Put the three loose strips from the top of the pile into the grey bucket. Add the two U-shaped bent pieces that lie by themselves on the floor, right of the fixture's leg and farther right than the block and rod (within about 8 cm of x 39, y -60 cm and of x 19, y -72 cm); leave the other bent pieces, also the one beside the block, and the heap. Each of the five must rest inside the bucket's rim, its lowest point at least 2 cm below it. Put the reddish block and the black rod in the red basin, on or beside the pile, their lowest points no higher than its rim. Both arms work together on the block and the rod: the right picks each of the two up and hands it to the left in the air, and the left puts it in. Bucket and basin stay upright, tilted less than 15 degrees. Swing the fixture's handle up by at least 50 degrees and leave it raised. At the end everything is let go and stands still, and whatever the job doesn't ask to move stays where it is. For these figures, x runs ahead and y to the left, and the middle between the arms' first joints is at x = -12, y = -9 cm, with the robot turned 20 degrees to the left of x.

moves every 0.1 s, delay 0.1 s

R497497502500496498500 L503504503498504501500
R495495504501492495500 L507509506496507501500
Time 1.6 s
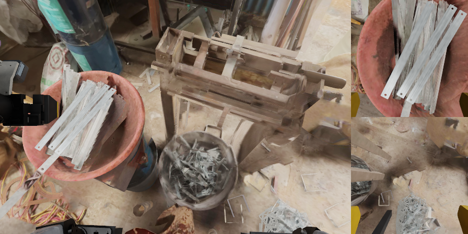C564 R619606298504589545600496498093 L413606307502589545600499498093

R491491506502486492500 L511515511492513502490
R487487509502480489500 L515519515490517503490
R485483511503476487500 L517521516489520504488
R485479511504474485500 L518518515489522504493
R484481509503474485500 L518516513490522504489
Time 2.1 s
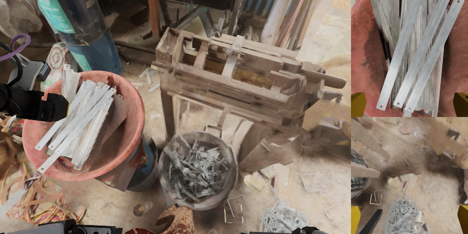C564 R616604300504588548598487515093 L417614312506594534598499483079

R484484508502474486500 L518516512489523504493
R483485508501474486500 L518518510488523504490
R483486508501474486500 L518518510487523504493
R480488509501474486494 L515522506485519505493
R479490509500474486494 L511525502484516507500
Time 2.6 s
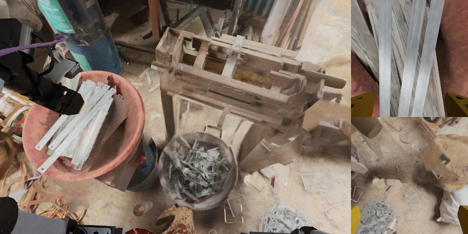C564 R611598305504584554585469542092 L424623320510598519590499457063

R477492511500474486486 L506524496484511507500
R476493512501474486489 L501521492486507507500
R474495513501474486481 L498511491490504506500
R476495513502476487486 L498503491493502504500
R482495512502482489492 L499500490494502503500
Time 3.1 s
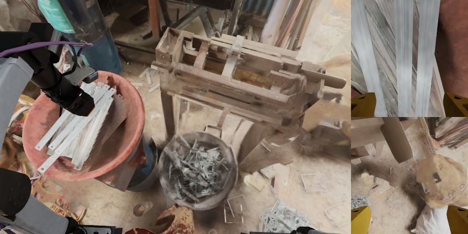C564 R602596310499584555562457566068 L427631322505600506586498448061

R487494512503485490488 L499500491495502502500
R489494512503487491488 L500500492495502501500
R490493513504488492493 L500500492495502501500
R491493512504489493500 L500500493496502501500
R493492510504491494500 L500500495497501501500
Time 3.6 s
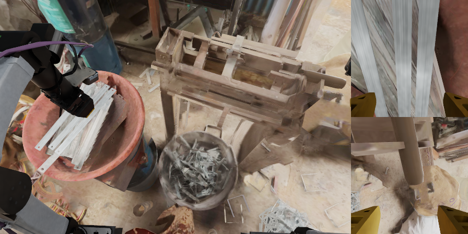C564 R596596313497584555546453575053 L426631321504600503585498448061

R493492510504492494493 L500499496
R493492510504492494493
R492493510504492494500
R494493509503493495500
R496493507503495496500
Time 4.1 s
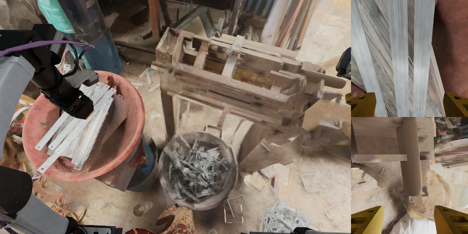C564 R593596316496583555537450578046 L426631319503600501585498447061

R498493506503496497500
R499494504503497497500
R499494504503497498500
R498494504503498498500
R498494504502498498500
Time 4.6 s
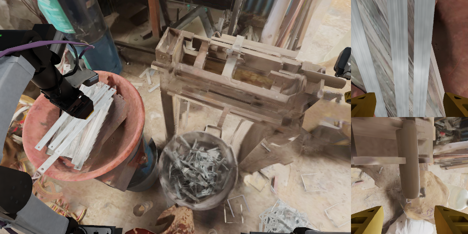C564 R593595316496583556534449579046 L426631319503600501585498447061

R499496503
R500498502
hold
hold
hold
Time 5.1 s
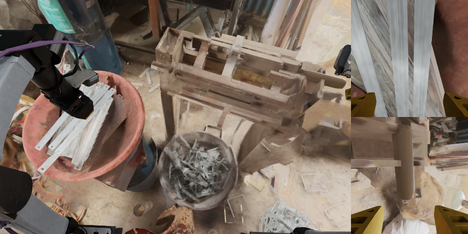C564 R593594317497582557531446578046 L426631319503600501585498447061

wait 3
R499508504 L501510501498500501500
R498515508 L502520500496500502500
R498522512 L502526500496500502500
R498522513 L501530500496500502500
R499516512 L500526502
R499511511504502500500 L499522504
R499509509504502501500 L499521504
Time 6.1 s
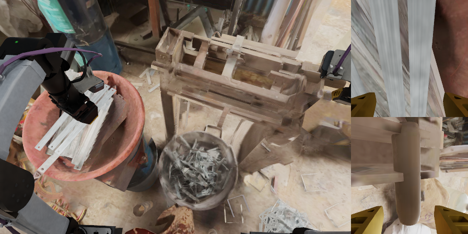C564 R592603322496584554530449581046 L427638318501600496584496446061

R499508508504502501500 L499521503
R499502504504502501500 L499515502
R499499501503502501500 L500511502
R498496498503503501500 L499511501
R498496497502503501500 L500511501
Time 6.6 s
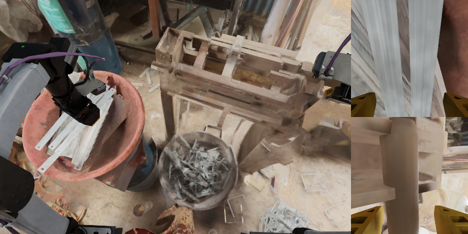C564 R592607326496583556529447580046 L427641319501600495584497445061

R498497496501503501460 L499511501500498500460
R499497495501502502460 L499510501500498500460
R500494498503502501474 L501510499500498499460
R501494499504502501475 L501508499500498499478
R501494499504502501475 L501508499499498499481
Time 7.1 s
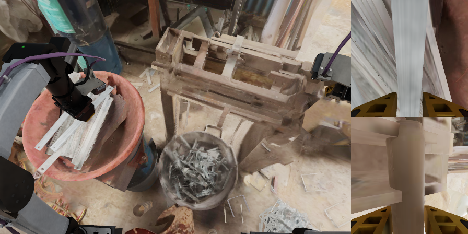C564 R591608325496584554529449581025 L427641319499600497584499445020

R501494499503503501475 L501508498499498499481
R501494499503503501490 L501508498499498499481
R501494499503503501490 L501506499
R500494499503503501490 L501505499
R500494499502503501490 L501499499501498498490
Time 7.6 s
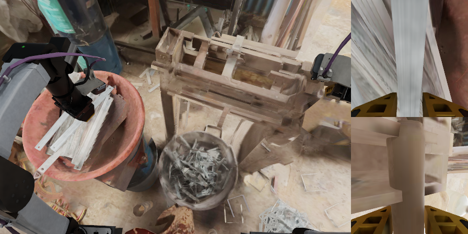C564 R591608325496583555529448580025 L427641319499600497584499445020

R501494499502503501490 L501493499501498498490
R501494499502503501490 L501486499502498497490
R500494499502503501490 L501480499503498497490
R500494499502503501490 L501478498503499496490
R501494499502503501490 L502480495502499496490
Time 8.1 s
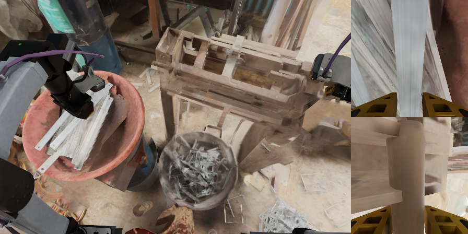C564 R591608325496583555529448580025 L427639321500600500584500445020

R500494499502503501490 L503482493501499496490
R500495499502503501490 L503483492500499496490
R501495499502502501490 L503483493501499496490
R501495499502502501490 L503483493501499496490
R500495499502502501490 L502484493501499495490
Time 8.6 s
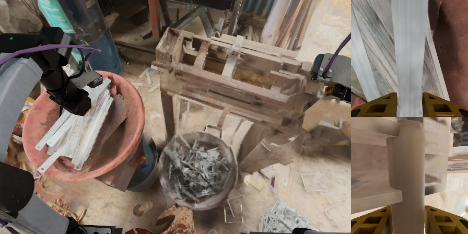C564 R591608325496583555529448580025 L427634321500600501584501445020

R500495499502502501490 L502486494501499495490
R500495499502502501490 L502489494501499496490
R500495499502502501490 L502491494500499496490
R500495499502502501490 L501492494500499496490
R501495499501502501490 L501492495501499496490
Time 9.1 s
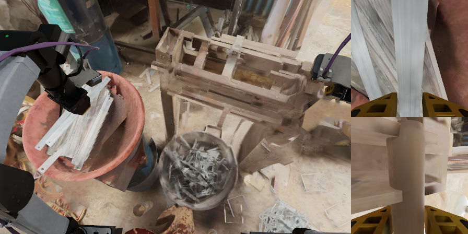C564 R591608325496583556529448580025 L427632321501600502584500445020

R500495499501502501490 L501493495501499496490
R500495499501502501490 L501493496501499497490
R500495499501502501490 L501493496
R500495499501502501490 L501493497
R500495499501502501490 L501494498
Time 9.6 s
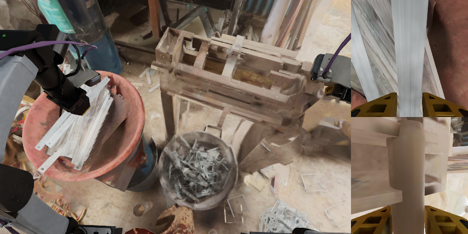C564 R591608325496583556529448580025 L427632320504600500584497446020

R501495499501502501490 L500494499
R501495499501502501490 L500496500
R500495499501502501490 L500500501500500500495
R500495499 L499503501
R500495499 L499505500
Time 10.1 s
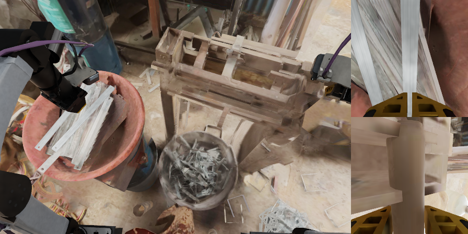C564 R591608325496583556529448580025 L428629319504600503584498446000

R500500500500500500490 L500500500500500500500
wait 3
L500511500497501502535
L500521500495501503535
L500522500494501503522
L499528500494501504500
L498530503495501504500
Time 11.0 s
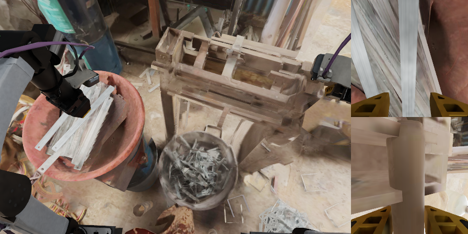C564 R591608325496583556529448580025 L427631318504600501584497446035

L498531504495501504500
L498528507497501504500
L498526508499501504500
L498527508499501504500
L498526507499501504500
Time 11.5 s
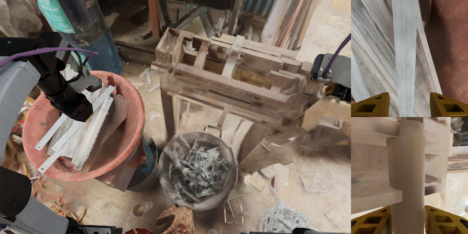C564 R591608325496583556529448580025 L427636317504600497584495447035

L498523508500501504500
L498523507500501504500
L498520506500501504500
L498517506500501504500
L498514506500501504500
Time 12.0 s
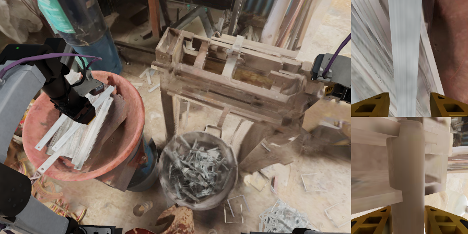C564 R591608325496583556529448580025 L427640317504600497584495447035

L498513505500501504500
L498513504499501504500
L498513504499501504466
L499511504499501503466
L499509503499501502481
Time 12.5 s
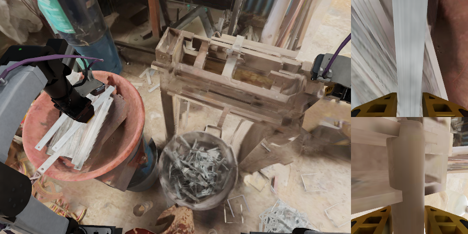C564 R591608325496583556529448580025 L427641318502600498584497446020

L500509501498501502481
L500509501498500502481
L499509501
L499509501
L500509501
L500509501
L500509501
L500509501
L500509501
L499509501
L500507501
L500505501498500500490
L500500501499500500490
L500494501500500499490
L500485502501500499490
L500476503503500498490
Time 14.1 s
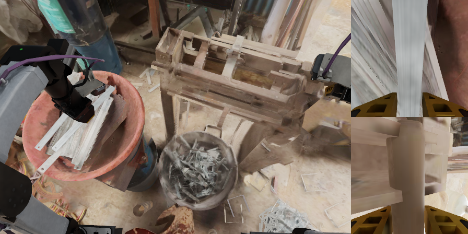C564 R591608325496583556529448580025 L427641318501600498584498446020

L500467502504500497490
L500462498503500497490
L500471494
L501481492499501497490
L501490490497501497490
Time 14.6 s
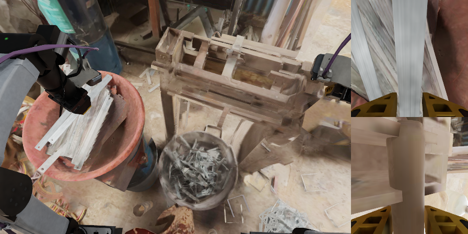C564 R591608325496583556529448580025 L427633322502600505584501445020

L501492491497500497490
L501492493498500497490
L501492494499500497490
L501492496
L501494498
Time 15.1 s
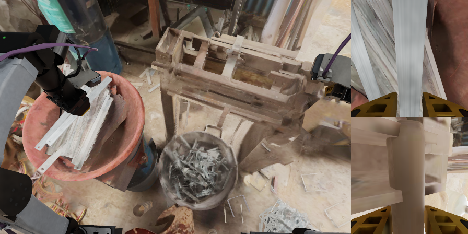C564 R591608325496583556529448580025 L427632320502600502583499444020

L501496499
L501498499
hold
hold
hold
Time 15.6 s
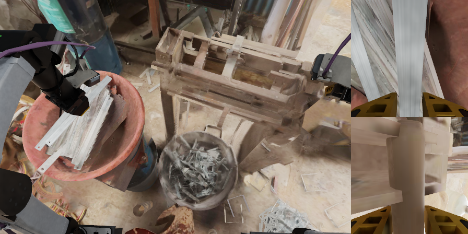C564 R591608325496583556529448580025 L428631319504600502583497445020

hold
R499491498501501501490 L507499489
R498481495501502502490 L515499477500501500490
R497474492505502500490 L522499465500502500490
R496467489509502498490 L527496461501502500490
R494460486514501497490 L529495461503501500490
R495460486514502497490 L519498475
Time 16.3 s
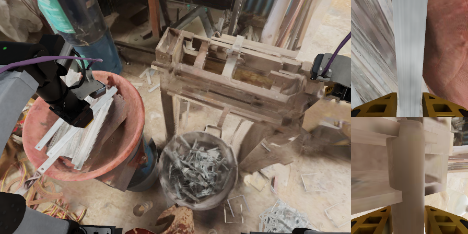C564 R591608325497583555529448580025 L433630309504600499581496441020

R493454482517501496490 L518501476502498500490
R491450478519501496490 L521503475502498501490
R490445475522500495490 L526504468
R490447475520500496490 L521501477503499501490
R489449473521499497490 L521501480504497501490
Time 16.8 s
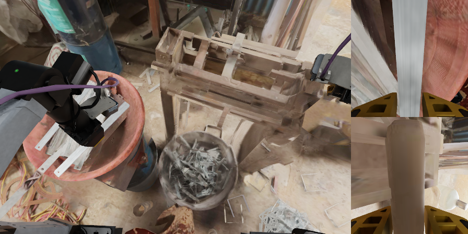C564 R591604324502579562527440575025 L443630296504600498578495437020

R488450471522498497490 L524503480504496502490
R487450469524498496490 L530506475503496503490
R487454470520498498490 L522504483504496502490
R487456468519497498490 L522505488506493503490
R486457466519497498490 L525506490507492504490
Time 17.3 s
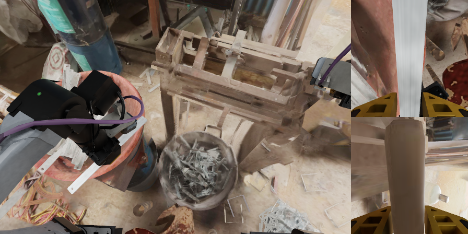C564 R591600323508568573523428565025 L454630286504600498576495435020

R485457464521497497490 L533508487507493505490
R484458462521496497490 L537509489508493504490
R484461461520496498490 L537511494509491505490
R483463460519495498490 L539513497509490506490
R484466462515495499490 L530512503508491505490
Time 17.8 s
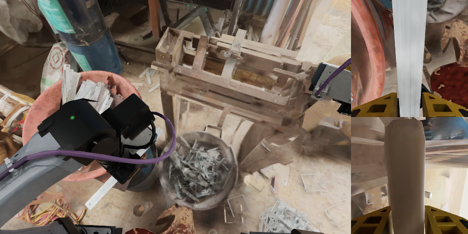C564 R590596321513553583518416551025 L467631277499600501576501435020

R483468461514495499490 L531513507510491502490
R482470459515495499490 L535514508512492500490
R482472459517495498490 L541517507513493499490
R485477465513495499490 L535516507511495499490
R485480465512495500490 L533521511512495497490
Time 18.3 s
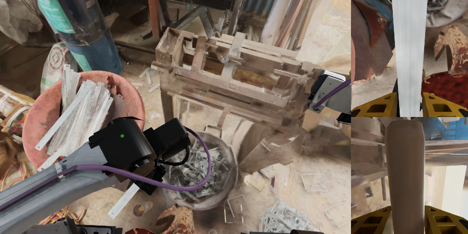C564 R588591317516539591512408537025 L479638274495600504578507438020

R484481464512494499490 L531526513513496495490
R484482462514494498490 L533535513514497495490
R484483464511494499490 L527532510511498497490
R484485463510494499490 L526535514512498495490
R484488463510494499490 L524538518513498492490
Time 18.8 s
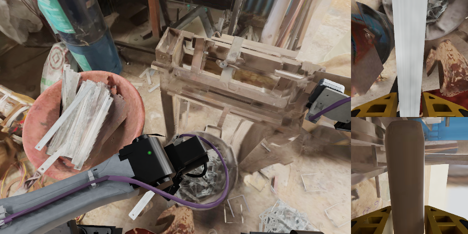C564 R587589314517526595507403525025 L488645274499599511578508438020

R484489463512494498490 L524545518514500491490
R486490467509494499490 L522534516512500492490
R500500500500500500490 L500500500500500500490
R500500500 L500500500500500500490
R501500501
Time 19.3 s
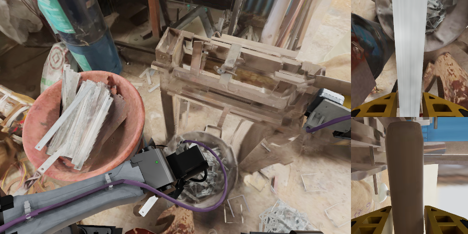C564 R586587310517516597504401516026 L492657275504599515578507438020

R500500502 L500503500
R499500503 L499503500
R499500504 L499503500
R499500505 L499503501
R499500506 L499503501
R500500507 L499503501
R499500507 L499503500
R499500507 L499502501
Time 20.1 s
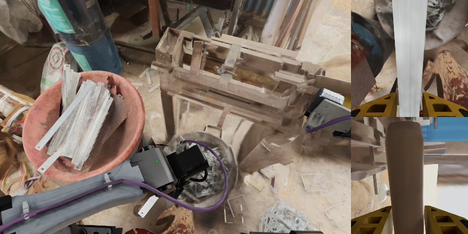C564 R586587310517516597504401516026 L491657275503599514578506438020

R500500507
R500500507 L501499502
R499500507 L501499502
R499499507 L507510508505500497490
R499500507 L514521514508500495490
R500500507499499500523 L520531518510500493490
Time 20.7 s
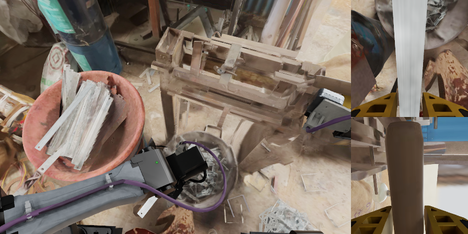C564 R586587310517516597504401516026 L491659275503599515578507438020

R500500507499499500523 L526535522511500491490
R499500507499499500520 L529538524511500491490
R500506508496498494500 L528540524509500492490
R500509508495498492500 L526540525507500492490
R500508506496498492500 L524541525505499493490
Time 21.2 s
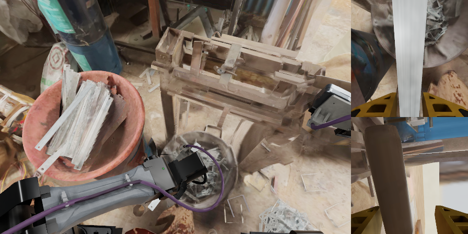C564 R586585310517514598513402512047 L496673280509597524579507439020

R500507505496499492500 L519529520504499494490
R505505497497499492500 L517529522503498496490
R510502490498499494500 L516532522501497497490
R514501484498500496500 L516540525500496498490
R508503485498499497500 L514530521500497498490
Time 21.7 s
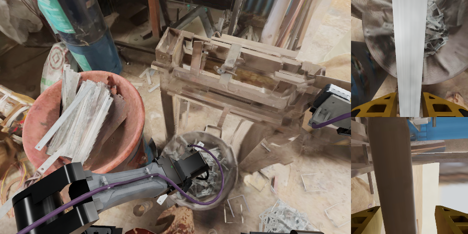C564 R588586311518516597508401515047 L500687285510596525580507440020

R506504480498498498500 L519525523500496496490
R509506478497498499500 L524524526500496495490
R514509474495499499500 L525532529498495496490
R508510481495498499500 L518528521498496497490
R504517485492499502500 L514530519496495498490
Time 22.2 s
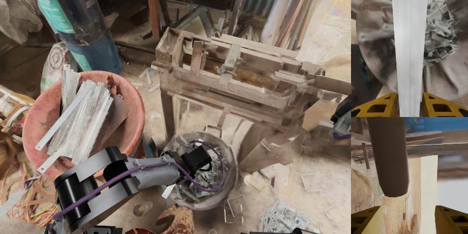C564 R596584303522515597508401513047 L502700293507597524583508444020

R505523487489501505500 L516531519495495498490
R512528485487505507500 L519538524495494498490
R509523487490504505500 L513531517495495499490
R507524489490504507500 L509533513494494499490
R507527490489505508500 L509536513494493499490
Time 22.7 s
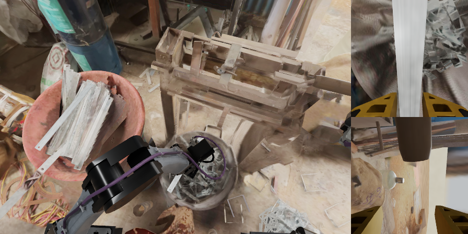C564 R601589299525523594513403521047 L505711300504598521585508448020

R511531489487508510500 L511543516493492499490
R508525490489507508500 L505536511493493500490
R511528491488508509500 L500538505492492500490
R515531490486511510500 L499540503492491499490
R517533489486512511500 L501544503492491498490
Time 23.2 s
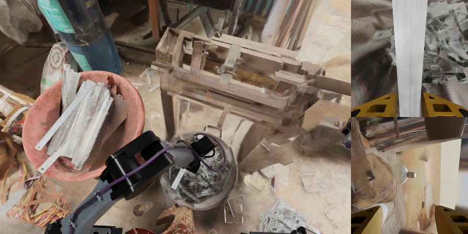C564 R604595297529534590522407528047 L508723306503598518588506453020

R520538487483514513500 L496546499491491498490
R523542484482516514500 L494543496491491498490
R525545482480518515500 L499529498494493497490
R525547481479518515500 L504517500496495496490
R524547480479518515500 L506510500497496496490
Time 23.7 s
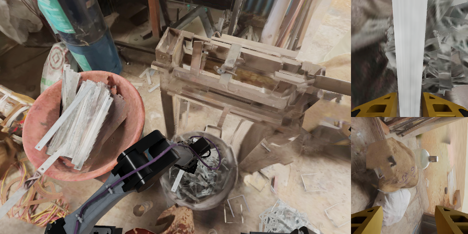C564 R613606294537553577540417538047 L505736305500599511591505459020

R524546479479519515500 L505509500497497497490
R522545478479519515500 L505509500498497497490
R521544477479519515500 L504509500498497497490
R521543476479518515500 L501508499498497498490
R521544476479518515500 L499506498498498499490
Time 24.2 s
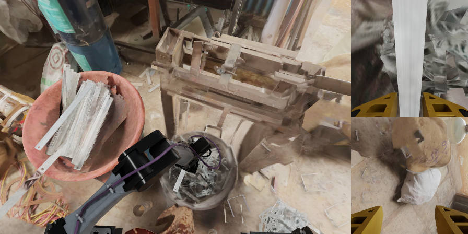C564 R624622290539574554562435544047 L507737306503599511592502460020

R519547477480517514500 L499503499
R516548478481516514500
R511543480484514512500 L502499501
R509544482486512511500
R508546484487511510500
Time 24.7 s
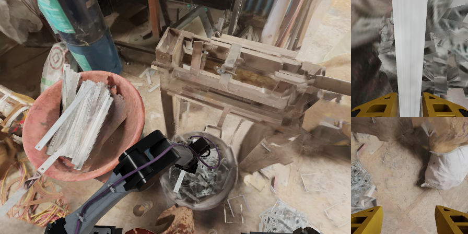C564 R633637287535588533578453541047 L507738306503600509592500462020

R509551485487511509500
R505544486489508508500
R503546487491507507500
R504547489492507506500
R504554490492507507500
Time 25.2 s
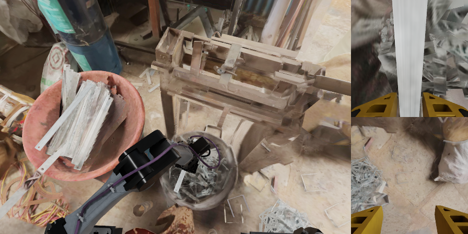C564 R638649286531592523585462536047 L507738306504599509592500462020

R501546490492506506500
R501545490493505505500
R502545492495505504500
R503554492494505505500
R498546490494504506500
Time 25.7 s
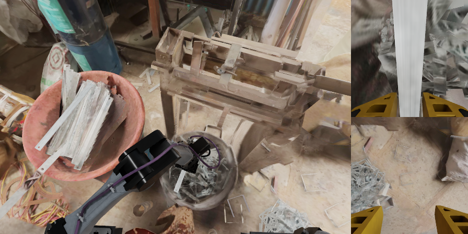C564 R642664287529594520588466532047 L507738306504599509592500462020

R498545490494504505500
R500545491495505504500
R500554492495505506500
R496546489494504506500
R496545489494504506500
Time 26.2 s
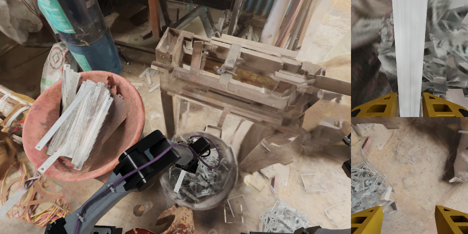C564 R646679288527595517591469528047 L507738306504599509592500462020

R497545491495504505500
R497554491495505507500
R494545489495504507500
R494543490495504506500
R496542493496504506500
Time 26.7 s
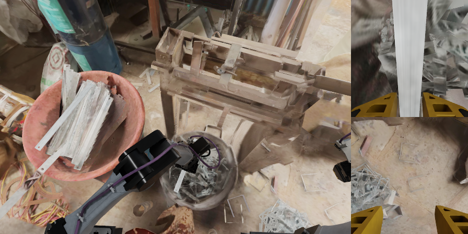C564 R648693289525596515593472525047 L507738306504599509592500462020

R497551494496504507500
R495541492496504507500
R498538494497504506500
R500538497498504505500
R501547499498504506500
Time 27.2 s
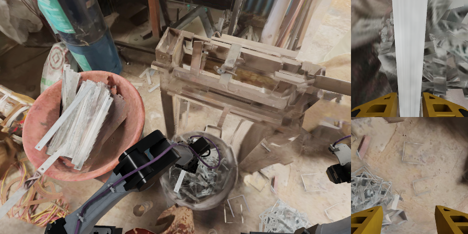C564 R651707289523597513594475521047 L507738306504599509592500462020

R494541494496503507500
R492541492496503507500
R494541494497504507500
R497549495497505507500
R492541491496504508500
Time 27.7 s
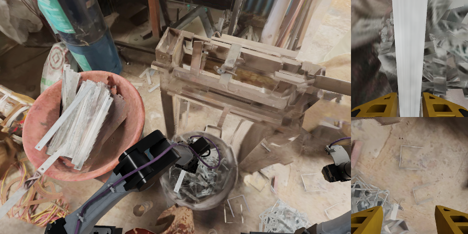C564 R655721292522597513596476517047 L507738306504599509592500462020

R490542490496503508500
R491543491496503508500
R494550493496504508500
R488542489495504509500
R486543488495504510500
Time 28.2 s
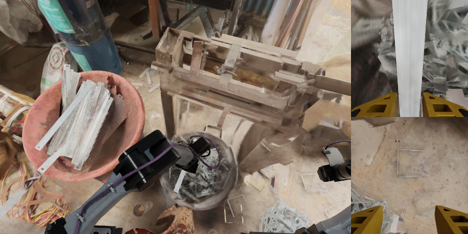C564 R660736294521597512597478513047 L507738306504599509592500462020

R487544489495504509500
R490552491495504510500
R483544486494503510500
R480545484494503511500
R480546485494503511500
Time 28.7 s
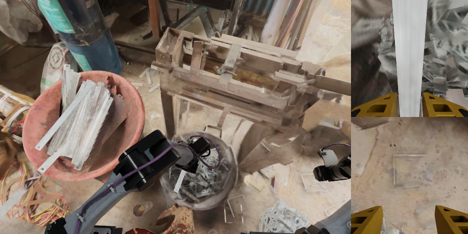C564 R663749296520597512597479509047 L507738306504599509592500462020

R483553488494503510500
R477545484493502511500
R473544482493502512500
R473541483493501511500
R476541485493501511500
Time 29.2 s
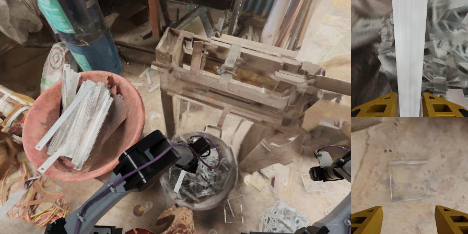C564 R667762299520597513598479507047 L507738306504599509592500462020

R472539482492501511500
R470535481492501512500
R469532480492501512500
R469529481492500511500
R468527481492500511500
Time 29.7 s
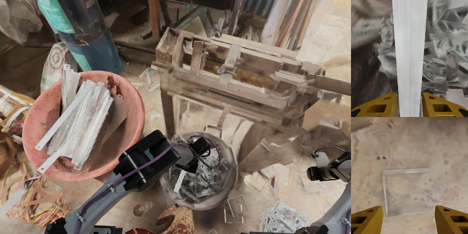C564 R669770300520597514598479505047 L507738306504599509592500462020

R467526480492500511500
R468526480492500511500
R467526481492500511500
R467525481492500511500
R467522480492500511500
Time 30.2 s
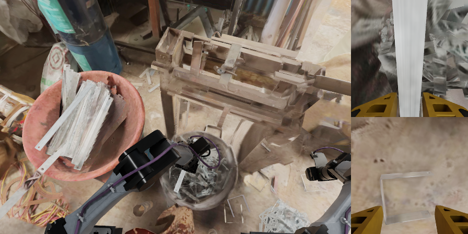C564 R669774301520597514598479505047 L507738306504599509592500462020

R467520480492499511500
R467518480492499511500
R467517481492499511500
R466518480492499511500
R467518480492499511500
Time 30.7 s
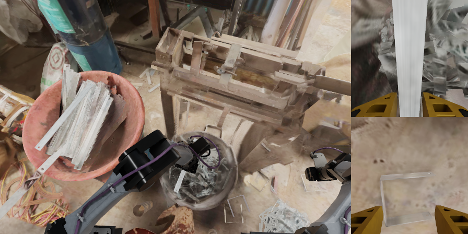C564 R669775301520597514598479504047 L507738306504599509592500462020

R470516481493499510500
R476511485494500508500
R486505491496500505500
R493501496498500503500
R496500498
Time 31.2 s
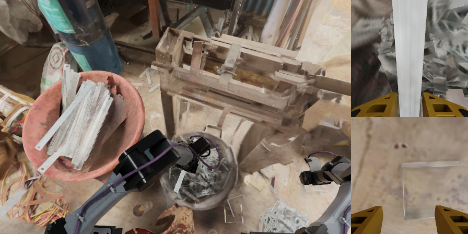C564 R662779296512599508599488505047 L507738306504599509592500462020

R498500499
R499499500
hold
hold
hold
R501499502
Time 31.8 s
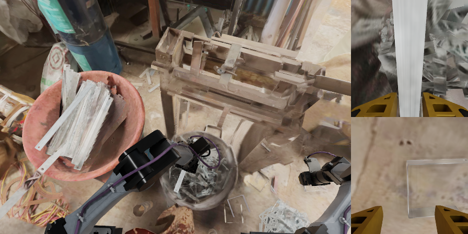C564 R661779295510599507599489506047 L507738306504599509592500462020

R501499502
R502499502
R501505499
R501511496
R501515494 L500507499
R501518493500499499500 L500514497
R503513495 L500519496499500500490
R506507500501498498500 L502519498
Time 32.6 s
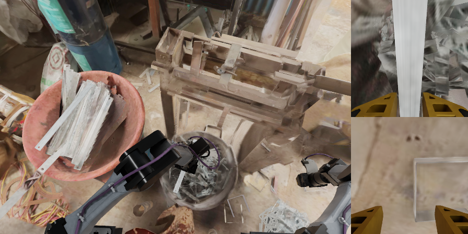C564 R658783293509599506599491506047 L506741305503600509593501462020

R510502503502498497500 L505511502
R511500504502498497500 L505505502
R509501502502499497500 L504501502
R509501502501499497500 L504501502
R508505501501499497500 L504501502
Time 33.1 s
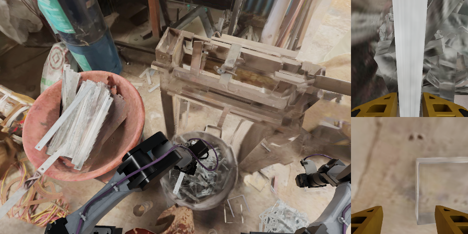C564 R659784293509599506599491506047 L506744305503600509593501463020

R506510500 L504501502
R503512498 L504504502
R501514497 L504508502
R501513497 L503510502
R503511498 L503512501
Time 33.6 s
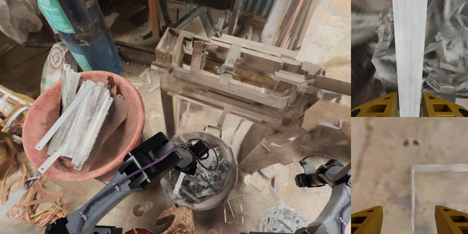C564 R660788294511599508599488507047 L506746305503600509593501463020

R501510497 L503512501
R499510495 L503512501
R497509494 L502508500
R496508493498500502500 L502504500
R496505493498500502500
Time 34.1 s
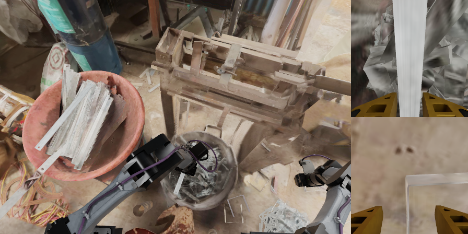C564 R662791295513599509599486506047 L506751305503600509593500463020

R497504494498500502500
R498502494498500502460 L502501500500500500514
R499501495498500502460 L501501500500500500514
R498501494498500502472 L502500500500500500513
R498501494498501502494
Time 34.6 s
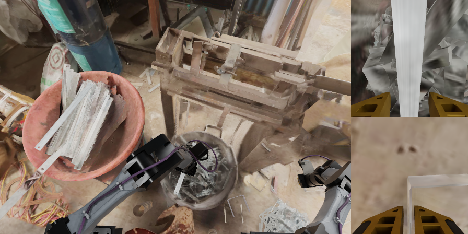C564 R661792295513599509599487507004 L506751305503600509593500463033

R497502494
R497502495
R497502496
R507492503501500498498 L502493501500500499500
R516484510502500496498 L505486503
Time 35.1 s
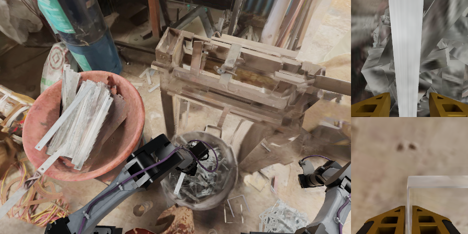C564 R661792295512599508599488507002 L507751305504600509593500463033

R519480513503500495498 L505484504
R518475512503500495498 L505478504
R518469512503500495498 L504472503
R517462511503500496498 L504464502
R521455515504500494498 L504457502
R524450517505500493498 L504453501
R526448520505500492498 L503454500
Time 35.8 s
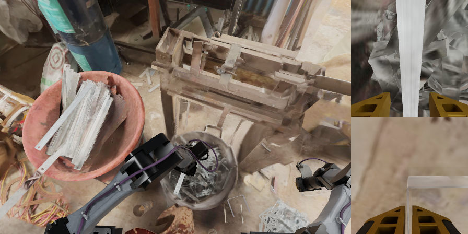C564 R654789289505600503600495507002 L506746304503600508593501463033

R530457522506500491498 L502464499
R531466523506500490498 L502473500
R529474522506500491498 L502480501
R525477519505500492498 L500482500
R525476519505500492498 L501482501
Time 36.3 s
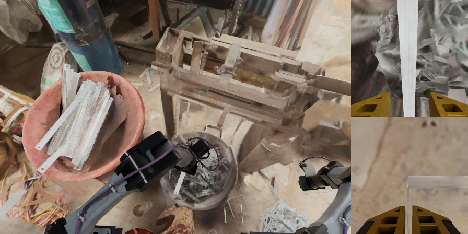C564 R656783290506600504600494507002 L506740304504600509593500462033

R525476519505500492498 L501482501
R525478519505500492498 L504483503
R523481518504500493498 L505487504
R516487512503500495498 L503493502
R506496505
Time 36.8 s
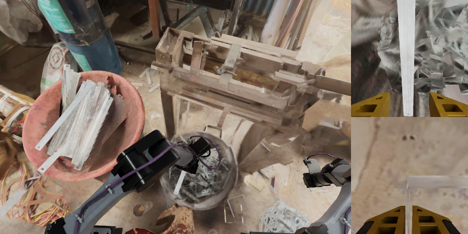C564 R661778294511599508599488506002 L507736305505599510593499462033

R498502499 L497503498
R495505496 L497503498
R495504497 L498502499
R495504497 L499502499
R495504497
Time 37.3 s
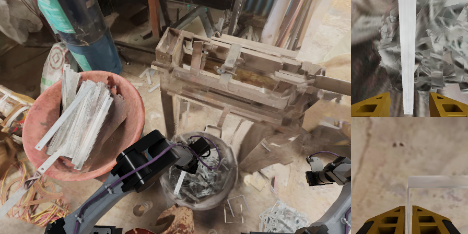C564 R663776295513599509599486506002 L507736304504599509593499463033

R496504497
R496504497
R497504498
R497504498
R497504498
R497503498
R497503498
R497503498
R497503498
R497503498
R495491496 L498489494
R492478494 L496477487
R484459489 L494459477501501500500
R490436493501501498498 L499441476503501498500
R498423500503503493498 L502431475508504495500
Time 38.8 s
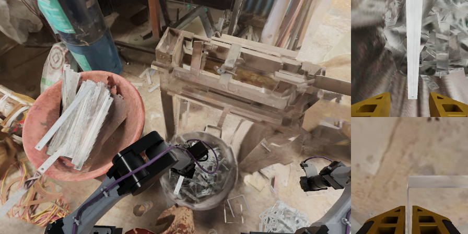C564 R651775286504600502600496507002 L503731298502600507593501462033

R502421504505505489498 L499430474511506495500
R492429497503506489498 L495438474515510494500
R478439489501507491498 L496444480520512494500
R469445484499507493498 L497445485523513493500
R469446483499508493498 L500441489525515492500
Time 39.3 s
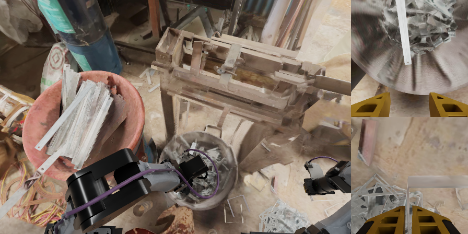C564 R641750279508600499600492503002 L500706282509598516587500451033

R471445485500507493498 L500434494523514493500
R472445487501507492498 L498429497521513495500
R467448488501504493498 L493427501515509500500
R461452488501501494498 L482430500510507506500
R461460492502497495498 L476441502504504512500
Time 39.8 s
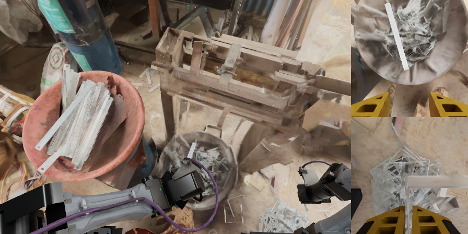C564 R623732268509599493600491499002 L500680276524591533579502438033

R464468495502495496498 L478447504501502513500
R468473498503494496498 L479451506499501513500
R481480501503497496498 L481466504500501512500
R478482502504495497498 L478466505498500512500
R474483502504492498498 L477463506497500511500
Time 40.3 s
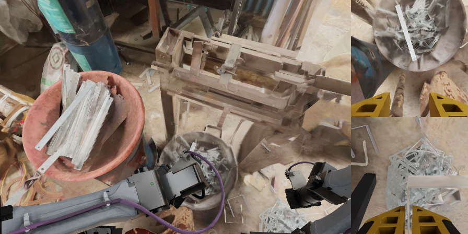C564 R608722265511599493599490509002 L496662275516594531577508436033

R464481501504488499498 L477454509496499511500
R473485500503492499498 L482463507497500508500
R475487502504493500498 L476465506496500508500
R473488503504493500498 L470468505494500509500
R466486502504490501498 L466461509494499508500
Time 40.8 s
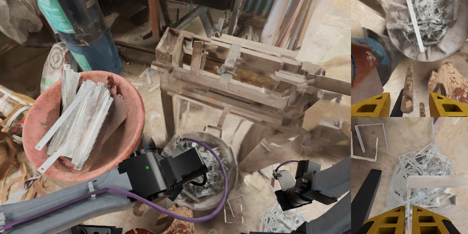C564 R597718265512599496596489524002 L491649278506596527578512438033

R473489500503493501498 L475467507496500505500
R475490497502494502498 L471471507496501505500
R474490497501494502498 L466474508495501505500
R467488496501491503498 L460471514495500504500
R474490494501494503498 L470475510497501502500
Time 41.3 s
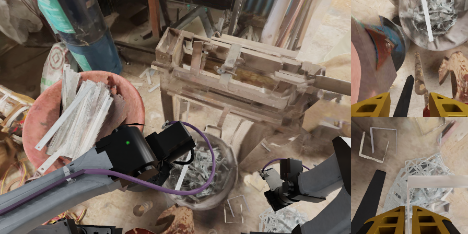C564 R587715267513599501591488539002 L481640283499598521580513442033

R475491492500496504498 L469479510497502501500
R474491490499495504498 L466484511497503501500
R468490491499492503498 L461484516496502500500
R475492491500494503498 L469485513
R475492491499495504498 L471487512499503499500
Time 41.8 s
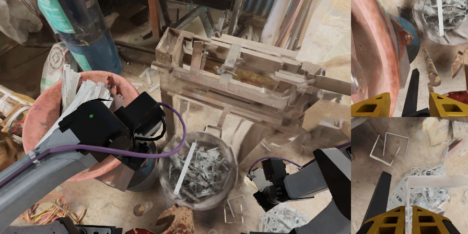C564 R577712268511599504585488552002 L467635290497599516583511446033

R473491492499495504498 L470488513499503498500
R466490494499491505498 L464489517499502497500
R473491497500494505498 L471490513499502498500
R470492502500495507498 L472491512499504498500
R464491504499494508498 L470491514499504498500
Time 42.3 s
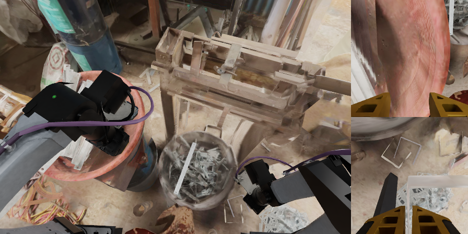C564 R567710266508600504578491562002 L454633296498599513586509449033

R454490506499490509498 L464490518499503497500
R464491504499493508498 L472490514500503498500
R466493504498494509498 L475490514499505498500
R466495503496494510498 L473492515498504498500
R457496506496491512498 L466493520497503497500
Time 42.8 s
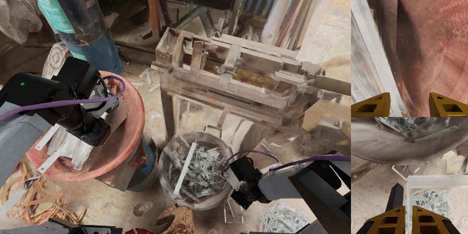C564 R554708271500600506570496571002 L442631301500599512587506451033

R466498503496493510498 L473497516497503499500
R467500502495493510498 L475499515496504499500
R466501503495493510498 L473498516496504498500
R457502507495491512498 L466496520496502497500
R465500505496492511498 L472498515497502498500
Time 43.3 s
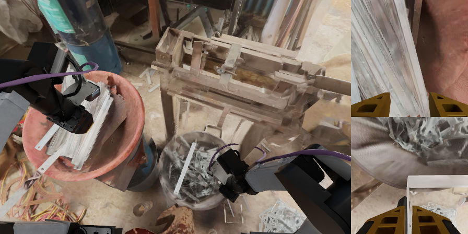C564 R540709276489599503564505577002 L429629309502599510589503454033

R467506504498492508498 L475500513496504498500
R467513505499492506498 L475500513496504498500
R461519509500492505498 L469500517495503497500
R469513508501494506498 L475502512496502498500
R472516511504497503498 L482505507495503499500
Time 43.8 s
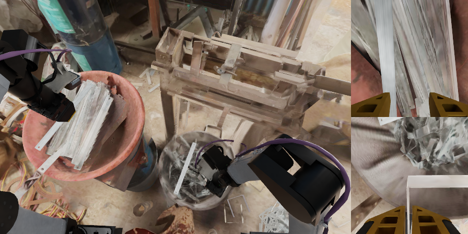C564 R529714280485599499556510582002 L417629316503600508590501457033

R475523511506498500498 L487507504494505500500
R473533513508499496498 L485508507494504500500
R480524511508500497498 L487508505495503500500
R484522513509502496498 L490506502496502500500
R487520514510503496498 L495502499497503500500
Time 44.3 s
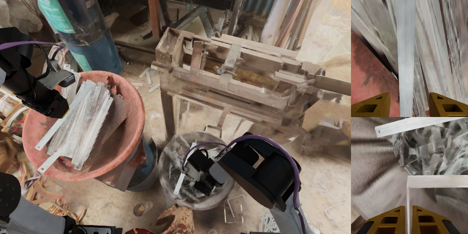C564 R521725282489599502552504585002 L412631318503600504590499456033

R486523514510503495498 L496501499497503500500
R489521510508503495498 L496501500497502500500
R492516509507503496498 L496501500498502500500
R493512509507503498498 L496502500
R494510508506503498498 L498502499
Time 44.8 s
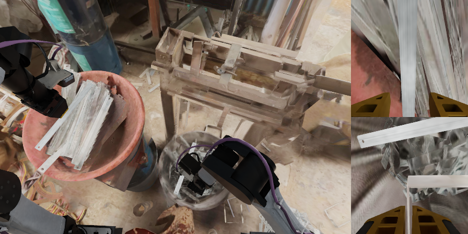C564 R517733285496599510553494584002 L411631318503600503589499454033

R494509506505502498498
R494508505505502499498
R495508504504502498498
R496508503504502498498
R496508503504502498498
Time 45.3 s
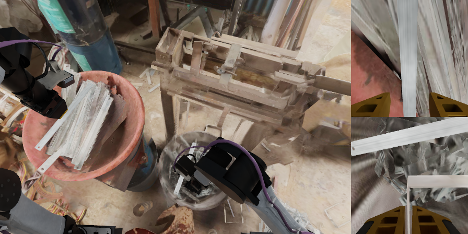C564 R516737287499599514554489583002 L411631318503600502588498453033

R498504502503501499498
R499502501
hold
hold
R499508500
R499515501
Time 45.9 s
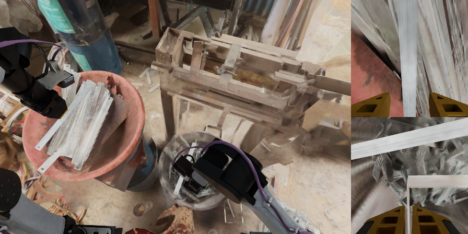C564 R515738288500599515554487583002 L411631318503600502588498453033

R499519500 L499509500498500501500
R499519501 L499518500495500503500
R497511502 L499524500495500503500
R495504503503501502498 L498528500495500503500
R495499504503501502498 L498526501498499502500
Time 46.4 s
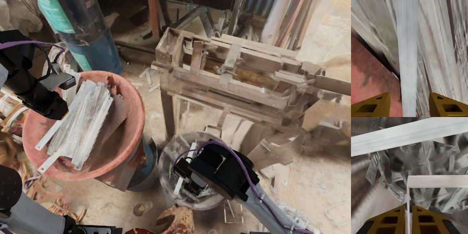C564 R516745287502599515554487583002 L410634317503600498588496453033

R495499503503501502498 L498522505
R496499502 L498521505
R496499502 L498519506502499502500
R498504501 L499514505502499502500
R499508500 L499509505502500502500
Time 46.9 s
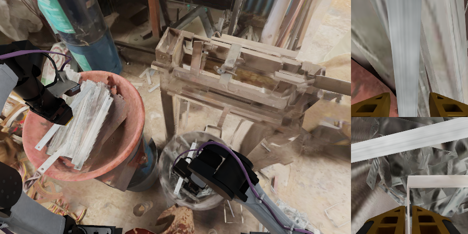C564 R515745288501599517555486582002 L410641316503600495588495454033

R501513499 L499508504502499502500
R501515499 L499507504
R500514500 L499507503
R499513501 L499507503
R499509501 L499507503
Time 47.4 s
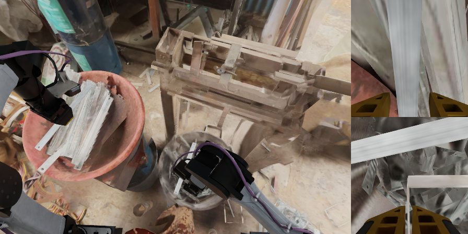C564 R515750287501599517555486582002 L410641316503600495588495454033

R499505501 L499507503
R500502500500500500521 L499507503502499502467
R499501500500500500521 L499507503502499502467
R500501500500500500515 L498508503501499502482
L500508500499499501482
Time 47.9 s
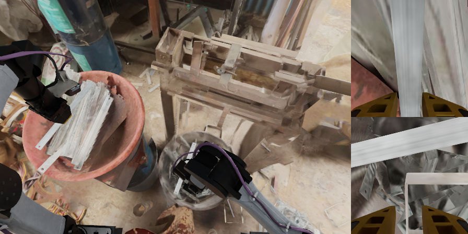C564 R515751288500598517555485582022 L410641317502600497588497453019

L500508500499499500482
L500508500
R498494502 L500506500
R494487505501500501500 L500504500
R494482504 L500499500501499500490
R494476503 L500493500501499499490
R495468502 L500484500503499498490
R496461501 L500475501505500498490
R496457501500500501500 L501466502507500497490
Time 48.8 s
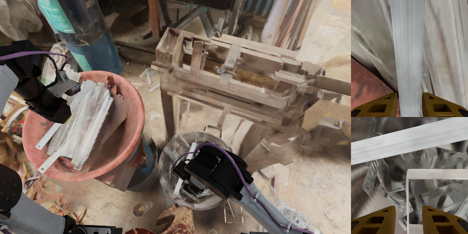C564 R515748287500598518555485582022 L410641318501600498588498453019

R498458500 L502460499507500496490
R499468499 L503467495504500496490
R501478498 L504477492502501496490
R502485497 L505484491500501496490
R502487497 L505487491500501496490
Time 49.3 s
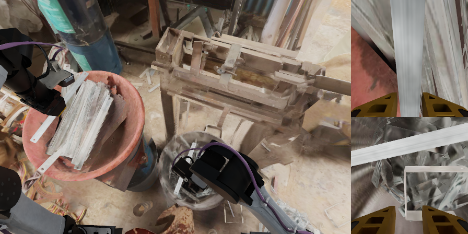C564 R514740288499598519555485582022 L409634320501600504589501454019

R500486498 L504487493501501496490
R499486500 L504487494502501496490
R498487500 L503488495502501497490
R497491501 L503490496
R499496500 L502492497
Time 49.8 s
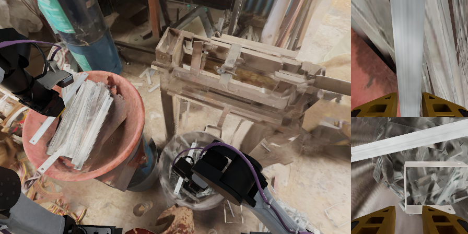C564 R514737288500598518555485582022 L410632319504600503589497454019

L501493498
R502501498 L500496500
hold
L499501501
L499502501
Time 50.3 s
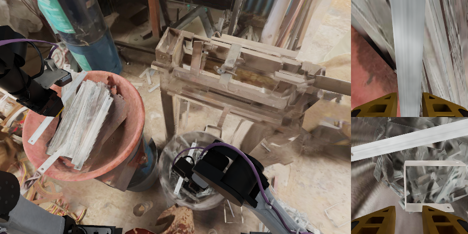C564 R515737287500598518555485582022 L410630318505600504588498453019

L499502501
L500502501
L500502501
L500502501
L500502501
L500502501
L500502501
L500502501
L500502501
L500502501
hold
R505488500 L509501491
R511475500 L518501481500501501490
R517464499500501500500 L526499472
R518458499500502500500 L531494470503502501490
R523460498 L530493471504501502490
R532468491497506498500 L529496471503500502490
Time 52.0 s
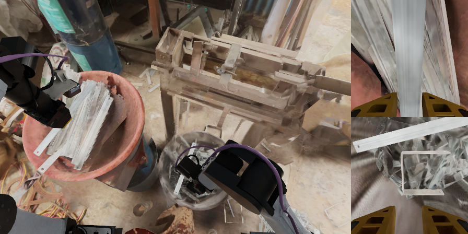C564 R518725286499598519557485581022 L419630308506600503586496450019

R538475485496508497500 L529498472
R542479481495511497500 L528499472502498502490
R531487486495509498500 L517499481502497502490
R529491486495512498500 L517500481502497503490
R530494484495514499500 L521501479501497503490
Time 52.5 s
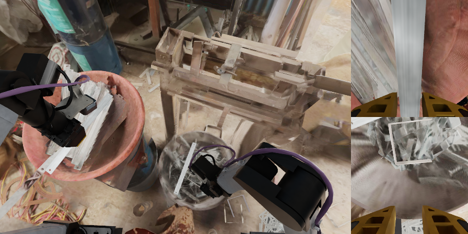C564 R530715281502599517563486576022 L431628297506600504585497447019

R538494477494517499500 L527503473501498503490
R529495483495513499500 L519501481501497502490
R527495485496514499500 L518502482502495502490
R529495484496516500500 L521504482501495502490
R536494479495518499500 L528507477501496503490
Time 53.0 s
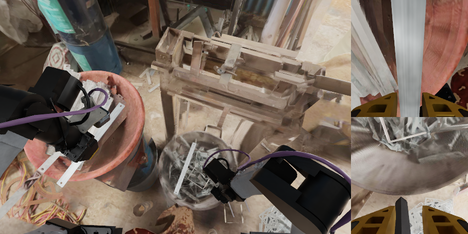C564 R541713274505599512574488566022 L441628288506600505584498445019

R538494480495519500500 L532507478501496502490
R536495482496520500500 L531508480502494502490
R535496482496519500500 L529508485502493501490
R533498485496518499500 L530510487503492501490
R531499487496518500500 L532511488504492501490
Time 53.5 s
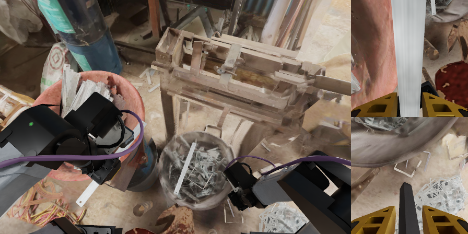C564 R556710267508600506588490547022 L456631277505600502582497443019

R531499489496518500500 L535513488504492501490
R530500490497517500500 L536518492504493500490
R529501493497516500500 L537523497504493500490
R528502494498515500500 L538528500504494501490
R518502497499510501500 L528521504504494501490
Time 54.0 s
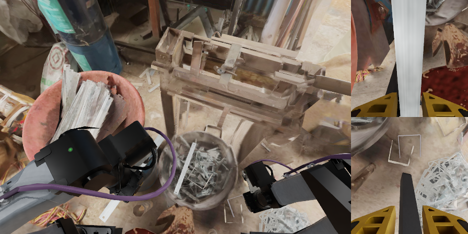C564 R568710263510600500597491523022 L469636269506600504582497443019

R517503499499508501500 L527524508505496499490
R518504503500509501500 L528528510506497498490
R524506503500513500500 L532536510506499498490
R517505501499508500500 L526528509505500499490
R516507499498507500500 L525529514506500498490
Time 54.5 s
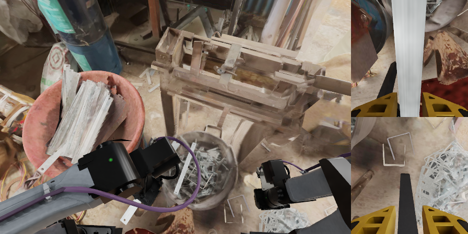C564 R576710264509600499600491503022 L479646269507600505582497443019

R518509499497509500500 L525532518507501497490
R524510501497513500500 L527540519507503497490
R517508503498508500500 L521533515506503498490
R517508507500508500500 L522531517507504497490
R519509507499509500500 L523533519508505497490
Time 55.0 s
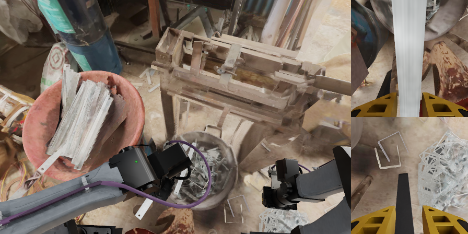C564 R583712264508600496599491488022 L486657272510599507582496443019

R524510506499513500500 L525541521507506498490
R518508505499509500500 L518534518506505499490
R517508504499508500500 L518533519507505499490
R519509503498510500500 L520533521507505499490
R524511503498513500500 L521542522507506500490
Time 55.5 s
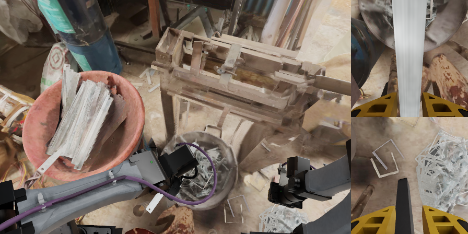C564 R589713267508600496596491473022 L492667275513599508579495439019

R518509502498509500500 L515535518506504501490
R517509502498509500500 L513533519507504501490
R518510502498511501500 L514534522507504501490
R523511502498515501500 L516543525507504503490
R517510500497512501500 L511534521506503503490
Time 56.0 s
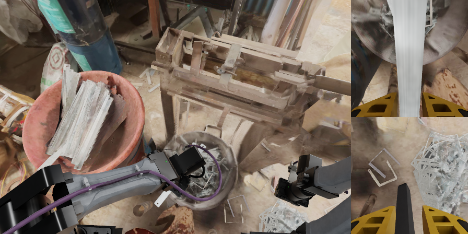C564 R597716270508600496590491457022 L497682279512599510575497434019

R516510498497512501500 L514531524506502502490
R518512496496513501500 L519528529508502501490
R523514495496517502500 L522536532508502502490
R516512494496513502500 L514530525507502502490
R519514493496513502500 L511530524506502503490
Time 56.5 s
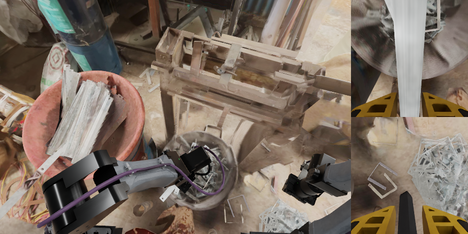C564 R606718273508600497581492442022 L501696284508599510573501432019

R523518490496514502500 L513531526506502503490
R532523490496517501500 L516540530506502503490
R522519491496512501500 L510533524506501503490
R523521491497509500505 L506533523504501503490
R527524490498508499505 L507533525504500502490
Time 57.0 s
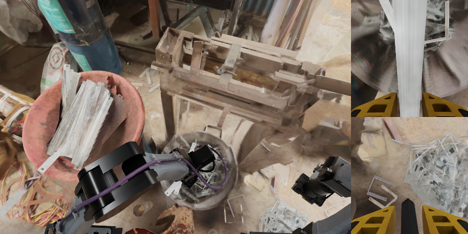C564 R616723273507600495571492430023 L505708289505599511572504431019

R536529488499510498500 L511540530503500501490
R529523490499507497500 L505534523503500502490
R529524491499503496500 L502534520501499501490
R531526490499501496500 L502534520499498500490
R537532488499502496500 L505539524498498498490
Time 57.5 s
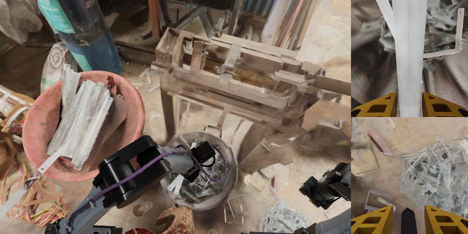C564 R627729271509600496562491422026 L507719296503599511573505432019

R529526487499501496500 L502533519
R529526488499500496507 L500529513497499499490
R529528488499499496507 L502525509497499498490
R536534486499500495500 L505526510497499497490
R527527486499500496500 L501523507497500499490
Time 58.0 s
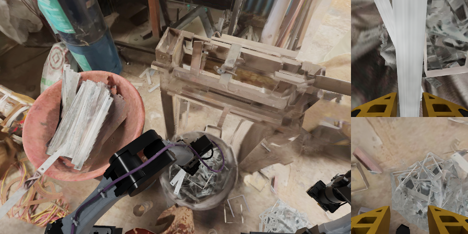C564 R639738269513599498557491419033 L508727303505600508576502435019

R525527486499499496500 L498519504
R527529487499499496500 L498514501
R534535486499499496500 L499511500
R525529486499499497500 L499511500
R524528486499499497506 L499511500
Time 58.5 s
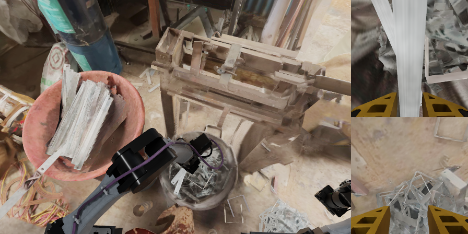C564 R652746266519598499554489417033 L508730304506600507577500436019

R524530486499499497507 L498510499
R531536486500500496500 L497508499
R521531486 L499503501
R520531486500500498500 L501500502
R522532486500500498500 L502499502
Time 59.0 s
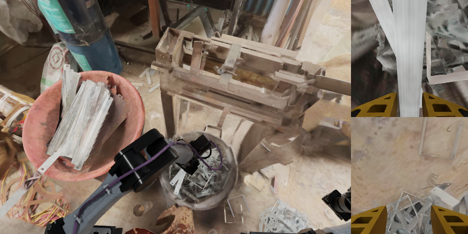C564 R664754263524597500552487415039 L507733303505600505576500435019

R529537486500500497500 L502499502
R518531486
R515533486500500500506
R515536486501500500506
R520541486501500500500
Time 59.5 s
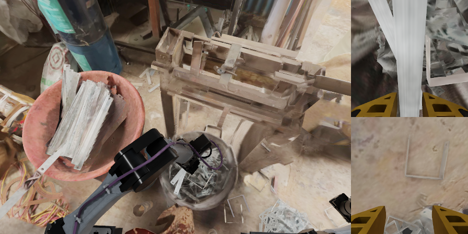C564 R678761261531595501548485414043 L508733304506600506576500435019

R509535485
R501536492502501503500
R495536499504502504500
R494538503505503504500
R490536502505504505500
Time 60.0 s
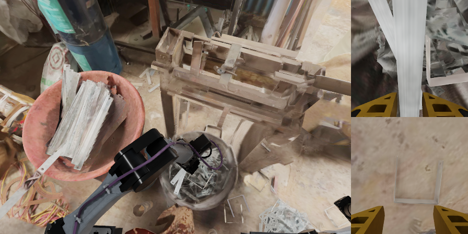C564 R688769260535593504546486412044 L508733304506600506576500435020

R488531501505504505500
R486527502505504505500
R484524503504504505500
R482523503504504506500
R482524503504504506500
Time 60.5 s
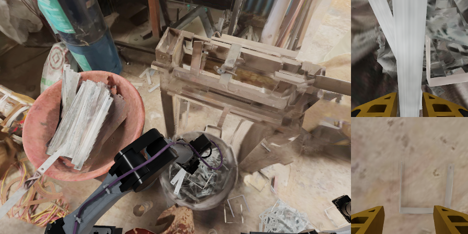C564 R688773262534594507542491410044 L508733304506600506576500435020

R481524503504504505500
R480524504504503505500
R480522503503502505500
R483520503502501504500
R485519502501501503500
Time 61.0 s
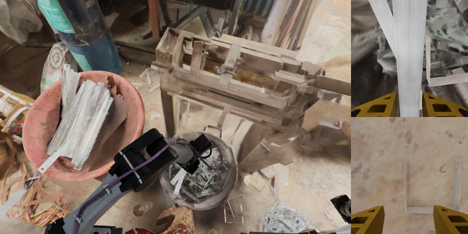C564 R687775263533594509538496408044 L508733304506600506576500435020

R486518501501500503500
R485519500500500503500
R485519499500500503500
R486516499500500503500
R490510500
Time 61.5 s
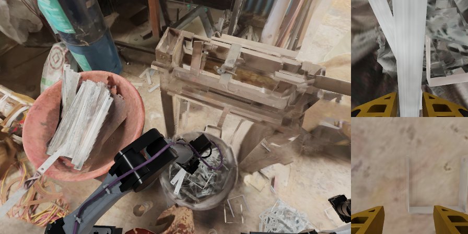C564 R685778264531595509538496408044 L508733304506600506576500435020

R499502501
R505497502
R505497501
R504498501
R502498500
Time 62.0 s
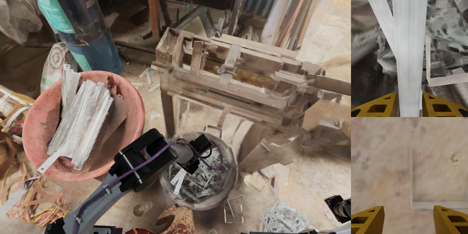C564 R683780264530595509538497408044 L508733304506600506576500435020

R502498500
R502498500
R502498500
R502498500
R502499500
R502499500
R502499500
hold
R502499500
hold
R501499500
hold
R505504501
R509510501
R511514501 L500507499
R500521498499500503500 L500513499
R484523493498500507500 L500518499
R477522491498500509500 L501520499
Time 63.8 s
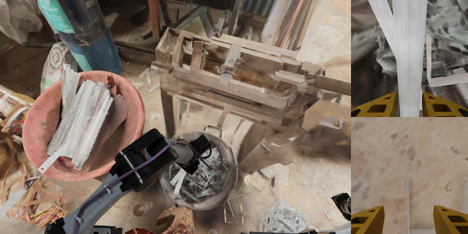C564 R693779267537592512538496407044 L508734304505600506576500435020

R477518491498500508500 L502513500
R483514494498500506500 L505505502
R486511494498500505500 L506500504502500497490
R486511494498500505500 L506499504502500497490
R487515494498500505500 L505499503
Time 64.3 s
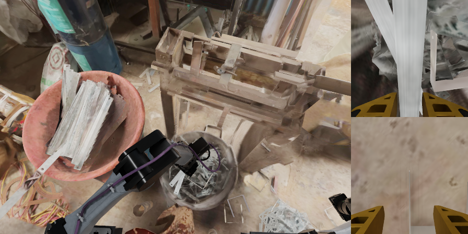C564 R690782266534593511538497408044 L506739303504600505576500435020

R490517496499500504500 L504500502
R495516498 L503504501
R498513500 L502508500
R501510501 L501513499
R501510501 L500516499
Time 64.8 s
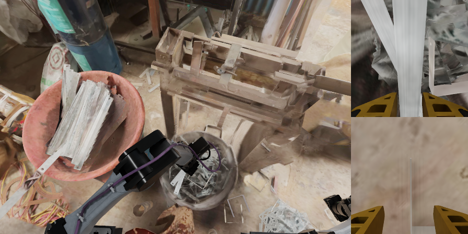C564 R687788265530595510538498408044 L508739304506600507576499435020

R501510500 L500516499
R499510500 L501515499
R498509500 L502509500
R498506500 L503505501
R499504500 L503502501
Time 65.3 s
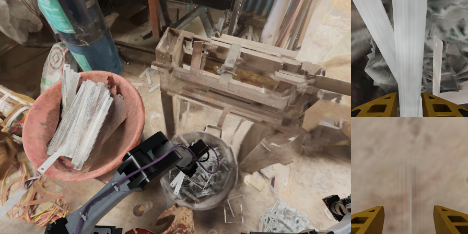C564 R688792265530595510538497408044 L507745303506600506576500435020

R500502500 L503501501
R501501500500500500460 L501502500500500500515
R500500500500500500460 L500502499499500500515
R500500500500500500476 L500502499499500500513
L499502498
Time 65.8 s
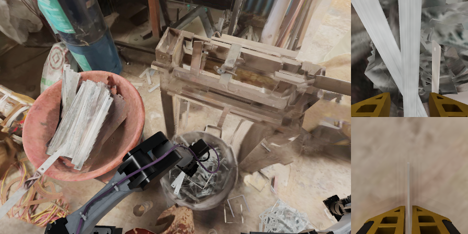C564 R688793265530595510538498408002 L508744304507600507576499435033

L498502498
L498502498
R510490503501500497498 L501494500
R520481506501500495498 L504487503501500500500
R525476507502500493498 L506483504
R523471507502500493498 L505478504
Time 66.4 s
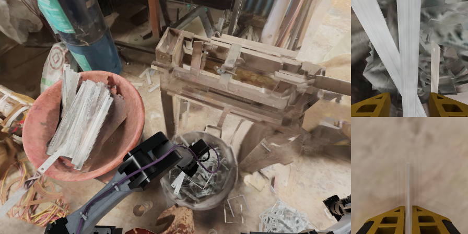C564 R688793265530595510538498408002 L508745304507600506576499435033

R522465506502500494498 L505472503
R520458505501500494498 L503465501
R522452506502500493498 L502457500
R524449506502500492498 L501452499
R525448506502500491498 L501452498
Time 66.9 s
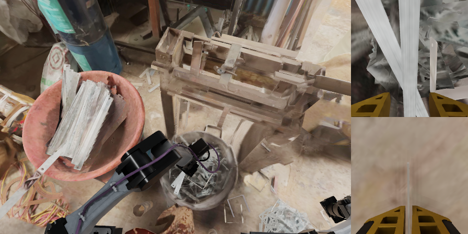C564 R681790263524597508538498408002 L508741304507600506576499435033

R530455508503500490498 L500463497
R532464509503500490498 L498473497
R534471509503500490498 L497481497
R530473509502500491498 L496483497
R529473508502500492498 L498483497
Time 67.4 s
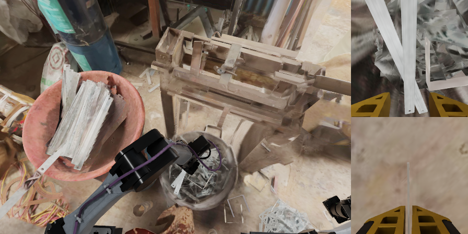C564 R680784263525596509538498408002 L508734304508599507576499435033

R529473508502500492498 L499482498
R528475507502500492498 L500483500
R525479507502500493498 L502486502
R515488504501500495498 L502493502
R503498501
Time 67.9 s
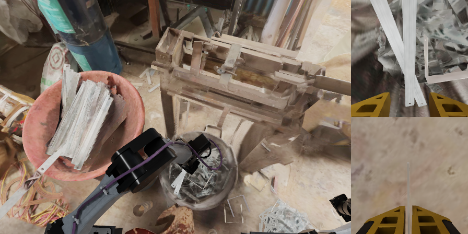C564 R688777266532594511538498408002 L508730304508599507576499435033

R495504498 L497503498
R492506497 L498503498
R493505497 L499503498
R494505498 L499503499
R495504498 L500502499
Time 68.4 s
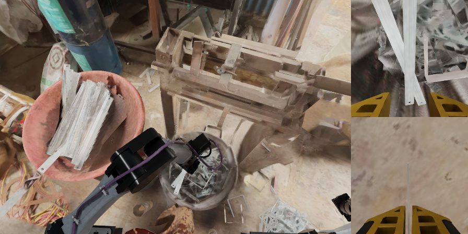C564 R689777266533594511538497408002 L508729304508599507576499435033

R496504499 L499502500
R496504499 L499502500
R496504498 L499502500
R497504498 L499502500
R497504498 L500502500
R496503499
R497503499
R497503499
R497503499
R497503499
R490495501 L497489493
R483487503 L495477486
R471472506499500501498 L492457476501500499500
R478450513500500498498 L499435477505500495500
R490430522501498494498 L503421478508500492500
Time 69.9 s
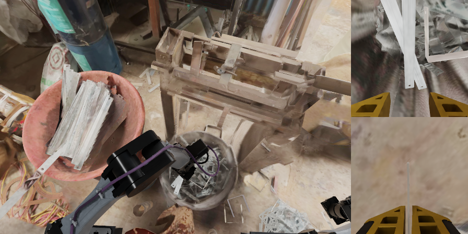C564 R672779262521597507539499408002 L503726296503600504576500434033

R499422525501497491498 L503419479509500491500
R493426521499496493498 L499425477508499492500
R479435515496496498498 L493430474508499493500
R467444510494495502498 L487432474506497495500
R459447507493494505498 L483431475505496496500
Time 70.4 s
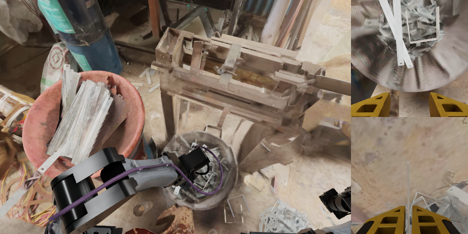C564 R659755267519598506546496411002 L503696285514598514574499432033

R455447505492494507498 L479429481503492497500
R452447503491494508498 L472430485502488498500
R450447502491494509498 L464433490499484500500
R447449500490494510498 L458436493496480501500
R442452497490493510498 L455436497495478502500
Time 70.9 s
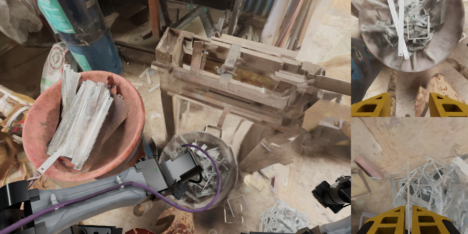C564 R640736270510600500557494418002 L496669278519596520580497440033

R438455494490491510498 L456432502495477502500
R441462490492491508498 L460437505496479502510
R448469488493491506498 L462445503497483503510
R454473488494492505498 L463453501497485504505
R467480491495494504498 L470466500498489503500
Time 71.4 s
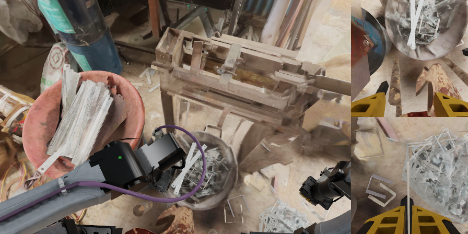C564 R619722269501600493569494428002 L485646279514597520592495460043

R467481491497493503498 L472464502499490503509
R464481490498491502498 L472462503500491502509
R455479488498489502498 L471455505501490502505
R467483493499492501498 L476464504501492501500
R468485494500491501498 L477469502501493501505
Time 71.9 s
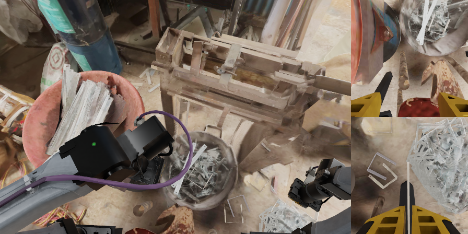C564 R605716266500600490580494440002 L477635281509598520596497471051

R465486491500490501498 L478474501500494502505
R457485488500487501498 L479472502501494501500
R456485490502486501498 L484476502502495500500
R457486491502487500498 L488484501502496500500
R466489493502491501498 L491489500501497500500
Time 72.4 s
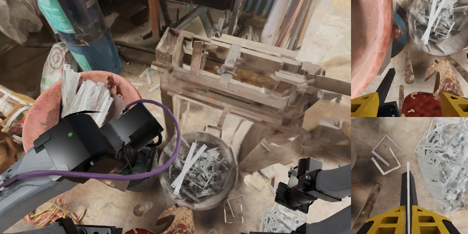C564 R590711263503600491590494457002 L472628282505598519597499476056

R466490493502492501498 L493489501502498499500
R464490491502492501498 L495489502502498499500
R459490489502491501498 L495489502503498498500
R458490489502492501498 L496490502503498498500
R460492491501495502498 L497493501
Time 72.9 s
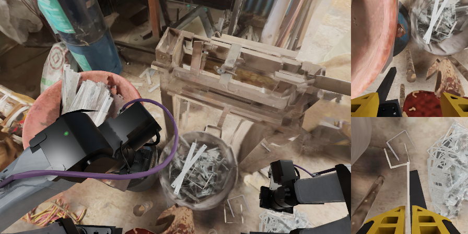C564 R575708263505600498597495478002 L470627282505598520597500477056

R460494492501496502498 L499496501
R460497495501497502498
R459498501503498502498
R466498506504501502498
R466501512505502502498
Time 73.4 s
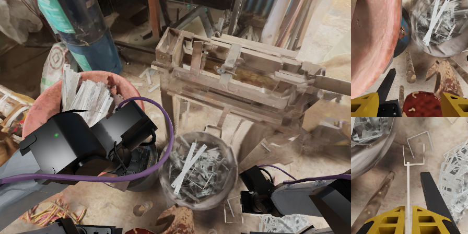C564 R559707262503600503600498494002 L470625282505598521598499478056

R465505515506502502498
R460506520508501502498
R471504518508502502498
R472504523510503503498
R472507525510503503498
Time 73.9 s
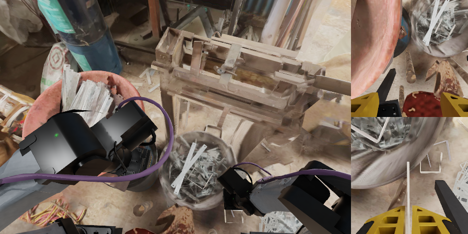C564 R545709266499600509600502497002 L470625282505598521598499478056

R466510529511502502498
R471506525510502503498
R470505527511502504498
R470506527511502503498
R465510530512502503498
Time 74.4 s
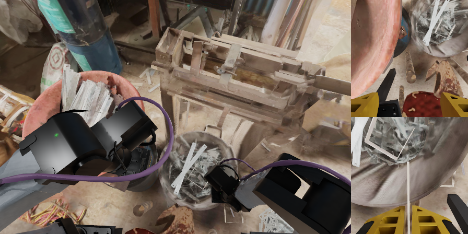C564 R535713273496598517600505498002 L470625282505598521598499478056

R472506525511502503498
R472506527511502503498
R472509528511502502498
R466513531511501502498
R473509524510501502498
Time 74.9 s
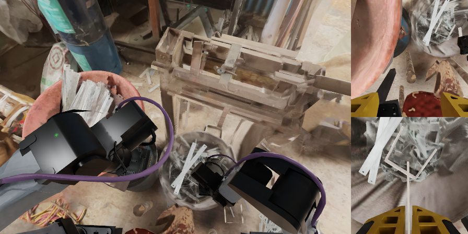C564 R523718282493596526600508499002 L470625282505598521598499478056

R480512521508500499498
R486516519506500496498
R487521519504500495498
R490518515504499494498
R494514511503499494498
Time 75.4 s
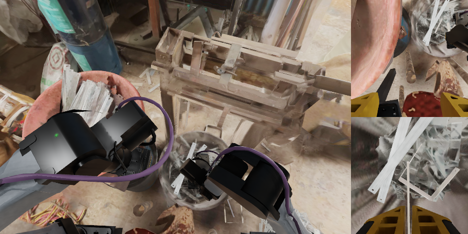C564 R515725290493595531600508500002 L470625282505598521598499478056

R499513506502498493498
R503513504501498492498
R505513501500497492498
R506512501500497492498
R506511501499497492498
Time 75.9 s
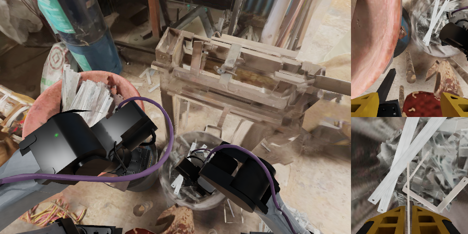C564 R512729293495594533600505501002 L470625282505598521598499478056

R505511501499498492498
R506510501500498492498
R507507500500498493498
R508505499500498494498
R507503499500499494498
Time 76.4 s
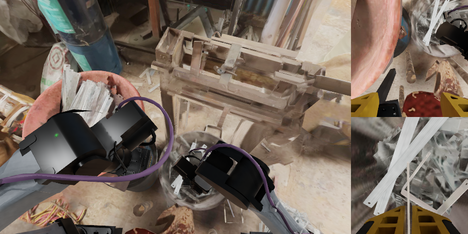C564 R512732293497595531600502502002 L470625282505598521598499478056

R507503499501499495498
R506503500501499495498
R506503499501499495498
R506503499501499496498
R504502499500499497498
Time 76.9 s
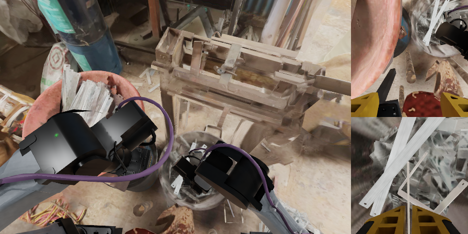C564 R513732293500595532600500502002 L470625282505598521598499478056

hold
hold
hold
hold
hold
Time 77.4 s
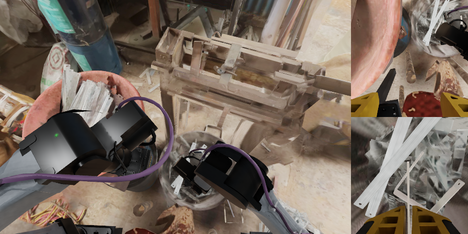C564 R514733293502595532600497503002 L470625282505598521598499478056

hold
R496507501500504500498
R493514501500507500498
R491519500500509500498
R493519499500511501498
R498511499500510501498
R501505500500508501498
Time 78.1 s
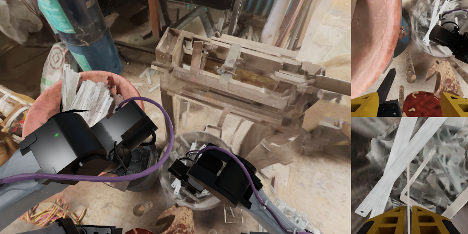C564 R510739293503595532600497499002 L470625282505598521598499478056

R503500500500506501498
R502499501500505501498
R502499501500504501498
R502499500500504500498
R501504501500503500498
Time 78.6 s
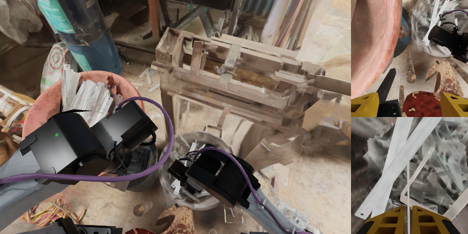C564 R510739293504595531600497496002 L470625282505598521598499478056

R501508501
R500512501
R502514499
R501514500
R498513502
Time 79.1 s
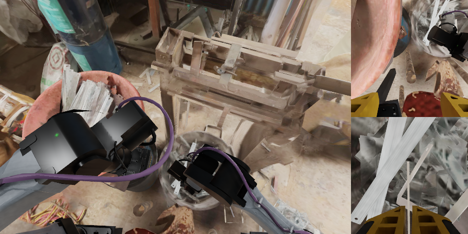C564 R511743293507595530600495493002 L470625282505598521598499478056

R496508503
R496504504502500503498
R495500504502500503521
R495500504502500503521
R496500503502500502516
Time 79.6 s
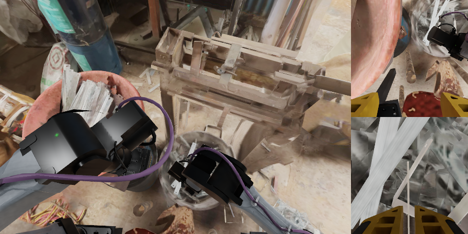C564 R512746292507595530600494493014 L470625282505598521598499478056

R496500503502500502500
R497500502
R498500501
R496494502501500502500
R494488503
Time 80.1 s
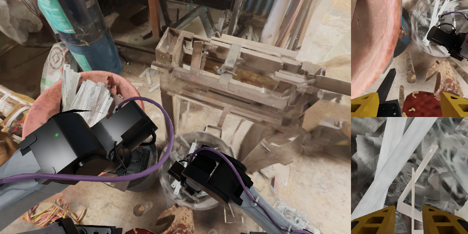C564 R511745293505595532600497493022 L470625282505598521598499478056

R496482501
R496477500
R496469498
R494461498
R494457497
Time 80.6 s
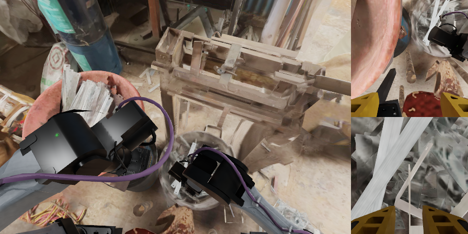C564 R511743292506595531600497493022 L470625282505598521598499478056

R495457496
R498468496
R499478497
R500485498
R501487497
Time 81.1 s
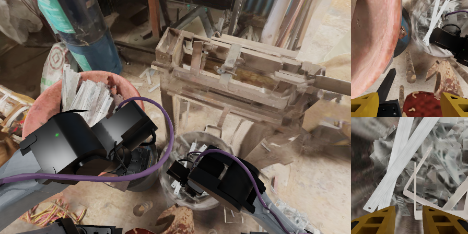C564 R510735292504594533600499493022 L470625282505598521598499478056

R500487498
R500486498
R498487500
R497490501
R498496501
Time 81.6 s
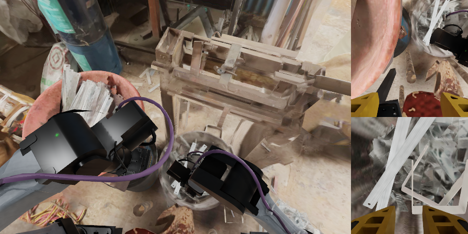C564 R510732291504595532600498493022 L470625282505598521598499478056

hold
R502502499
hold
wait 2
R506489495
R512477491
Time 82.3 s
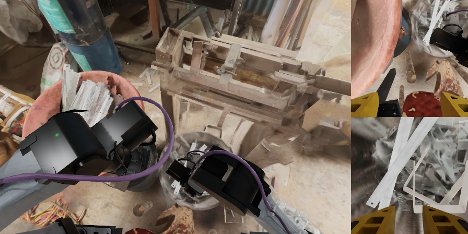C564 R510731291504595532600498493022 L470625282505598521598499478056

R520459486
R521447486500500501500
R530448482498499502500
R540456478495499501500
R546473475492498500500
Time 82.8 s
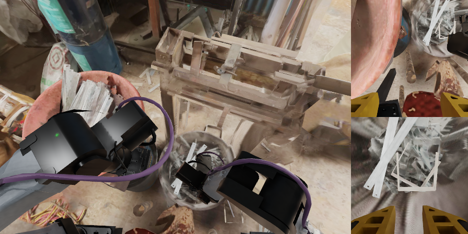C564 R520714285503595533600499493022 L470625282505598521598499478056

R546486476490497499500
R541492479490496500500
R525496485492495501500
R523496485492495502500
R525495485492495503500
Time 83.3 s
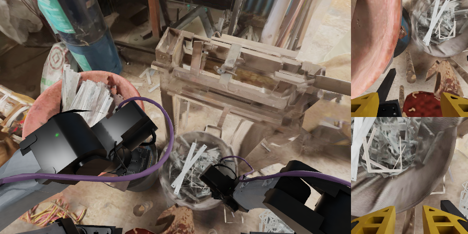C564 R537707276506597525600496493022 L470625282505598521598499478056

R534494481490495503500
R524495486492495503500
R524498486492495503500
R527500484492496503500
R536500481491498503500
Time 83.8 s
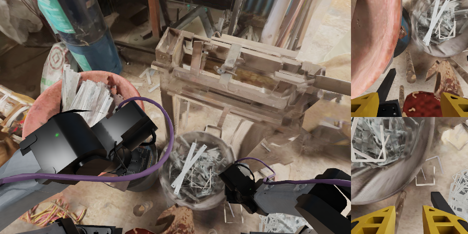C564 R548704272504598519600497493022 L470625282505598521598499478056

R537501483491499504500
R536503485491500505500
R524504488493498505500
R522507489494499506500
R523509492495501507500
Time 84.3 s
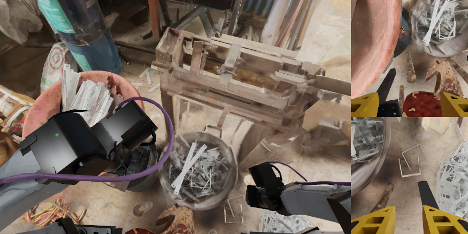C564 R566705266505599510599497484022 L470625282505598521598499478056

R528514497496507508500
R528519500497509508500
R526524504499511509500
R526526511502513509500
R518520517505508508500
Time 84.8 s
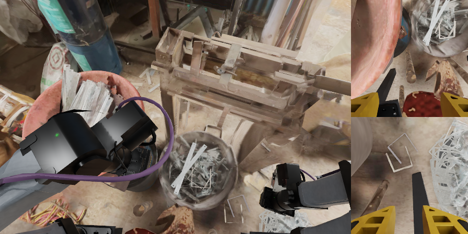C564 R580711261501600499593498464022 L470625282505598521598499478056

R520521524509506505500
R523524526511506503500
R527528521509508503500
R530530521511506501500
R531531524513503498500
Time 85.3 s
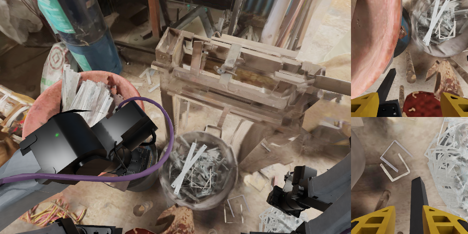C564 R589720264499600500586501448022 L470625282505598521598499478056

R532532523513501496500
R532533522514498494506
R535533522515496492506
R535533521516494490500
R535533522517492488500
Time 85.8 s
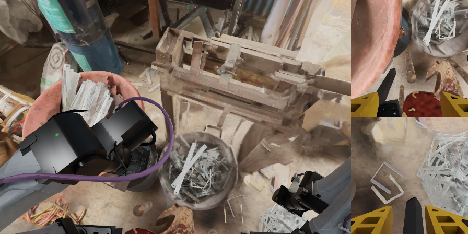C564 R601733267505600509582501443028 L470625282505598521598499478056

R536533522517490486500
R534531521517489486500
R535530522517489485507
R535530522518488485507
R534530522517487485500
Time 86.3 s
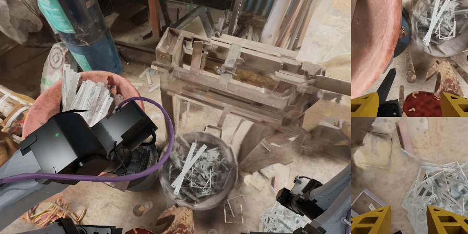C564 R613747271518596522585496448032 L470625282505598521598499478056

R529533521515487488500
R523534522513486490500
R518537522512486492500
R509526516509488495500
R500526513506489500500
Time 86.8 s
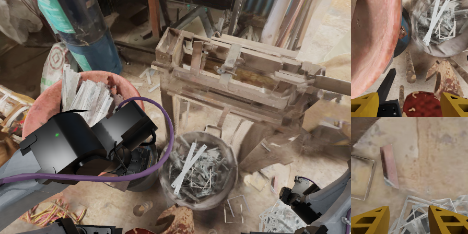C564 R625762277528590535589490456034 L470625282505598521598499478056

R495525512504490503500
R491530511503490505500
R485531506501491507500
R480527501500492508500
R478524499499493508500
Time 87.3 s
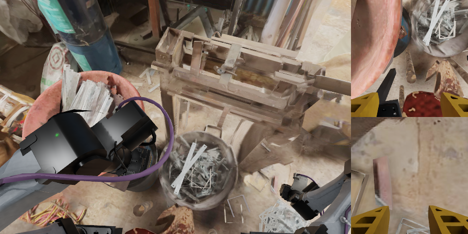C564 R630770282527588539591489461034 L470625282505598521598499478056

R478521500499493508500
R479519501500493507500
R479518500500493507500
R479518499500493507500
R479518500500493507500
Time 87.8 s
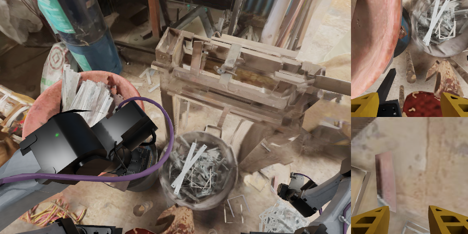C564 R628774283522591536593492463034 L470625282505598521598499478056

R479517500501493507500
R480514499501494506500
R481511497502495506500
R481510497502495505500
R482509497502495505500
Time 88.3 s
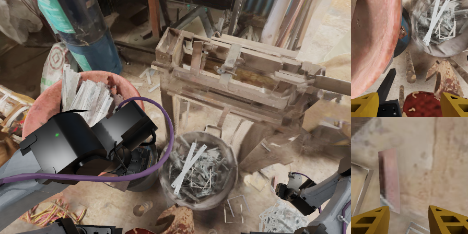C564 R627776283519592535594494465034 L470625282505598521598499478056

R483509498502495504500
R485507498502496504500
R492504500502497502500
R499500503
R502499503
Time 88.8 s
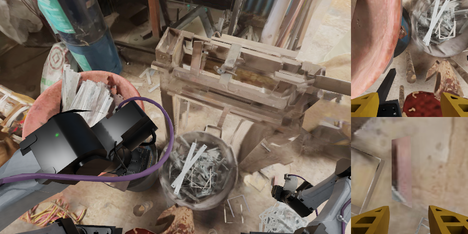C564 R622779282513592536595499469034 L470625282505598521598499478056

R502499502
R503499501
R503499501
R502499501
R502499501
R502499501
hold
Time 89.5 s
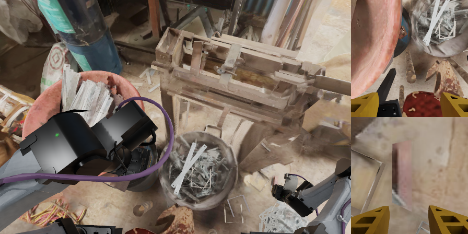C564 R623779283513592538595499469034 L470625282505598521598499478056

hold
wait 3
R498505500
R495510501
R492514501
R490516499
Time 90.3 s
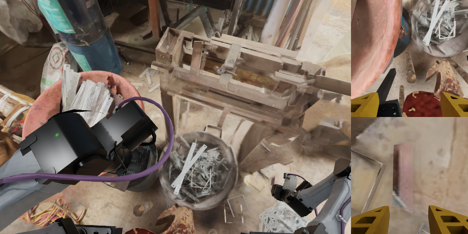C564 R622780284513591538596498471034 L470625282505598521598499478056

R495510498
R500505498
R502502498
R503501499
R502502498
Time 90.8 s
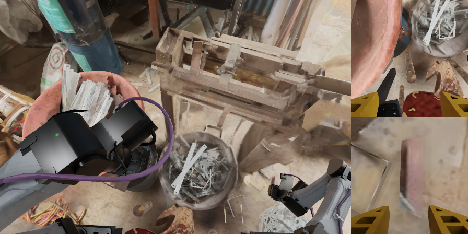C564 R620783284513591539596499472034 L470625282505598521598499478056

R502502498
R502507499
R501512500
R499516500
R499517501
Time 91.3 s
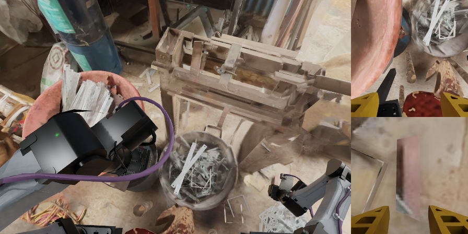C564 R621785284514591538595498470034 L470625282505598521598499478056

R498517501
R496518499
R495515497497500502500
R493511495497500503500
R493508494497500503500
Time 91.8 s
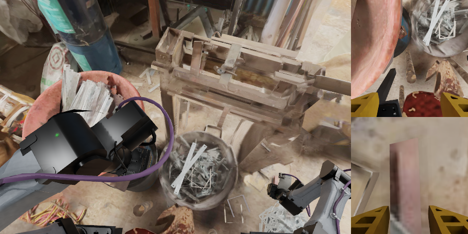C564 R622791287516590540595496469034 L470625282505598521598499478056

R494506494497500503500
R494505495497500503465
R494504495497500503465
R495504495497500503474
R495504495497500503474
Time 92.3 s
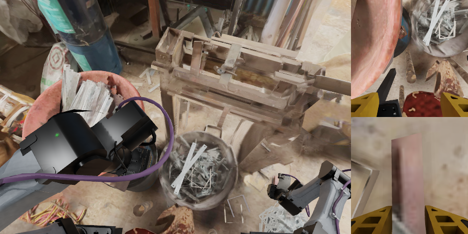C564 R622791286516591540595497469027 L470625282505598521598499478056

R495504495497500503474
R505495505500500500490
R515486515503500497490
R515480513503500497490
R514475512503500497490
R512468509502500498490
R512464507503500497490
R511462505503500497490
R509462503503499497490
R513469508504499496490
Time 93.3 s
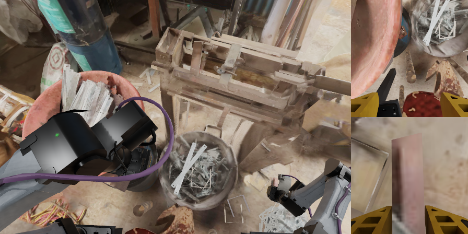C564 R617785282511593535595500469027 L470625282505598521598499478056

R518476513506499494490
R523481518507499493490
R523482518507499493490
R522483517506499494490
R521483516506499494490
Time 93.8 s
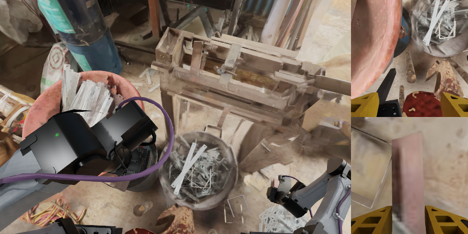C564 R616782281510593534595501469027 L470625282505598521598499478056

R520485516506499494490
R513490512505499495490
R504496505502499498490
R497500499
R496501498
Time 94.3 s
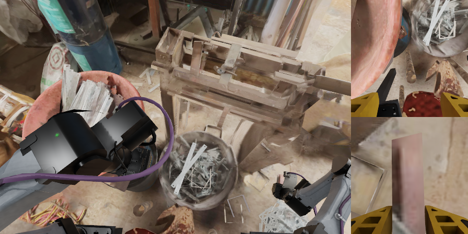C564 R622778285517590540595496469027 L470625282505598521598499478056

R497501499
R498501500
R498501499
R498501499
R498501499
R498501499
R498501499
R498501499
R498501499
hold
R499501499
R499501499
R499501499
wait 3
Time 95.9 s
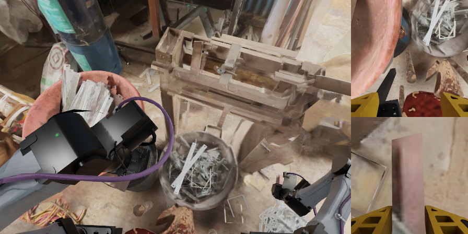C564 R621778285516591539595497470027 L470625282505598521598499478056

hold
R498487498 L499500504497499497500
R496473495500500501490 L499501508494497493500
R489462493498500503490 L500502510492497489500
R489458498498500503490 L505502508491498487500
R489459501498500503490 L511502507491500485500
R480464498496500505490 L518504505491500483500
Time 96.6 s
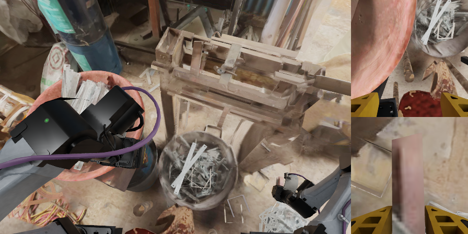C564 R617767281511593536595500470027 L466626285510598515599492487056

R470468495494501508490 L522506504491499482500
R464471491492502510490 L525507502492499481500
R474480492493503508490 L522504502494500485500
R477479491492504507490 L526505500495499484500
R477476489492505507490 L531506498495498483500
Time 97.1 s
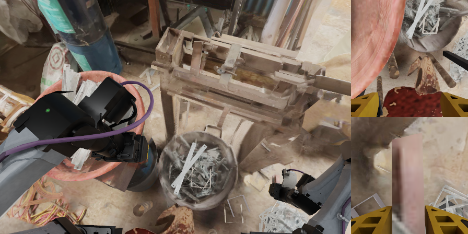C564 R607754280502595531596507473027 L469628287524597506597477493056

R470470486491504509490 L534508496493496481500
R477478488492504507490 L530503497495496484500
R479477487492505506490 L535502495496496483500
R478474484491506506490 L541504491496495481500
R473467480490506507490 L547508486495495480500
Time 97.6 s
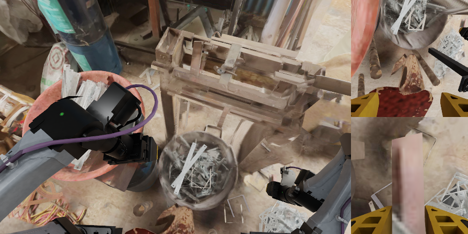C564 R599743278496597525595512470027 L476633285535594500594465501056

R480476484492505505490 L539500490497496482500
R482477483492506505490 L542495491498495480500
R480475481491506505490 L546495490498494478500
R476467477491506506490 L551500484497494477500
R482476482492505505490 L541495489498495480500
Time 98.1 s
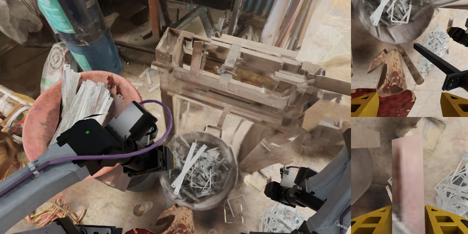C564 R591731275491598520593516466027 L488641280546589496588454510056

R480478481492505505490 L542493494499495481500
R475478479491504506490 L545494496500496481500
R470474477491503507490 L547498493500497482500
R466474479491502508490 L543501492499498485500
R463477479490501508490 L538501497500498488500
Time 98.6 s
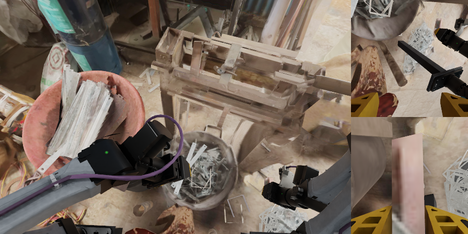C564 R584719272487598517592518465027 L499645276557582497581444516056

R459478478489500509490 L533502500500499490500
R456482477489499509490 L525499501501500492500
R455486477489498509490 L518496502501500493500
R462491479490499508490 L514494502501500494500
R462493483491499508490 L512494501501501494500
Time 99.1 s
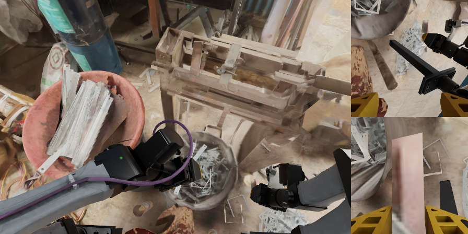C564 R567710267477597510593525473027 L506648275561579497578440518056

R461493486492498507490 L511495500501501495500
R466494488493498506490 L510495500501501495500
R465492491495498507490 L509496499501501496500
R464491494496498507490 L506497498500501497500
R461490496496496507490 L503499498
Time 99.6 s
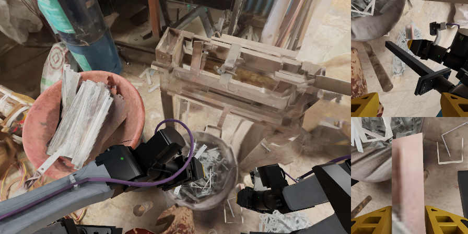C564 R553708263468595503593532480027 L508647276564577499576438517056

R459484499498496508490 L501500498
R460479502500498509490
R459475502501498510490
R471482501499500508490
R474479501500501508490
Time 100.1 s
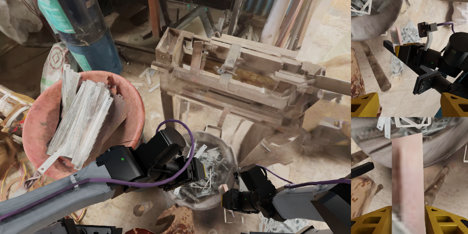C564 R538701262458591501590542491027 L509646275565576498575437517056

R474474500501501509490
R468465501504499511490
R475473501503500509490
R480472501502501508490
R482468502503502509490
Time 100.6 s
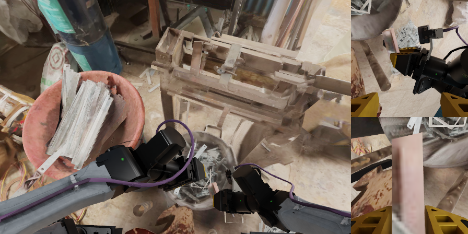C564 R529691261447585504585553496027 L509646275565576498575436517056

R480462503505502510490
R480457504507503512490
R482457503507504511490
R484456504507504511490
R485457505507505511490
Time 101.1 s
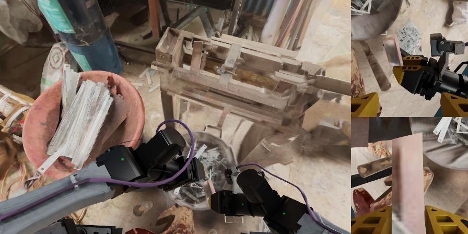C564 R522677261435575511576565501027 L509646275565576498575436517056

R486460508507505509490
R487463509507505508490
R488466510507505507490
R490471511506505506490
R490473511506505505490
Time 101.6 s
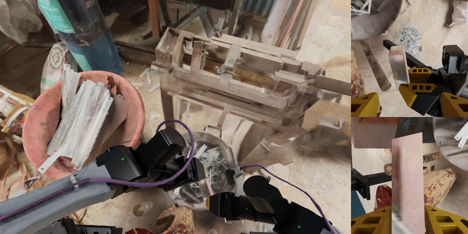C564 R518666260427567516568573504026 L509646275565576498575436517056

R491475511506505505490
R490474511506505506490
R491474512507505506490
R491474512507504506490
R490474512507504506490
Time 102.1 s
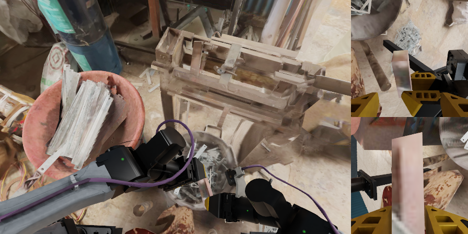C564 R517662259426564519566575504026 L509646275565576498575436517056

R490474512507504506490
R491476511506503505490
R492478512506503505490
R493479512505503504490
R493480512505503504490
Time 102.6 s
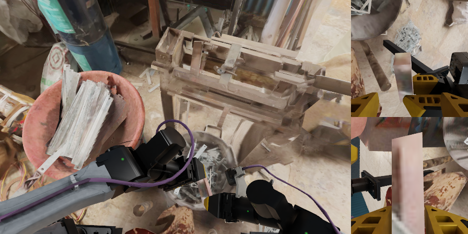C564 R517660260425563520565576505026 L509646275565576498575436517056

R493480512505504504490
R493481512505504504490
R494484510505503504490
R496489507504502503490
R497493504503501502490
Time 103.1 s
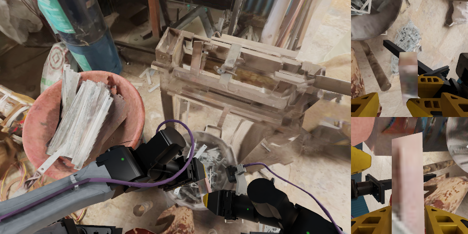C564 R516657262424561523564577505026 L509646275565576498575436517056

R497494502502500502490
R497494502
R498496501
R498498500
hold
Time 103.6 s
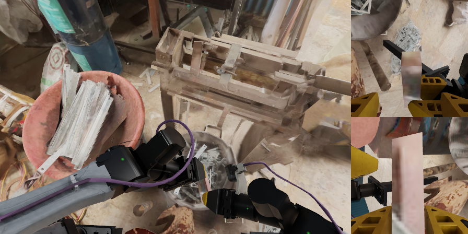C564 R515656263424559525563578507026 L509646275565576498575436517056

hold
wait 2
L505505502
L510509503
L514512503
L517510504
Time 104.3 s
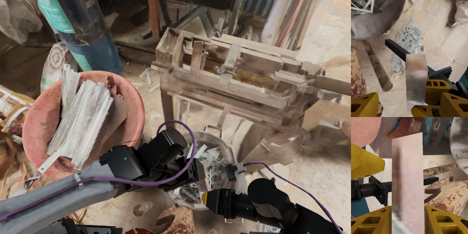C564 R515655263423559525562578507026 L509649275563578496577439518056

L519506505504500496500
L519504506504500495500
L518504507505499495500
L516504507504499496500
L515503507504499496500
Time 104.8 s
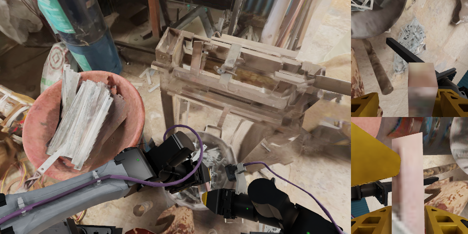C564 R515655263423559525562578507026 L513654274562578494578440518056

L514502508505499497500
L514502507505499497500
L514503507505499497500
L513501508505499496500
L511499508505498496500
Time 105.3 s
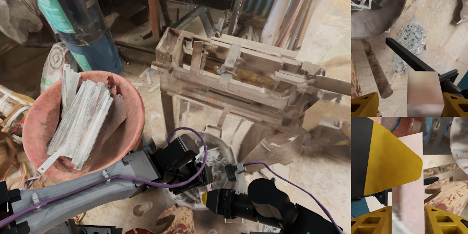C564 R515655263423559525562578507026 L515657274562578494578440518056

L509497508505498496500
L508496507504498497500
L508496507504499497500
L507496507504499497500
L507497506504499498500
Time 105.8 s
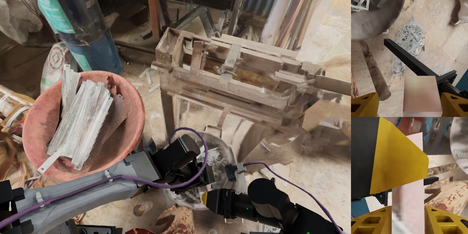C564 R515655263423559525562578507026 L516657274563577495577438518056

L505497505503499498460
L503498503502500499460
L502498502501500499464
L500499502500500500477
L500499501500500500478
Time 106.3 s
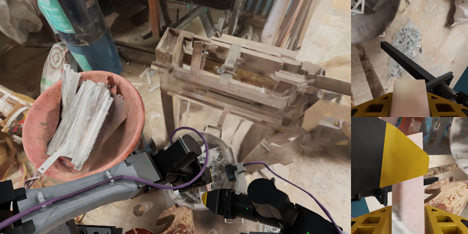C564 R515655263423559525562578507027 L518657275565576497575436517024

L500499501500500500478
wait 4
R501501500500500500520
R501501500500500500520
R501500500500500500518
hold
hold
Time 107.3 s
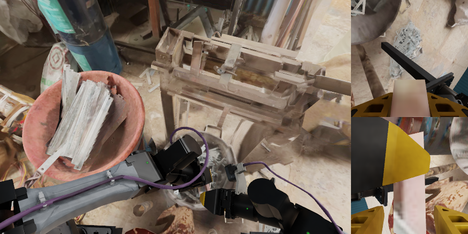C564 R515655263423559525562578507045 L518657276565576497575437517024

hold
R507496494
R514491489
R524504485496499495500
R531521483492498489500
R526528486491498487500
R520539488489496485500 L491495501
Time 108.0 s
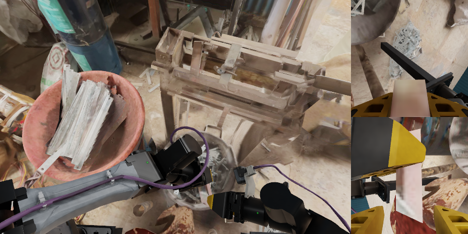C564 R520653261424559526562578506045 L518657276565576498575436517023

R515545491489494485500 L483491503
R514553496488495484500 L475487504
R512544494490495487500 L479486502
R510541492492494489500 L474478501501503500490
R508535496494494491500 L467478498500505503490
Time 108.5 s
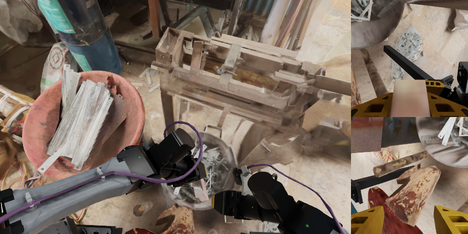C564 R525668260436575515576565497045 L513654279564577500576437517023

R508538499494495491500 L458477499500506505490
R508532497494496493500 L468478498500505503490
R508529496495496494500 L470475497501507505490
R506527498496495494500 L468474496501509508490
R508533498494495492500 L462471500502509510490
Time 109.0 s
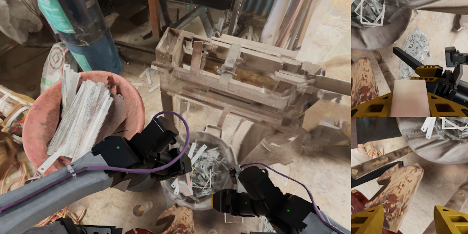C564 R527679261444582508582557494045 L502647282559581500580442512023

R508527497495496494500 L466476497502507508490
R507524499496497494500 L463478495502508510490
R507524501497497494500 L460480496502508512490
R510531500494497492500 L455476502503508514490
R509524501496497493500 L462481500503506512490
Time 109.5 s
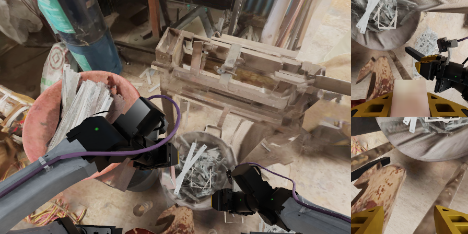C564 R530690260452588499588547491045 L492637285551586500586449502023

R512523505498498493500 L459486499502507513490
R517526505498499492500 L456489500501507514490
R525534504496500489500 L451485505502507515490
R522528501496499490500 L461489503501506512490
R528524501498500490500 L461496503500507513490
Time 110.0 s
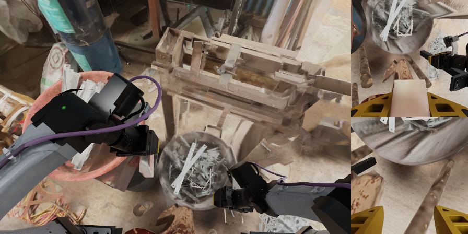C564 R535700262461592494592538488045 L479627291541591504591459493023

R534521502500502491500 L458501504498507514490
R544525500499503489500 L453499510499507515490
R538522493498501490500 L462499507499506512490
R539518486497501491500 L463501507498507511490
R540513484498501492500 L461504508497507511490
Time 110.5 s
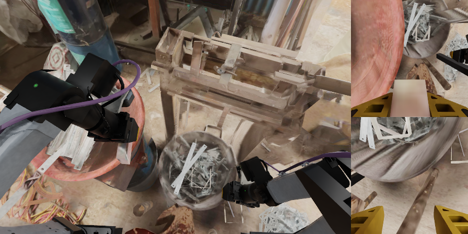C564 R545707267467595499593532482045 L467624297531595507594471485023

R546512484499503492500 L456505513497506512490
R537510481497501493500 L465505508497505510490
R533509480497500494500 L466505508497506510490
R532508480497500495500 L465506510497506509490
R536509479497501495500 L459506515497505510490
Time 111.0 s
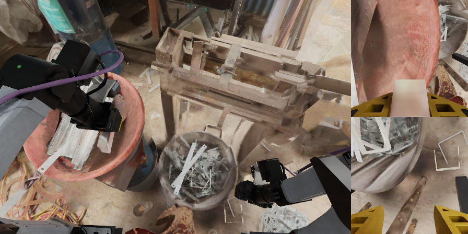C564 R557709269472596506593529476045 L454624305522597508596480480023

R527508477496499495500 L466507510497504508490
R524510477495498496500 L467506509497505508490
R525511478495498496500 L466506510497506508490
R531513478495500496500 L461506515497505509490
R523510479495498497500 L468507510496504508490
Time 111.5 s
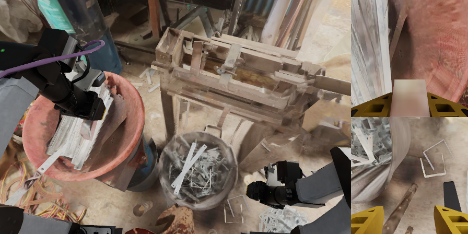C564 R569711270477597511592526470045 L441625313514598510596488476023

R523515481495495496500 L468508508495504508490
R527520484494494496500 L466508508495505507490
R533525486494495495500 L461509511495504507490
R533529489494493495500 L464511507494503506490
R529532489494490495500 L472512502494503505490
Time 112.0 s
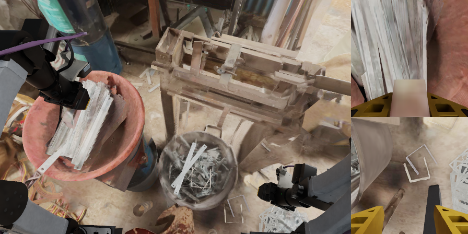C564 R580717269481598511592521467045 L429626321508599511596495473023

R526535488492488495500 L478511499494503503490
R516526486492490496500 L484508497494502502490
R515525489493490496500 L489506496495501501490
R515527491493489497500 L494506493495500501490
R519533493492489497500 L497506491495500501490
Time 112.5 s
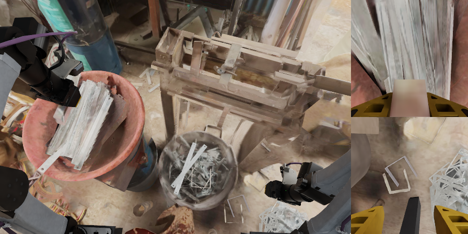C564 R594729274490599510596512475045 L421629325505599510595499470023

R513526489492491498500 L497506491495499500490
R511523492494491498500 L497505491495499500490
R510523496495490498500 L497505491495499500490
R513527501496489498500 L498505491495499500490
R508522496495491499500 L499505492495499500490
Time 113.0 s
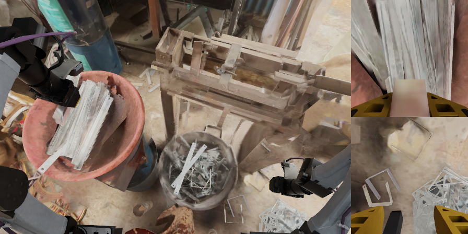C564 R604738281496599511599505484045 L420629324504599509595499469023

R508520499497491500500 L499505494496499500490
R507520502498490500500 L499505496497499500490
R510524508499489500500 L499504498
R504520502498491501500 L500504499
R503520502499491501500 L500503499
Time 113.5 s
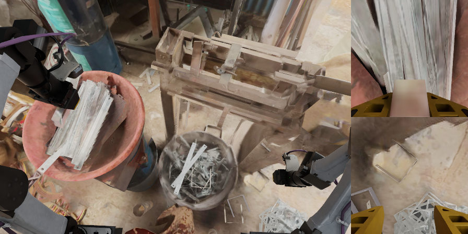C564 R613744292502598518600499495045 L420629323504600506595498470023

R503522504499490501500
R506526510501489501500
R503522505500491502500
R502522505501491502500
R503524507501490502500
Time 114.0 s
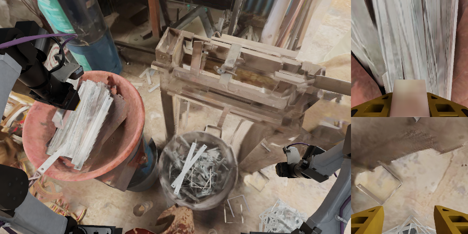C564 R621749303506597525600493504045 L420630322504600505595497470023

R506528513502489502500
R502524506501491502500
R501524506500491503500
R500527506500490503500
R504531512501489502500
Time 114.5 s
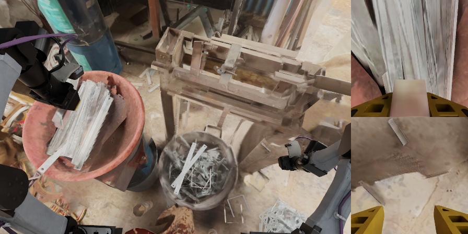C564 R628754315509593535598486513045 L420630322504600505595497470023

R498528502499491503500
R492532500497491504500
R487537502496491504500
R487542510497491504500
R483537501495493505500
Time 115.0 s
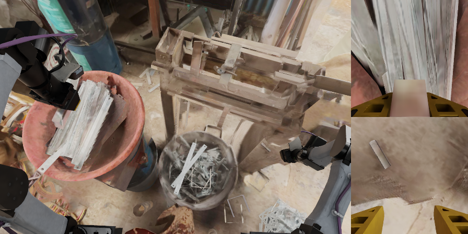C564 R636761328511589544596479519045 L420630322504600505595497470023

R474538499493494505500
R466538497492495505500
R465540498491496505500
R467540492490498505500
R474536486489500505500
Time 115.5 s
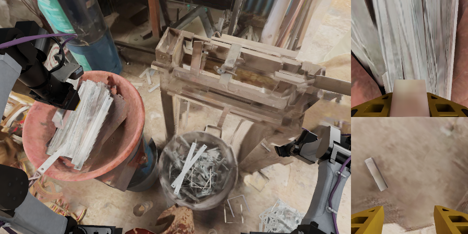C564 R633768338510588547594476525045 L420630322504600505595497470023

R478532482489502505500
R479530479489503504500
R479529479490502504500
R478529479490502504500
R478529478490502505500
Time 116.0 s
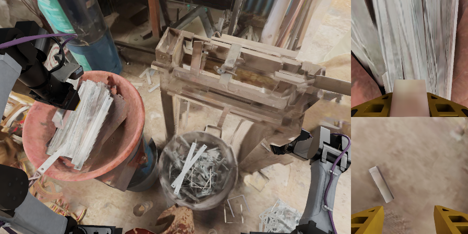C564 R630772341510588546594476525045 L420630322504600505595497470023

R479528478489502504500
R480527479490502504500
R482525478490502504500
R483524476490502504500
R485523474490502504500
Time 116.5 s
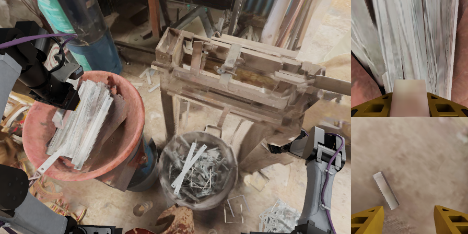C564 R628774342511589544594476525045 L420630322504600505595497470023

R485523474491501504500
R485523474491501504500
R485523474491501504500
R486520476492500504500
R490513484494500503500
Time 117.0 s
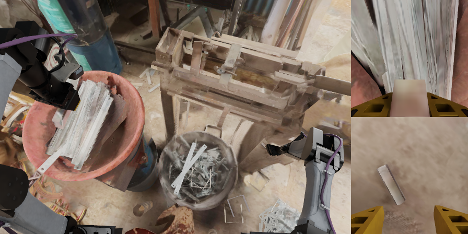C564 R626778338510591540595479525045 L420630322504600505595497470023

R496504494497500501500
hold
R501497502
R502497503
R502497503
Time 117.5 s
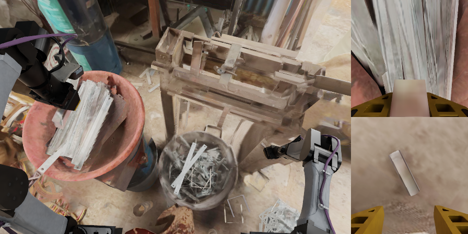C564 R624780335508593536595482525045 L420630322504600505595497470023

R501497503
R502497503
R502497502
R501498502
R501498502
R501498502
R501498502
R501498502
R501498502
R501498502
R501498502
R501498502
R501503505
R501509508501498500500
R501512511
R498518506
R491523491496498503500
R487524482494498504500
R487521480493498504500 L500504500497500501490
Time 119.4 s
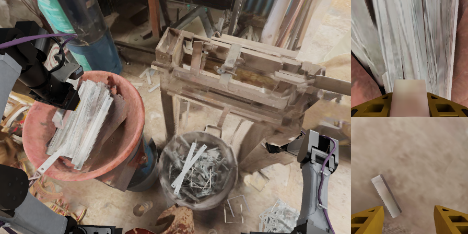C564 R627780343510590541594478525045 L420630322504600505595497470024

R489517484495498503500 L500509500493500502490
R491514488496498502500 L500514500491500503490
R491514489497498502500 L500519500488500504490
R492516490497498502500 L500522499487500504490
R494516493498498502500 L501521498487500503490
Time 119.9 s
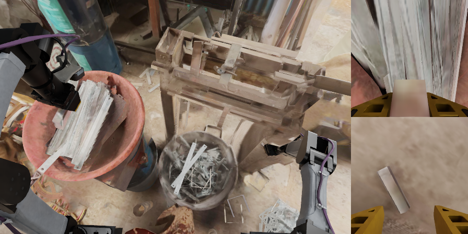C564 R625783340509592538595480525045 L419633323502600500596498471024

R497513498 L503518497490501502490
R498510501 L503517497492501502490
R499508503 L503513497494501501490
R499508503 L503512497494501501490
R498509501 L503511498495501501490
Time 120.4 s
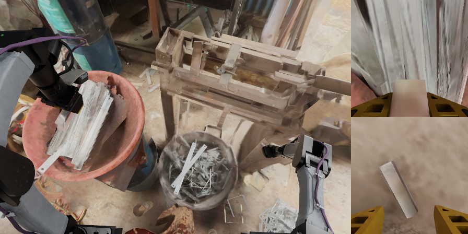C564 R625788339508592537595481526045 L419637322500600494596498471024

R497509500 L503510499495501501490
R497509500 L503510499495501501490
R497509500 L503510499495501501490
R497507501 L502509499496500500490
R497506500 L501507498496500500490
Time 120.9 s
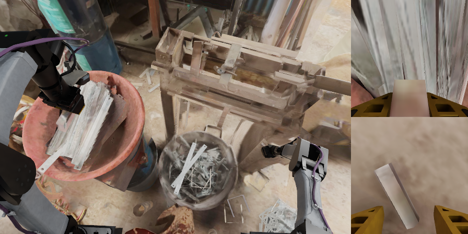C564 R625791340508592537595481526045 L419639322499600493596498471024

R497504500 L500503498
R497503501 L500501498
R497502500500499501460 L500499498499500500516
R497502500500499501460 L500499498499500500516
R497502499499499501474 L500498498499500500514
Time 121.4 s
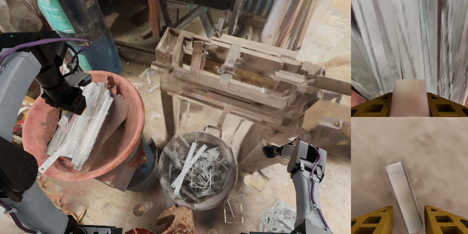C564 R625792340508592537595481526022 L419640323499600491596498471031

R497502499499499501483 L500498498
R497502498500499501483 L500498499
R497502498500499501483
R502491508503499499490 L500491501504500499500
R507481518505499498490 L500484501507500498500
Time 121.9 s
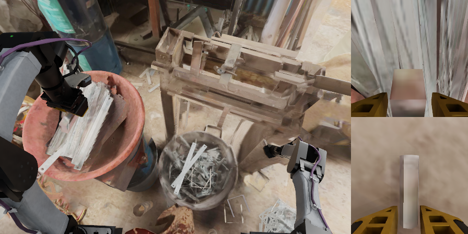C564 R625792340508593537595481526017 L419640322499599489596497471038

R509477522506499498490 L500481501508500498500
R508471520505499498490 L499470500512500497500
R508467519505499498490 L500461500516501496500
R509466520505499498490 L500460500516501496500
R511460522506500497490 L500460500516501495500
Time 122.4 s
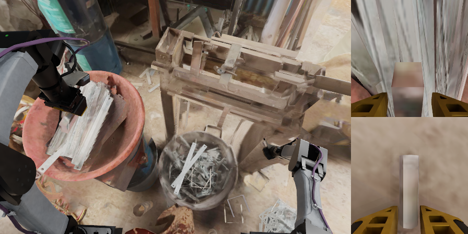C564 R624792337507593535595483527017 L419637321499600493596499471038

R513453523507500497490 L501464501515501494500
R514451524508500496490 L502473500511502495500
R518452533510500495490 L503479500509502495500
R521454537512500494490 L503482500508502496500
R520457535511500495490 L503484500507502496500
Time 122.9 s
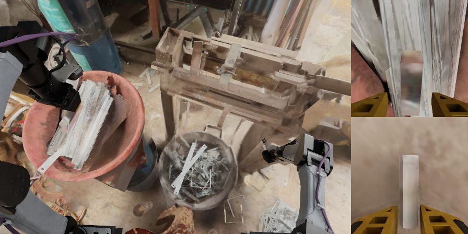C564 R621788332504595531595486528017 L419630322501600502596499472038

R518460531509500496490 L503484500507502496500
R517461529509500496490 L502484500507502496500
R518463531509501496490 L502485500507502497500
R519464532510501495490 L501489501506501498500
R520465535510501495490 L502495502503501499500
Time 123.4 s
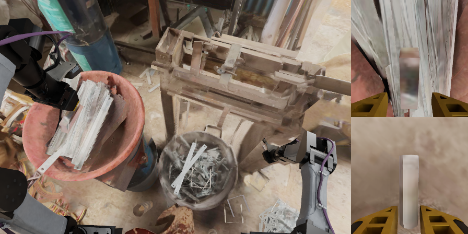C564 R620786330504595530595487529017 L419627321504600506596498471038

R520465535510501495490 L501501504
R521465535510501495490 L500503504
R521465535510501495490 L499504504
R520468534509501496490 L499504504
R517474528508501496490 L499503504
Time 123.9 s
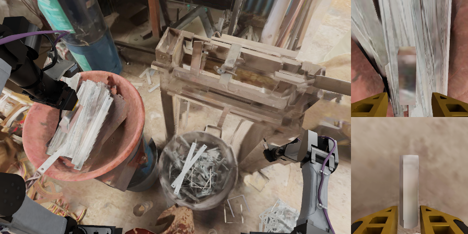C564 R621783333505594533595485528017 L420625320505600508595498470038

R511484517505500498490 L499503503
R504495506 L499503502
R499503497 L499504502
R497505495 L499504502
R497505495 L499504502
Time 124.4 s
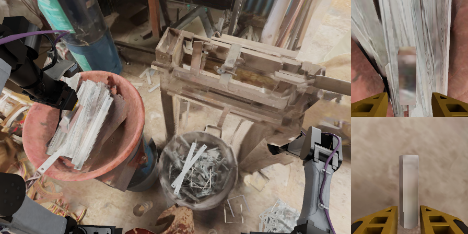C564 R625776341508591540594480527017 L420625321505600508595498470038

R497505495 L500503502
R498504495 L500502501
R498504495
R498504495
R498504496
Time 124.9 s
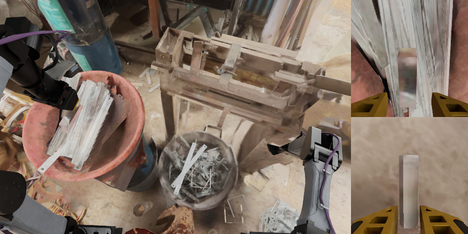C564 R625776341508591540594480527017 L420626321505600507595498470038

R499504496
R499503497
R499503497
R499503498
R500503498
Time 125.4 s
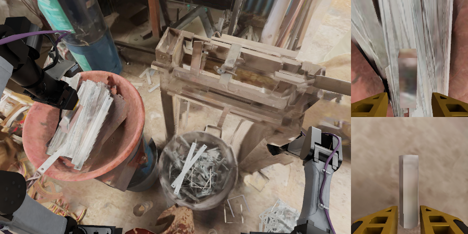C564 R625777341508592539594480528017 L420626321505600508595498470038

R500502498
R500502498
R499503498
R499503498
R500490493 L511500492500498498500
R500479488 L522500485500497496500
R496470478498502501490 L532499477500495493500
R501456485501504501490 L541492474502494491500
R508446499506505499490 L542487474504492490500
R508447503509507498490 L541488475504491489500
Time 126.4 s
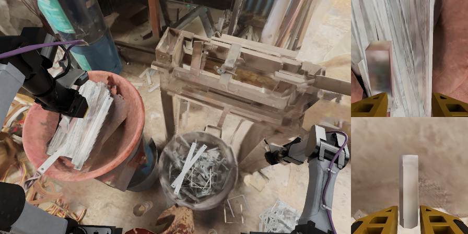C564 R618775325502596528595489529017 L428629315508600504596494473038

R504455496508508499490 L541491475503491488500
R497464485505509501490 L541493475502491488500
R498474489504508501490 L532493482502492490500
R497474488504509502490 L532493482502492490500
R498470488505509501490 L534494481502492489500
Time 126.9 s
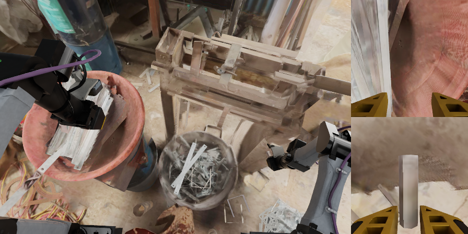C564 R615766315502596527597492523017 L441627307516598507597485480038

R496466483504510502490 L540494476502492488500
R501470493505508501490 L533492481502493489500
R500472493505509501490 L532492482502492489500
R498472488505509501490 L533494481502491488500
R493470480503510502490 L537496477501491487500
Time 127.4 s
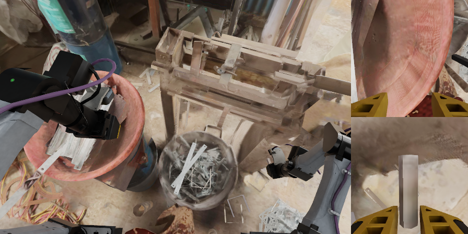C564 R610760304499597525599496516017 L453627299524597508596478486038

R496475485503509502490 L532493481501493488500
R496476486503509502490 L531492483501492487500
R496475484503509502490 L533495482501491486500
R494471480503510502490 L538497476500491485500
R495476485503508501490 L532494482501493486500
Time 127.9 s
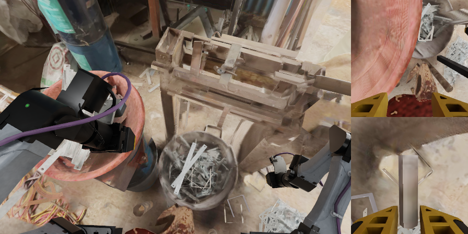C564 R605754291496598522600502509017 L465629291532594510595468493038

R493475485502508502490 L532492484501491485500
R492472485502508502490 L534494484501490483500
R489467480501509503490 L539497479500490482500
R492472485502508502490 L532494484501493484500
R490471486501508502490 L532492487501492483500
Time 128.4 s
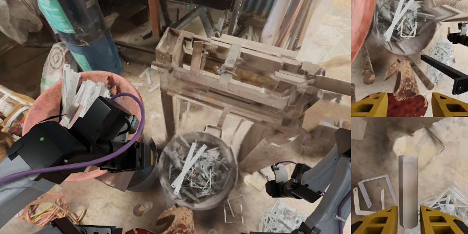C564 R599747280493598519600507502017 L476631282543590511590457500038

R488467487500508502490 L534492486501491482500
R484461483499509503490 L537495481500491480500
R488468488499507503490 L530492487501492483500
R485468488498507504490 L530490491501490482505
R481466487497506504490 L533490491502490481505
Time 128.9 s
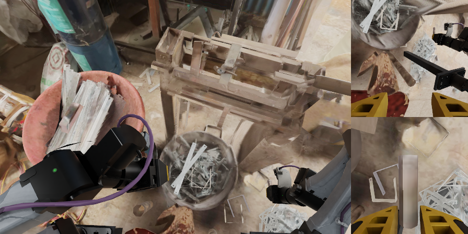C564 R595736274492598518599509494017 L487633274555583512583444507039

R473459480494506506490 L538492485502490480500
R477470482494505505490 L529490491502491483500
R473472480493505506490 L531489498503490484500
R469472478492504507490 L534491501503490484500
R464467475492503508490 L538496499503490484500
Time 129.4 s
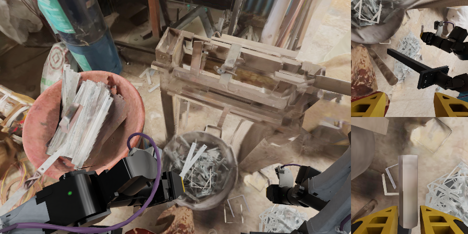C564 R589725273490598517599512491017 L497635267564575514574434514043

R461469476492502509490 L535499500503493487500
R457473476491502510490 L531500507503493490500
R453475473490501510490 L527498510503494491500
R465482475490502508490 L521495509503495492500
R466486476491502508490 L514493507503497493500
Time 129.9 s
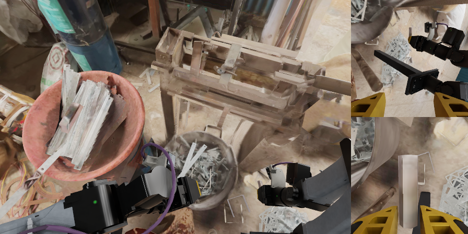C564 R575713269482597514598519496017 L507639266569570518568429517043

R462489476490501509490 L509492505503497495500
R462489479493499508490 L506493505503498496500
R459488481494498509490 L505494504503498496500
R459488482494498509490 L505494504503498496500
R462490483494498508490 L504495503502499497500
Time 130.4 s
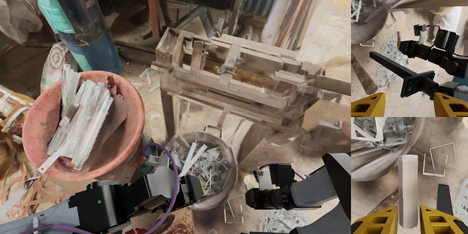C564 R561710265472596507596528502017 L509638267571568520566427518043

R463486484494499509490 L503496502
R463483485495500510490 L502498501
R459479488496498511490
R470484490496500509490
R473480490496500510490
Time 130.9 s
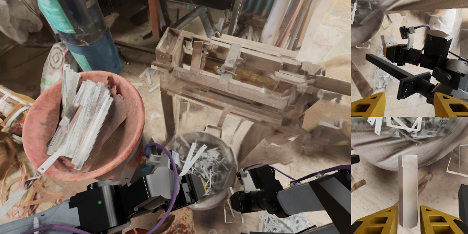C564 R545704262461592502592539511017 L510637267572566522564425517043

R473474492498500511490
R467466493500498514490
R473472494499498512490
R478470493498499512490
R481466492498500513490
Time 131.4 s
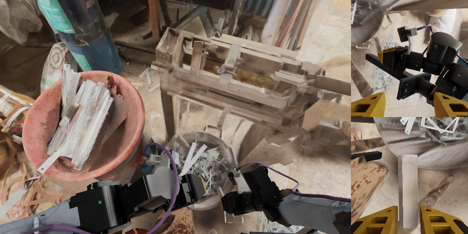C564 R535695261449586501585550515017 L510637267572566522564425517043

R479459492500499515490
R480454493500499517490
R483454491499499516490
R485454491499499516490
R486453492500499516490
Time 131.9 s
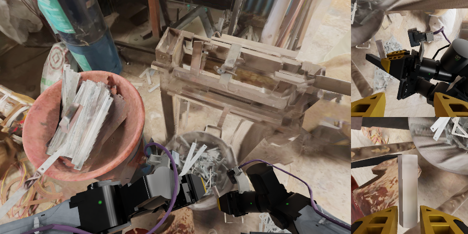C564 R529680260434575504574564519017 L510637267572566522564425517043

R486452492500499517490
R486450493500499517490
R488460494499499514490
R488461495500499513490
R489463496500499513490
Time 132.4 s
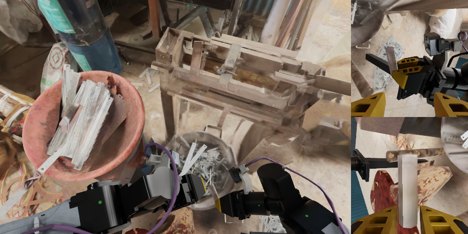C564 R524665259422562505561576521017 L510637267572566522564425517043

R489461497501499513490
R489461498502499513490
R490467498502499511490
R492471497503499510490
R492474497503498509490
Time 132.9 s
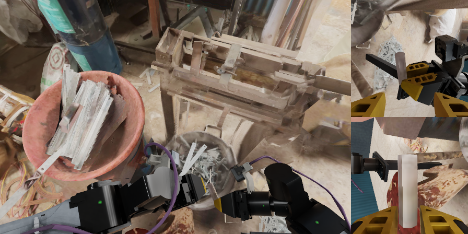C564 R522656259416554506553582521017 L510637267572566522564425517043

R492474498503498509490
R492475499503498508490
R492475499504498508490
R492474499505498509490
R493474499505498509490
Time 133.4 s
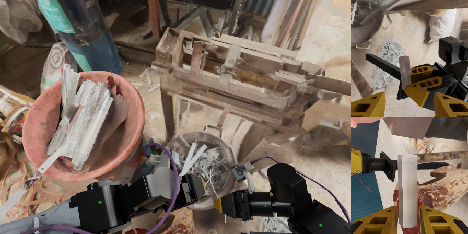C564 R521652258413549505549585520017 L510637267572566522564425517043

R493476500506499508490
R494478501506499507490
R494480502506499506490
R494481502506499506490
R494481502506499506490
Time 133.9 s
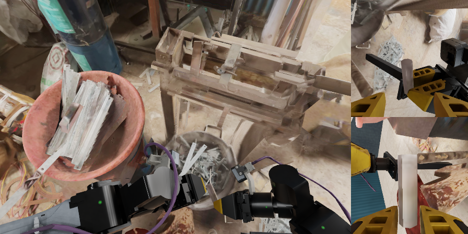C564 R521650257412548505548586519017 L510637267572566522564425517043

R494482502506499506490
R495483503506499505490
R496487503505499504490
R498493502503499502490
R499498500
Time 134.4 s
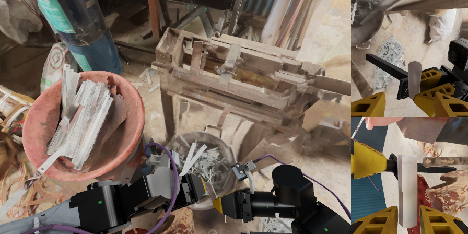C564 R519646258410543506544587524017 L510637267572566522564425517043

hold
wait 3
L506501503
L513503506
L516505508
L518503508
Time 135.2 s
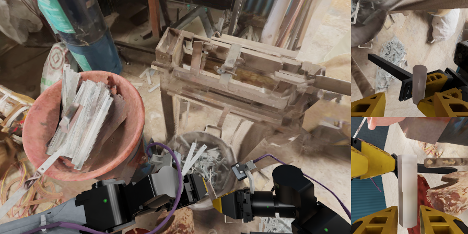C564 R519646258410543506543587524017 L511640268570568521566427518043

L515496506502500495500
L516492507503500494500
L516492507503500493500
L517494507503500494500
L514493506503500494500
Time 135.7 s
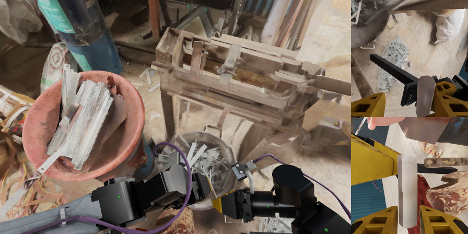C564 R519646258410543506543587524017 L514643269569570520567428518043

L513493506503500495500
L513494505502500495500
L514496505502500495500
L514497505502500496500
L512495504502500496500
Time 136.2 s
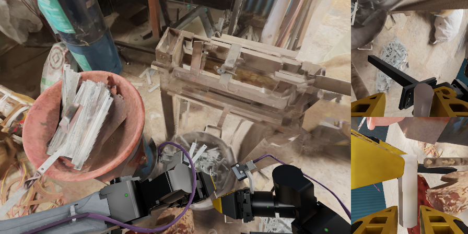C564 R519646258410543506543587524017 L516645270569569521567428518043

L510493504502500496500
L508491503502500495500
L508491503502500495500
L508491503502500495500
L508491503502500496500
L506492502502500496460
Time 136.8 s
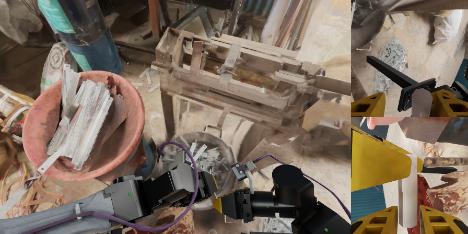C564 R519646258410543506543587524017 L518645270570568521566427518043

L505494502501500497460
L502498501501500499480
L500499501500500500482
L500499501500499500482
L500499501500500500482
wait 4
R500500500500500500524
R500500500500500500523
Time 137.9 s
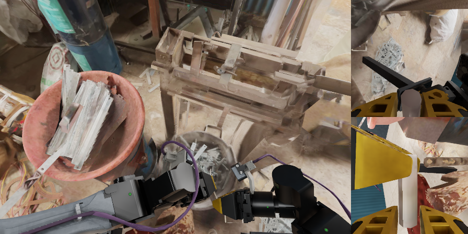C564 R519646258410543506543587525019 L519643271572566521564425517019

R500500500500500500519
hold
R501502500
R501502500
R508500497
R514497494
R521496491
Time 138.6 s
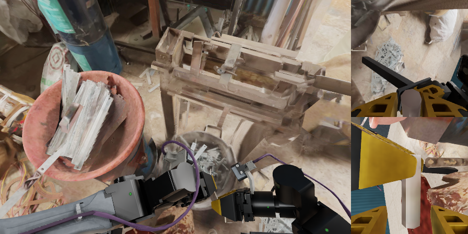C564 R519645258409542506542587526039 L519643271572566521564425517019

R524496488
R522501485495499498500 L487494501
R519504482494498498500 L475487504
R512507483493497498500 L463481507502501502490
R507507486493497498500 L455477509503502504490
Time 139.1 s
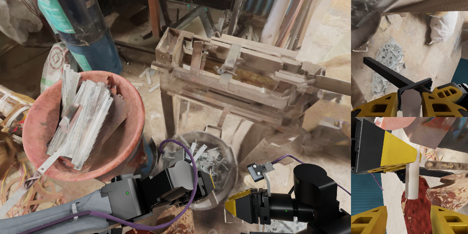C564 R527640257409540510542586529039 L517641272572566522564425517019

R503506488494497499500 L453482507503504508490
R502506492495499499500 L465494501500505508490
R502506494495500499500 L467494503501507512490
R502506495495500499500 L465491506503509514490
R502505495496500499500 L462486509505509515490
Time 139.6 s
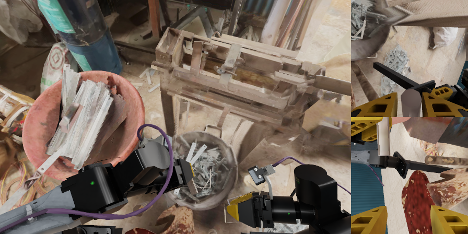C564 R528641255409541507541587528039 L504634278567570524569429513019

R502504497497500499500 L459486511505510516490
R501503498 L456489509505512518490
R501502499 L456491508504512518490
L457495509503512518490
L457500510501512519490
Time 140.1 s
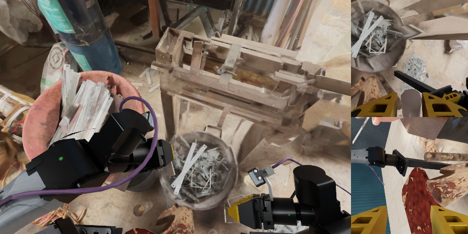C564 R528642254409542506542587526039 L490625287557577528581441501019

L457503513499512520490
L469506505498511516490
L470508506497511515490
L469508508496511514490
L464506517496510515490
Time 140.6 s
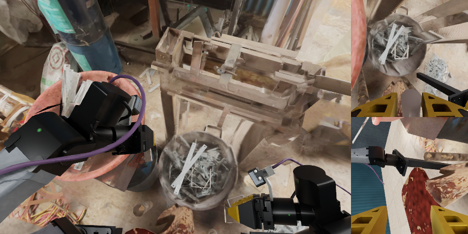C564 R528642254410542506542587526039 L478623295544585527590456491019

L471507512496509512490
L473509509495510512490
L472510511494510512490
L467509519493509513490
L473510512493508511490
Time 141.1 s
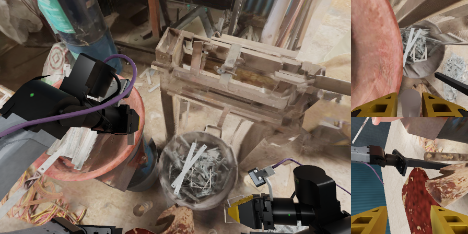C564 R528642254410542506542587526039 L467623307534591525594469484019

L473511510493508511490
L471511511493509512490
L466510519493508513490
L471511513493506512490
L471512510492507513490
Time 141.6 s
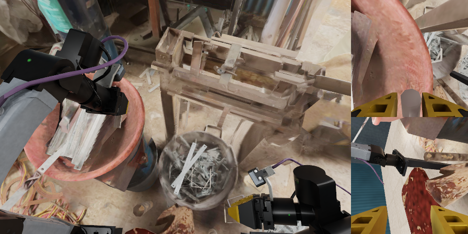C564 R528642254410542506542587526039 L458624318526594522595479478019

L469511511492507513490
L464511517492507514490
L468512511492505512490
L467514508490505512490
L466514507490506512490
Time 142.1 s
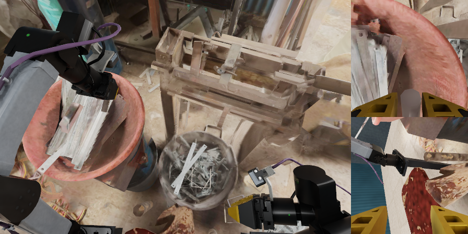C564 R528642254410542506542587526039 L448626330516597520595490472019

L463514511490505512490
L461518507490504510490
L462520501489503508490
L473522492486503507490
L484523488484502506490
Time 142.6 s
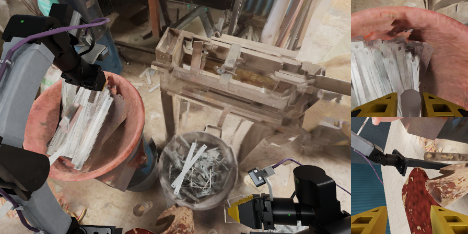C564 R528642254410542506542587526039 L436629338509598518595497468019

L493525485483502506490
L495527483481501506490
L495526482482500506490
L495525482484500505490
L496523480486500504490
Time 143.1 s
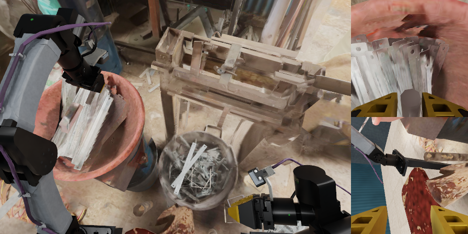C564 R528642254410542506542587526039 L434636340504600508595498468019

L497521480488500503490
L497520480488500503490
L498516482490500503490
L498511485492500503490
L498511486492500503490
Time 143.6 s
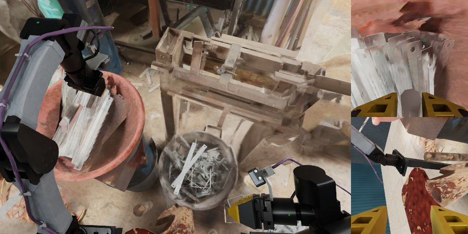C564 R528642254409542506542587526039 L433639338503600503595498468019

L498511485492500503514
L499511485492500502513
L499510486492500502512
L499505490495500501500
L499502492496500501500
L499502493496500501500
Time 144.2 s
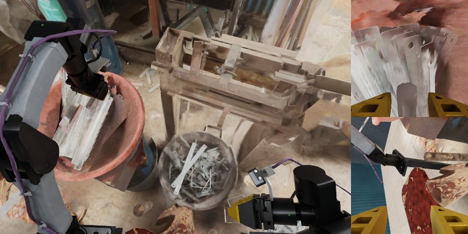C564 R528642254409542506542587526039 L433641336502600500595498467031

L499492494500500499500
L499483496504500498500
L499476497507500497500
L499470497510500496500
L499467497511500496500
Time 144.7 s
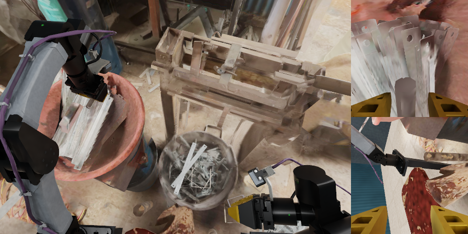C564 R528642254409542506542587526039 L433640335501600498594498467031

L500468498511500496500
L501474501509500496500
L501479502508500496500
L501480502508500496500
L501477502509500495500
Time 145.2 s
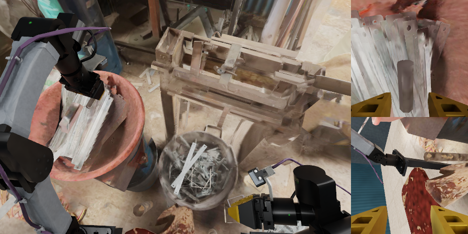C564 R528642254409542506542587526039 L433635334502600504594500467031

L501474502510500495500
L501474502510500495500
L501477503509500495500
L501481503508500495500
L501483504507501495500
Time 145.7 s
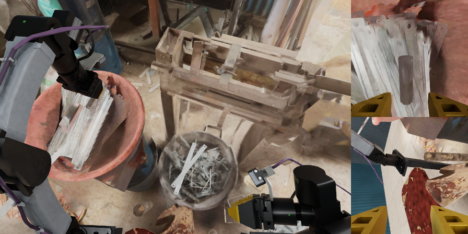C564 R528642254409542506542587526039 L433632333502600507594500467031

L501483504507500495500
L501483504507500495500
L501483504507500495500
L501484504507501496500
L502487504506501497500
L502491505505501499500
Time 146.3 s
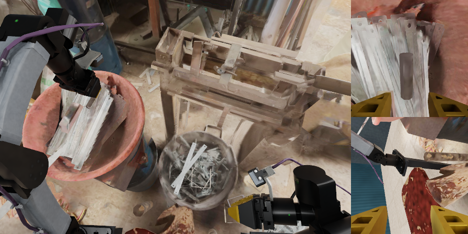C564 R528642254410542506542587526039 L432629333505599509595498467031

L502497504
L501500504
L501501504
L501501503
L501501503
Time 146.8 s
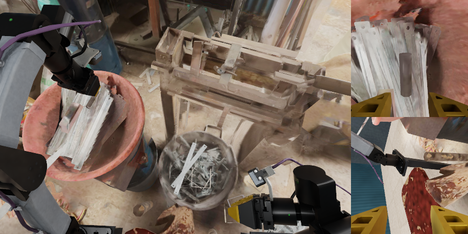C564 R528642254409542506542587526039 L433627333506599512594498467031

L500501502
hold
hold
hold
hold
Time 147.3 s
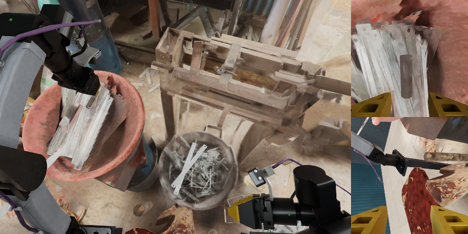C564 R528642254409542506542587526039 L433627334506599513594498467031

hold
hold
hold
hold
hold
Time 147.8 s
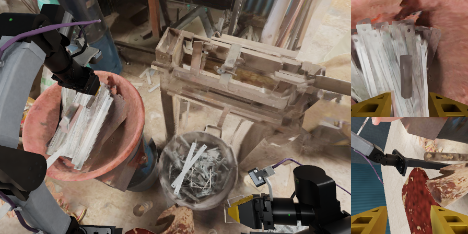C564 R528642254409542506542587526039 L433627334506599513594498467031

hold
hold
hold
hold
hold
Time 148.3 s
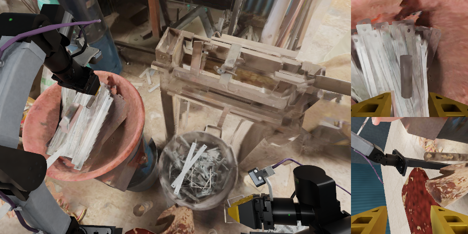C564 R528642254409542506542587526039 L433627334506599513594498467031

done
